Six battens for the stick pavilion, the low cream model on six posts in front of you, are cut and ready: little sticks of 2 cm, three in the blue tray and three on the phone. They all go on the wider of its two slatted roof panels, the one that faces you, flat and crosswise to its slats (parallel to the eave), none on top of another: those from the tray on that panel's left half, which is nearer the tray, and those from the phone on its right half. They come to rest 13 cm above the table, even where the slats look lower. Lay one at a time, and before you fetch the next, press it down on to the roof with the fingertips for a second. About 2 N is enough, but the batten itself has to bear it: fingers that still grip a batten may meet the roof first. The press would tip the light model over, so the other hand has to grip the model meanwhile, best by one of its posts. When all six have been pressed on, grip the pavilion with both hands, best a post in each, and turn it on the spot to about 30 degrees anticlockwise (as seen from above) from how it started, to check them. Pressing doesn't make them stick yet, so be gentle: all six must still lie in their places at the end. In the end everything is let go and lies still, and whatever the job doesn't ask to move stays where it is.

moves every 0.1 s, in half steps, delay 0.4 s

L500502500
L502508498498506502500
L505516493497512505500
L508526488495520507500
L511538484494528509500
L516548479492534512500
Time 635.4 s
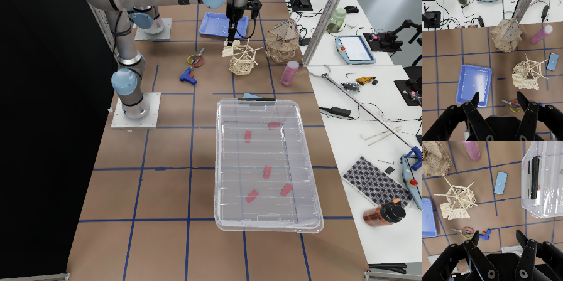C561 R521665470493600503486502401088 L537655583517598498495499400088

L518558476489542514500
L521568471485550515500
L522576467481556518500
L524582465477562517500
L525588462474566515500
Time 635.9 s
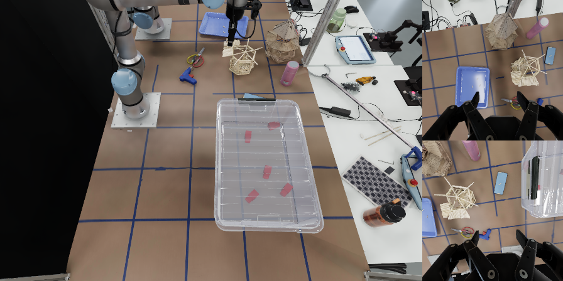C561 R521665470493600503486502401088 L538661581512599493482495402088

L525592461470570514500
L526596458466572513500
L526598456462574512500
L526600456457574508500
L526600456452574505500
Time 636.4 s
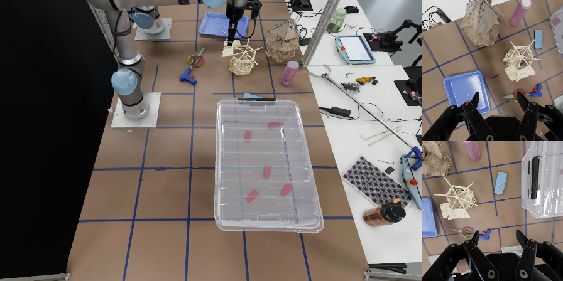C561 R521665470493600503486502401088 L542673576499598480454482413088

L528598456449572502500
L528598458444570497500
L529596460442566493500
L529594462441562489500
L530590464440558487500
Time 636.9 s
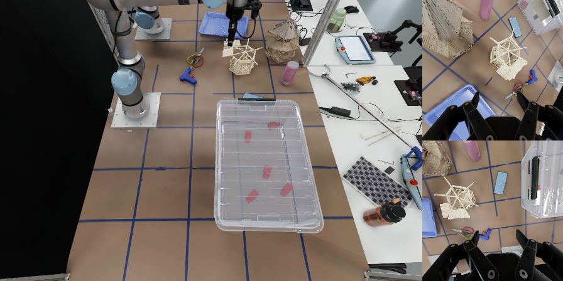C561 R521665470493600503486502401088 L545688569483591463427463443088

L532588465440552483500
L532584467439548481500
L533580471441544479500
L532576473442538477500
L532572477444534474500
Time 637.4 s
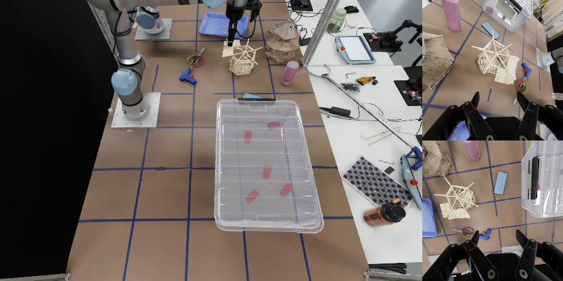C561 R521665470493600503486502401088 L550702563471578445412456483088

L531568480448528473500
L529564484452524475500
L528558486457520476500
L526552489461516477500
L523544491466512480500
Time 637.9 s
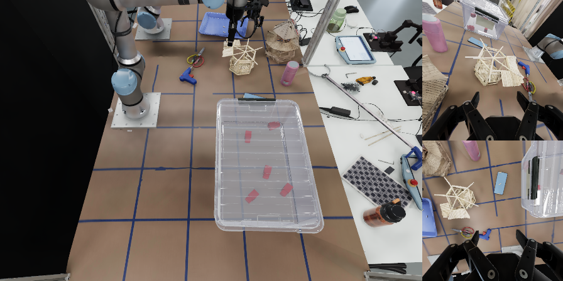C561 R521665470493600503486502401088 L554714559466563430407466515088

L521538494472508483500
L517530495477506486500
L512522498484504489500
L508514498491502494500
L504508499495502495500
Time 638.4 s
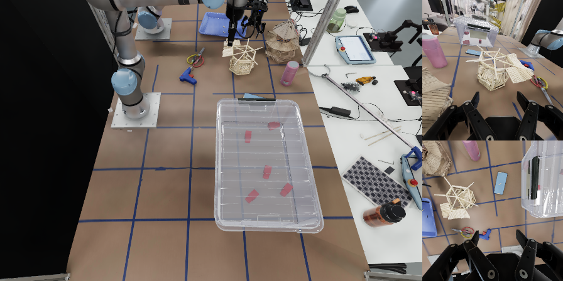C561 R521665470493600503486502401088 L558722557466551421406482529088

L504504499
hold
hold
hold
hold
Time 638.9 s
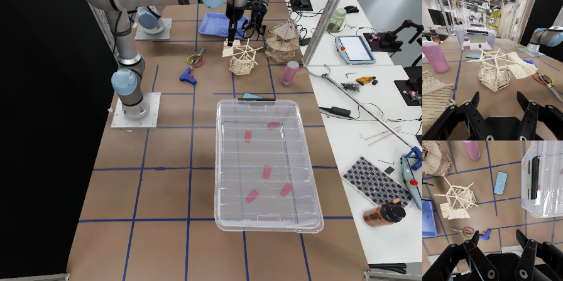C561 R521665470493600503486502401088 L559725557466547418406488532088

hold
R502502500
R506506499500496500500
R512512498500490500500
R522522496502482498500
R529532494502472498500
R537542491504464497500
R545552489504456497500
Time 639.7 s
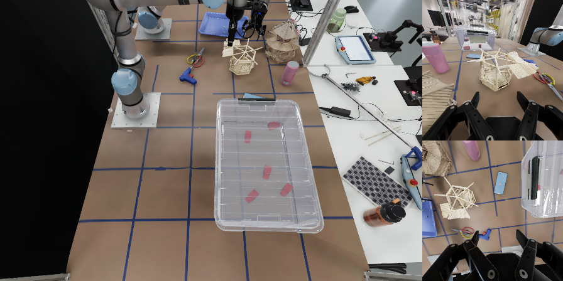C561 R521665470493600503487502401088 L560725557467547418406489532088

R553560488504450497500
R558570485503444495500
R562578484503438495500
R566584481503432495500
R568592481503428495500
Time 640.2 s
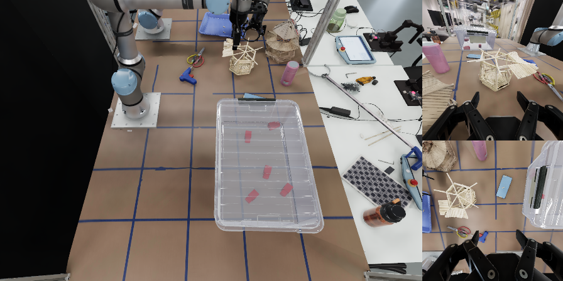C561 R526671469494600503504503400088 L560725557467547418406489532088

R570598480503422495500
R569604478503420495500
R569608476503416495500
R569612476503414495500
R566614475501412496500
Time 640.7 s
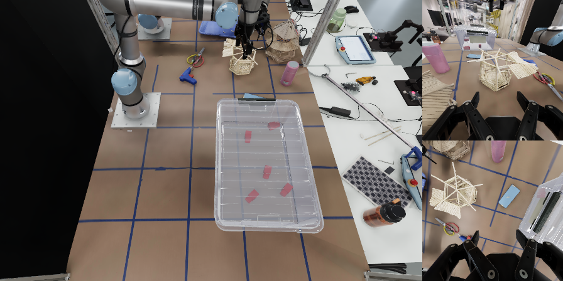C561 R536683466496600503538504408088 L560725557467547418406489532088

R562618474501412496500
R560618474501412496500
R556618473501412496500
R552618474501414496500
R546616475499416496500
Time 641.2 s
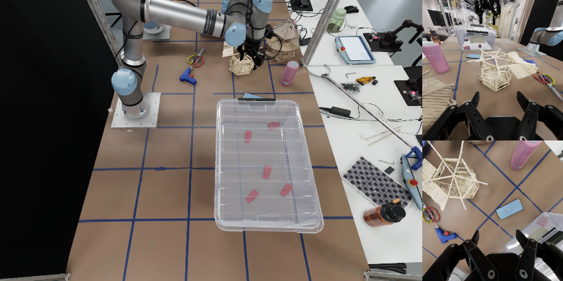C561 R547699463497600503574504433088 L560725557467547418406488532088

R542614475499418496500
R538610476499420496500
R532604477499424496500
R528598478498428498500
R524592479498434498500
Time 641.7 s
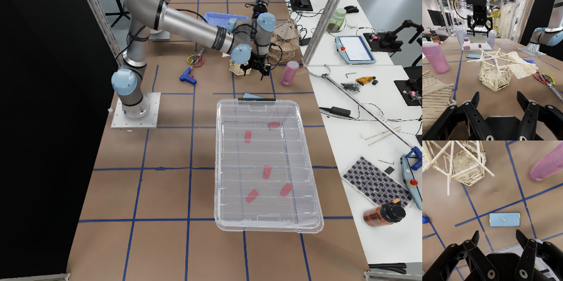C561 R555717459498600502596502472088 L560725557467547418406488532088

R521584482498440498500
R517576482498446498500
R513566485498454498500
R512556488498460498500
R508544490500468500500
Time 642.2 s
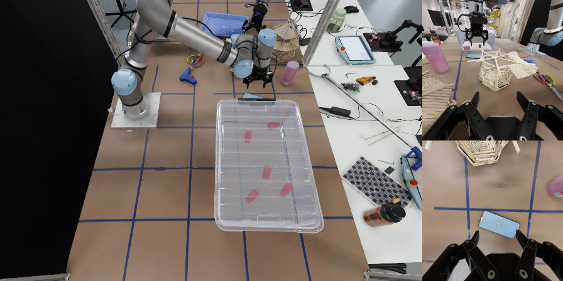C561 R560732456499600501599501510088 L560725557467547418406488532088

R507532493500478500500
R503522495500486500500
R502514498500492500500
R500508498
R500504498
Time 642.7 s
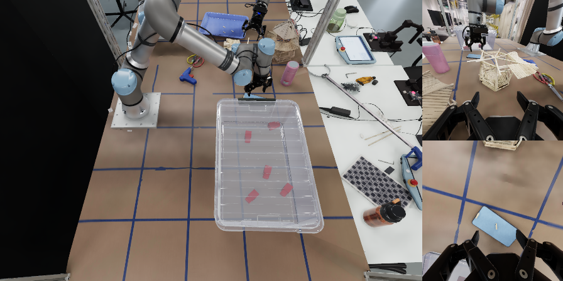C561 R562740454500600500595500532088 L560725557467547418406488532088

hold
hold
hold
hold
R500502500500500500460 L497504493500500500487
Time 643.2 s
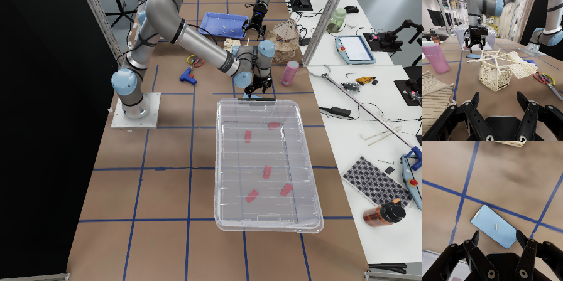C561 R562742454500600500594500535088 L560725557467547418406488532088

R500500500500500500460 L493508485500500500487
R500500500500500500460 L490514478500500500473
L486516472498500500473
R500500500500500500460 L486518468498500500465
R500500500500500500460 L485518466500500500472
R500500500500500500468 L485518466500500500466
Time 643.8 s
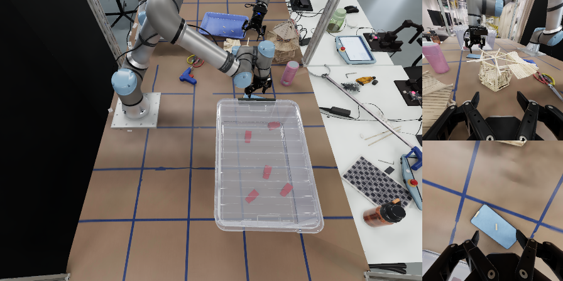C561 R562742454500600500594500535074 L559725556466547419406489532082

R500500500500500500468 L485518466500500500474
R500500500500500500480 L485520466500500500478
R500500500500500500494 L485520466500500500486
L485520466500498500491
L485518466
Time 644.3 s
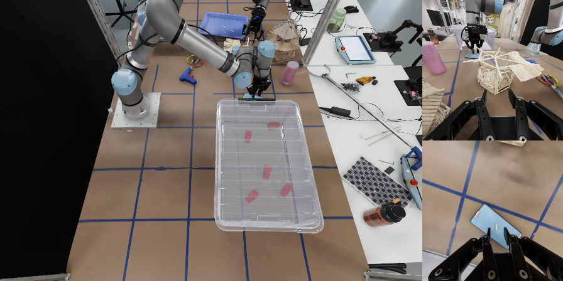C561 R562742454500600500594500535022 L557728551466547418406489532047

L489514474
L491514475
L491514477
L492512479
R500504500500500500527 L492512479
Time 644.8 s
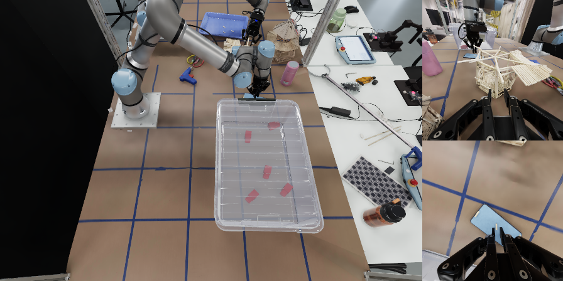C561 R562742454500600500594500535016 L555731546467547418406489532033

R500508500500500500527 L492512481
R500512502500500500527 L492512481
R500512502500500500527 L493512483
R498512502500500500486 L493510483
R498512502500500500473 L493510485
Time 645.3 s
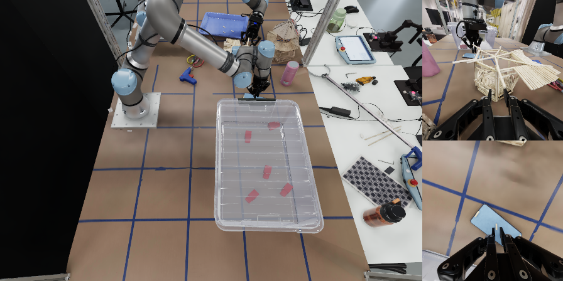C561 R562742454500600500594500535016 L554733543467547418406489532032

R498510500500500500473 L495510487
R500510500500500500473 L495508487
R500510500500500500487 L496508489
R500508502 L496508489
R500508502 L496508491
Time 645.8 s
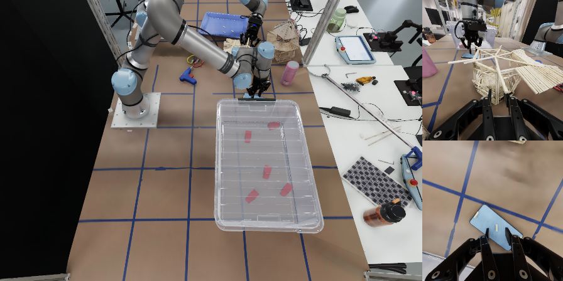C561 R562744454500600500594500535029 L553734541467547418406489532032

R500506502 L497508493500500502494
R500506502 L497508493500500502494
R500508502 L497508493500500502494
R500508500 L497510493
R500508500 L497510493
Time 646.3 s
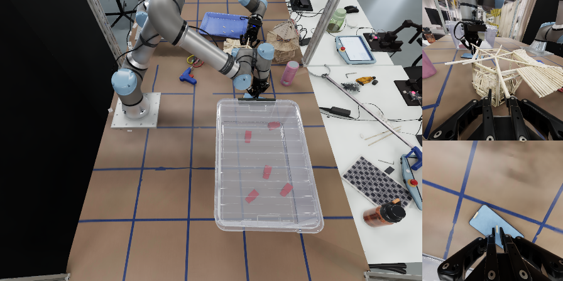C561 R562745454500600500594500535015 L552734539467547418406489532032

R500508500 L497510493
R500508502 L497510493
R500508502 L497510493
R498508502 L497510493
R498506500 L497508493
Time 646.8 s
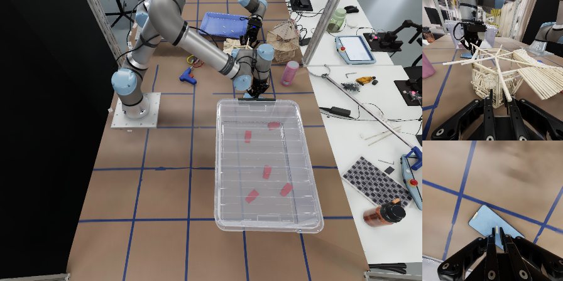C561 R562746454500600500594500535015 L552735538467547418406489532026

R498504500 L497508494
R500502502 L497506496
R500502502 L498506498
L498506498
L498506498
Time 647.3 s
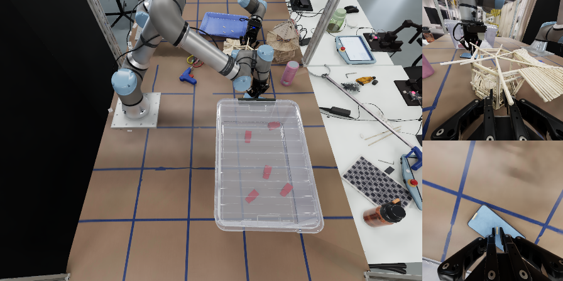C561 R562747454500600500594500535015 L551735537467547418406488532026

L500504498
hold
hold
hold
hold
hold
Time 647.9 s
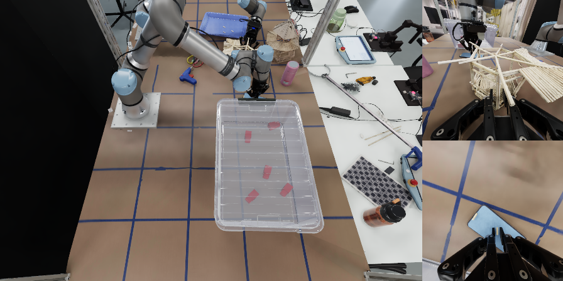C561 R562748454500600500594500535015 L551736537467547418406488531026

hold
R500502498
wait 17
L498500500500500500492
R500498500 L498500500500500500492
L500500500500500500492
hold
R500498500500500500485 L500500502500500498478
R500498500500500500485 L500500500500500498482
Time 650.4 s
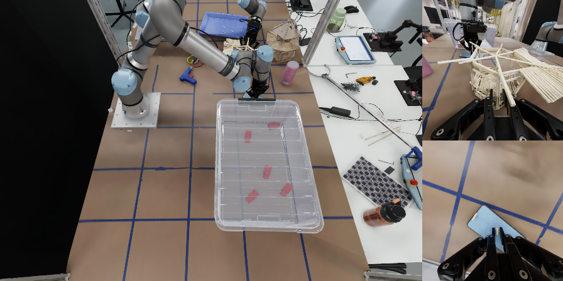C561 R562748454500600500594500535015 L551736537467547418406488532026

R500498500500500500485 L500500500500500500482
L500500500500500500482
L500500500500500500490
L500500500500500500490
L500500500500500500490
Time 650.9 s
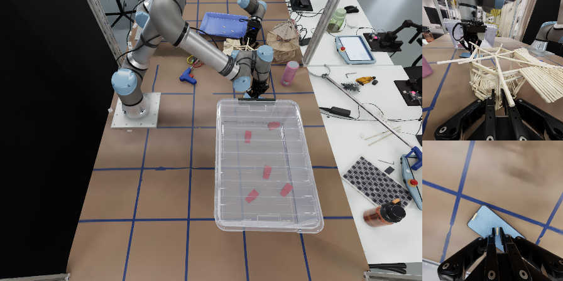C561 R562748454500600500594500535003 L551736537467547418406489532011

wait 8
R499480506500502500497
R496464509500504500497
R481436536502516500497
R463412562502528500497
R448394590502540500497
R434384609504548501497
R427380618504554501497
R441408593502542502497
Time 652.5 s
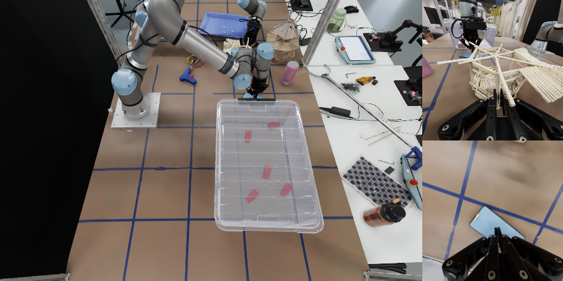C561 R560742456500600500595500531004 L551736537467547418406489532011

R439406595502542502497
R439406595502542502497
R436400602504546501497
R443410593504542501497
R452422579502536500497
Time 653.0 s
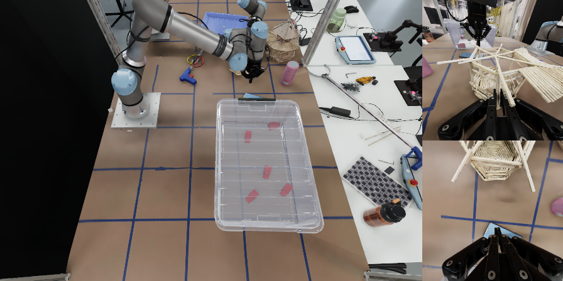C561 R551726471500600502600500508004 L551736537467547418406489532011

R468446553502524500497
R480468532500516500497
R489482518500508500497
R494492509
R497496505
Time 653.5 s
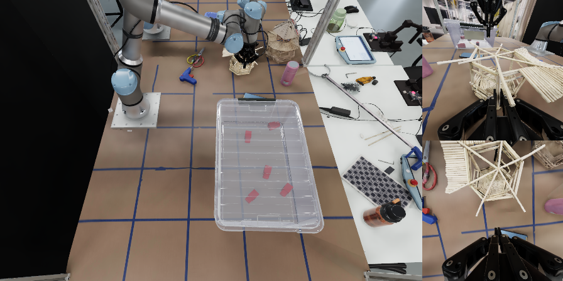C561 R543713484500600503599500487004 L551736537467547418406489532011

hold
hold
hold
hold
hold
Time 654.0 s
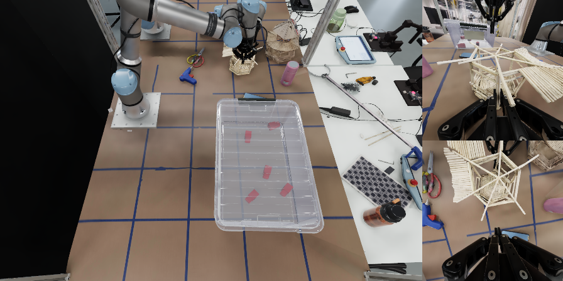C561 R542710487500600503599500483004 L551736537467547418406489532011

R479506547
R425514647
R363522737
R373522714
R366520701
R406514634
R437510584
R464506546
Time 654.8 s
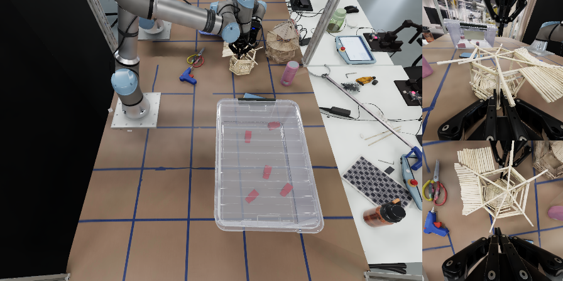C561 R532712505500600503599500483004 L551736537467547418406489532011

R482504522
R490502510
R494502503
hold
hold
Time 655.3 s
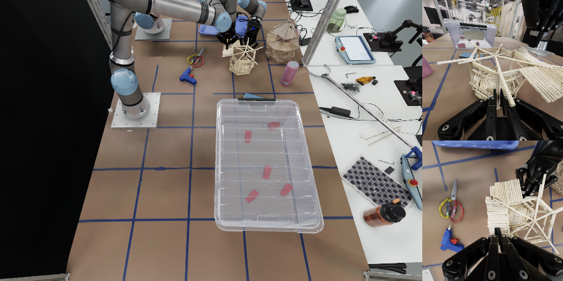C561 R521713521501600503599500483004 L551736537467547418406489532011

hold
hold
hold
R502506500
R502512500
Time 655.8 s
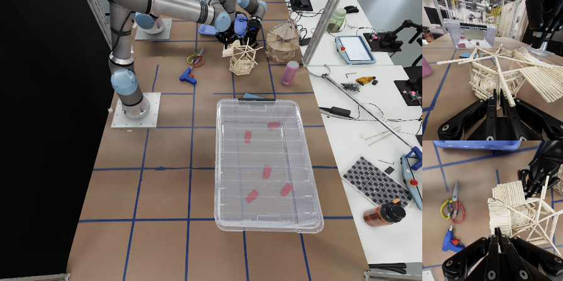C561 R520714522500600503599500483004 L551736537467547418406489532011

R502518500
R500516500
R500520500
R500520500
R500520500
R500518500
R500514500
R500510500
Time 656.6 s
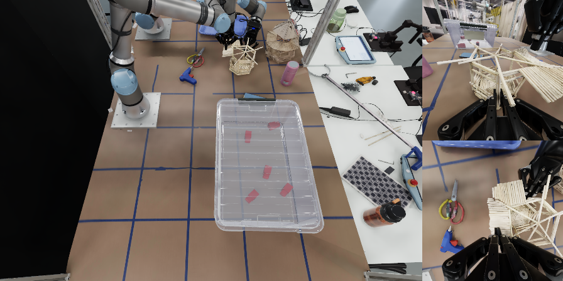C561 R521715522501600503599500483004 L551736537467547418406489532011

R500508500500498502514
R500506500500498502509
R500504500500500500509
R500504500500500500509
hold
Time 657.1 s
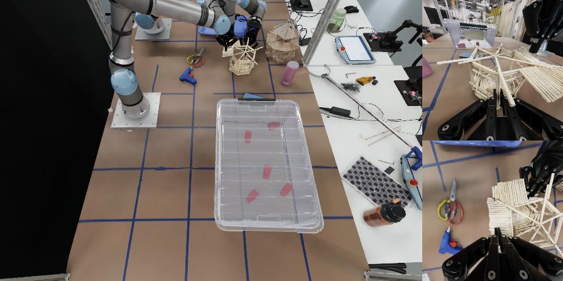C561 R521717522501600503599500484004 L551736537467547418406489532011

hold
hold
hold
hold
hold
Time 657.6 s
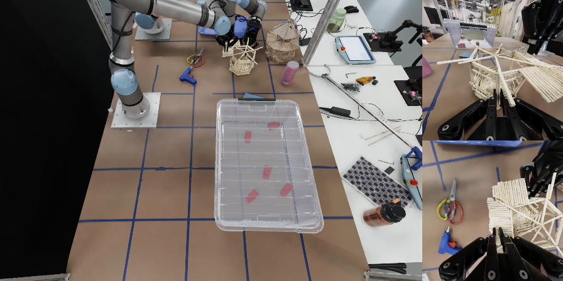C561 R521718522501600503599500484012 L551736537467547418406489532011

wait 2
R498494500
R498488500
R498486500
R498482500
R500484500500500500488
R502486502500500500488
R502492502500500500488
R502496502
R502500502
R500502500
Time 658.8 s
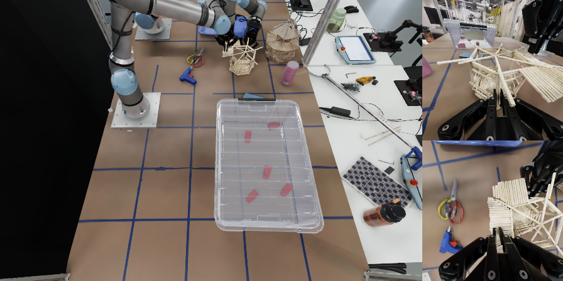C561 R520717522500600503599501484012 L551736537467547418406489532011

R500504500
R500504500
R500506500
R500504500
hold
hold
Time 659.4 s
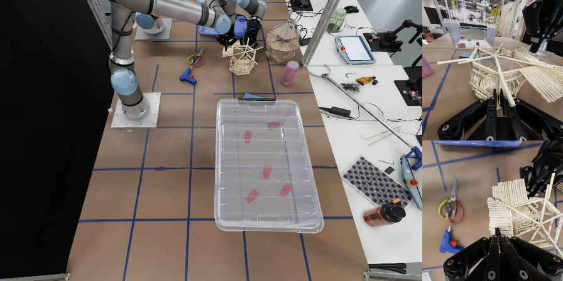C561 R521717522500600503599501484000 L551736537467547418406489532011

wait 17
R500488498
R499472496
R512450467500502500514
R523430439498506500500
R537414407498508498507
R547406385498512498507
R552402372496512499500
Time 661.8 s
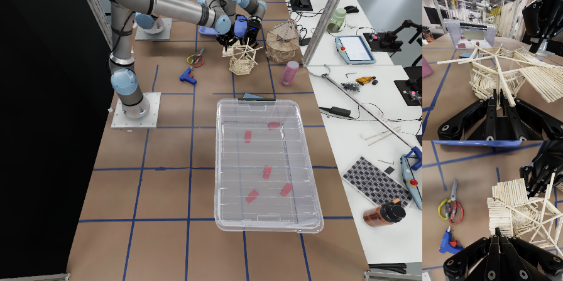C561 R520716521499600503599501484001 L551736537467547418406489532011

R555400363496514499500
R553402365496512499506
R550404370496512499507
R542420392498510498508
R534434412498508498508
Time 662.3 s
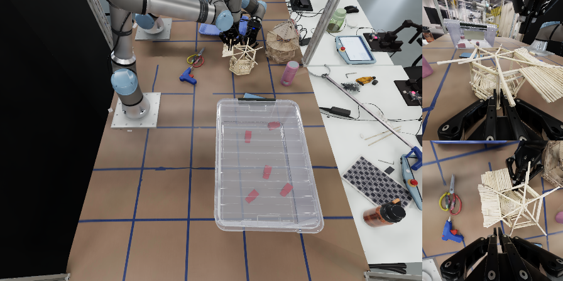C561 R527704506500600502598501479008 L551736537467547418406489532011

R523454440498506500500
R513468463
R506480480
R504486489
R501490496
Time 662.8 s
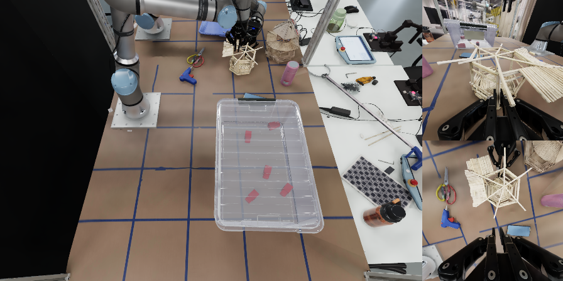C561 R533692490500600500596500473015 L551736537467547418406489532011

R502492498
R502494498
R500494500
hold
hold
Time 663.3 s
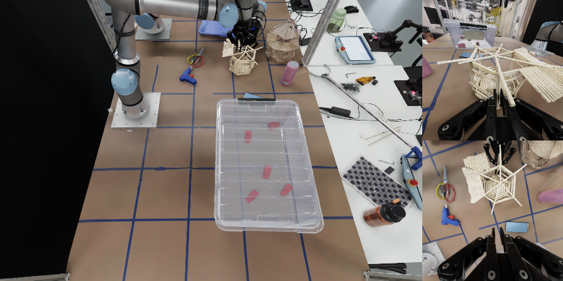C561 R534691487499600500596501472015 L551736537467547418406489532011

hold
hold
hold
hold
R512526489
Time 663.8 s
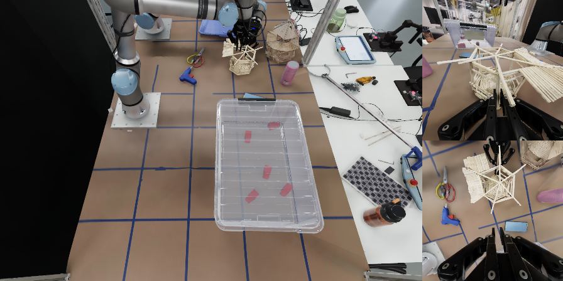C561 R534690487499600500596500472015 L551736537467547418406489532011

R537588458
R563670414
R578752367
R563718384
R549744364
R527680399
R516686393
R505656409
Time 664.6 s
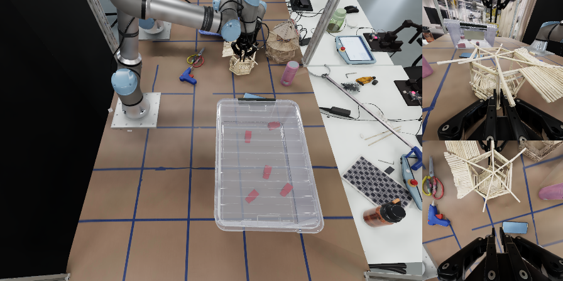C561 R542710477500600500596500472015 L551736537467547418406489532011

R501616433
R497576456
R497544476
R498524488
R499514494
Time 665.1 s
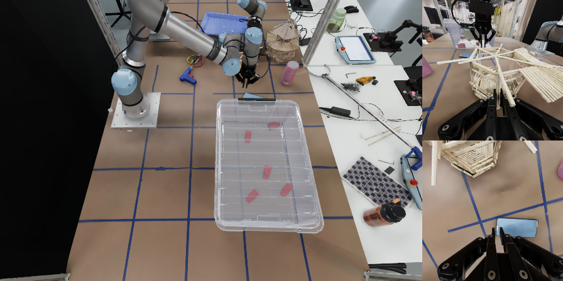C561 R546737461500600499596500472015 L551736537467547418406489532011

R497508496
hold
hold
hold
hold
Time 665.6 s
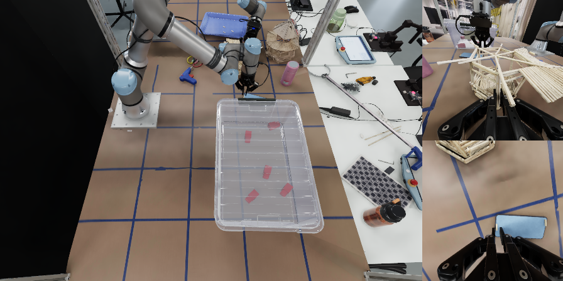C561 R546742458500600500596500472015 L551736537467547418406489532011

R500496502
R500496502
R502496502
R502496502
R502496502
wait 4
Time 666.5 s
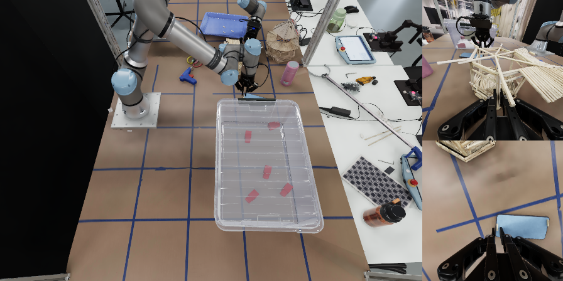C561 R545743458499600500596501472015 L551736537467547418406489532011

hold
R502510498
R502518498
R502524498
R500530498
R498534498
R498534498
R496528499
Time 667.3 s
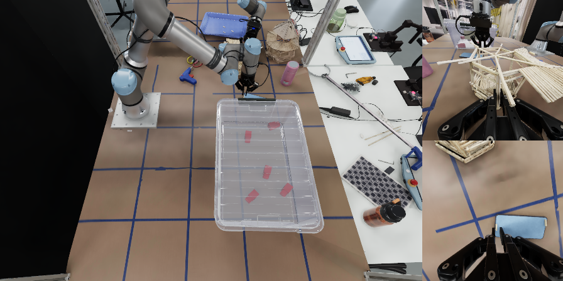C561 R546743458500600500596500472015 L551736537467547418406489532011

R496520499
R496514499500498500485
R496510499500498500485
R496508499500498500485
R498506498
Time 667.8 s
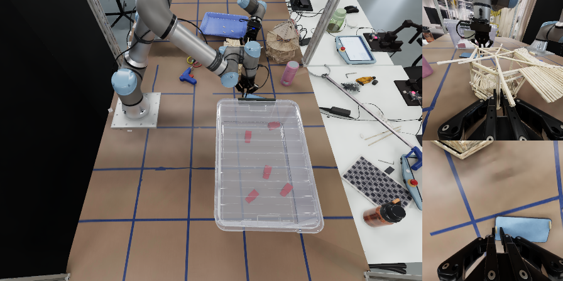C561 R546746458500600500596500472015 L551736537467547418406489532011

R498506498
R496506499
R496506499
R496506499
R496506499
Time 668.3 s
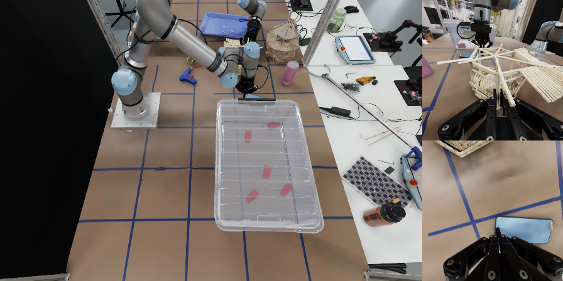C561 R546747458501600500596499473001 L551736537467547418406489532011

R496504499
R496504499
R496504499
R496488501
R495474505
R487444527502498502500
R483414550502496502500
R478390578504492499500
R472376595504490499500
R466368607504488499500
R463364613504488499500
R463368613504488499500
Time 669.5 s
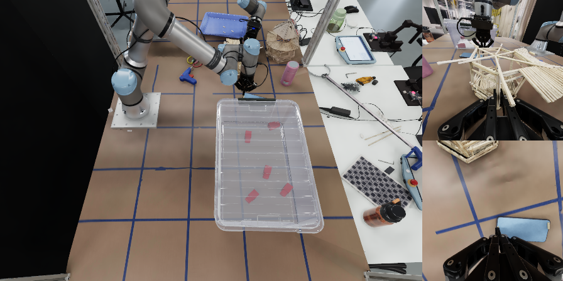C561 R544741462500600500597500475001 L551736537467547418406489532011

R464372609504488499500
R471392591504490499500
R476412574504492499500
R483440550
R490462531
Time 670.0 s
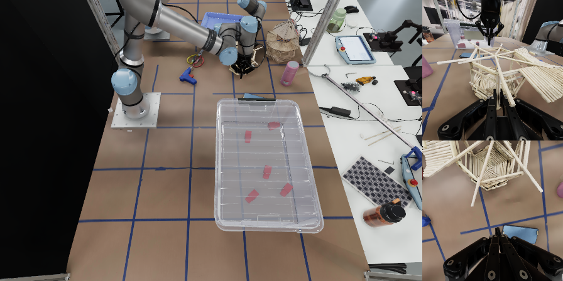C561 R539721478500600502598501481001 L551736537467547418406489532011

R495478517
R498486509
R499492504
hold
hold
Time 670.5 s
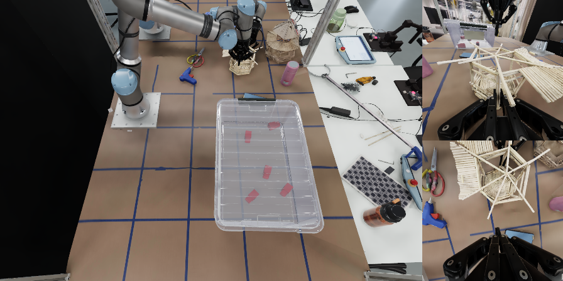C561 R536711486500600504599501484001 L551736537467547418406489532011

hold
R502504498
R502504498
R502504498
R502504498
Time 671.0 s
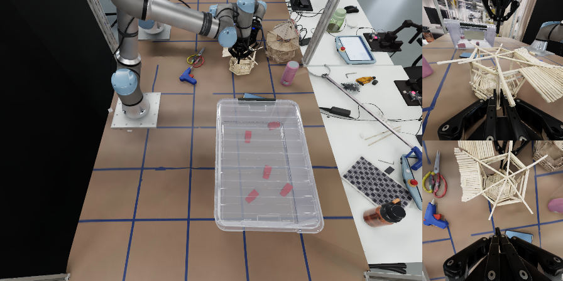C561 R537710487500600504599500484001 L551736537467547418406489532011

R500504498
R500504498
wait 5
R517540462498504500500
R549628374496512499500
R565712288492522500500
R555694304494520499500
R538648348494516501500
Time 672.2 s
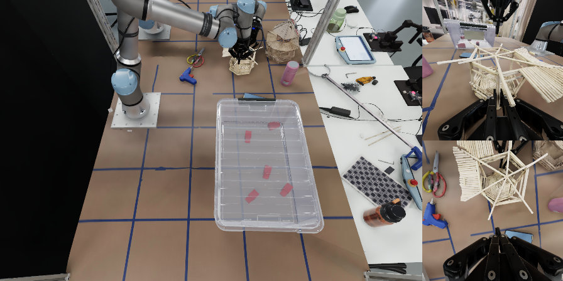C561 R537711487500600504599501484001 L551736537467547418406489532011

R519626368496514501500
R509582413498508500500
R507556440
R503532465
R503516483
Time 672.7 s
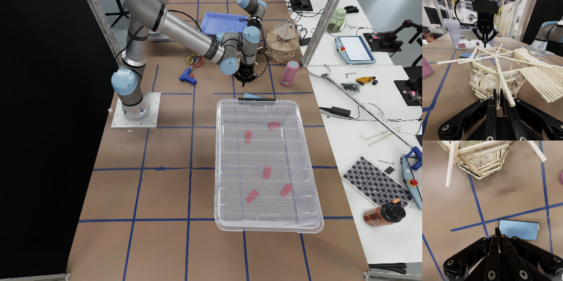C561 R544735462500600501597500475001 L551736537467547418406489532011

R500508492
R502502498
hold
hold
hold
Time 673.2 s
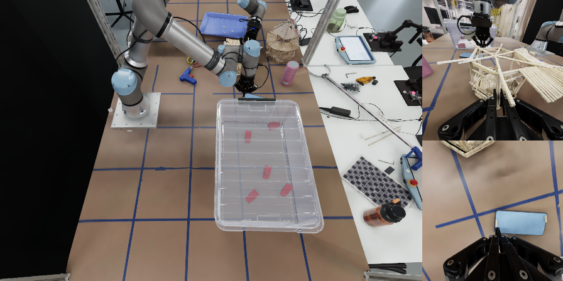C561 R545742455500600500596500473001 L551736537467547418406489532011

R501502506500500500514
R502504510500502500512
R503506514500502500512
R503506516500502500511
R503506516
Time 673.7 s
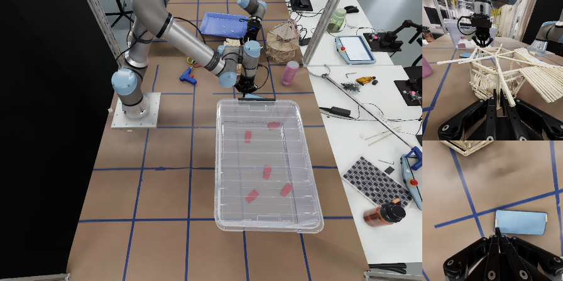C561 R545742455500600500596500473001 L551736537467547418406489532011

R503508514
R502508510
R503510507
R503510507
R503508506
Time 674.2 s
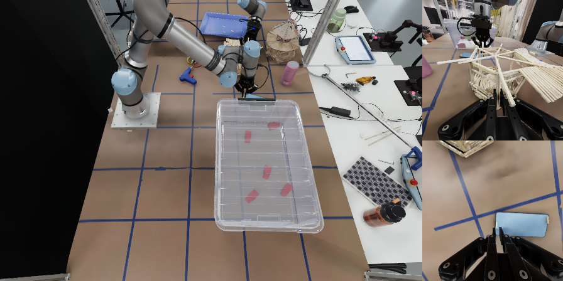C561 R545744456500600500596500472012 L551736537467547418406489532011

R501508506
R501506506
R501506504
R501506504
R500508502
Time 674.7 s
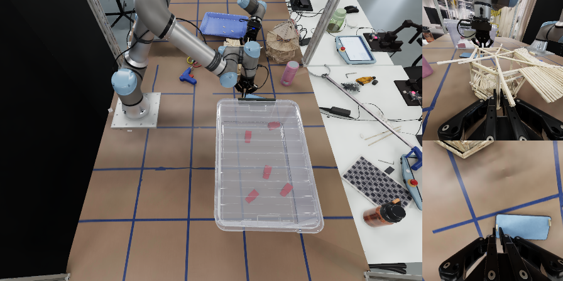C561 R545745457500600500596500472012 L551736537467547418406489532011

R500508502
R498508502
R498510502
R498510502
R498510502
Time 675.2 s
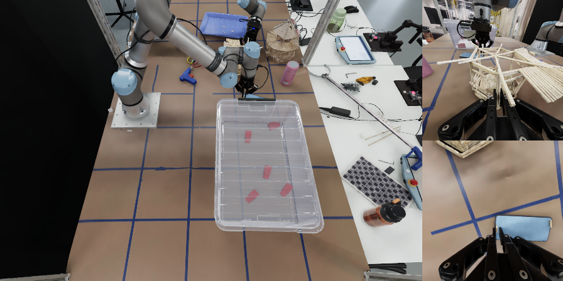C561 R546746457500600500596500472012 L551736537467547418406489532011

R498508502
R498506502
hold
hold
hold
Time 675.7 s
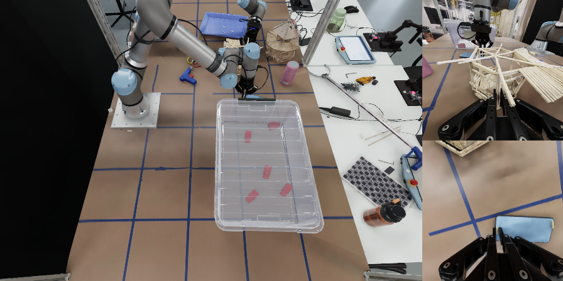C561 R546747458500600500596500472012 L551736537467547418406489532011

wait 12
R500500500500500500488
R500500500500500500488
R500500500500500500488
hold
hold
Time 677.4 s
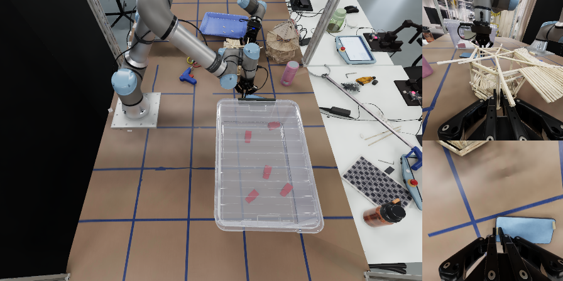C561 R546748458500600500596500472012 L551736537467547418406489532011

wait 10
R498484502
R499468504
R491438528500496500497
R487410549502494500497
R480386575502490498497
R473374593504488497497
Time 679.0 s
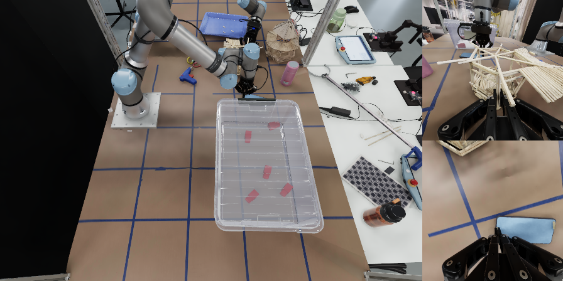C561 R545748458499600500596501472004 L551736537467547418406489532011

R470366606504488497497
R467362612504488497497
R474392587504490499497
R476396584504490499497
R475398582504490499497
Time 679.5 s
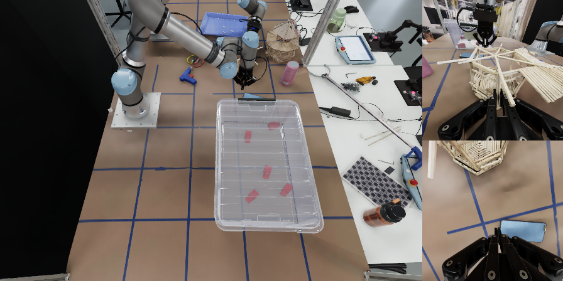C561 R542734468500600501597501476004 L551736537467547418406489532011

R478410574504492497497
R482420565502492498497
R488442545
R493462528
R497476515
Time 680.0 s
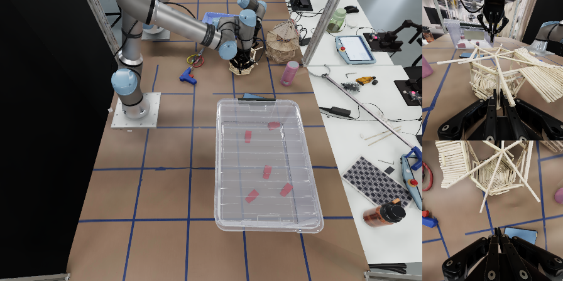C561 R538718481500600503598501482004 L551736537467547418406489532011

R499484506
R500490502
R502492502
R502492500
R502494500
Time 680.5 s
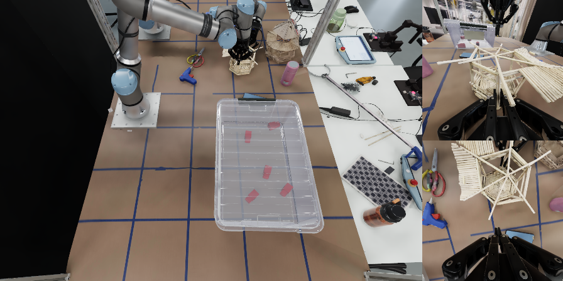C561 R536712487500600503599501484004 L551736537467547418406489532011

hold
hold
hold
hold
hold
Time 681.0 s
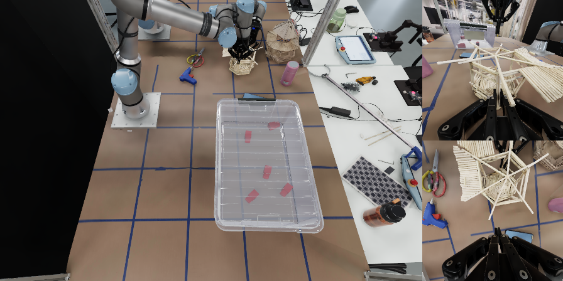C561 R536710487500600503599500484004 L551736537467547418406489532011

R492506540
R466514631
R435522719
R439522699
R432522693
R450516630
R465510582
R481508547
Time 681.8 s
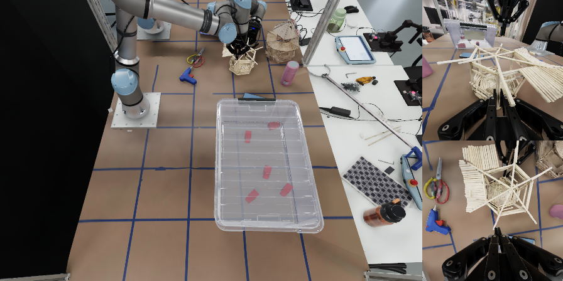C561 R532711503501600503599500484004 L551736537467547418406489532011

R490506522
R496504511
R499504504
R498502502
R500502500
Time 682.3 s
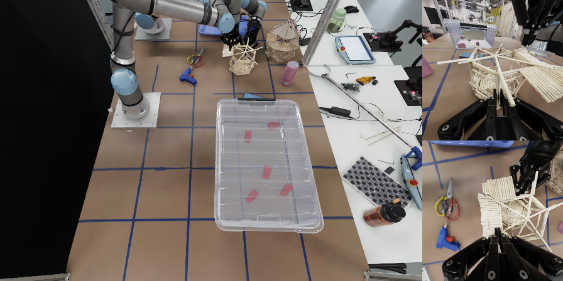C561 R526713519501600503599500484004 L551736537467547418406489532011

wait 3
R500506500
R500512500
R500518500
R500516500
R500518500
R498518500
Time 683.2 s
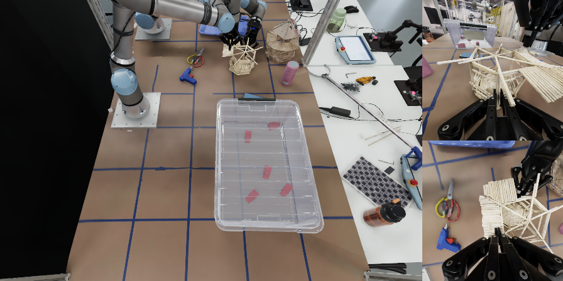C561 R526714519501600503599500484004 L551736537467547418406489532011

R498518500
R498516498
R498512498
R498508498
R498506498500500500514
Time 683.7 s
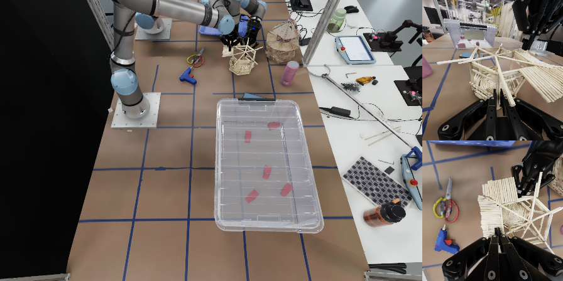C561 R526716520501600503599500484004 L551736537467547418406489532011

R498504500500500500509
R498502500500500500509
R500500500500500500509
hold
hold
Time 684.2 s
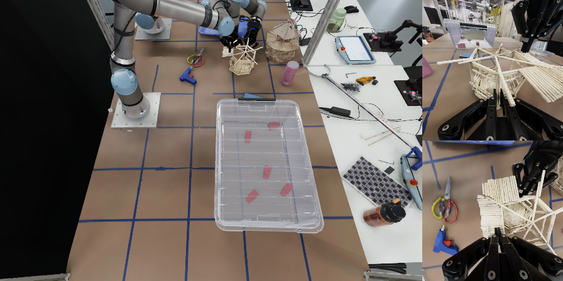C561 R526717519501600503599500484004 L551736537467547418406489532011

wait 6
R500494500
R500490500
R500486500
R500484500
R500486500500500500488
R500492500500500500488
R500496500500500500488
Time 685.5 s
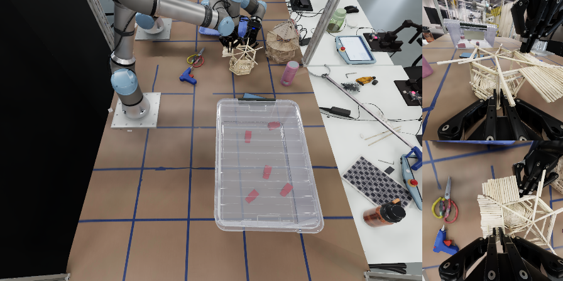C561 R526717519500600503599500484012 L551736537467547418406489532011

R500500500
R500504500
R500506500
R500506500
R498508500
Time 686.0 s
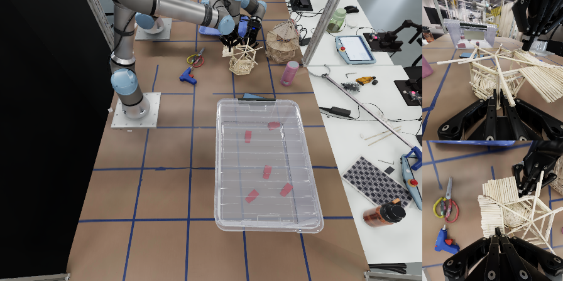C561 R526716519500600503599500484000 L551736537467547418406489532011

R498508498
R498508498
R498506498
R498504500
hold
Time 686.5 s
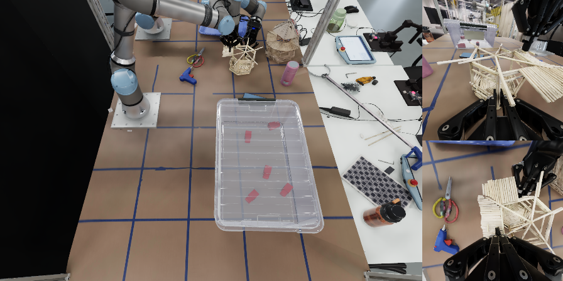C561 R526716520500600503599500484000 L551736537467547418406489532011

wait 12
R501484496
R503468493
R526444464500498500514
R549422437
R572406411498496498507
R587398393498494500507
R595394382496494501500
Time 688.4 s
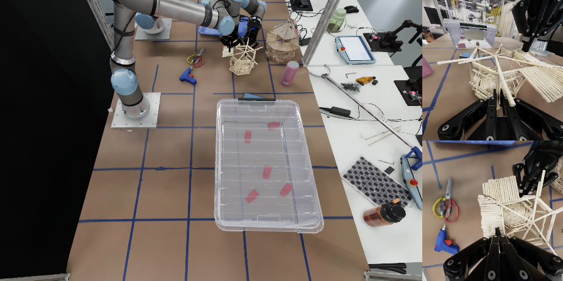C561 R526716519500600503599501484000 L551736537467547418406489532011

R575416406498494500500
R577416404498494498500
R577420404498494500507
R582416396496494499507
R573424406496494501508
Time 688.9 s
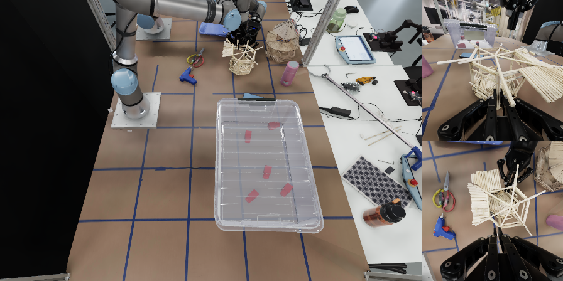C561 R538702505500600502599500487007 L551736537467547418406489532011

R562436421498496500508
R542456445
R526472466
R515484481
R506490491
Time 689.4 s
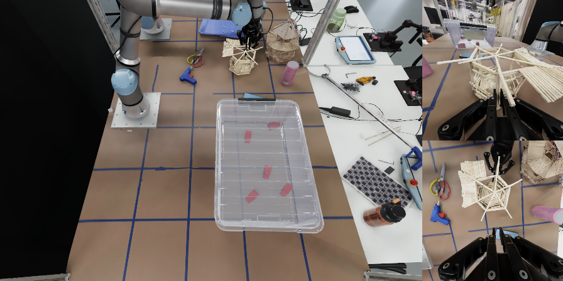C561 R549690491500600500599500490015 L551736537467547418406489532011

R504494497
hold
hold
R499502504
R496502503
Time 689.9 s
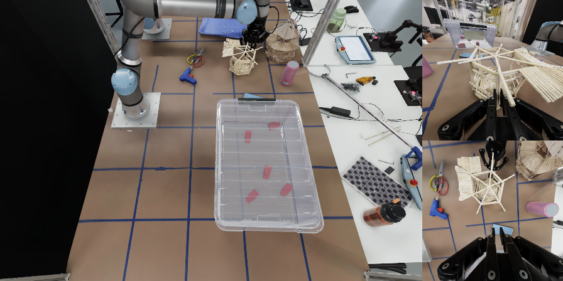C561 R552687486500600500600500490015 L551736537467547418406489532011

R496502503
R498502502
hold
hold
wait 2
R523530481
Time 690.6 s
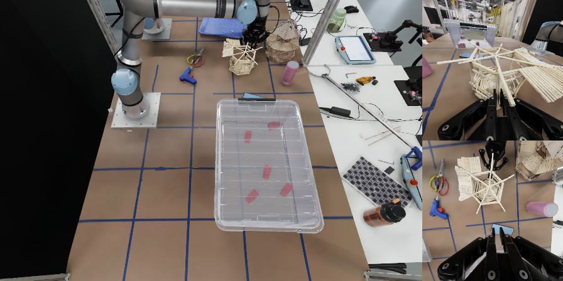C561 R552687486500600500600501490015 L551736537467547418406489532011

R579608436
R640712369
R628700375
R599660399
R604710366
R575664396
R583712362
R565690373
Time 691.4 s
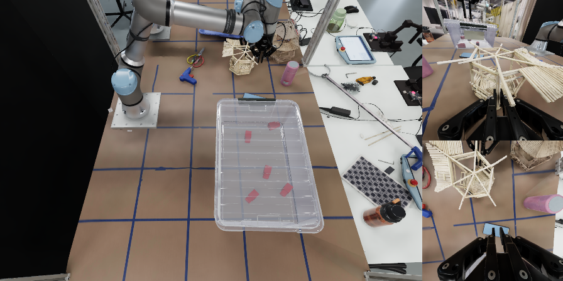C561 R566707474500600500600500490015 L551736537467547418406489532011

R544642404
R525588440
R509540474
R501510494
R497494505
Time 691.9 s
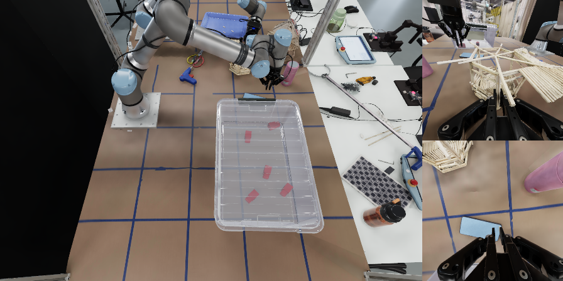C561 R579737454500600500600500490015 L551736537467547418406489532011

R496488509
R496486511
R496486511
R498486509
R499488506
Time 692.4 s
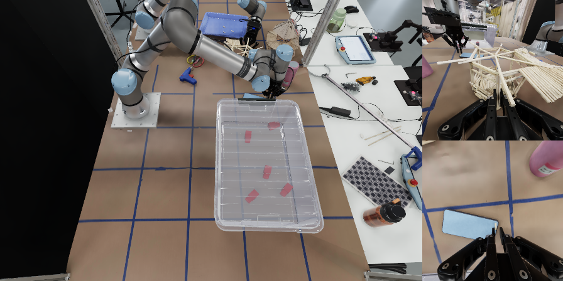C561 R581744450500600500600500490015 L551736537467547418406489532011

R500494502
hold
hold
R502504498
R502504498
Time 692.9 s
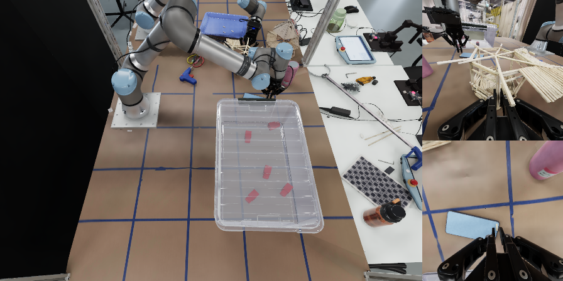C561 R580742451499600500600501490015 L551736537467547418406489532011

R502504498
R502504498
R500504498
R500504498
hold
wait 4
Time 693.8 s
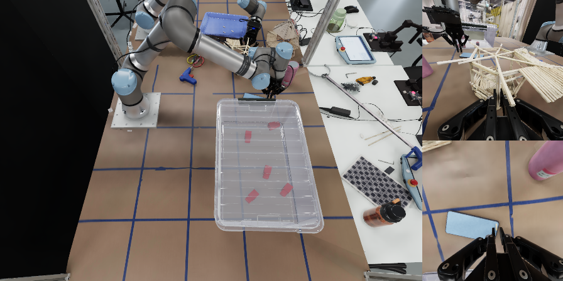C561 R580742451500600500600500490015 L551736537467547418406489532011

R500506500500498500500
R500514500500494500500
R500522500500494500500
R500528500500494500500
R498530500
R498530500
R498524500
R498516500
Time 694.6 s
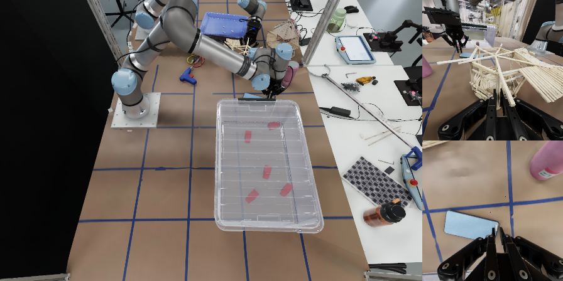C561 R580744451500600500600500492015 L551736537467547418406489532011

R498510500500498500485
R500506500500500500485
R500504500500500500485
hold
hold
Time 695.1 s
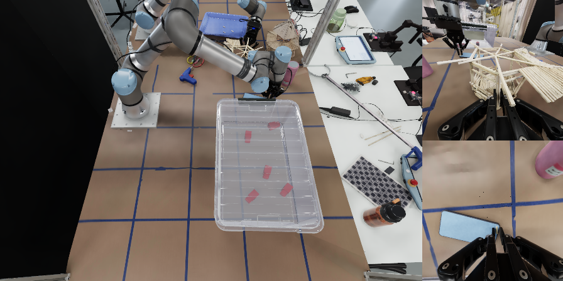C561 R580747451500600500600500493015 L551736537467547418406489532011

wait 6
R495484505
R491468508
R469442530
R451418554500504500497
R430400579502506498497
R412394594502508498497
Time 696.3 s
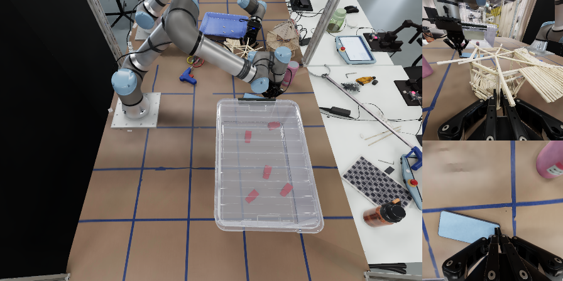C561 R580748451499600500600501493004 L551736537467547418406489532011

R402390605502508498497
R422414582502506500497
R421412585502506500497
R418410589504506499497
R409402599504508499497
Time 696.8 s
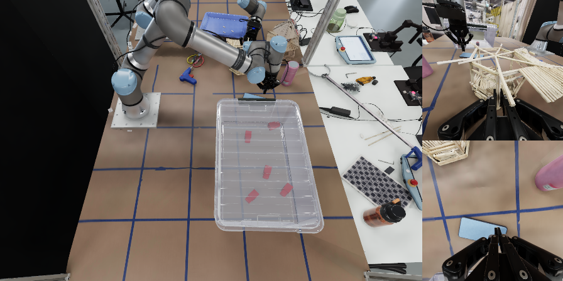C561 R571736461500600501600500491004 L551736537467547418406489532011

R404398604504508499497
R402398605504508499497
R417412587502508500497
R431426573502506500497
R454448548
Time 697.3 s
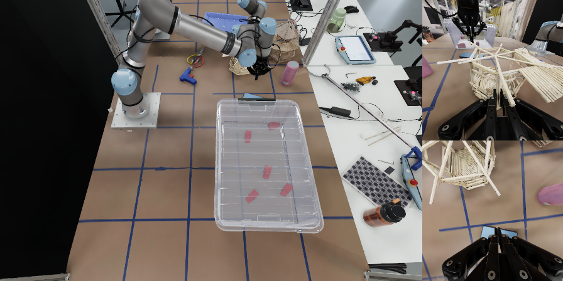C561 R558723475500600502599501487004 L551736537467547418406489532011

R471466530
R485480517
R492486510
R495490505
R498492502
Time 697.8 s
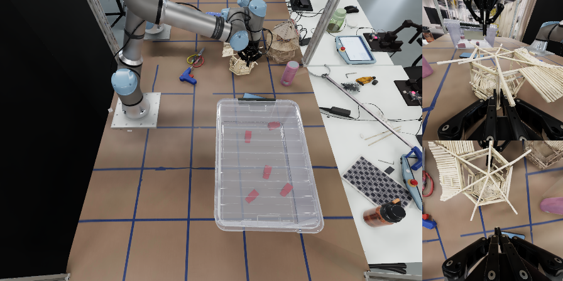C561 R548712486500600503599501484004 L551736537467547418406489532011

R500496500
hold
hold
hold
hold
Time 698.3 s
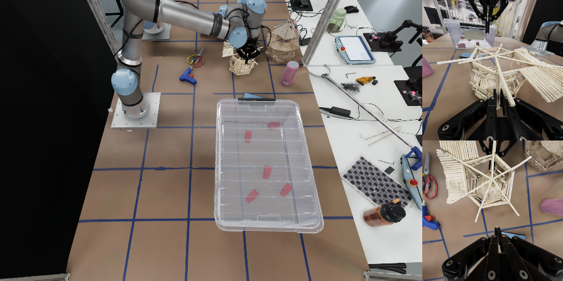C561 R547710487500600504599501484004 L551736537467547418406489532011

R471504540
R400512623
R322520696
R335518677
R334518663
R384514606
R423510566
R458506535
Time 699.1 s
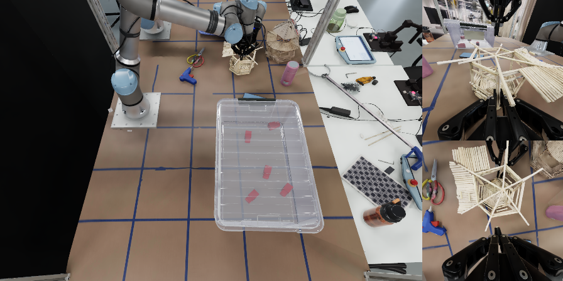C561 R534712502500600504599501484004 L551736537467547418406489532011

R479504516
R489502506
R494500503
hold
hold
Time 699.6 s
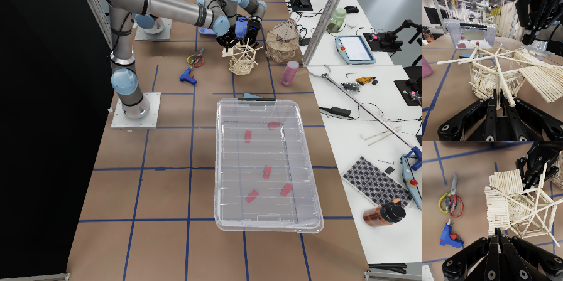C561 R520713515500600504599501484004 L551736537467547418406489532011

hold
hold
hold
R502508498
R502512500
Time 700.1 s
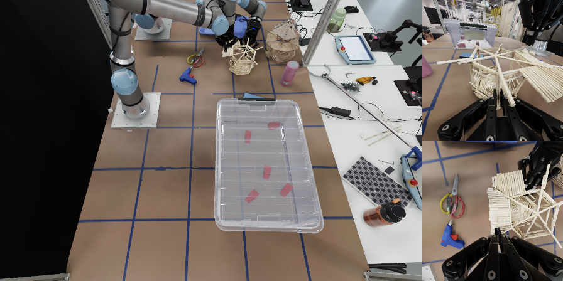C561 R520713516500600504599500484004 L551736537467547418406489532011

R502518500
R500518500
R500520500
R500520500
R500520500
R500518500
R500514500
R500510498
R500508498500500500514
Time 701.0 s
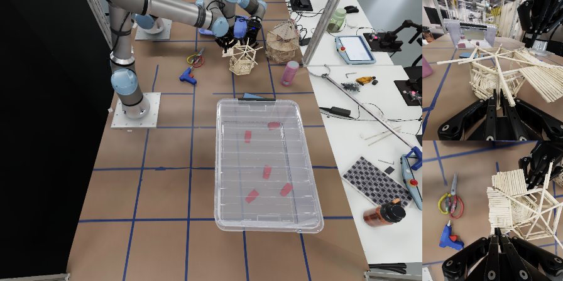C561 R520716516500600504599500484004 L551736537467547418406489532011

R500506498500500500509
R500506500500500500509
R502504500500500500509
hold
hold
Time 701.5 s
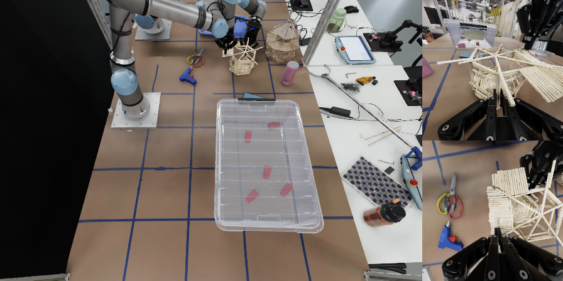C561 R520717516500600504599500484004 L551736537467547418406489532011

hold
hold
hold
hold
hold
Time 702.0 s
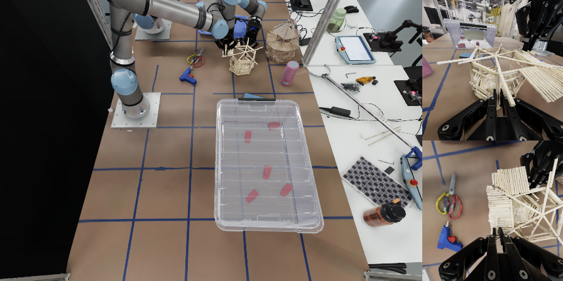C561 R520718515500600504599500484012 L551736537467547418406489532011

hold
R500492500
R498488500
R498484500
R498482500
R500486500500500500488
R500492500500500500488
R500498500500500500488
R500502500
R500504500
R500506500
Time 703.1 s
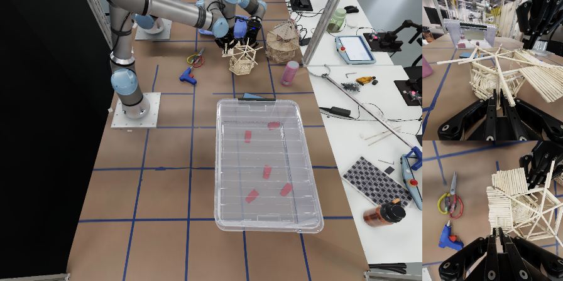C561 R520716515500600504599501484012 L551736537467547418406489532011

R500508500
R498508500
R498510500
R498508500
R498506500
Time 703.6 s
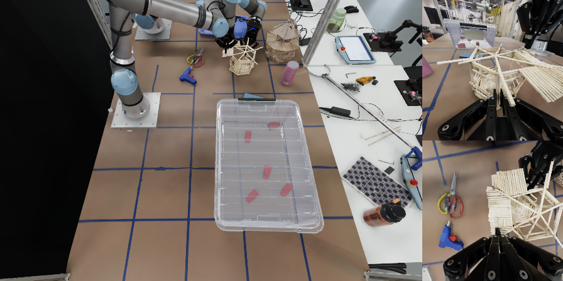C561 R520716515500600504599500484000 L551736537467547418406489532011

R498506500
R498504498
R498504498
hold
hold
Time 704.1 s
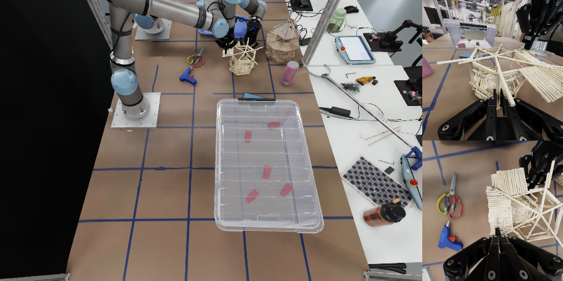C561 R520717515500600504599500484000 L551736537467547418406489532011

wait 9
R498496500
R498492500
R498488500
R498484498
R500480500 L500500500500500500518
R502478500 L500500500500500500518
R502476500 L500500500500500500518
R502474500 L500500500500500500518
R506470497504498497500 L507492515500500500515
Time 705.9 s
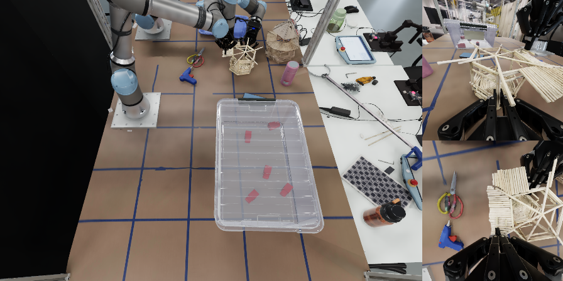C561 R519717515500600503599501484000 L551736537467547418406489532011

R507464493506498499500 L512482528
R511448486510496498500 L526460560
R515432481516494499500 L535440587
R521422471522492500514 L537428605504496499500
R524416465528490499506 L533422616508490500500
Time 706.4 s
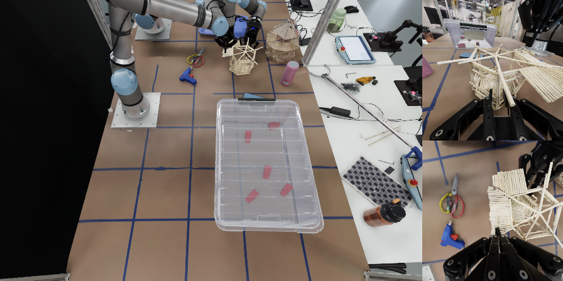C561 R519714515500600504599501484000 L551736537467547418406488532028

R528422458533488500509 L517428609518480500500
R530428455535488499509 L505434601527470503500
R532432453536486499500 L491442591533462504500
R531436451538486499505 L484446587539456503500
R531438451538486499507 L480448583541454502495
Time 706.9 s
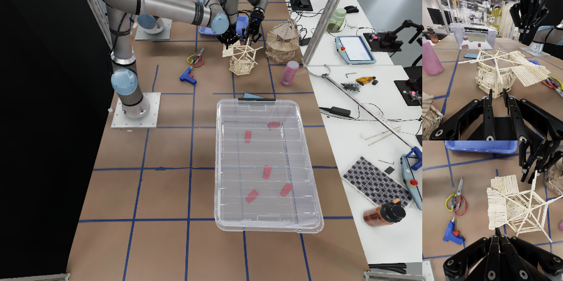C561 R522704511499599514599503488013 L556727551469549418405488529028

R533438449538486499507 L477448582541452502495
R533438449538488499510 L477450582541452502494
R533438449538488497507 L475450582541452502490
R533438449538488497507 L475450582541452502495
R531438449538486497506 L475450582541452502500
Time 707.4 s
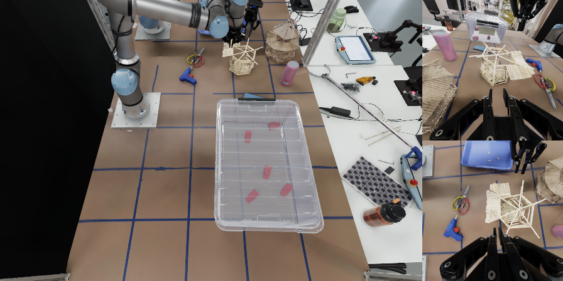C561 R526696504497594533600505496012 L554718565484563424402483506028

R531438449538486499507 L475448582543452502500
R531440449538486499506 L475448582543452502500
R533442449538486499507 L475448582544452504500
R533442449538486499506 L475448582542452504500
R533442449536488499506 L473448583541452502500
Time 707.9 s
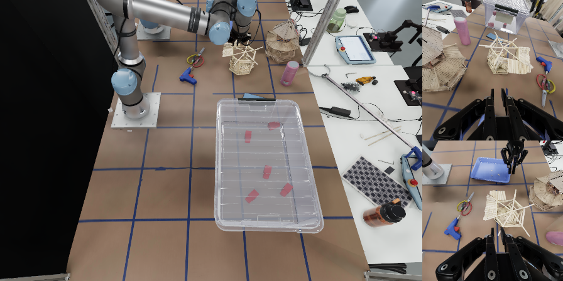C561 R531687496495586550600504504022 L551711577500578438404483478019

R531442449536488499506 L473448583541452502500
R528444454533490500505 L475450578541454502495
R525446459528490499505 L476452576539456503495
R520454468522492500500 L480460563533462502495
R515462475518494499500 L483466550527470501490
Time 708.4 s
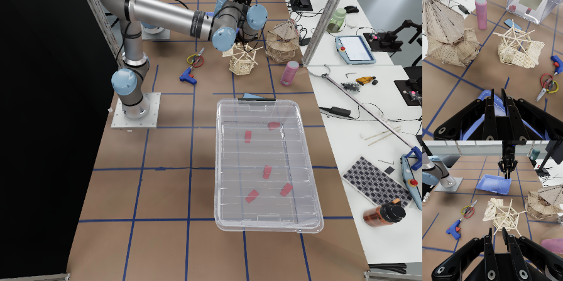C561 R535679489490575566599503512029 L547704589511590458413489452021

R511474484512496500500 L488476533518480500500
R506482491508498498500 L492486520510488500500
R505488495 L496492511506494499500
R504492497 L497496505502496500504
R502494500 L498498502502498500505
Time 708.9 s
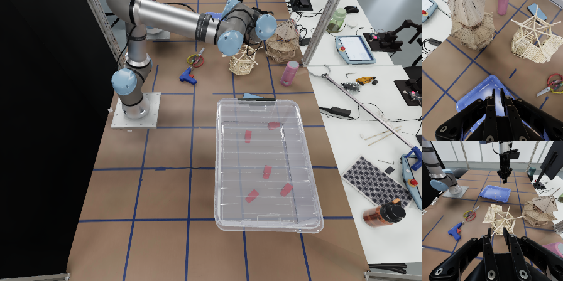C561 R538673484487566574599501517034 L544698599517596478424498435016

R502496500 L500498500500500500505
L500498500500500500505
hold
hold
hold
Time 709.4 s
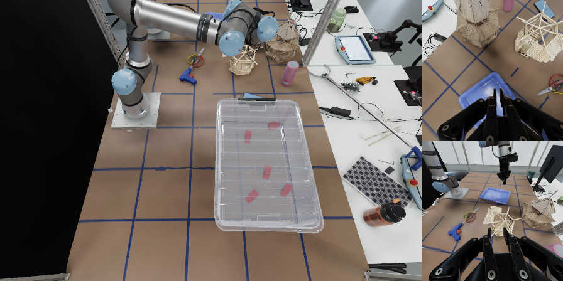C561 R539671483487564575599500517034 L543697600517597481426500432014

hold
R506524501502498500500
R521584504505496495500
R535666512509490492500
R537744521514486487500
R527712521512488488500
R512738530514486487500
R496732533514488487500
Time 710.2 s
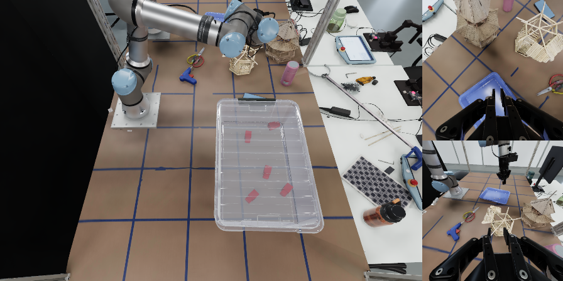C561 R541676483487564576598498518034 L543696600517597481426500433016

R488702531512490488500
R486648523508492490500
R487592517505496495500
R490550510
R493526507
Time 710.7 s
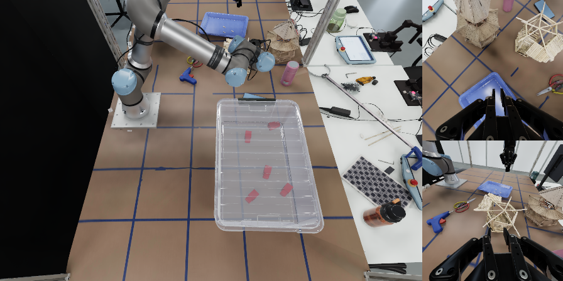C561 R544711487486559580597490524034 L543696600517597481426500432016

R495514505
R496508503
R498504502
hold
hold
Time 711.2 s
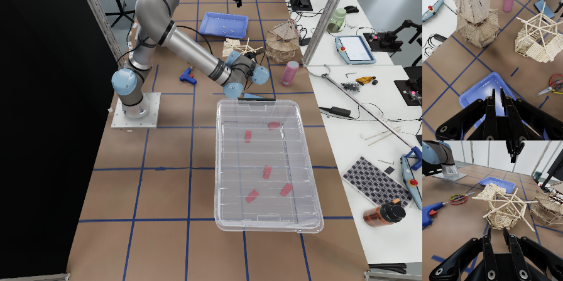C561 R543722488487558581596487525034 L543696600517597481426500432016

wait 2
L502562520507500507500
L492694565522500520500
L470816606537500534500
L468786596534500530500
L469716573527500523500
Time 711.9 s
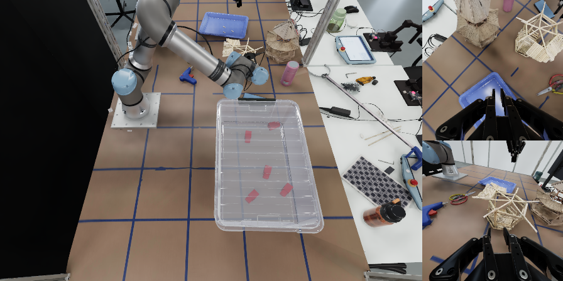C561 R542723489486558581596487525034 L543697600517597481426500432016

L461682561522500520500
L471618538515500513500
L477580527510500510500
L487546515505500505500
L491524508
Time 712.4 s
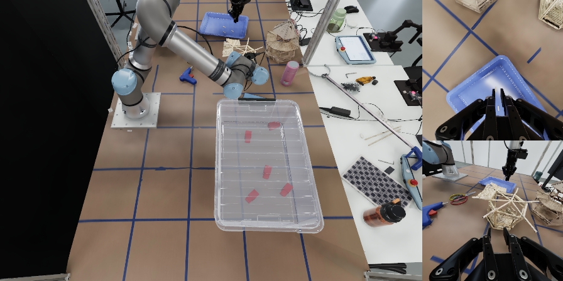C561 R542723489486558581596487525034 L540733612504600496427500432016

L497512505
L498506502
hold
hold
hold
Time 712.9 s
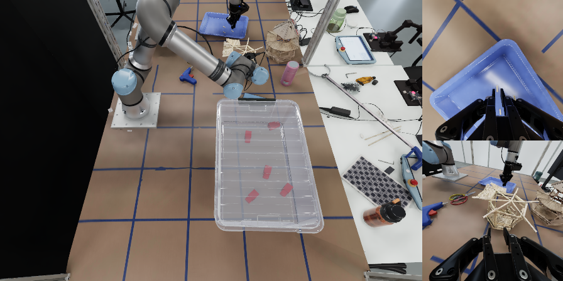C561 R542723489486558581596487525034 L538743616500600500427500432016

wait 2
R498506509
R495512517
R495518525
R494522534
R495526536
R493530538
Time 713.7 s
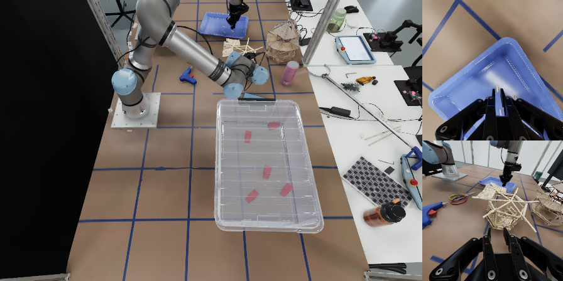C561 R543723489486558581596487525034 L537743616500600500427500432016

R493530538
R493530538
R493530538
R493528538
R494522530
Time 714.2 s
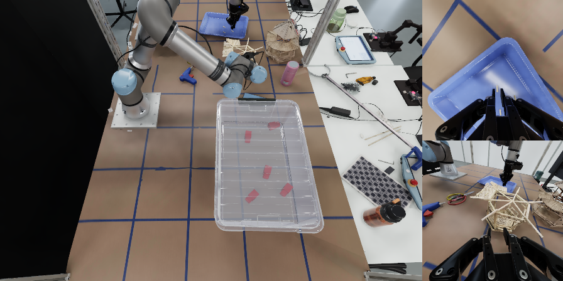C561 R542726494487558580596487525034 L537743616500600500427500432016

R493522528
R493520526
R495520525
R495520525 L500506500
R494518524 L498510500500498502500
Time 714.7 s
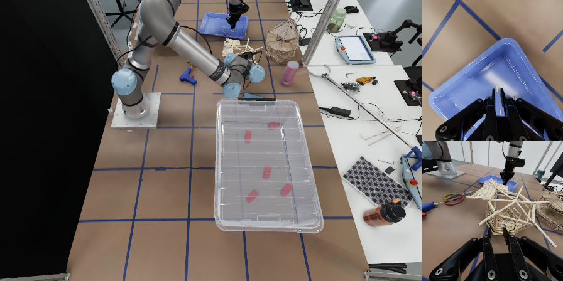C561 R541729498487558580596487525034 L537743616500600500427500432016

R494518522 L498514500500496500500
R496516519 L498518500500494502500
R496516519500498502494 L498518500
R495514517500498502494 L498518500
R495514517500498502494 L498518498
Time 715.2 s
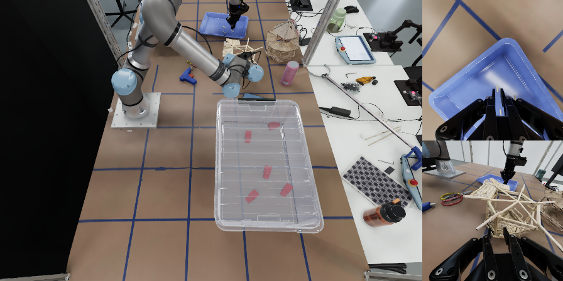C561 R540732502487558580596487525034 L538743616500600500427500432016

R497512515 L498516500
R499512515 L498514500500498500500
R498510513 L498514500
R500510510 L498512500
R498508511 L498512500
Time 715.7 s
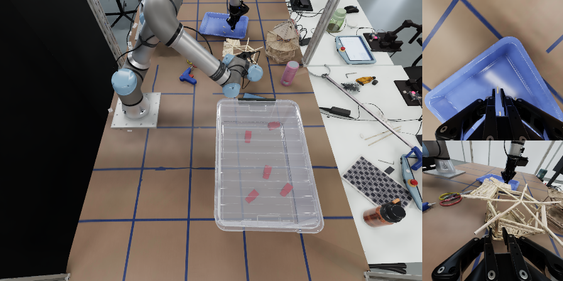C561 R540734504486558580596488526028 L538745616500600500428500430016

R498508509 L498510500
R498508509 L496510501
R498508509 L496510501
R498508509 L498510500
R498508511 L498510500
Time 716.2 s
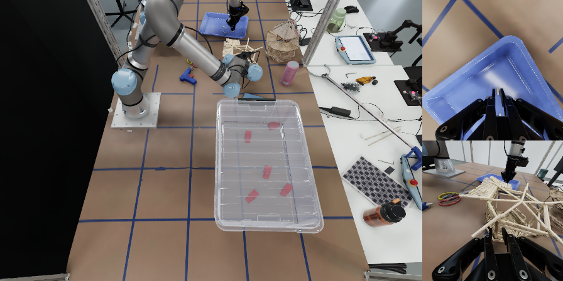C561 R540734506486558580596487526028 L538746616500600500429500430016

R496510511 L498510500
R496510511 L498510500
R496510509 L498510500
R498508509 L498510500
R498508509 L498510500
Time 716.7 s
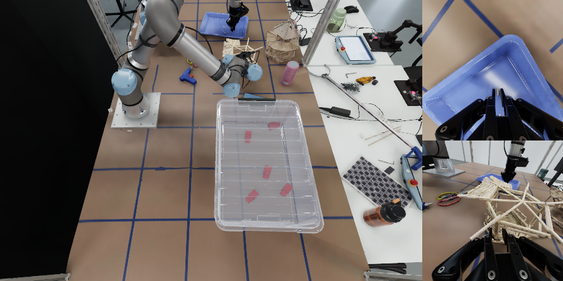C561 R540735507486558580596487526028 L537747616500600500429500430016

R497506507 L498508500
R497506505 L498508500
R497506505 L498506500
R498504502 L498506500
R498504502 L498504500
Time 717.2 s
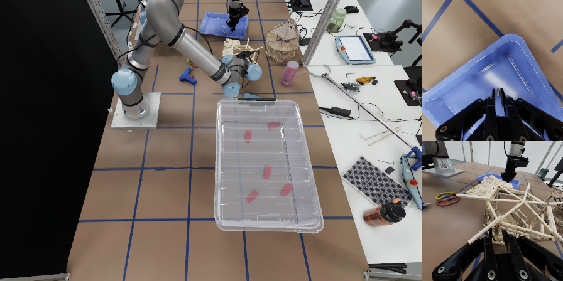C561 R540736508486558580596487526028 L538748616500600500429500430016

L498504500
hold
hold
hold
hold
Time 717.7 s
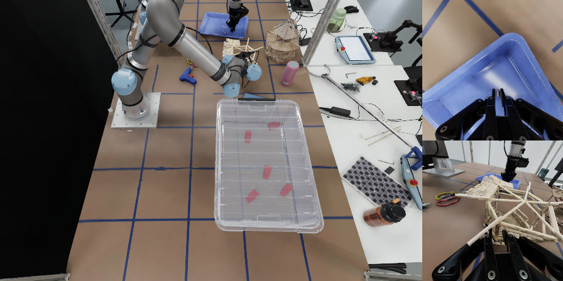C561 R539736508485558580596488526028 L537749616500600500429500430016

hold
L500500500
hold
hold
hold
hold
hold
hold
L500502500
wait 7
R500500500500500500492
R500500500500500500492 L500500500
R500500500500500500486
R500500500500500500486
R500500500500500500493
R500500500500500500494
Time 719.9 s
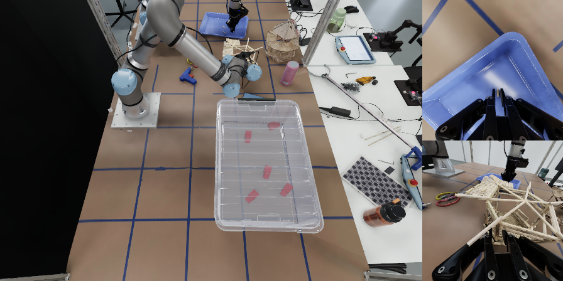C561 R539736508485558580596488526028 L537749616500600500429500430016

hold
hold
hold
hold
hold
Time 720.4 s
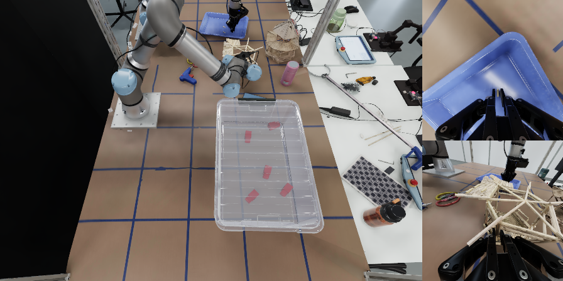C561 R539736508485558580596488526014 L537749616500600500429500430016

hold
hold
R500500500500500500494
R500500500500500500494
R500500500500500500494
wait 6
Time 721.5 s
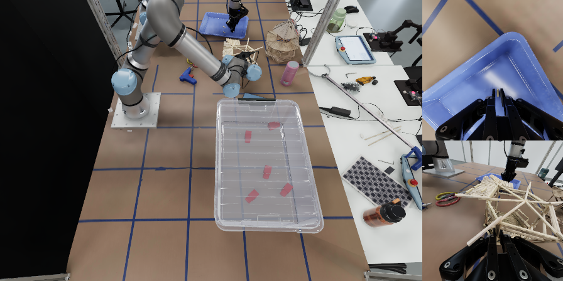C561 R539736508485558580596488526010 L537749616500600500429500430016

hold
hold
R500500500500500500490 L500500498500500500485
R500500500500500500490 L500500498500500500485
R500500500500500500490 L500500498500500500485
hold
L500500498500500500492
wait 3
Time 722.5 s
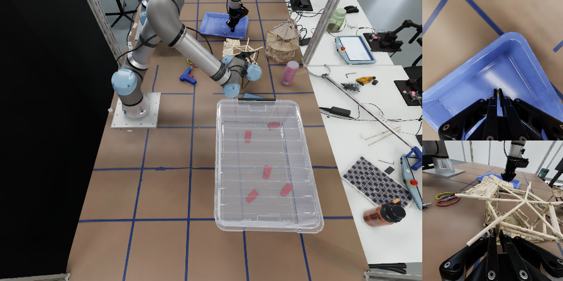C561 R539736508485558580596488526010 L537749616500600500429500430004

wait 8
L500480500
L500462500
L496428480500508500497
L494398460500516500497
L487386423502532500497
L479382390502544500497
L474384367502554500497
L479412390502544500497
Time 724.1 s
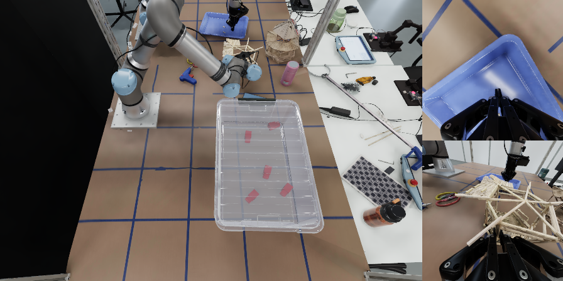C561 R539736508485558580596488526010 L537744614500600500428500431004

L475414383502548500497
L474414377502550500497
L471406363502556502497
L471400351502560502497
L477420382502548500497
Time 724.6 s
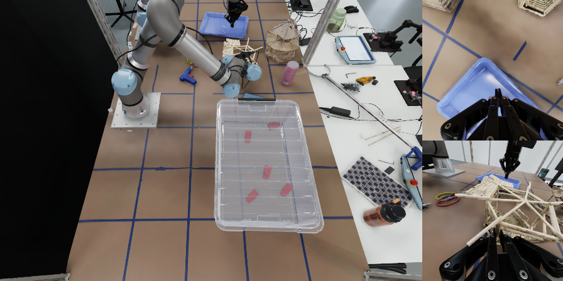C561 R539736508485558580596488526010 L534729598500600501414500449004

L476418378502550500497
L474414375502552500497
L473406361502556500497
L470402355502560500497
L469400353502560500497
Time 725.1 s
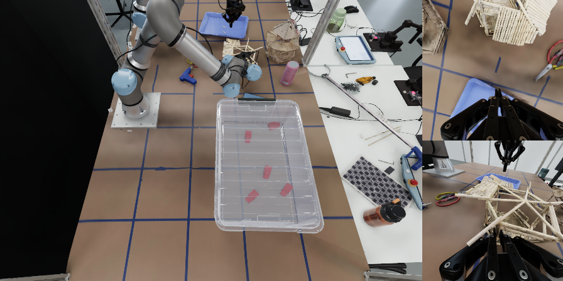C561 R539736508485558580596488526010 L529716578499600502403500474004

L474414375502552500497
L480428396502542500497
L487452431502528500497
L492470459502518500497
L496484478502510500497
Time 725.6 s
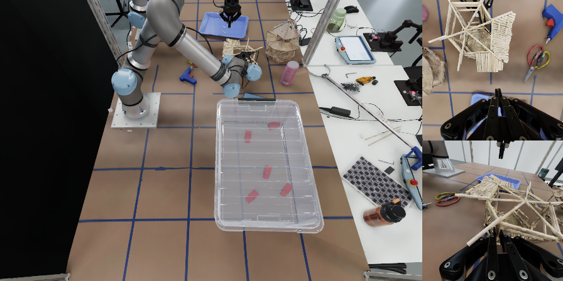C561 R539736508485558580596488526010 L525702558500600503400500503004

L498492490
L501496496
hold
hold
hold
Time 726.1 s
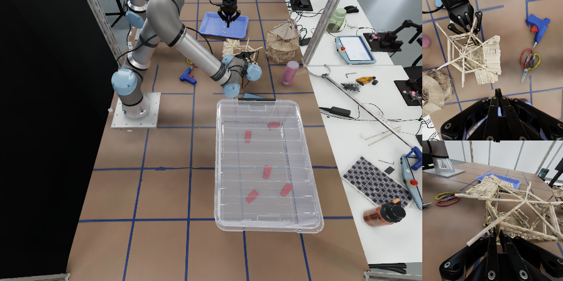C561 R539736508485558580596488526010 L523697549500600504401500515004

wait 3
L498508492
L497514486
L496522478
L493526473
L492530471
L492532471
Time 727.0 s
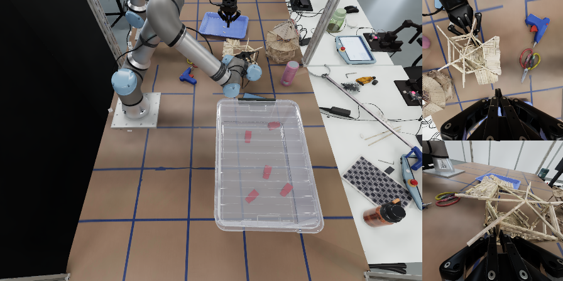C561 R539736508485558580596488526010 L524697549500600504401500516004

L492532469
L492532469
L492532469
L492532469
L494532469
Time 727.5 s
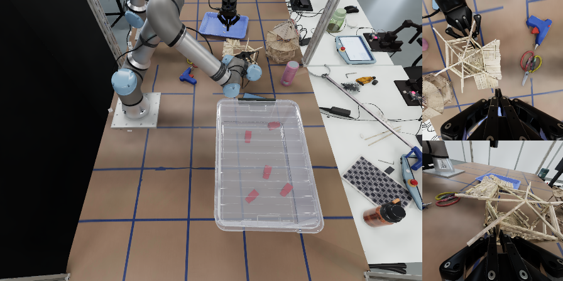C561 R539736508485558580596488526010 L523701545501600504401500516004

L494532469
L494532469
L492532469
L492532469
L492532469
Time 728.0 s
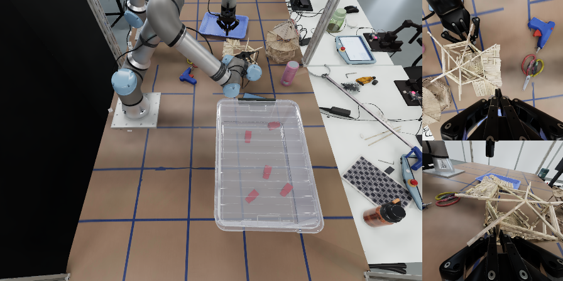C561 R539736508485558580596488526010 L522705540501600504401500516004

L493524477
L494524479
L494522479
L494520481
L497522482
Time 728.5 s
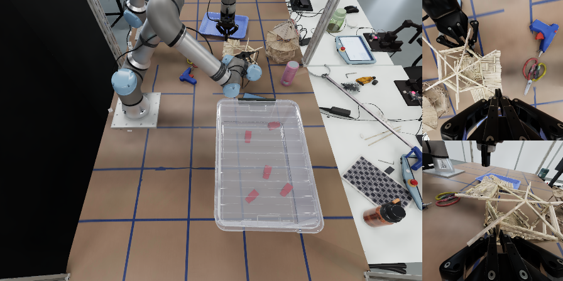C561 R539736508485558580596488526010 L521710535501600504401500516004

L497522484
L497524486
L496518491
L497518493
L497518494
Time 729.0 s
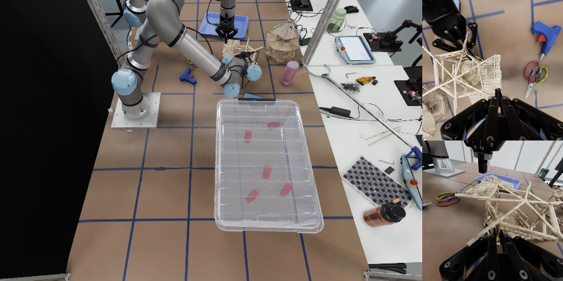C561 R539736508485558580596488526010 L520713533501600504401500516004

L497518496
L498518498
L500514498
L500510498
L500506498500498500514
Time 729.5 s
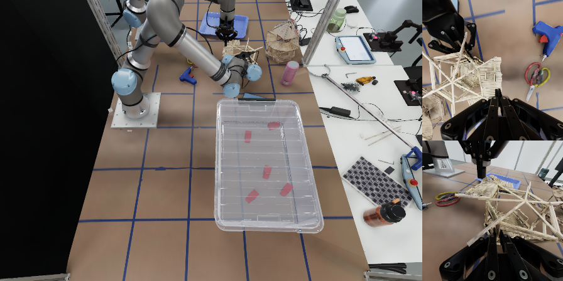C561 R539736508485558580596488526010 L520715532501600504401500516004

L498504498500498500509
L498502498500498500509
L498502500500500500509
L498502500500500500505
hold
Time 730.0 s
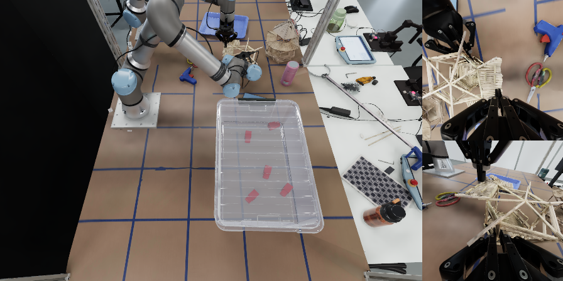C561 R539736508485558580596488526010 L520717531501600504401500516004

hold
hold
hold
hold
hold
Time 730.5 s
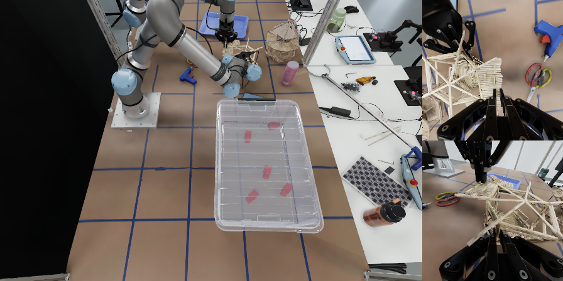C561 R539736508485558580596488526010 L520717531500600504401500515012

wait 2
L502492500
L502488500
L500484500
L502482500
L502486500498500500488
L502492500498500500488
L502498500498500500488
L502502500
L502504500500500500493
L502506500
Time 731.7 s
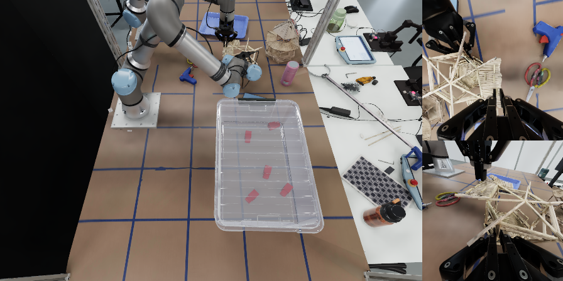C561 R539736508485558580596488526010 L520716531500600504401500516012

L500506500
L500508500
L500510500
L500508500
L500506500
L500504500
hold
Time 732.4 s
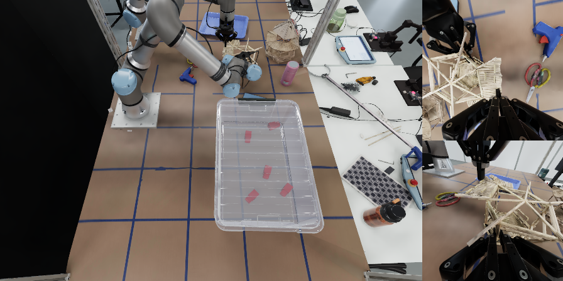C561 R539736508485558580596488526010 L520716531500600503401500516000

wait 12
L500486502
L501472504
L501454526500488500514
L502440551500476498500
L505428578498462498509
L505424599498452498509
L503426607498448498507
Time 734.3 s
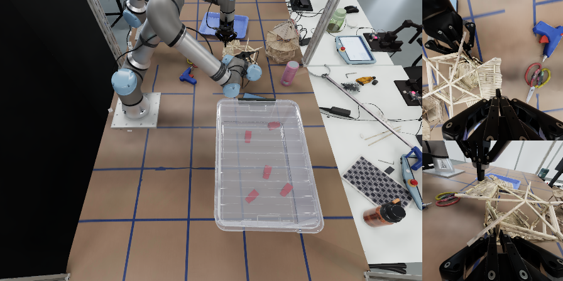C561 R539736508485558580596488526010 L520715532500600504401499515000

L503426609498448498500
L502438591498456500500
L500450575498464500506
L499466549500476500500
L500478531500486500500
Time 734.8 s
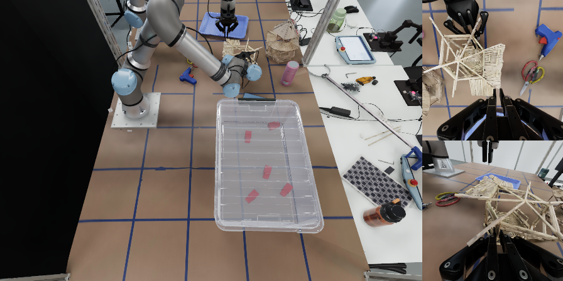C561 R539736508485558580596488526010 L521705544500600503400500494009

L499486516500492500500
L500492508
L499494504
L498494502
L500496502
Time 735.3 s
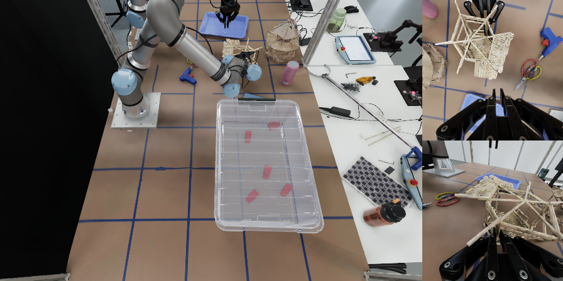C561 R539736508485558580596488526010 L521700553499600503402500479015

hold
hold
hold
hold
hold
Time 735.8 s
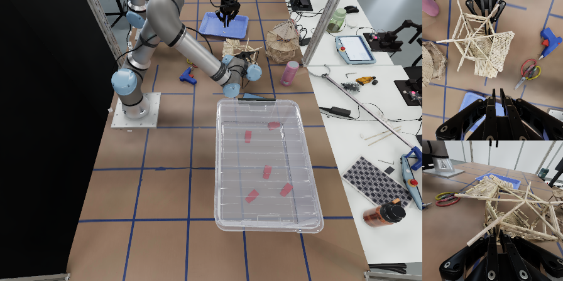C561 R539736508485558580596488526010 L521699554499600503402500478015

L507514515500494500500
L524550559500480500500
L542602622498460498500
L550658692498438498500
L539640670498446500500
L526666709498434500500
L512624657498450500500
L496646688498440500500
L477654704498434498500
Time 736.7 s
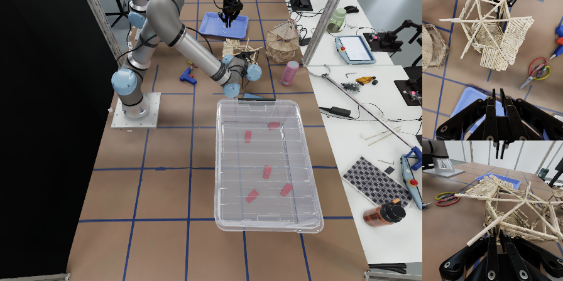C561 R539736508485558580596488526010 L526711569500600502408501461015

L475624666498446500500
L464618658498446500500
L465592623498458500500
L472566585498470500500
L480542553500480500500
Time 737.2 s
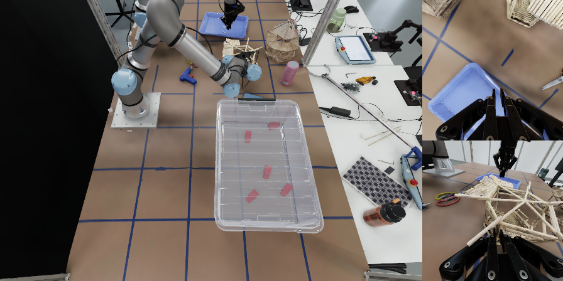C561 R539736508485558580596488526010 L527732598500600501424500435015

L487524527500490500500
L492514514
L495508505
L496506503
L496504501
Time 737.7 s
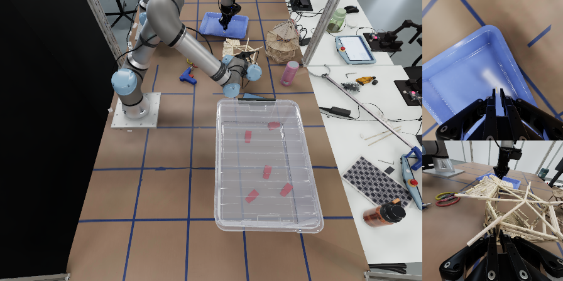C561 R539736508485558580596488526010 L523742612500600500437500423015

hold
hold
hold
hold
hold
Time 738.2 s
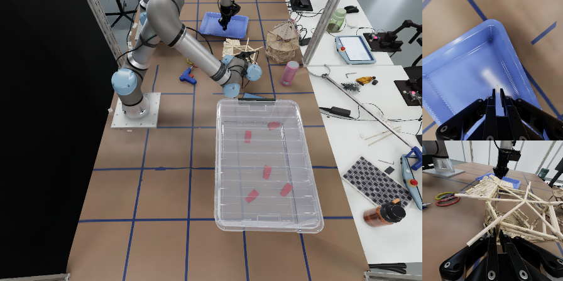C561 R539736508485558580596488526010 L522744613500600500437500422015

L500506500500492500500
L500514500500484500500
L498520500500482500500
L498524500500480500500
L498528500500484500500
L498530500500490500500
L498524500
L500518500
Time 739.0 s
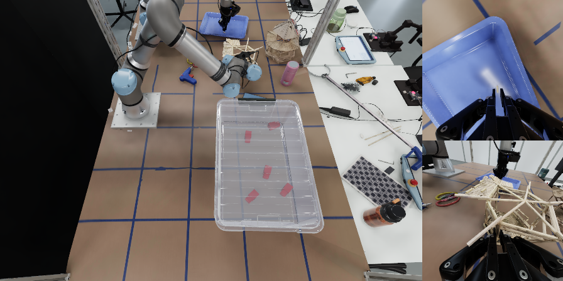C561 R539736508485558580596488526010 L522745613500600500442500419015

L500510500500498500485
L500506500500500500485
L500502500500500500485
hold
L500500500500500500492
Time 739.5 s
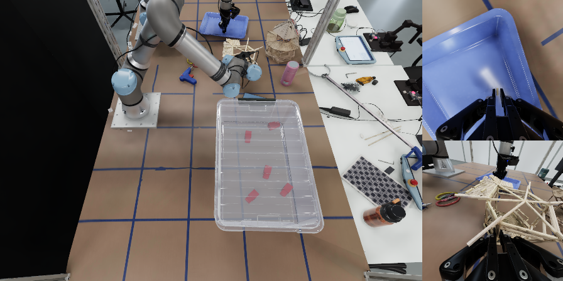C561 R539736508485558580596488526010 L522749613500600500445500416015

hold
hold
hold
hold
hold
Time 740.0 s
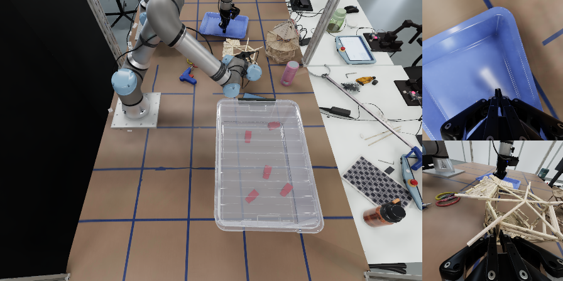C561 R539736508485558580596488526010 L522749613500600500445500416004

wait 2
L500482500
L500464500
L500436488498506500497
L503410473498514500497
L502404447496528503497
L501406422496542503497
L500412404496552503497
L499416392495558505497
L498420386495560505497
L499420382495562505497
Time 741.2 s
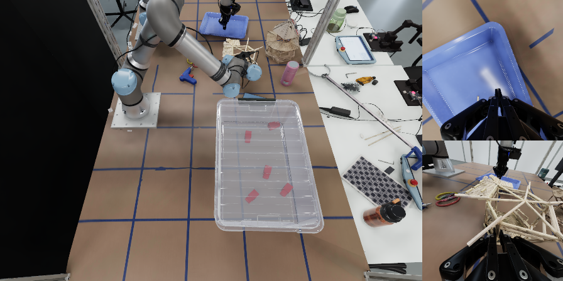C561 R539736508485558580596488526010 L522739609499600499439499420004

L499422382495562505497
L499422380495562505497
L499422380495562505497
L499422380495562505497
L497422380495564505497
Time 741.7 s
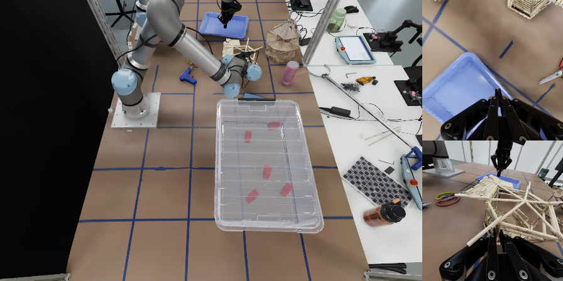C561 R539736508485558580596488526010 L522727593495600498418495443004

L497424380493564505497
L497426380493564505497
L497426380493564505497
L498428384495560505497
L499430390495558505497
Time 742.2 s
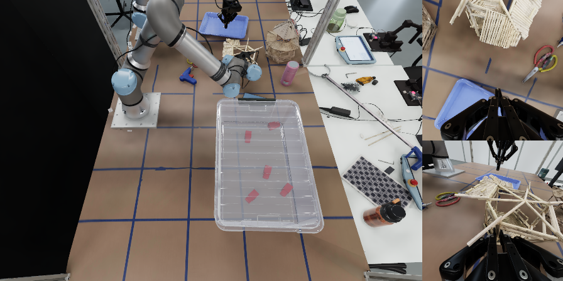C561 R539736508485558580596488526010 L522715575492600497404492472004

L498442409497548505497
L498452425497540505497
L498468449498526502497
L498480468498516502497
L499490482498508500497
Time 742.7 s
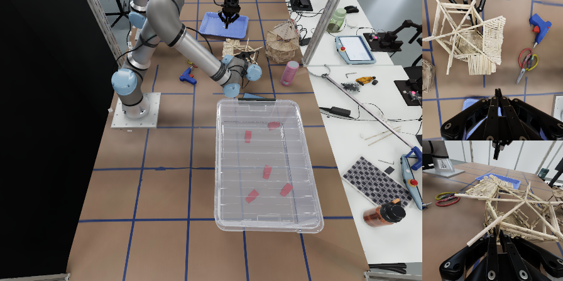C561 R539736508485558580596488526010 L522705558488599497401488504004

L500496492
L499498496
hold
hold
hold
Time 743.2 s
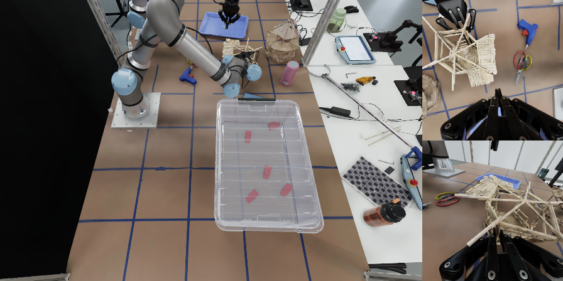C561 R539736508485558580596488526010 L521701552487599498402487515004

L500506492
L501512485
L502520479
L501526475
L501530473
L501530471
L501532471
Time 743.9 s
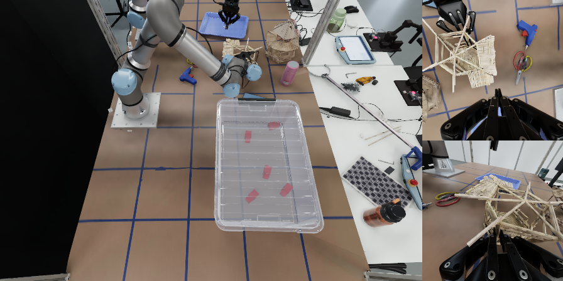C561 R539736508485558580596488526010 L521701550487599497402488515004

L499532472
L499532472
L499532472
L501532471
L501532471
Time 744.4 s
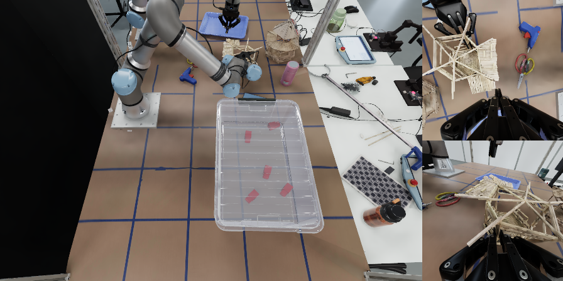C561 R539736508485558580596488526010 L522705546487599497402488515004

L500524480
L500524480
L500522482
L501520484
L499522486
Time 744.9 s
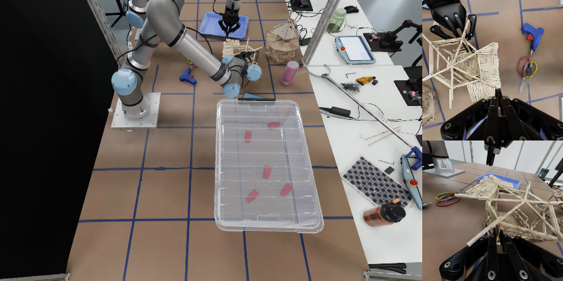C561 R539736508485558580596488526010 L522710542487599497402488515004

L500522488
L500522488
L498518492
L497518494
L497518496
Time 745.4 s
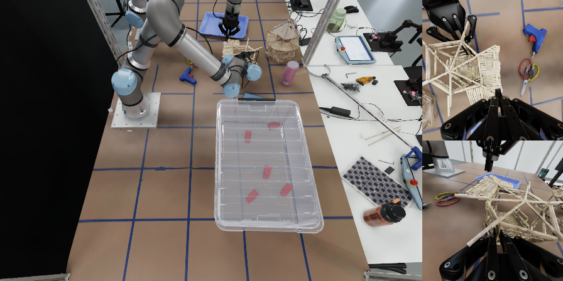C561 R539736508485558580596488526010 L522713539487599497402488515004

L498520498
L498520498
L498516500
L498512500
L498508500502498502514
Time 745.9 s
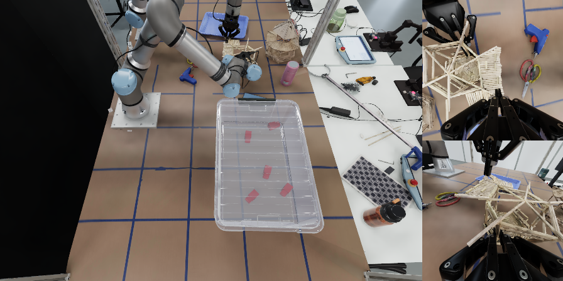C561 R539736508485558580596488526010 L522715538487599497402488515004

L498504500502498502509
L498504500502498502509
L500500502500500500509
L500498502500500500505
hold
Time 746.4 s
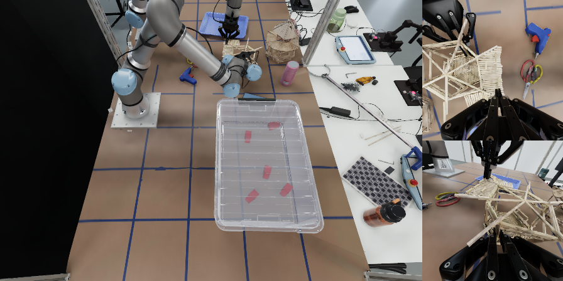C561 R539736508485558580596488526010 L521717538487599497402488515004

hold
hold
hold
hold
hold
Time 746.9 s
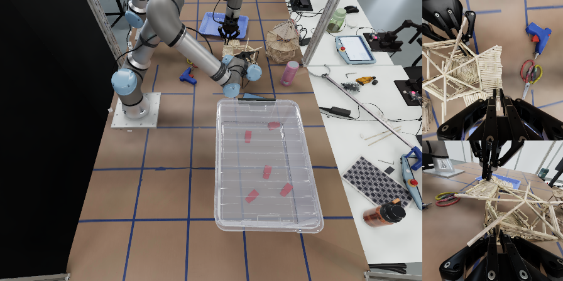C561 R539736508485558580596488526010 L521717538487599498402487515012

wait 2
L500496498
L500492500
L502488500
L502484500
L502488500500500500488
L502494500500500500488
L502500500500500500488
L502504500
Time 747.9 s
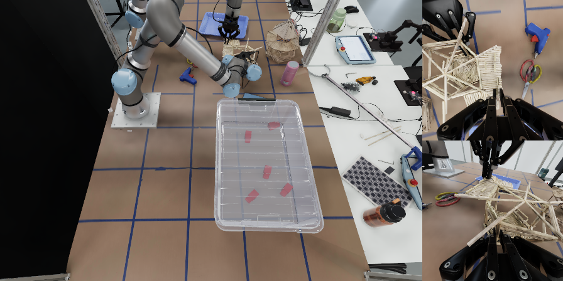C561 R539736508485558580596488526010 L521716538487599498402487515012

L502506500500500500493
L502508500
L500508500
L500510500
L500512500
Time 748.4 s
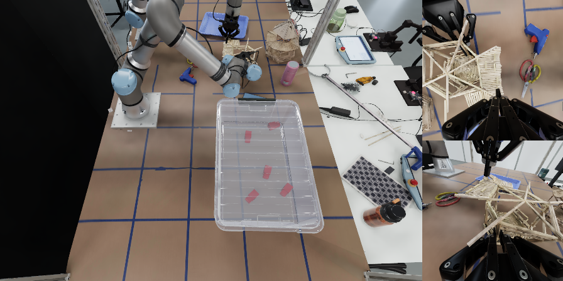C561 R539736508485558580596488526010 L521715538487599498402487515000

L500510500
L500508500
L500506500
L500506500
L500506500
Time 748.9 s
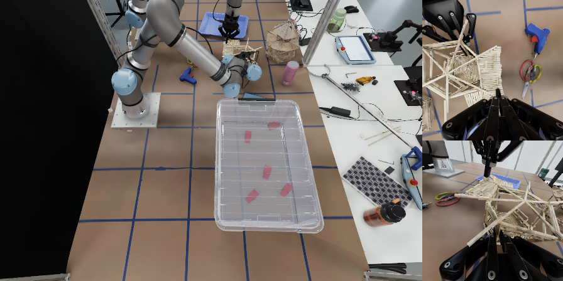C561 R539736508485558580596488526010 L521716538487599498402487515000

L500504500
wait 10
L500484502
L503468506500498500500
L502450532502484498514
L503434556503470495507
L501426579503458495513
L500426596505450495513
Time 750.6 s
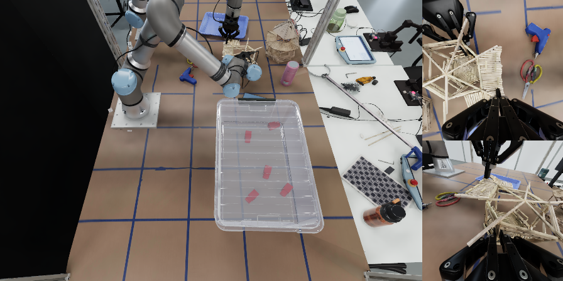C561 R539736508485558580596488526010 L521716538486599498402487515000

L499436588503454495508
L498448576503460495500
L498462551503474495505
L498476533502484498500
L497484517502492498500
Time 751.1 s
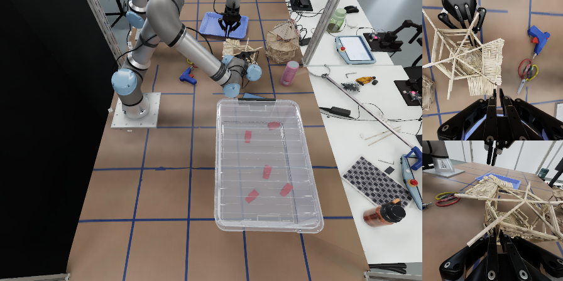C561 R539736508485558580596488526010 L522707548489599497401489497010

L498490509
L499494504
L498494502
L500496502
hold
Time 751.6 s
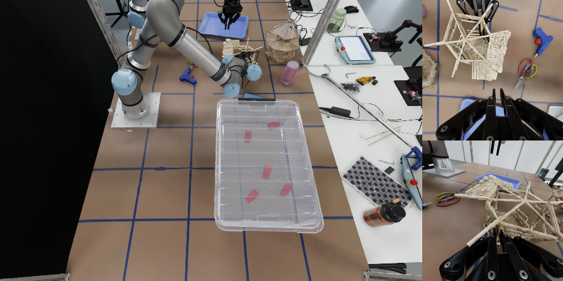C561 R539736508485558580596488526010 L522703554491600497402490486015

hold
hold
hold
hold
L508514519500494500500
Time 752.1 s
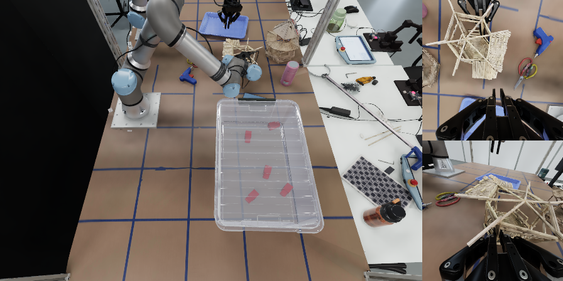C561 R539736508485558580596488526010 L522702555491600497402491485015

L529548574502480498500
L550596653503458495500
L559646741505434493500
L548628713503442495500
L531652763505430493500
L514614697503448495500
L493632736505436493500
L488600678505452495500
L466612704505442495500
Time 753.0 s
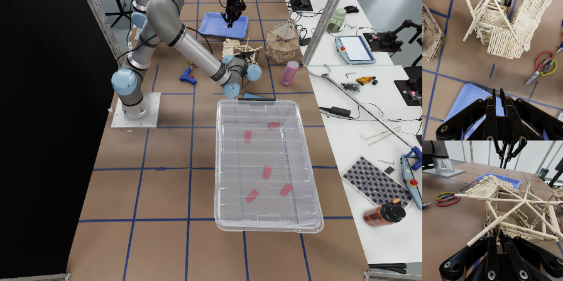C561 R539736508485558580596488526010 L529718581495600497408494461015

L452610701505442495500
L449596677505448495500
L458570628504462497500
L471544579502476498500
L484524542502488500500
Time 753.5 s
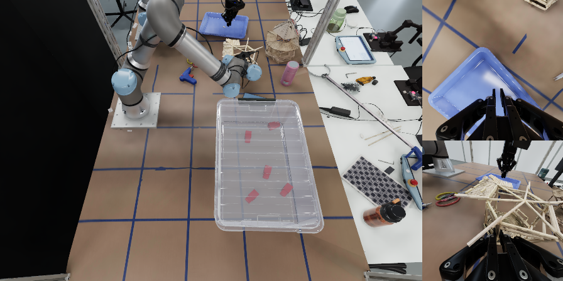C561 R539736508485558580596488526010 L528735612498600498423498436015

L492512520500494500500
L496506509
L498504502
hold
hold
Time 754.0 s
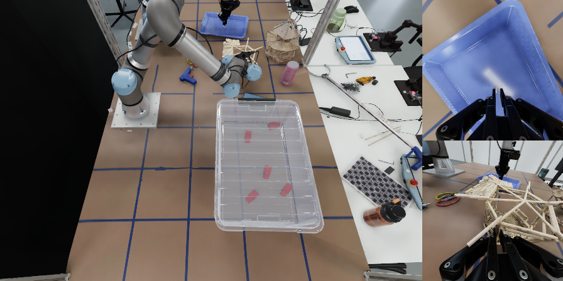C561 R539736508485558580596488526010 L523743628500600500435500424015

hold
hold
hold
hold
L500508500
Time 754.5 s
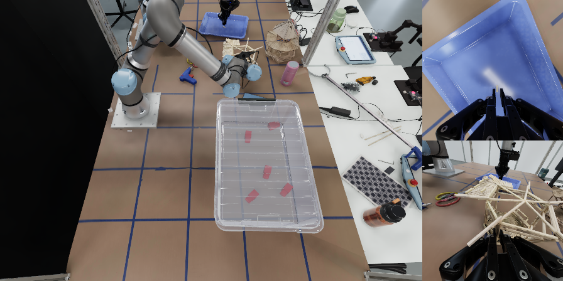C561 R539736508485558580596488526010 L522744628500600499435499424015

L498516502
L498522502
L496528503
L496528503
L496528503
L498522502
L498514502
L498508502500500500486
L498504502500500500486
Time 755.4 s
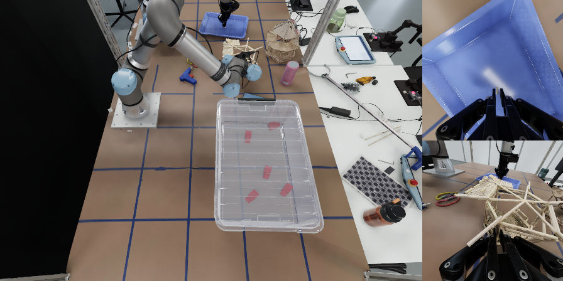C561 R539736508485558580596488526010 L522747628500600500435500424015

L498502502500500500486
hold
L500502502500500500492
hold
hold
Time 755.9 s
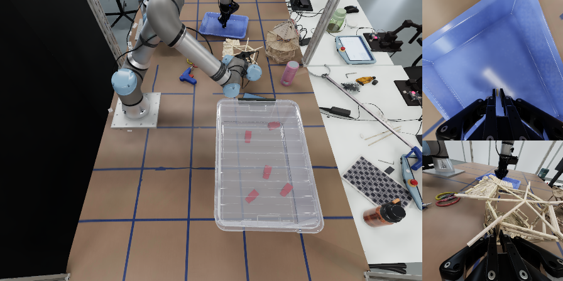C561 R539736508485558580596488526010 L522749628500600500435500424008

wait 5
L498482500
L498464500
L499430482500506502497
L503400463500514500497
L504388424498528502497
L505386391497542505497
L506388364497552505497
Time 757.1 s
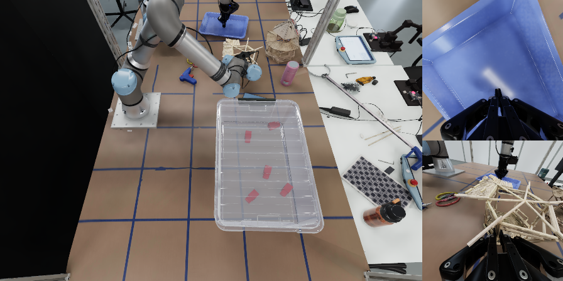C561 R539736508485558580596488526010 L522747628500600499435499424004

L504414387497542505497
L503416381497546505497
L504414375497548505497
L503408361495552505497
L505400348495558505497
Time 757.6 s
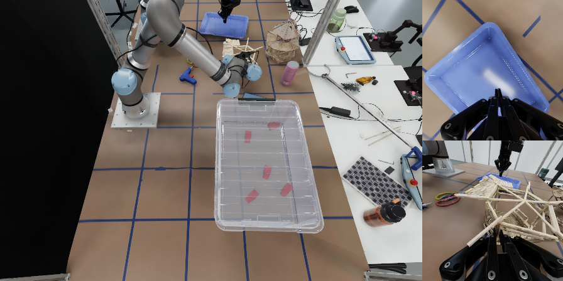C561 R539736508485558580596488526010 L523731615497600498422497437004

L503420379496544503497
L503418377497546505497
L501416371495548505497
L503408359495554505497
L503402347495558505497
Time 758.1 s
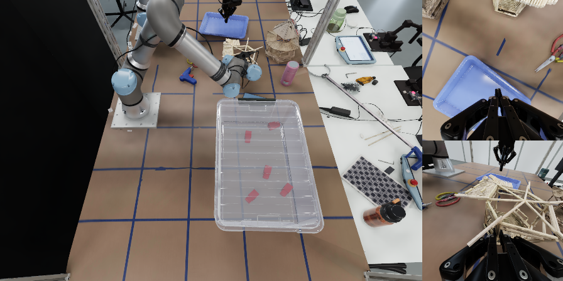C561 R539736508485558580596488526010 L523719595494600497409493459004

L501424380497546505497
L501422378497546505497
L501422378497546505497
L503416369495548505497
L502426384495544505497
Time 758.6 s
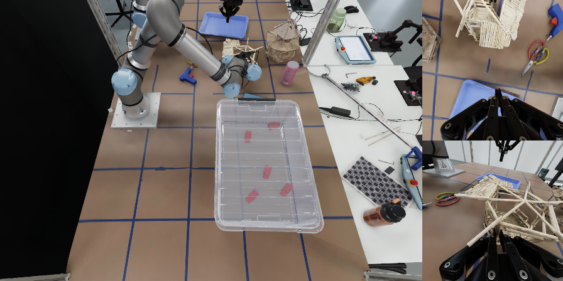C561 R539736508485558580596488526010 L524706575491600497402491484004

L501438402497538505497
L500458435498526502497
L500474459498516502497
L500484478500508502497
L500492488
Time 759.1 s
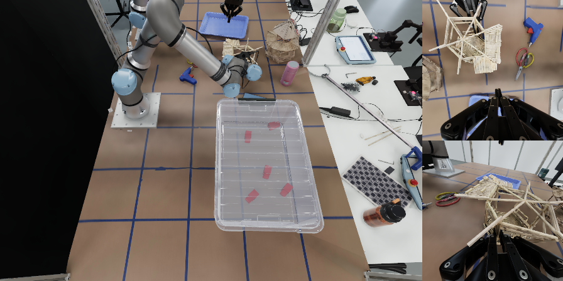C561 R539736508485558580596488526010 L525695558488599497401488508004

L499494494
L499496496
hold
hold
hold
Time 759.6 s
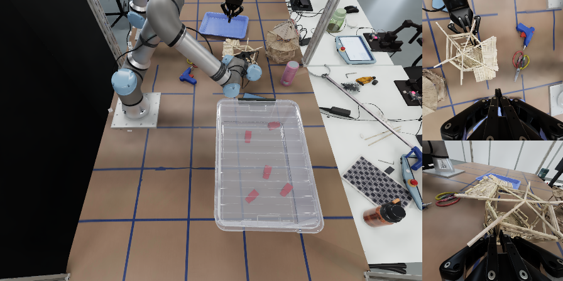C561 R539736508485558580596488526010 L525692553487599498402487514004

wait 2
L501508494
L502516487
L502522479
L501528475
L501530471
L501530471
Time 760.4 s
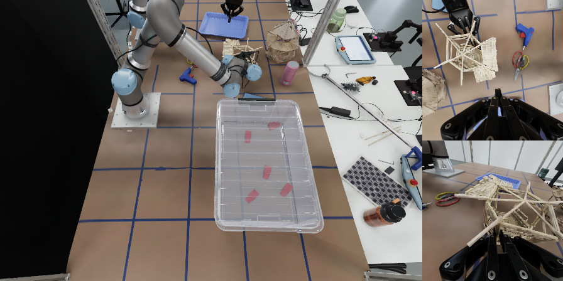C561 R539736508485558580596488526010 L525692552486599498402487514004

L500530469
L500532469
L500532469
L500532469
L502532469
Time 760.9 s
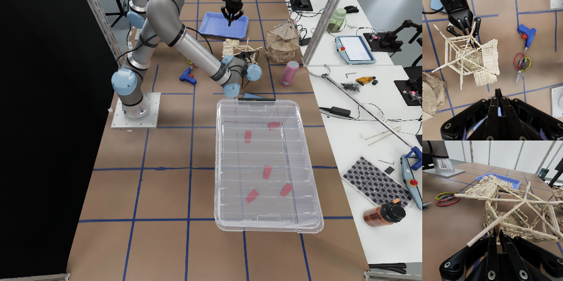C561 R539736508485558580596488526010 L525696548486599498402487514004

L502530469
L502530469
L502530469
L502530469
L502530469
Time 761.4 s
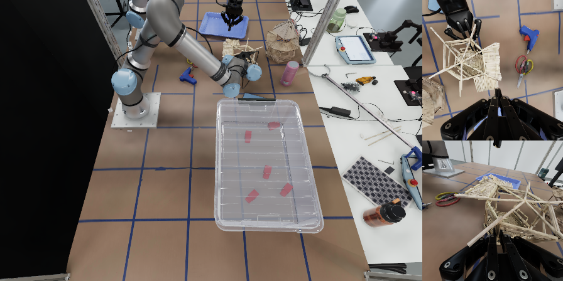C561 R539736508485558580596488526010 L525700544486599498402487514004

L502530469
L502530469
L502530469
L502530469
L502530469
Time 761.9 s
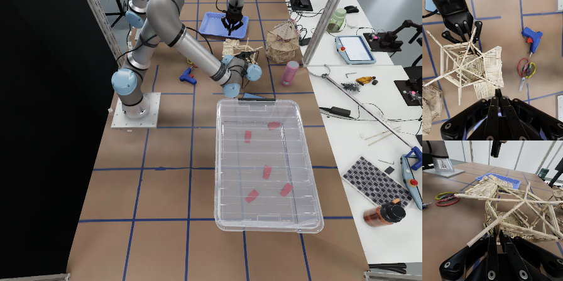C561 R539736508485558580596488526010 L525705540486599498402487514004

L502530469
L501522475
L502522477
L502520477
L502518481
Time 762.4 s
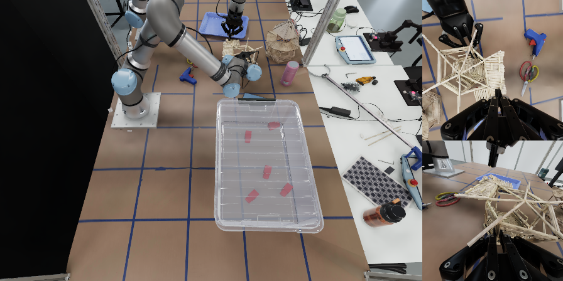C561 R539736508485558580596488526010 L525709535486599498402487514004

L500520482
L501520484
L499522486
L500518490
L498518492
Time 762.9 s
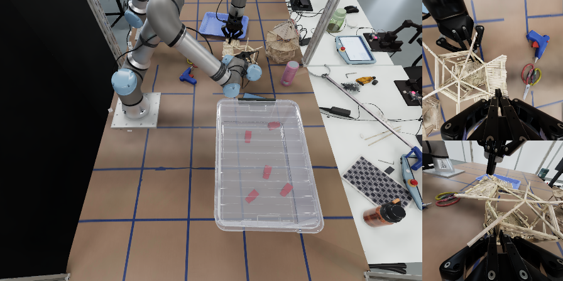C561 R539736508485558580596488526010 L525712532486599498402487514004

L497518494
L497518496
L497518496
L498514498
L500510498
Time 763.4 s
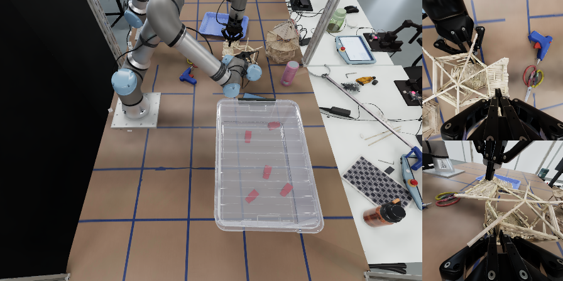C561 R539736508485558580596488526010 L525715530487599498402487514004

L500506498498498500514
L500504500498498500509
L500502500498498500509
L500502500500500500509
L500500500500500500505
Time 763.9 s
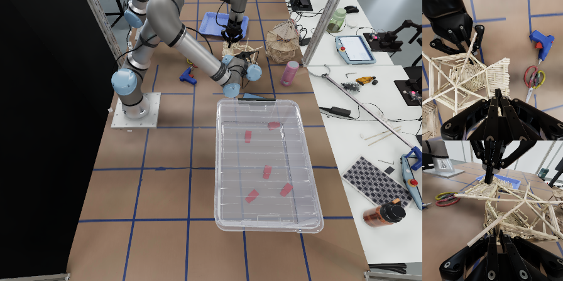C561 R539736508485558580596488526010 L525717530487599498402487514004

hold
hold
hold
hold
hold
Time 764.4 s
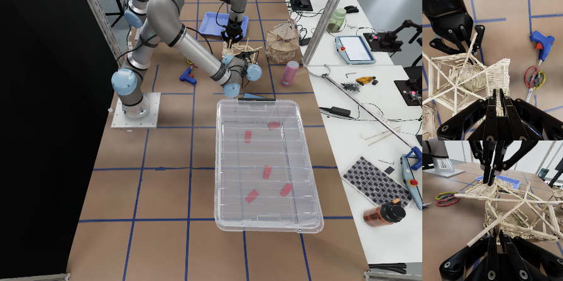C561 R539736508485558580596488526010 L525717530486599498402487514012

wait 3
L500494500
L502490500
L502486502
L502484502
L502488502500500498488
L500492502500500498488
L500498500500500498488
L500502500
L500504500500500500493
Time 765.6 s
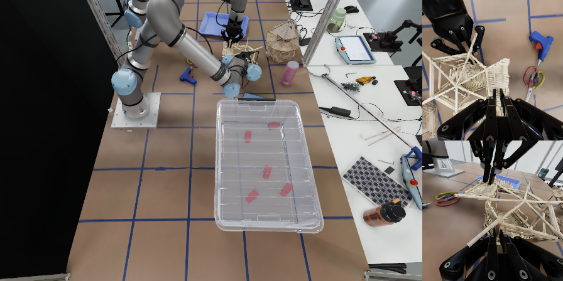C561 R539736508485558580596488526010 L525716530486599498402487514012

L500506500
L500506500
L500506500
L498508500
L498508500
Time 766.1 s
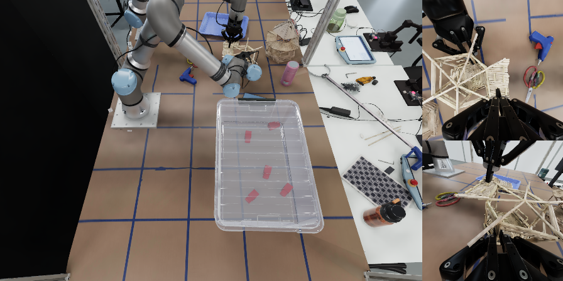C561 R539736508485558580596488526010 L525716530487599498402487514000

L498506500
hold
hold
hold
hold
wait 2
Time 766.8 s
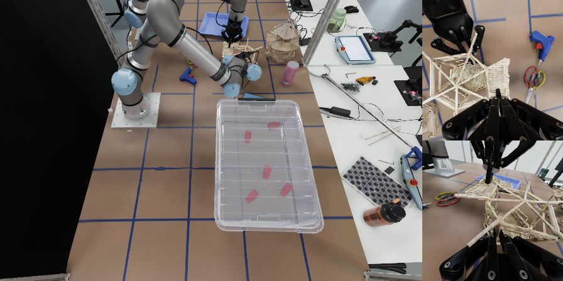C561 R539736508485558580596488526010 L525717530487599498402487514000

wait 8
L505484503
L507468505498500500500
L529450521484502501514
L548434536470506502505
L567424552456508504511
L581418562446510504511
L589414570440510506510
L594412573438512506506
L596410575436512506514
L596410577436512506511
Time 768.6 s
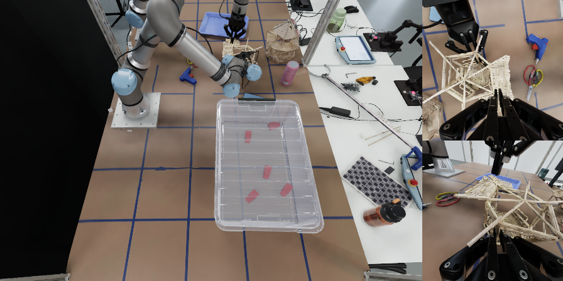C561 R539736508485558580596488526010 L531709534484598486403487518010

L597412579436512506514
L597412579434510507511
L595414577436510506514
L592418574438510506511
L577430562450508504510
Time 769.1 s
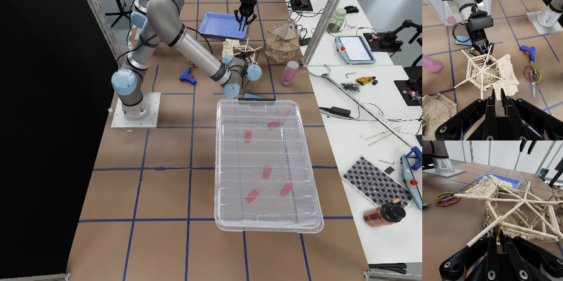C561 R539736508485558580596488526010 L545697545479587456404491528019

L563444551458506502507
L543462534472504501500
L527476521484502501500
L515486513492500500500
L507492507
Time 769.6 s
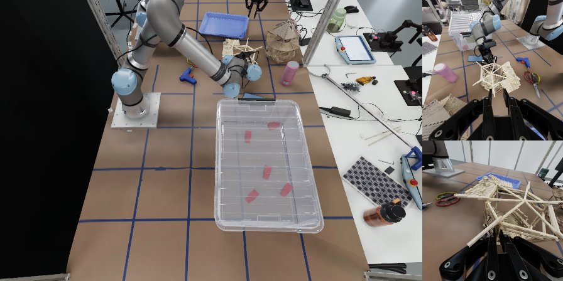C561 R539736508485558580596488526010 L558685556473569433406497535033

L505496503
L502496502
hold
hold
hold
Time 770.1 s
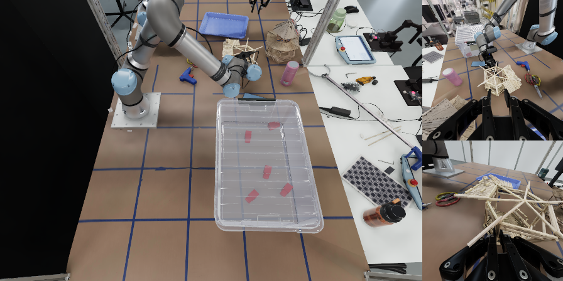C561 R539736508485558580596488526010 L561682558472565429407500536034

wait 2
L502556498493498507500
L501678494481494520500
L486792489470488534500
L484768491472488532500
L482704493478490525500
L472672493481490520500
L478614494488494512500
L483578495491496508500
L489546498495498505500
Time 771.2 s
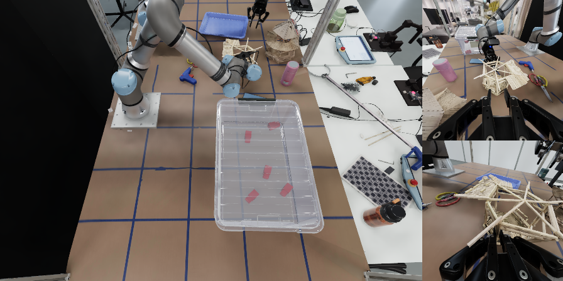C561 R539736508485558580596488526010 L561711557469553421406492532034

L494524499
L496514499
L498508500
L500506500
L500502500
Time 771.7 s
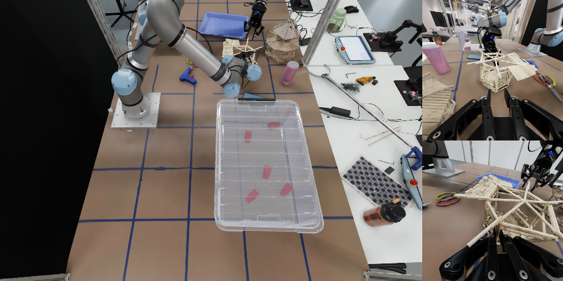C561 R539736508485558580596488526010 L559724557468547418405489530034

hold
hold
hold
hold
L496502491
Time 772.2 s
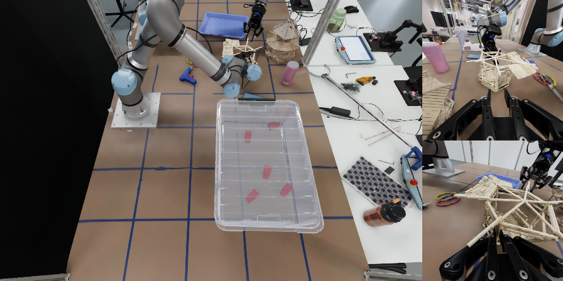C561 R539736508485558580596488526010 L558725557468546417405489530034

L493508483
L489512474
L486516468
L485516464
L485516464
L484516462
L484518462
L484518462
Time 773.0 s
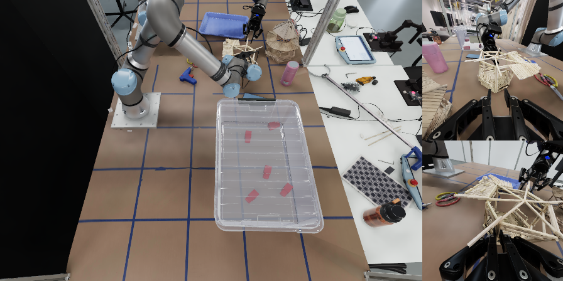C561 R539736508485558580596488526010 L557727554468546417405489530034

L485516464
L488512472
L489510474
L491510473
L491510475
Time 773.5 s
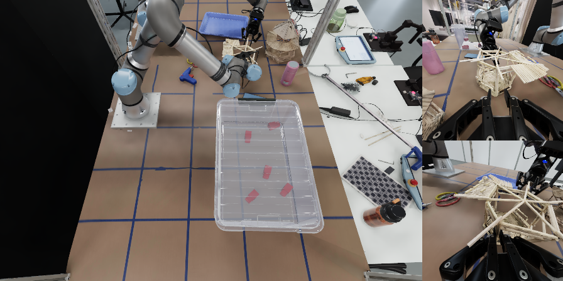C561 R539736508485558580596488526010 L555730548468547417405489530034

L491510475500498500494
L491510477500498500494
L492510479500498500494
L492508481
L492506481
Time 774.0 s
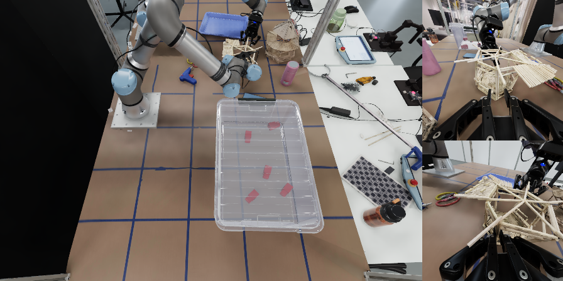C561 R539736508485558580596488526010 L553732544468547417405489530034

L493504483
L495504485
L495504487
L495502487
L496502489
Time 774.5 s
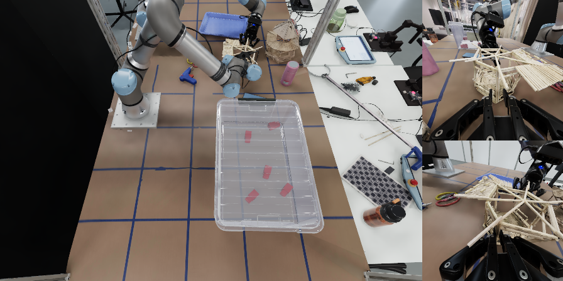C561 R539736508485558580596488526010 L552734542469546417405488529029

L496502489
L496502491
L496502491
L497502493
L497504493
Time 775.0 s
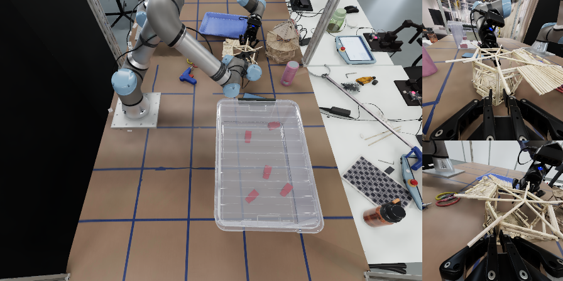C561 R539736508485558580596488526010 L552735540469547417405489529029

L497504493
L497504493
L496504491
L496504491
L496504491
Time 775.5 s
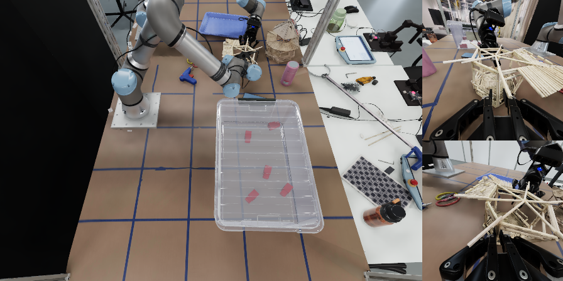C561 R539736508485558580596488526010 L551735539469547417405489529029

L496504491
L497504493
L497504494
L497504496
L498504498500500500472
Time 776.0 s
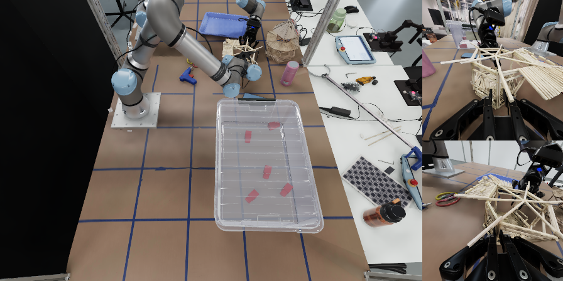C561 R539736508485558580596488526010 L551736538469547417405489529029

L498502498500500500471
L498502498500500500471
hold
L500500500500500500480
L500498500500500500490
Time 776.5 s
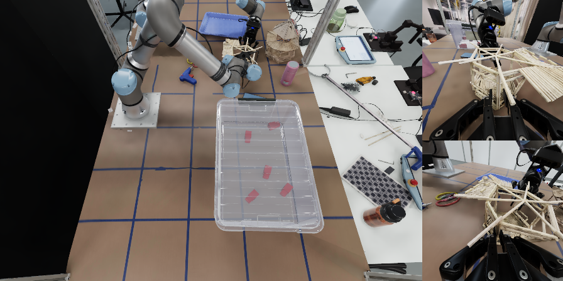C561 R539736508485558580596488526010 L550736537469547417405489529029

L500498500500500500490
L500498500500500500490
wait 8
R502500500500498500491 L498498500500498500490
R502498500502496500490 L498498502500496500490
R504498499500490500490 L494496503500490500490
R506496499502486500491 L493494503502486500490
R509498496500482500491 L491494504502482500490
R510498498500478500490 L489494504502480500490
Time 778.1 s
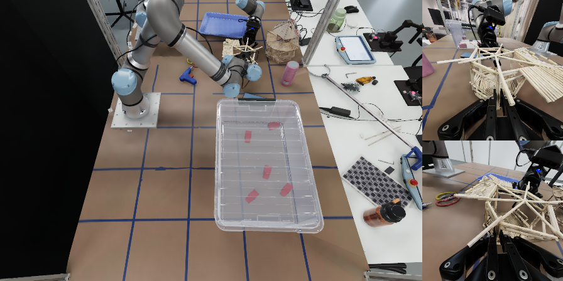C561 R539736508485558580596488527010 L550736537469546417405489529011

R512498498500476500491 L489494504500476500490
R514498497500474500491 L487494505500474500490
R514500497500472500491 L487494505500472500490
R514500497500472500490 L487494505500472500490
R510500498500476500490 L488494502500478500490
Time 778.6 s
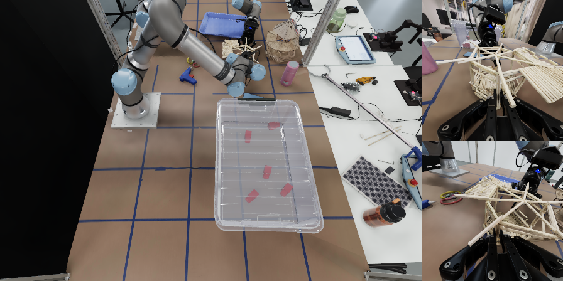C561 R540736507478557579593488534010 L549736537476547415403488521011

R510500498500478500491 L488494502500478500490
R510500498500478500490 L490494502500480498490
R510500500500480500491 L490494502500480498490
R510502500500480500491 L490496502500480498490
R508502500500482500491 L492496502500482500490
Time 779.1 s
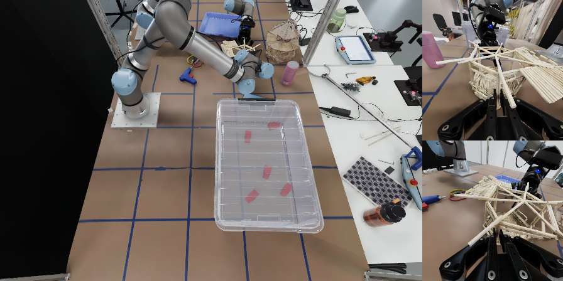C561 R542736507468557575588488547010 L547736537488547413401488508011

R508502500500482500491 L492496502500482500490
R508502500500484500491 L494494501500484500490
R506502501502486500491 L494494501500486500490
R506502501502486500491 L494494501500486498490
R506502501500486500491 L494496501500486498490
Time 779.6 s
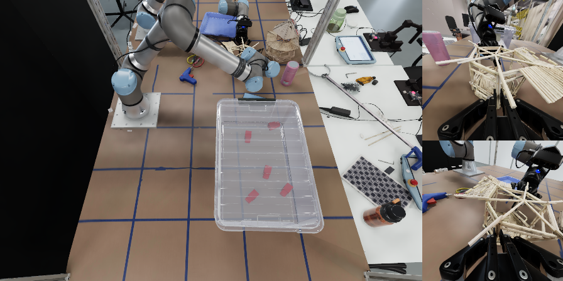C561 R544736507460557572582488555010 L545736538497547412401488497011

R506502501500488500491 L496496501500488498490
R506502501500488500491 L496496501500488498490
R506504501500488500491 L496496501500488500490
R506504501500488500491 L496498501500488500490
R504504501500490500491 L496498501500490500490
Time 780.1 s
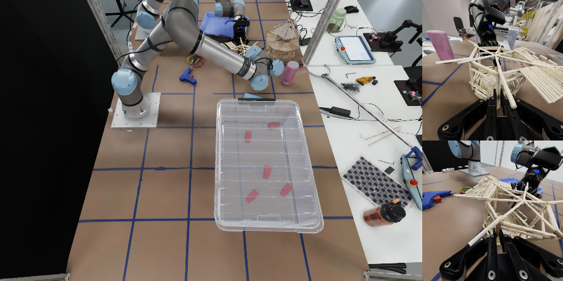C561 R545736506455557569578488561010 L544736537503547412401488490011

R504504501500490500491 L496498501500490500490
R504504501500490500491 L496498501500490500490
R502504502500492500491 L498498502500492500490
R502504502500494500491
hold
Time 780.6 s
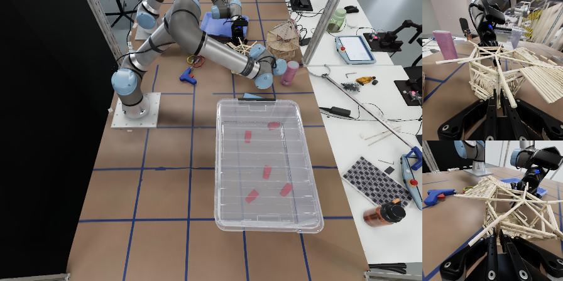C561 R546736507451557566574487566010 L543736537508547412402488484011

hold
hold
hold
hold
hold
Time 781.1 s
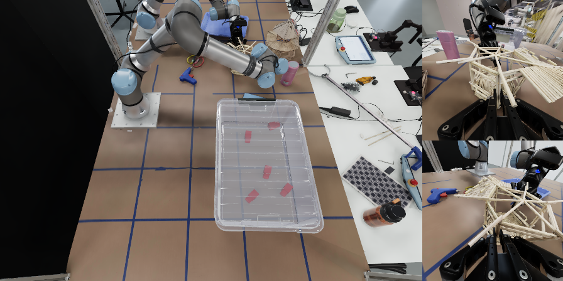C561 R546736507449557565572487568010 L542736537511547412403488481011

hold
R498500500500500500519 L500500500500500498518
R498500498500500500519 L500500500500500498518
R498500498500500500519 L500500500500500498518
R500500498500500500519 L500500498500500500518
R500500500500500500509 L498502498500500500515
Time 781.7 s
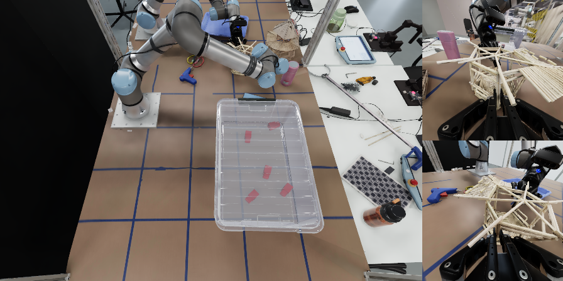C561 R546737507449557564572487568010 L543736538511547412403488481011

hold
hold
hold
hold
hold
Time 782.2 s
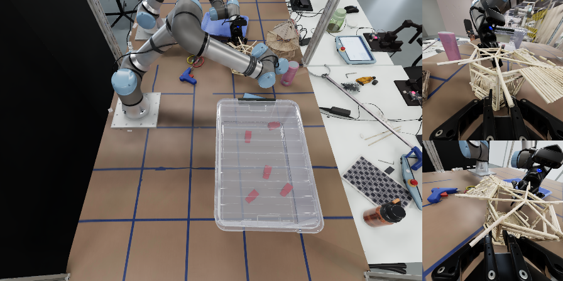C561 R546737507449557564572487569029 L543736538512547412402489481029

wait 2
R508490490 L498492513
R515482481 L499484525
R533462459 L494466554
R547448440 L491448579
R559436425 L489436598
R565428416 L486428607
R557436426 L488436594
R549446437 L489444580
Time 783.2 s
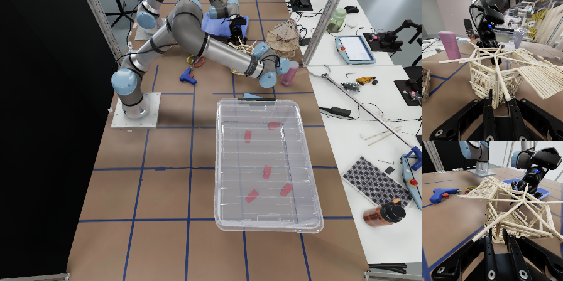C561 R548734504449557564572487569029 L542734541512547412403488481028

R532464457 L492462554
R519478474 L494476534
R511488486 L498486519
R505494493 L500490510
R503498495 L501494506
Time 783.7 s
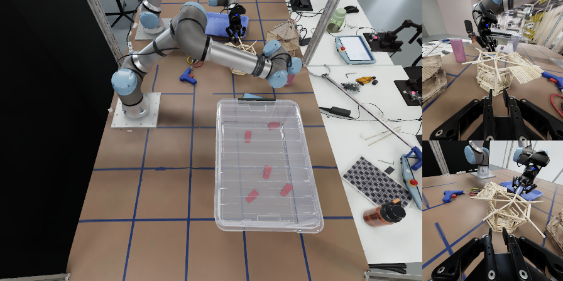C561 R557724493449557564572487569029 L540725555512547412403488481028

L501494504
L500496502
hold
hold
hold
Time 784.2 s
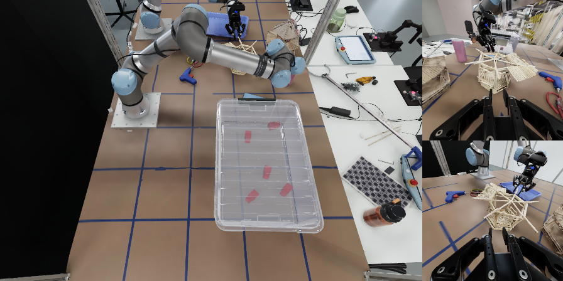C561 R558723492449557564572487569029 L540724557512547412403488481028

hold
hold
hold
hold
hold
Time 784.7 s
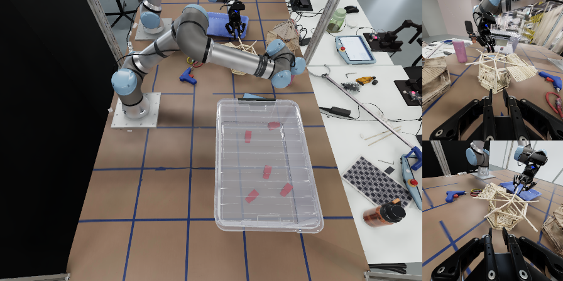C561 R558723491449557564572487569029 L540724558512547412403489481028

hold
hold
hold
hold
hold
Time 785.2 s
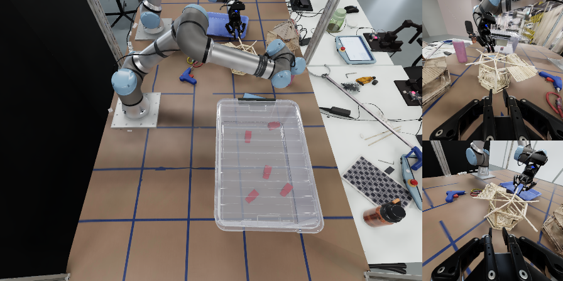C561 R558723491449557564572487569029 L540723558512547412402489481028

hold
hold
hold
hold
hold
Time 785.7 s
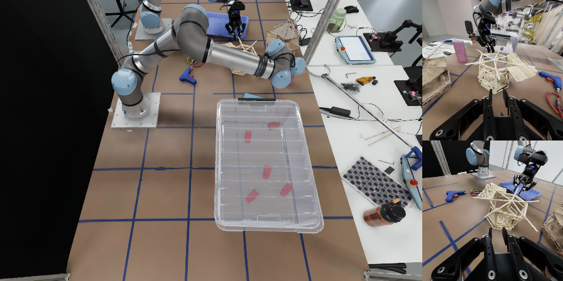C561 R558723491449557564572487569029 L540724557512547412403489481028

done
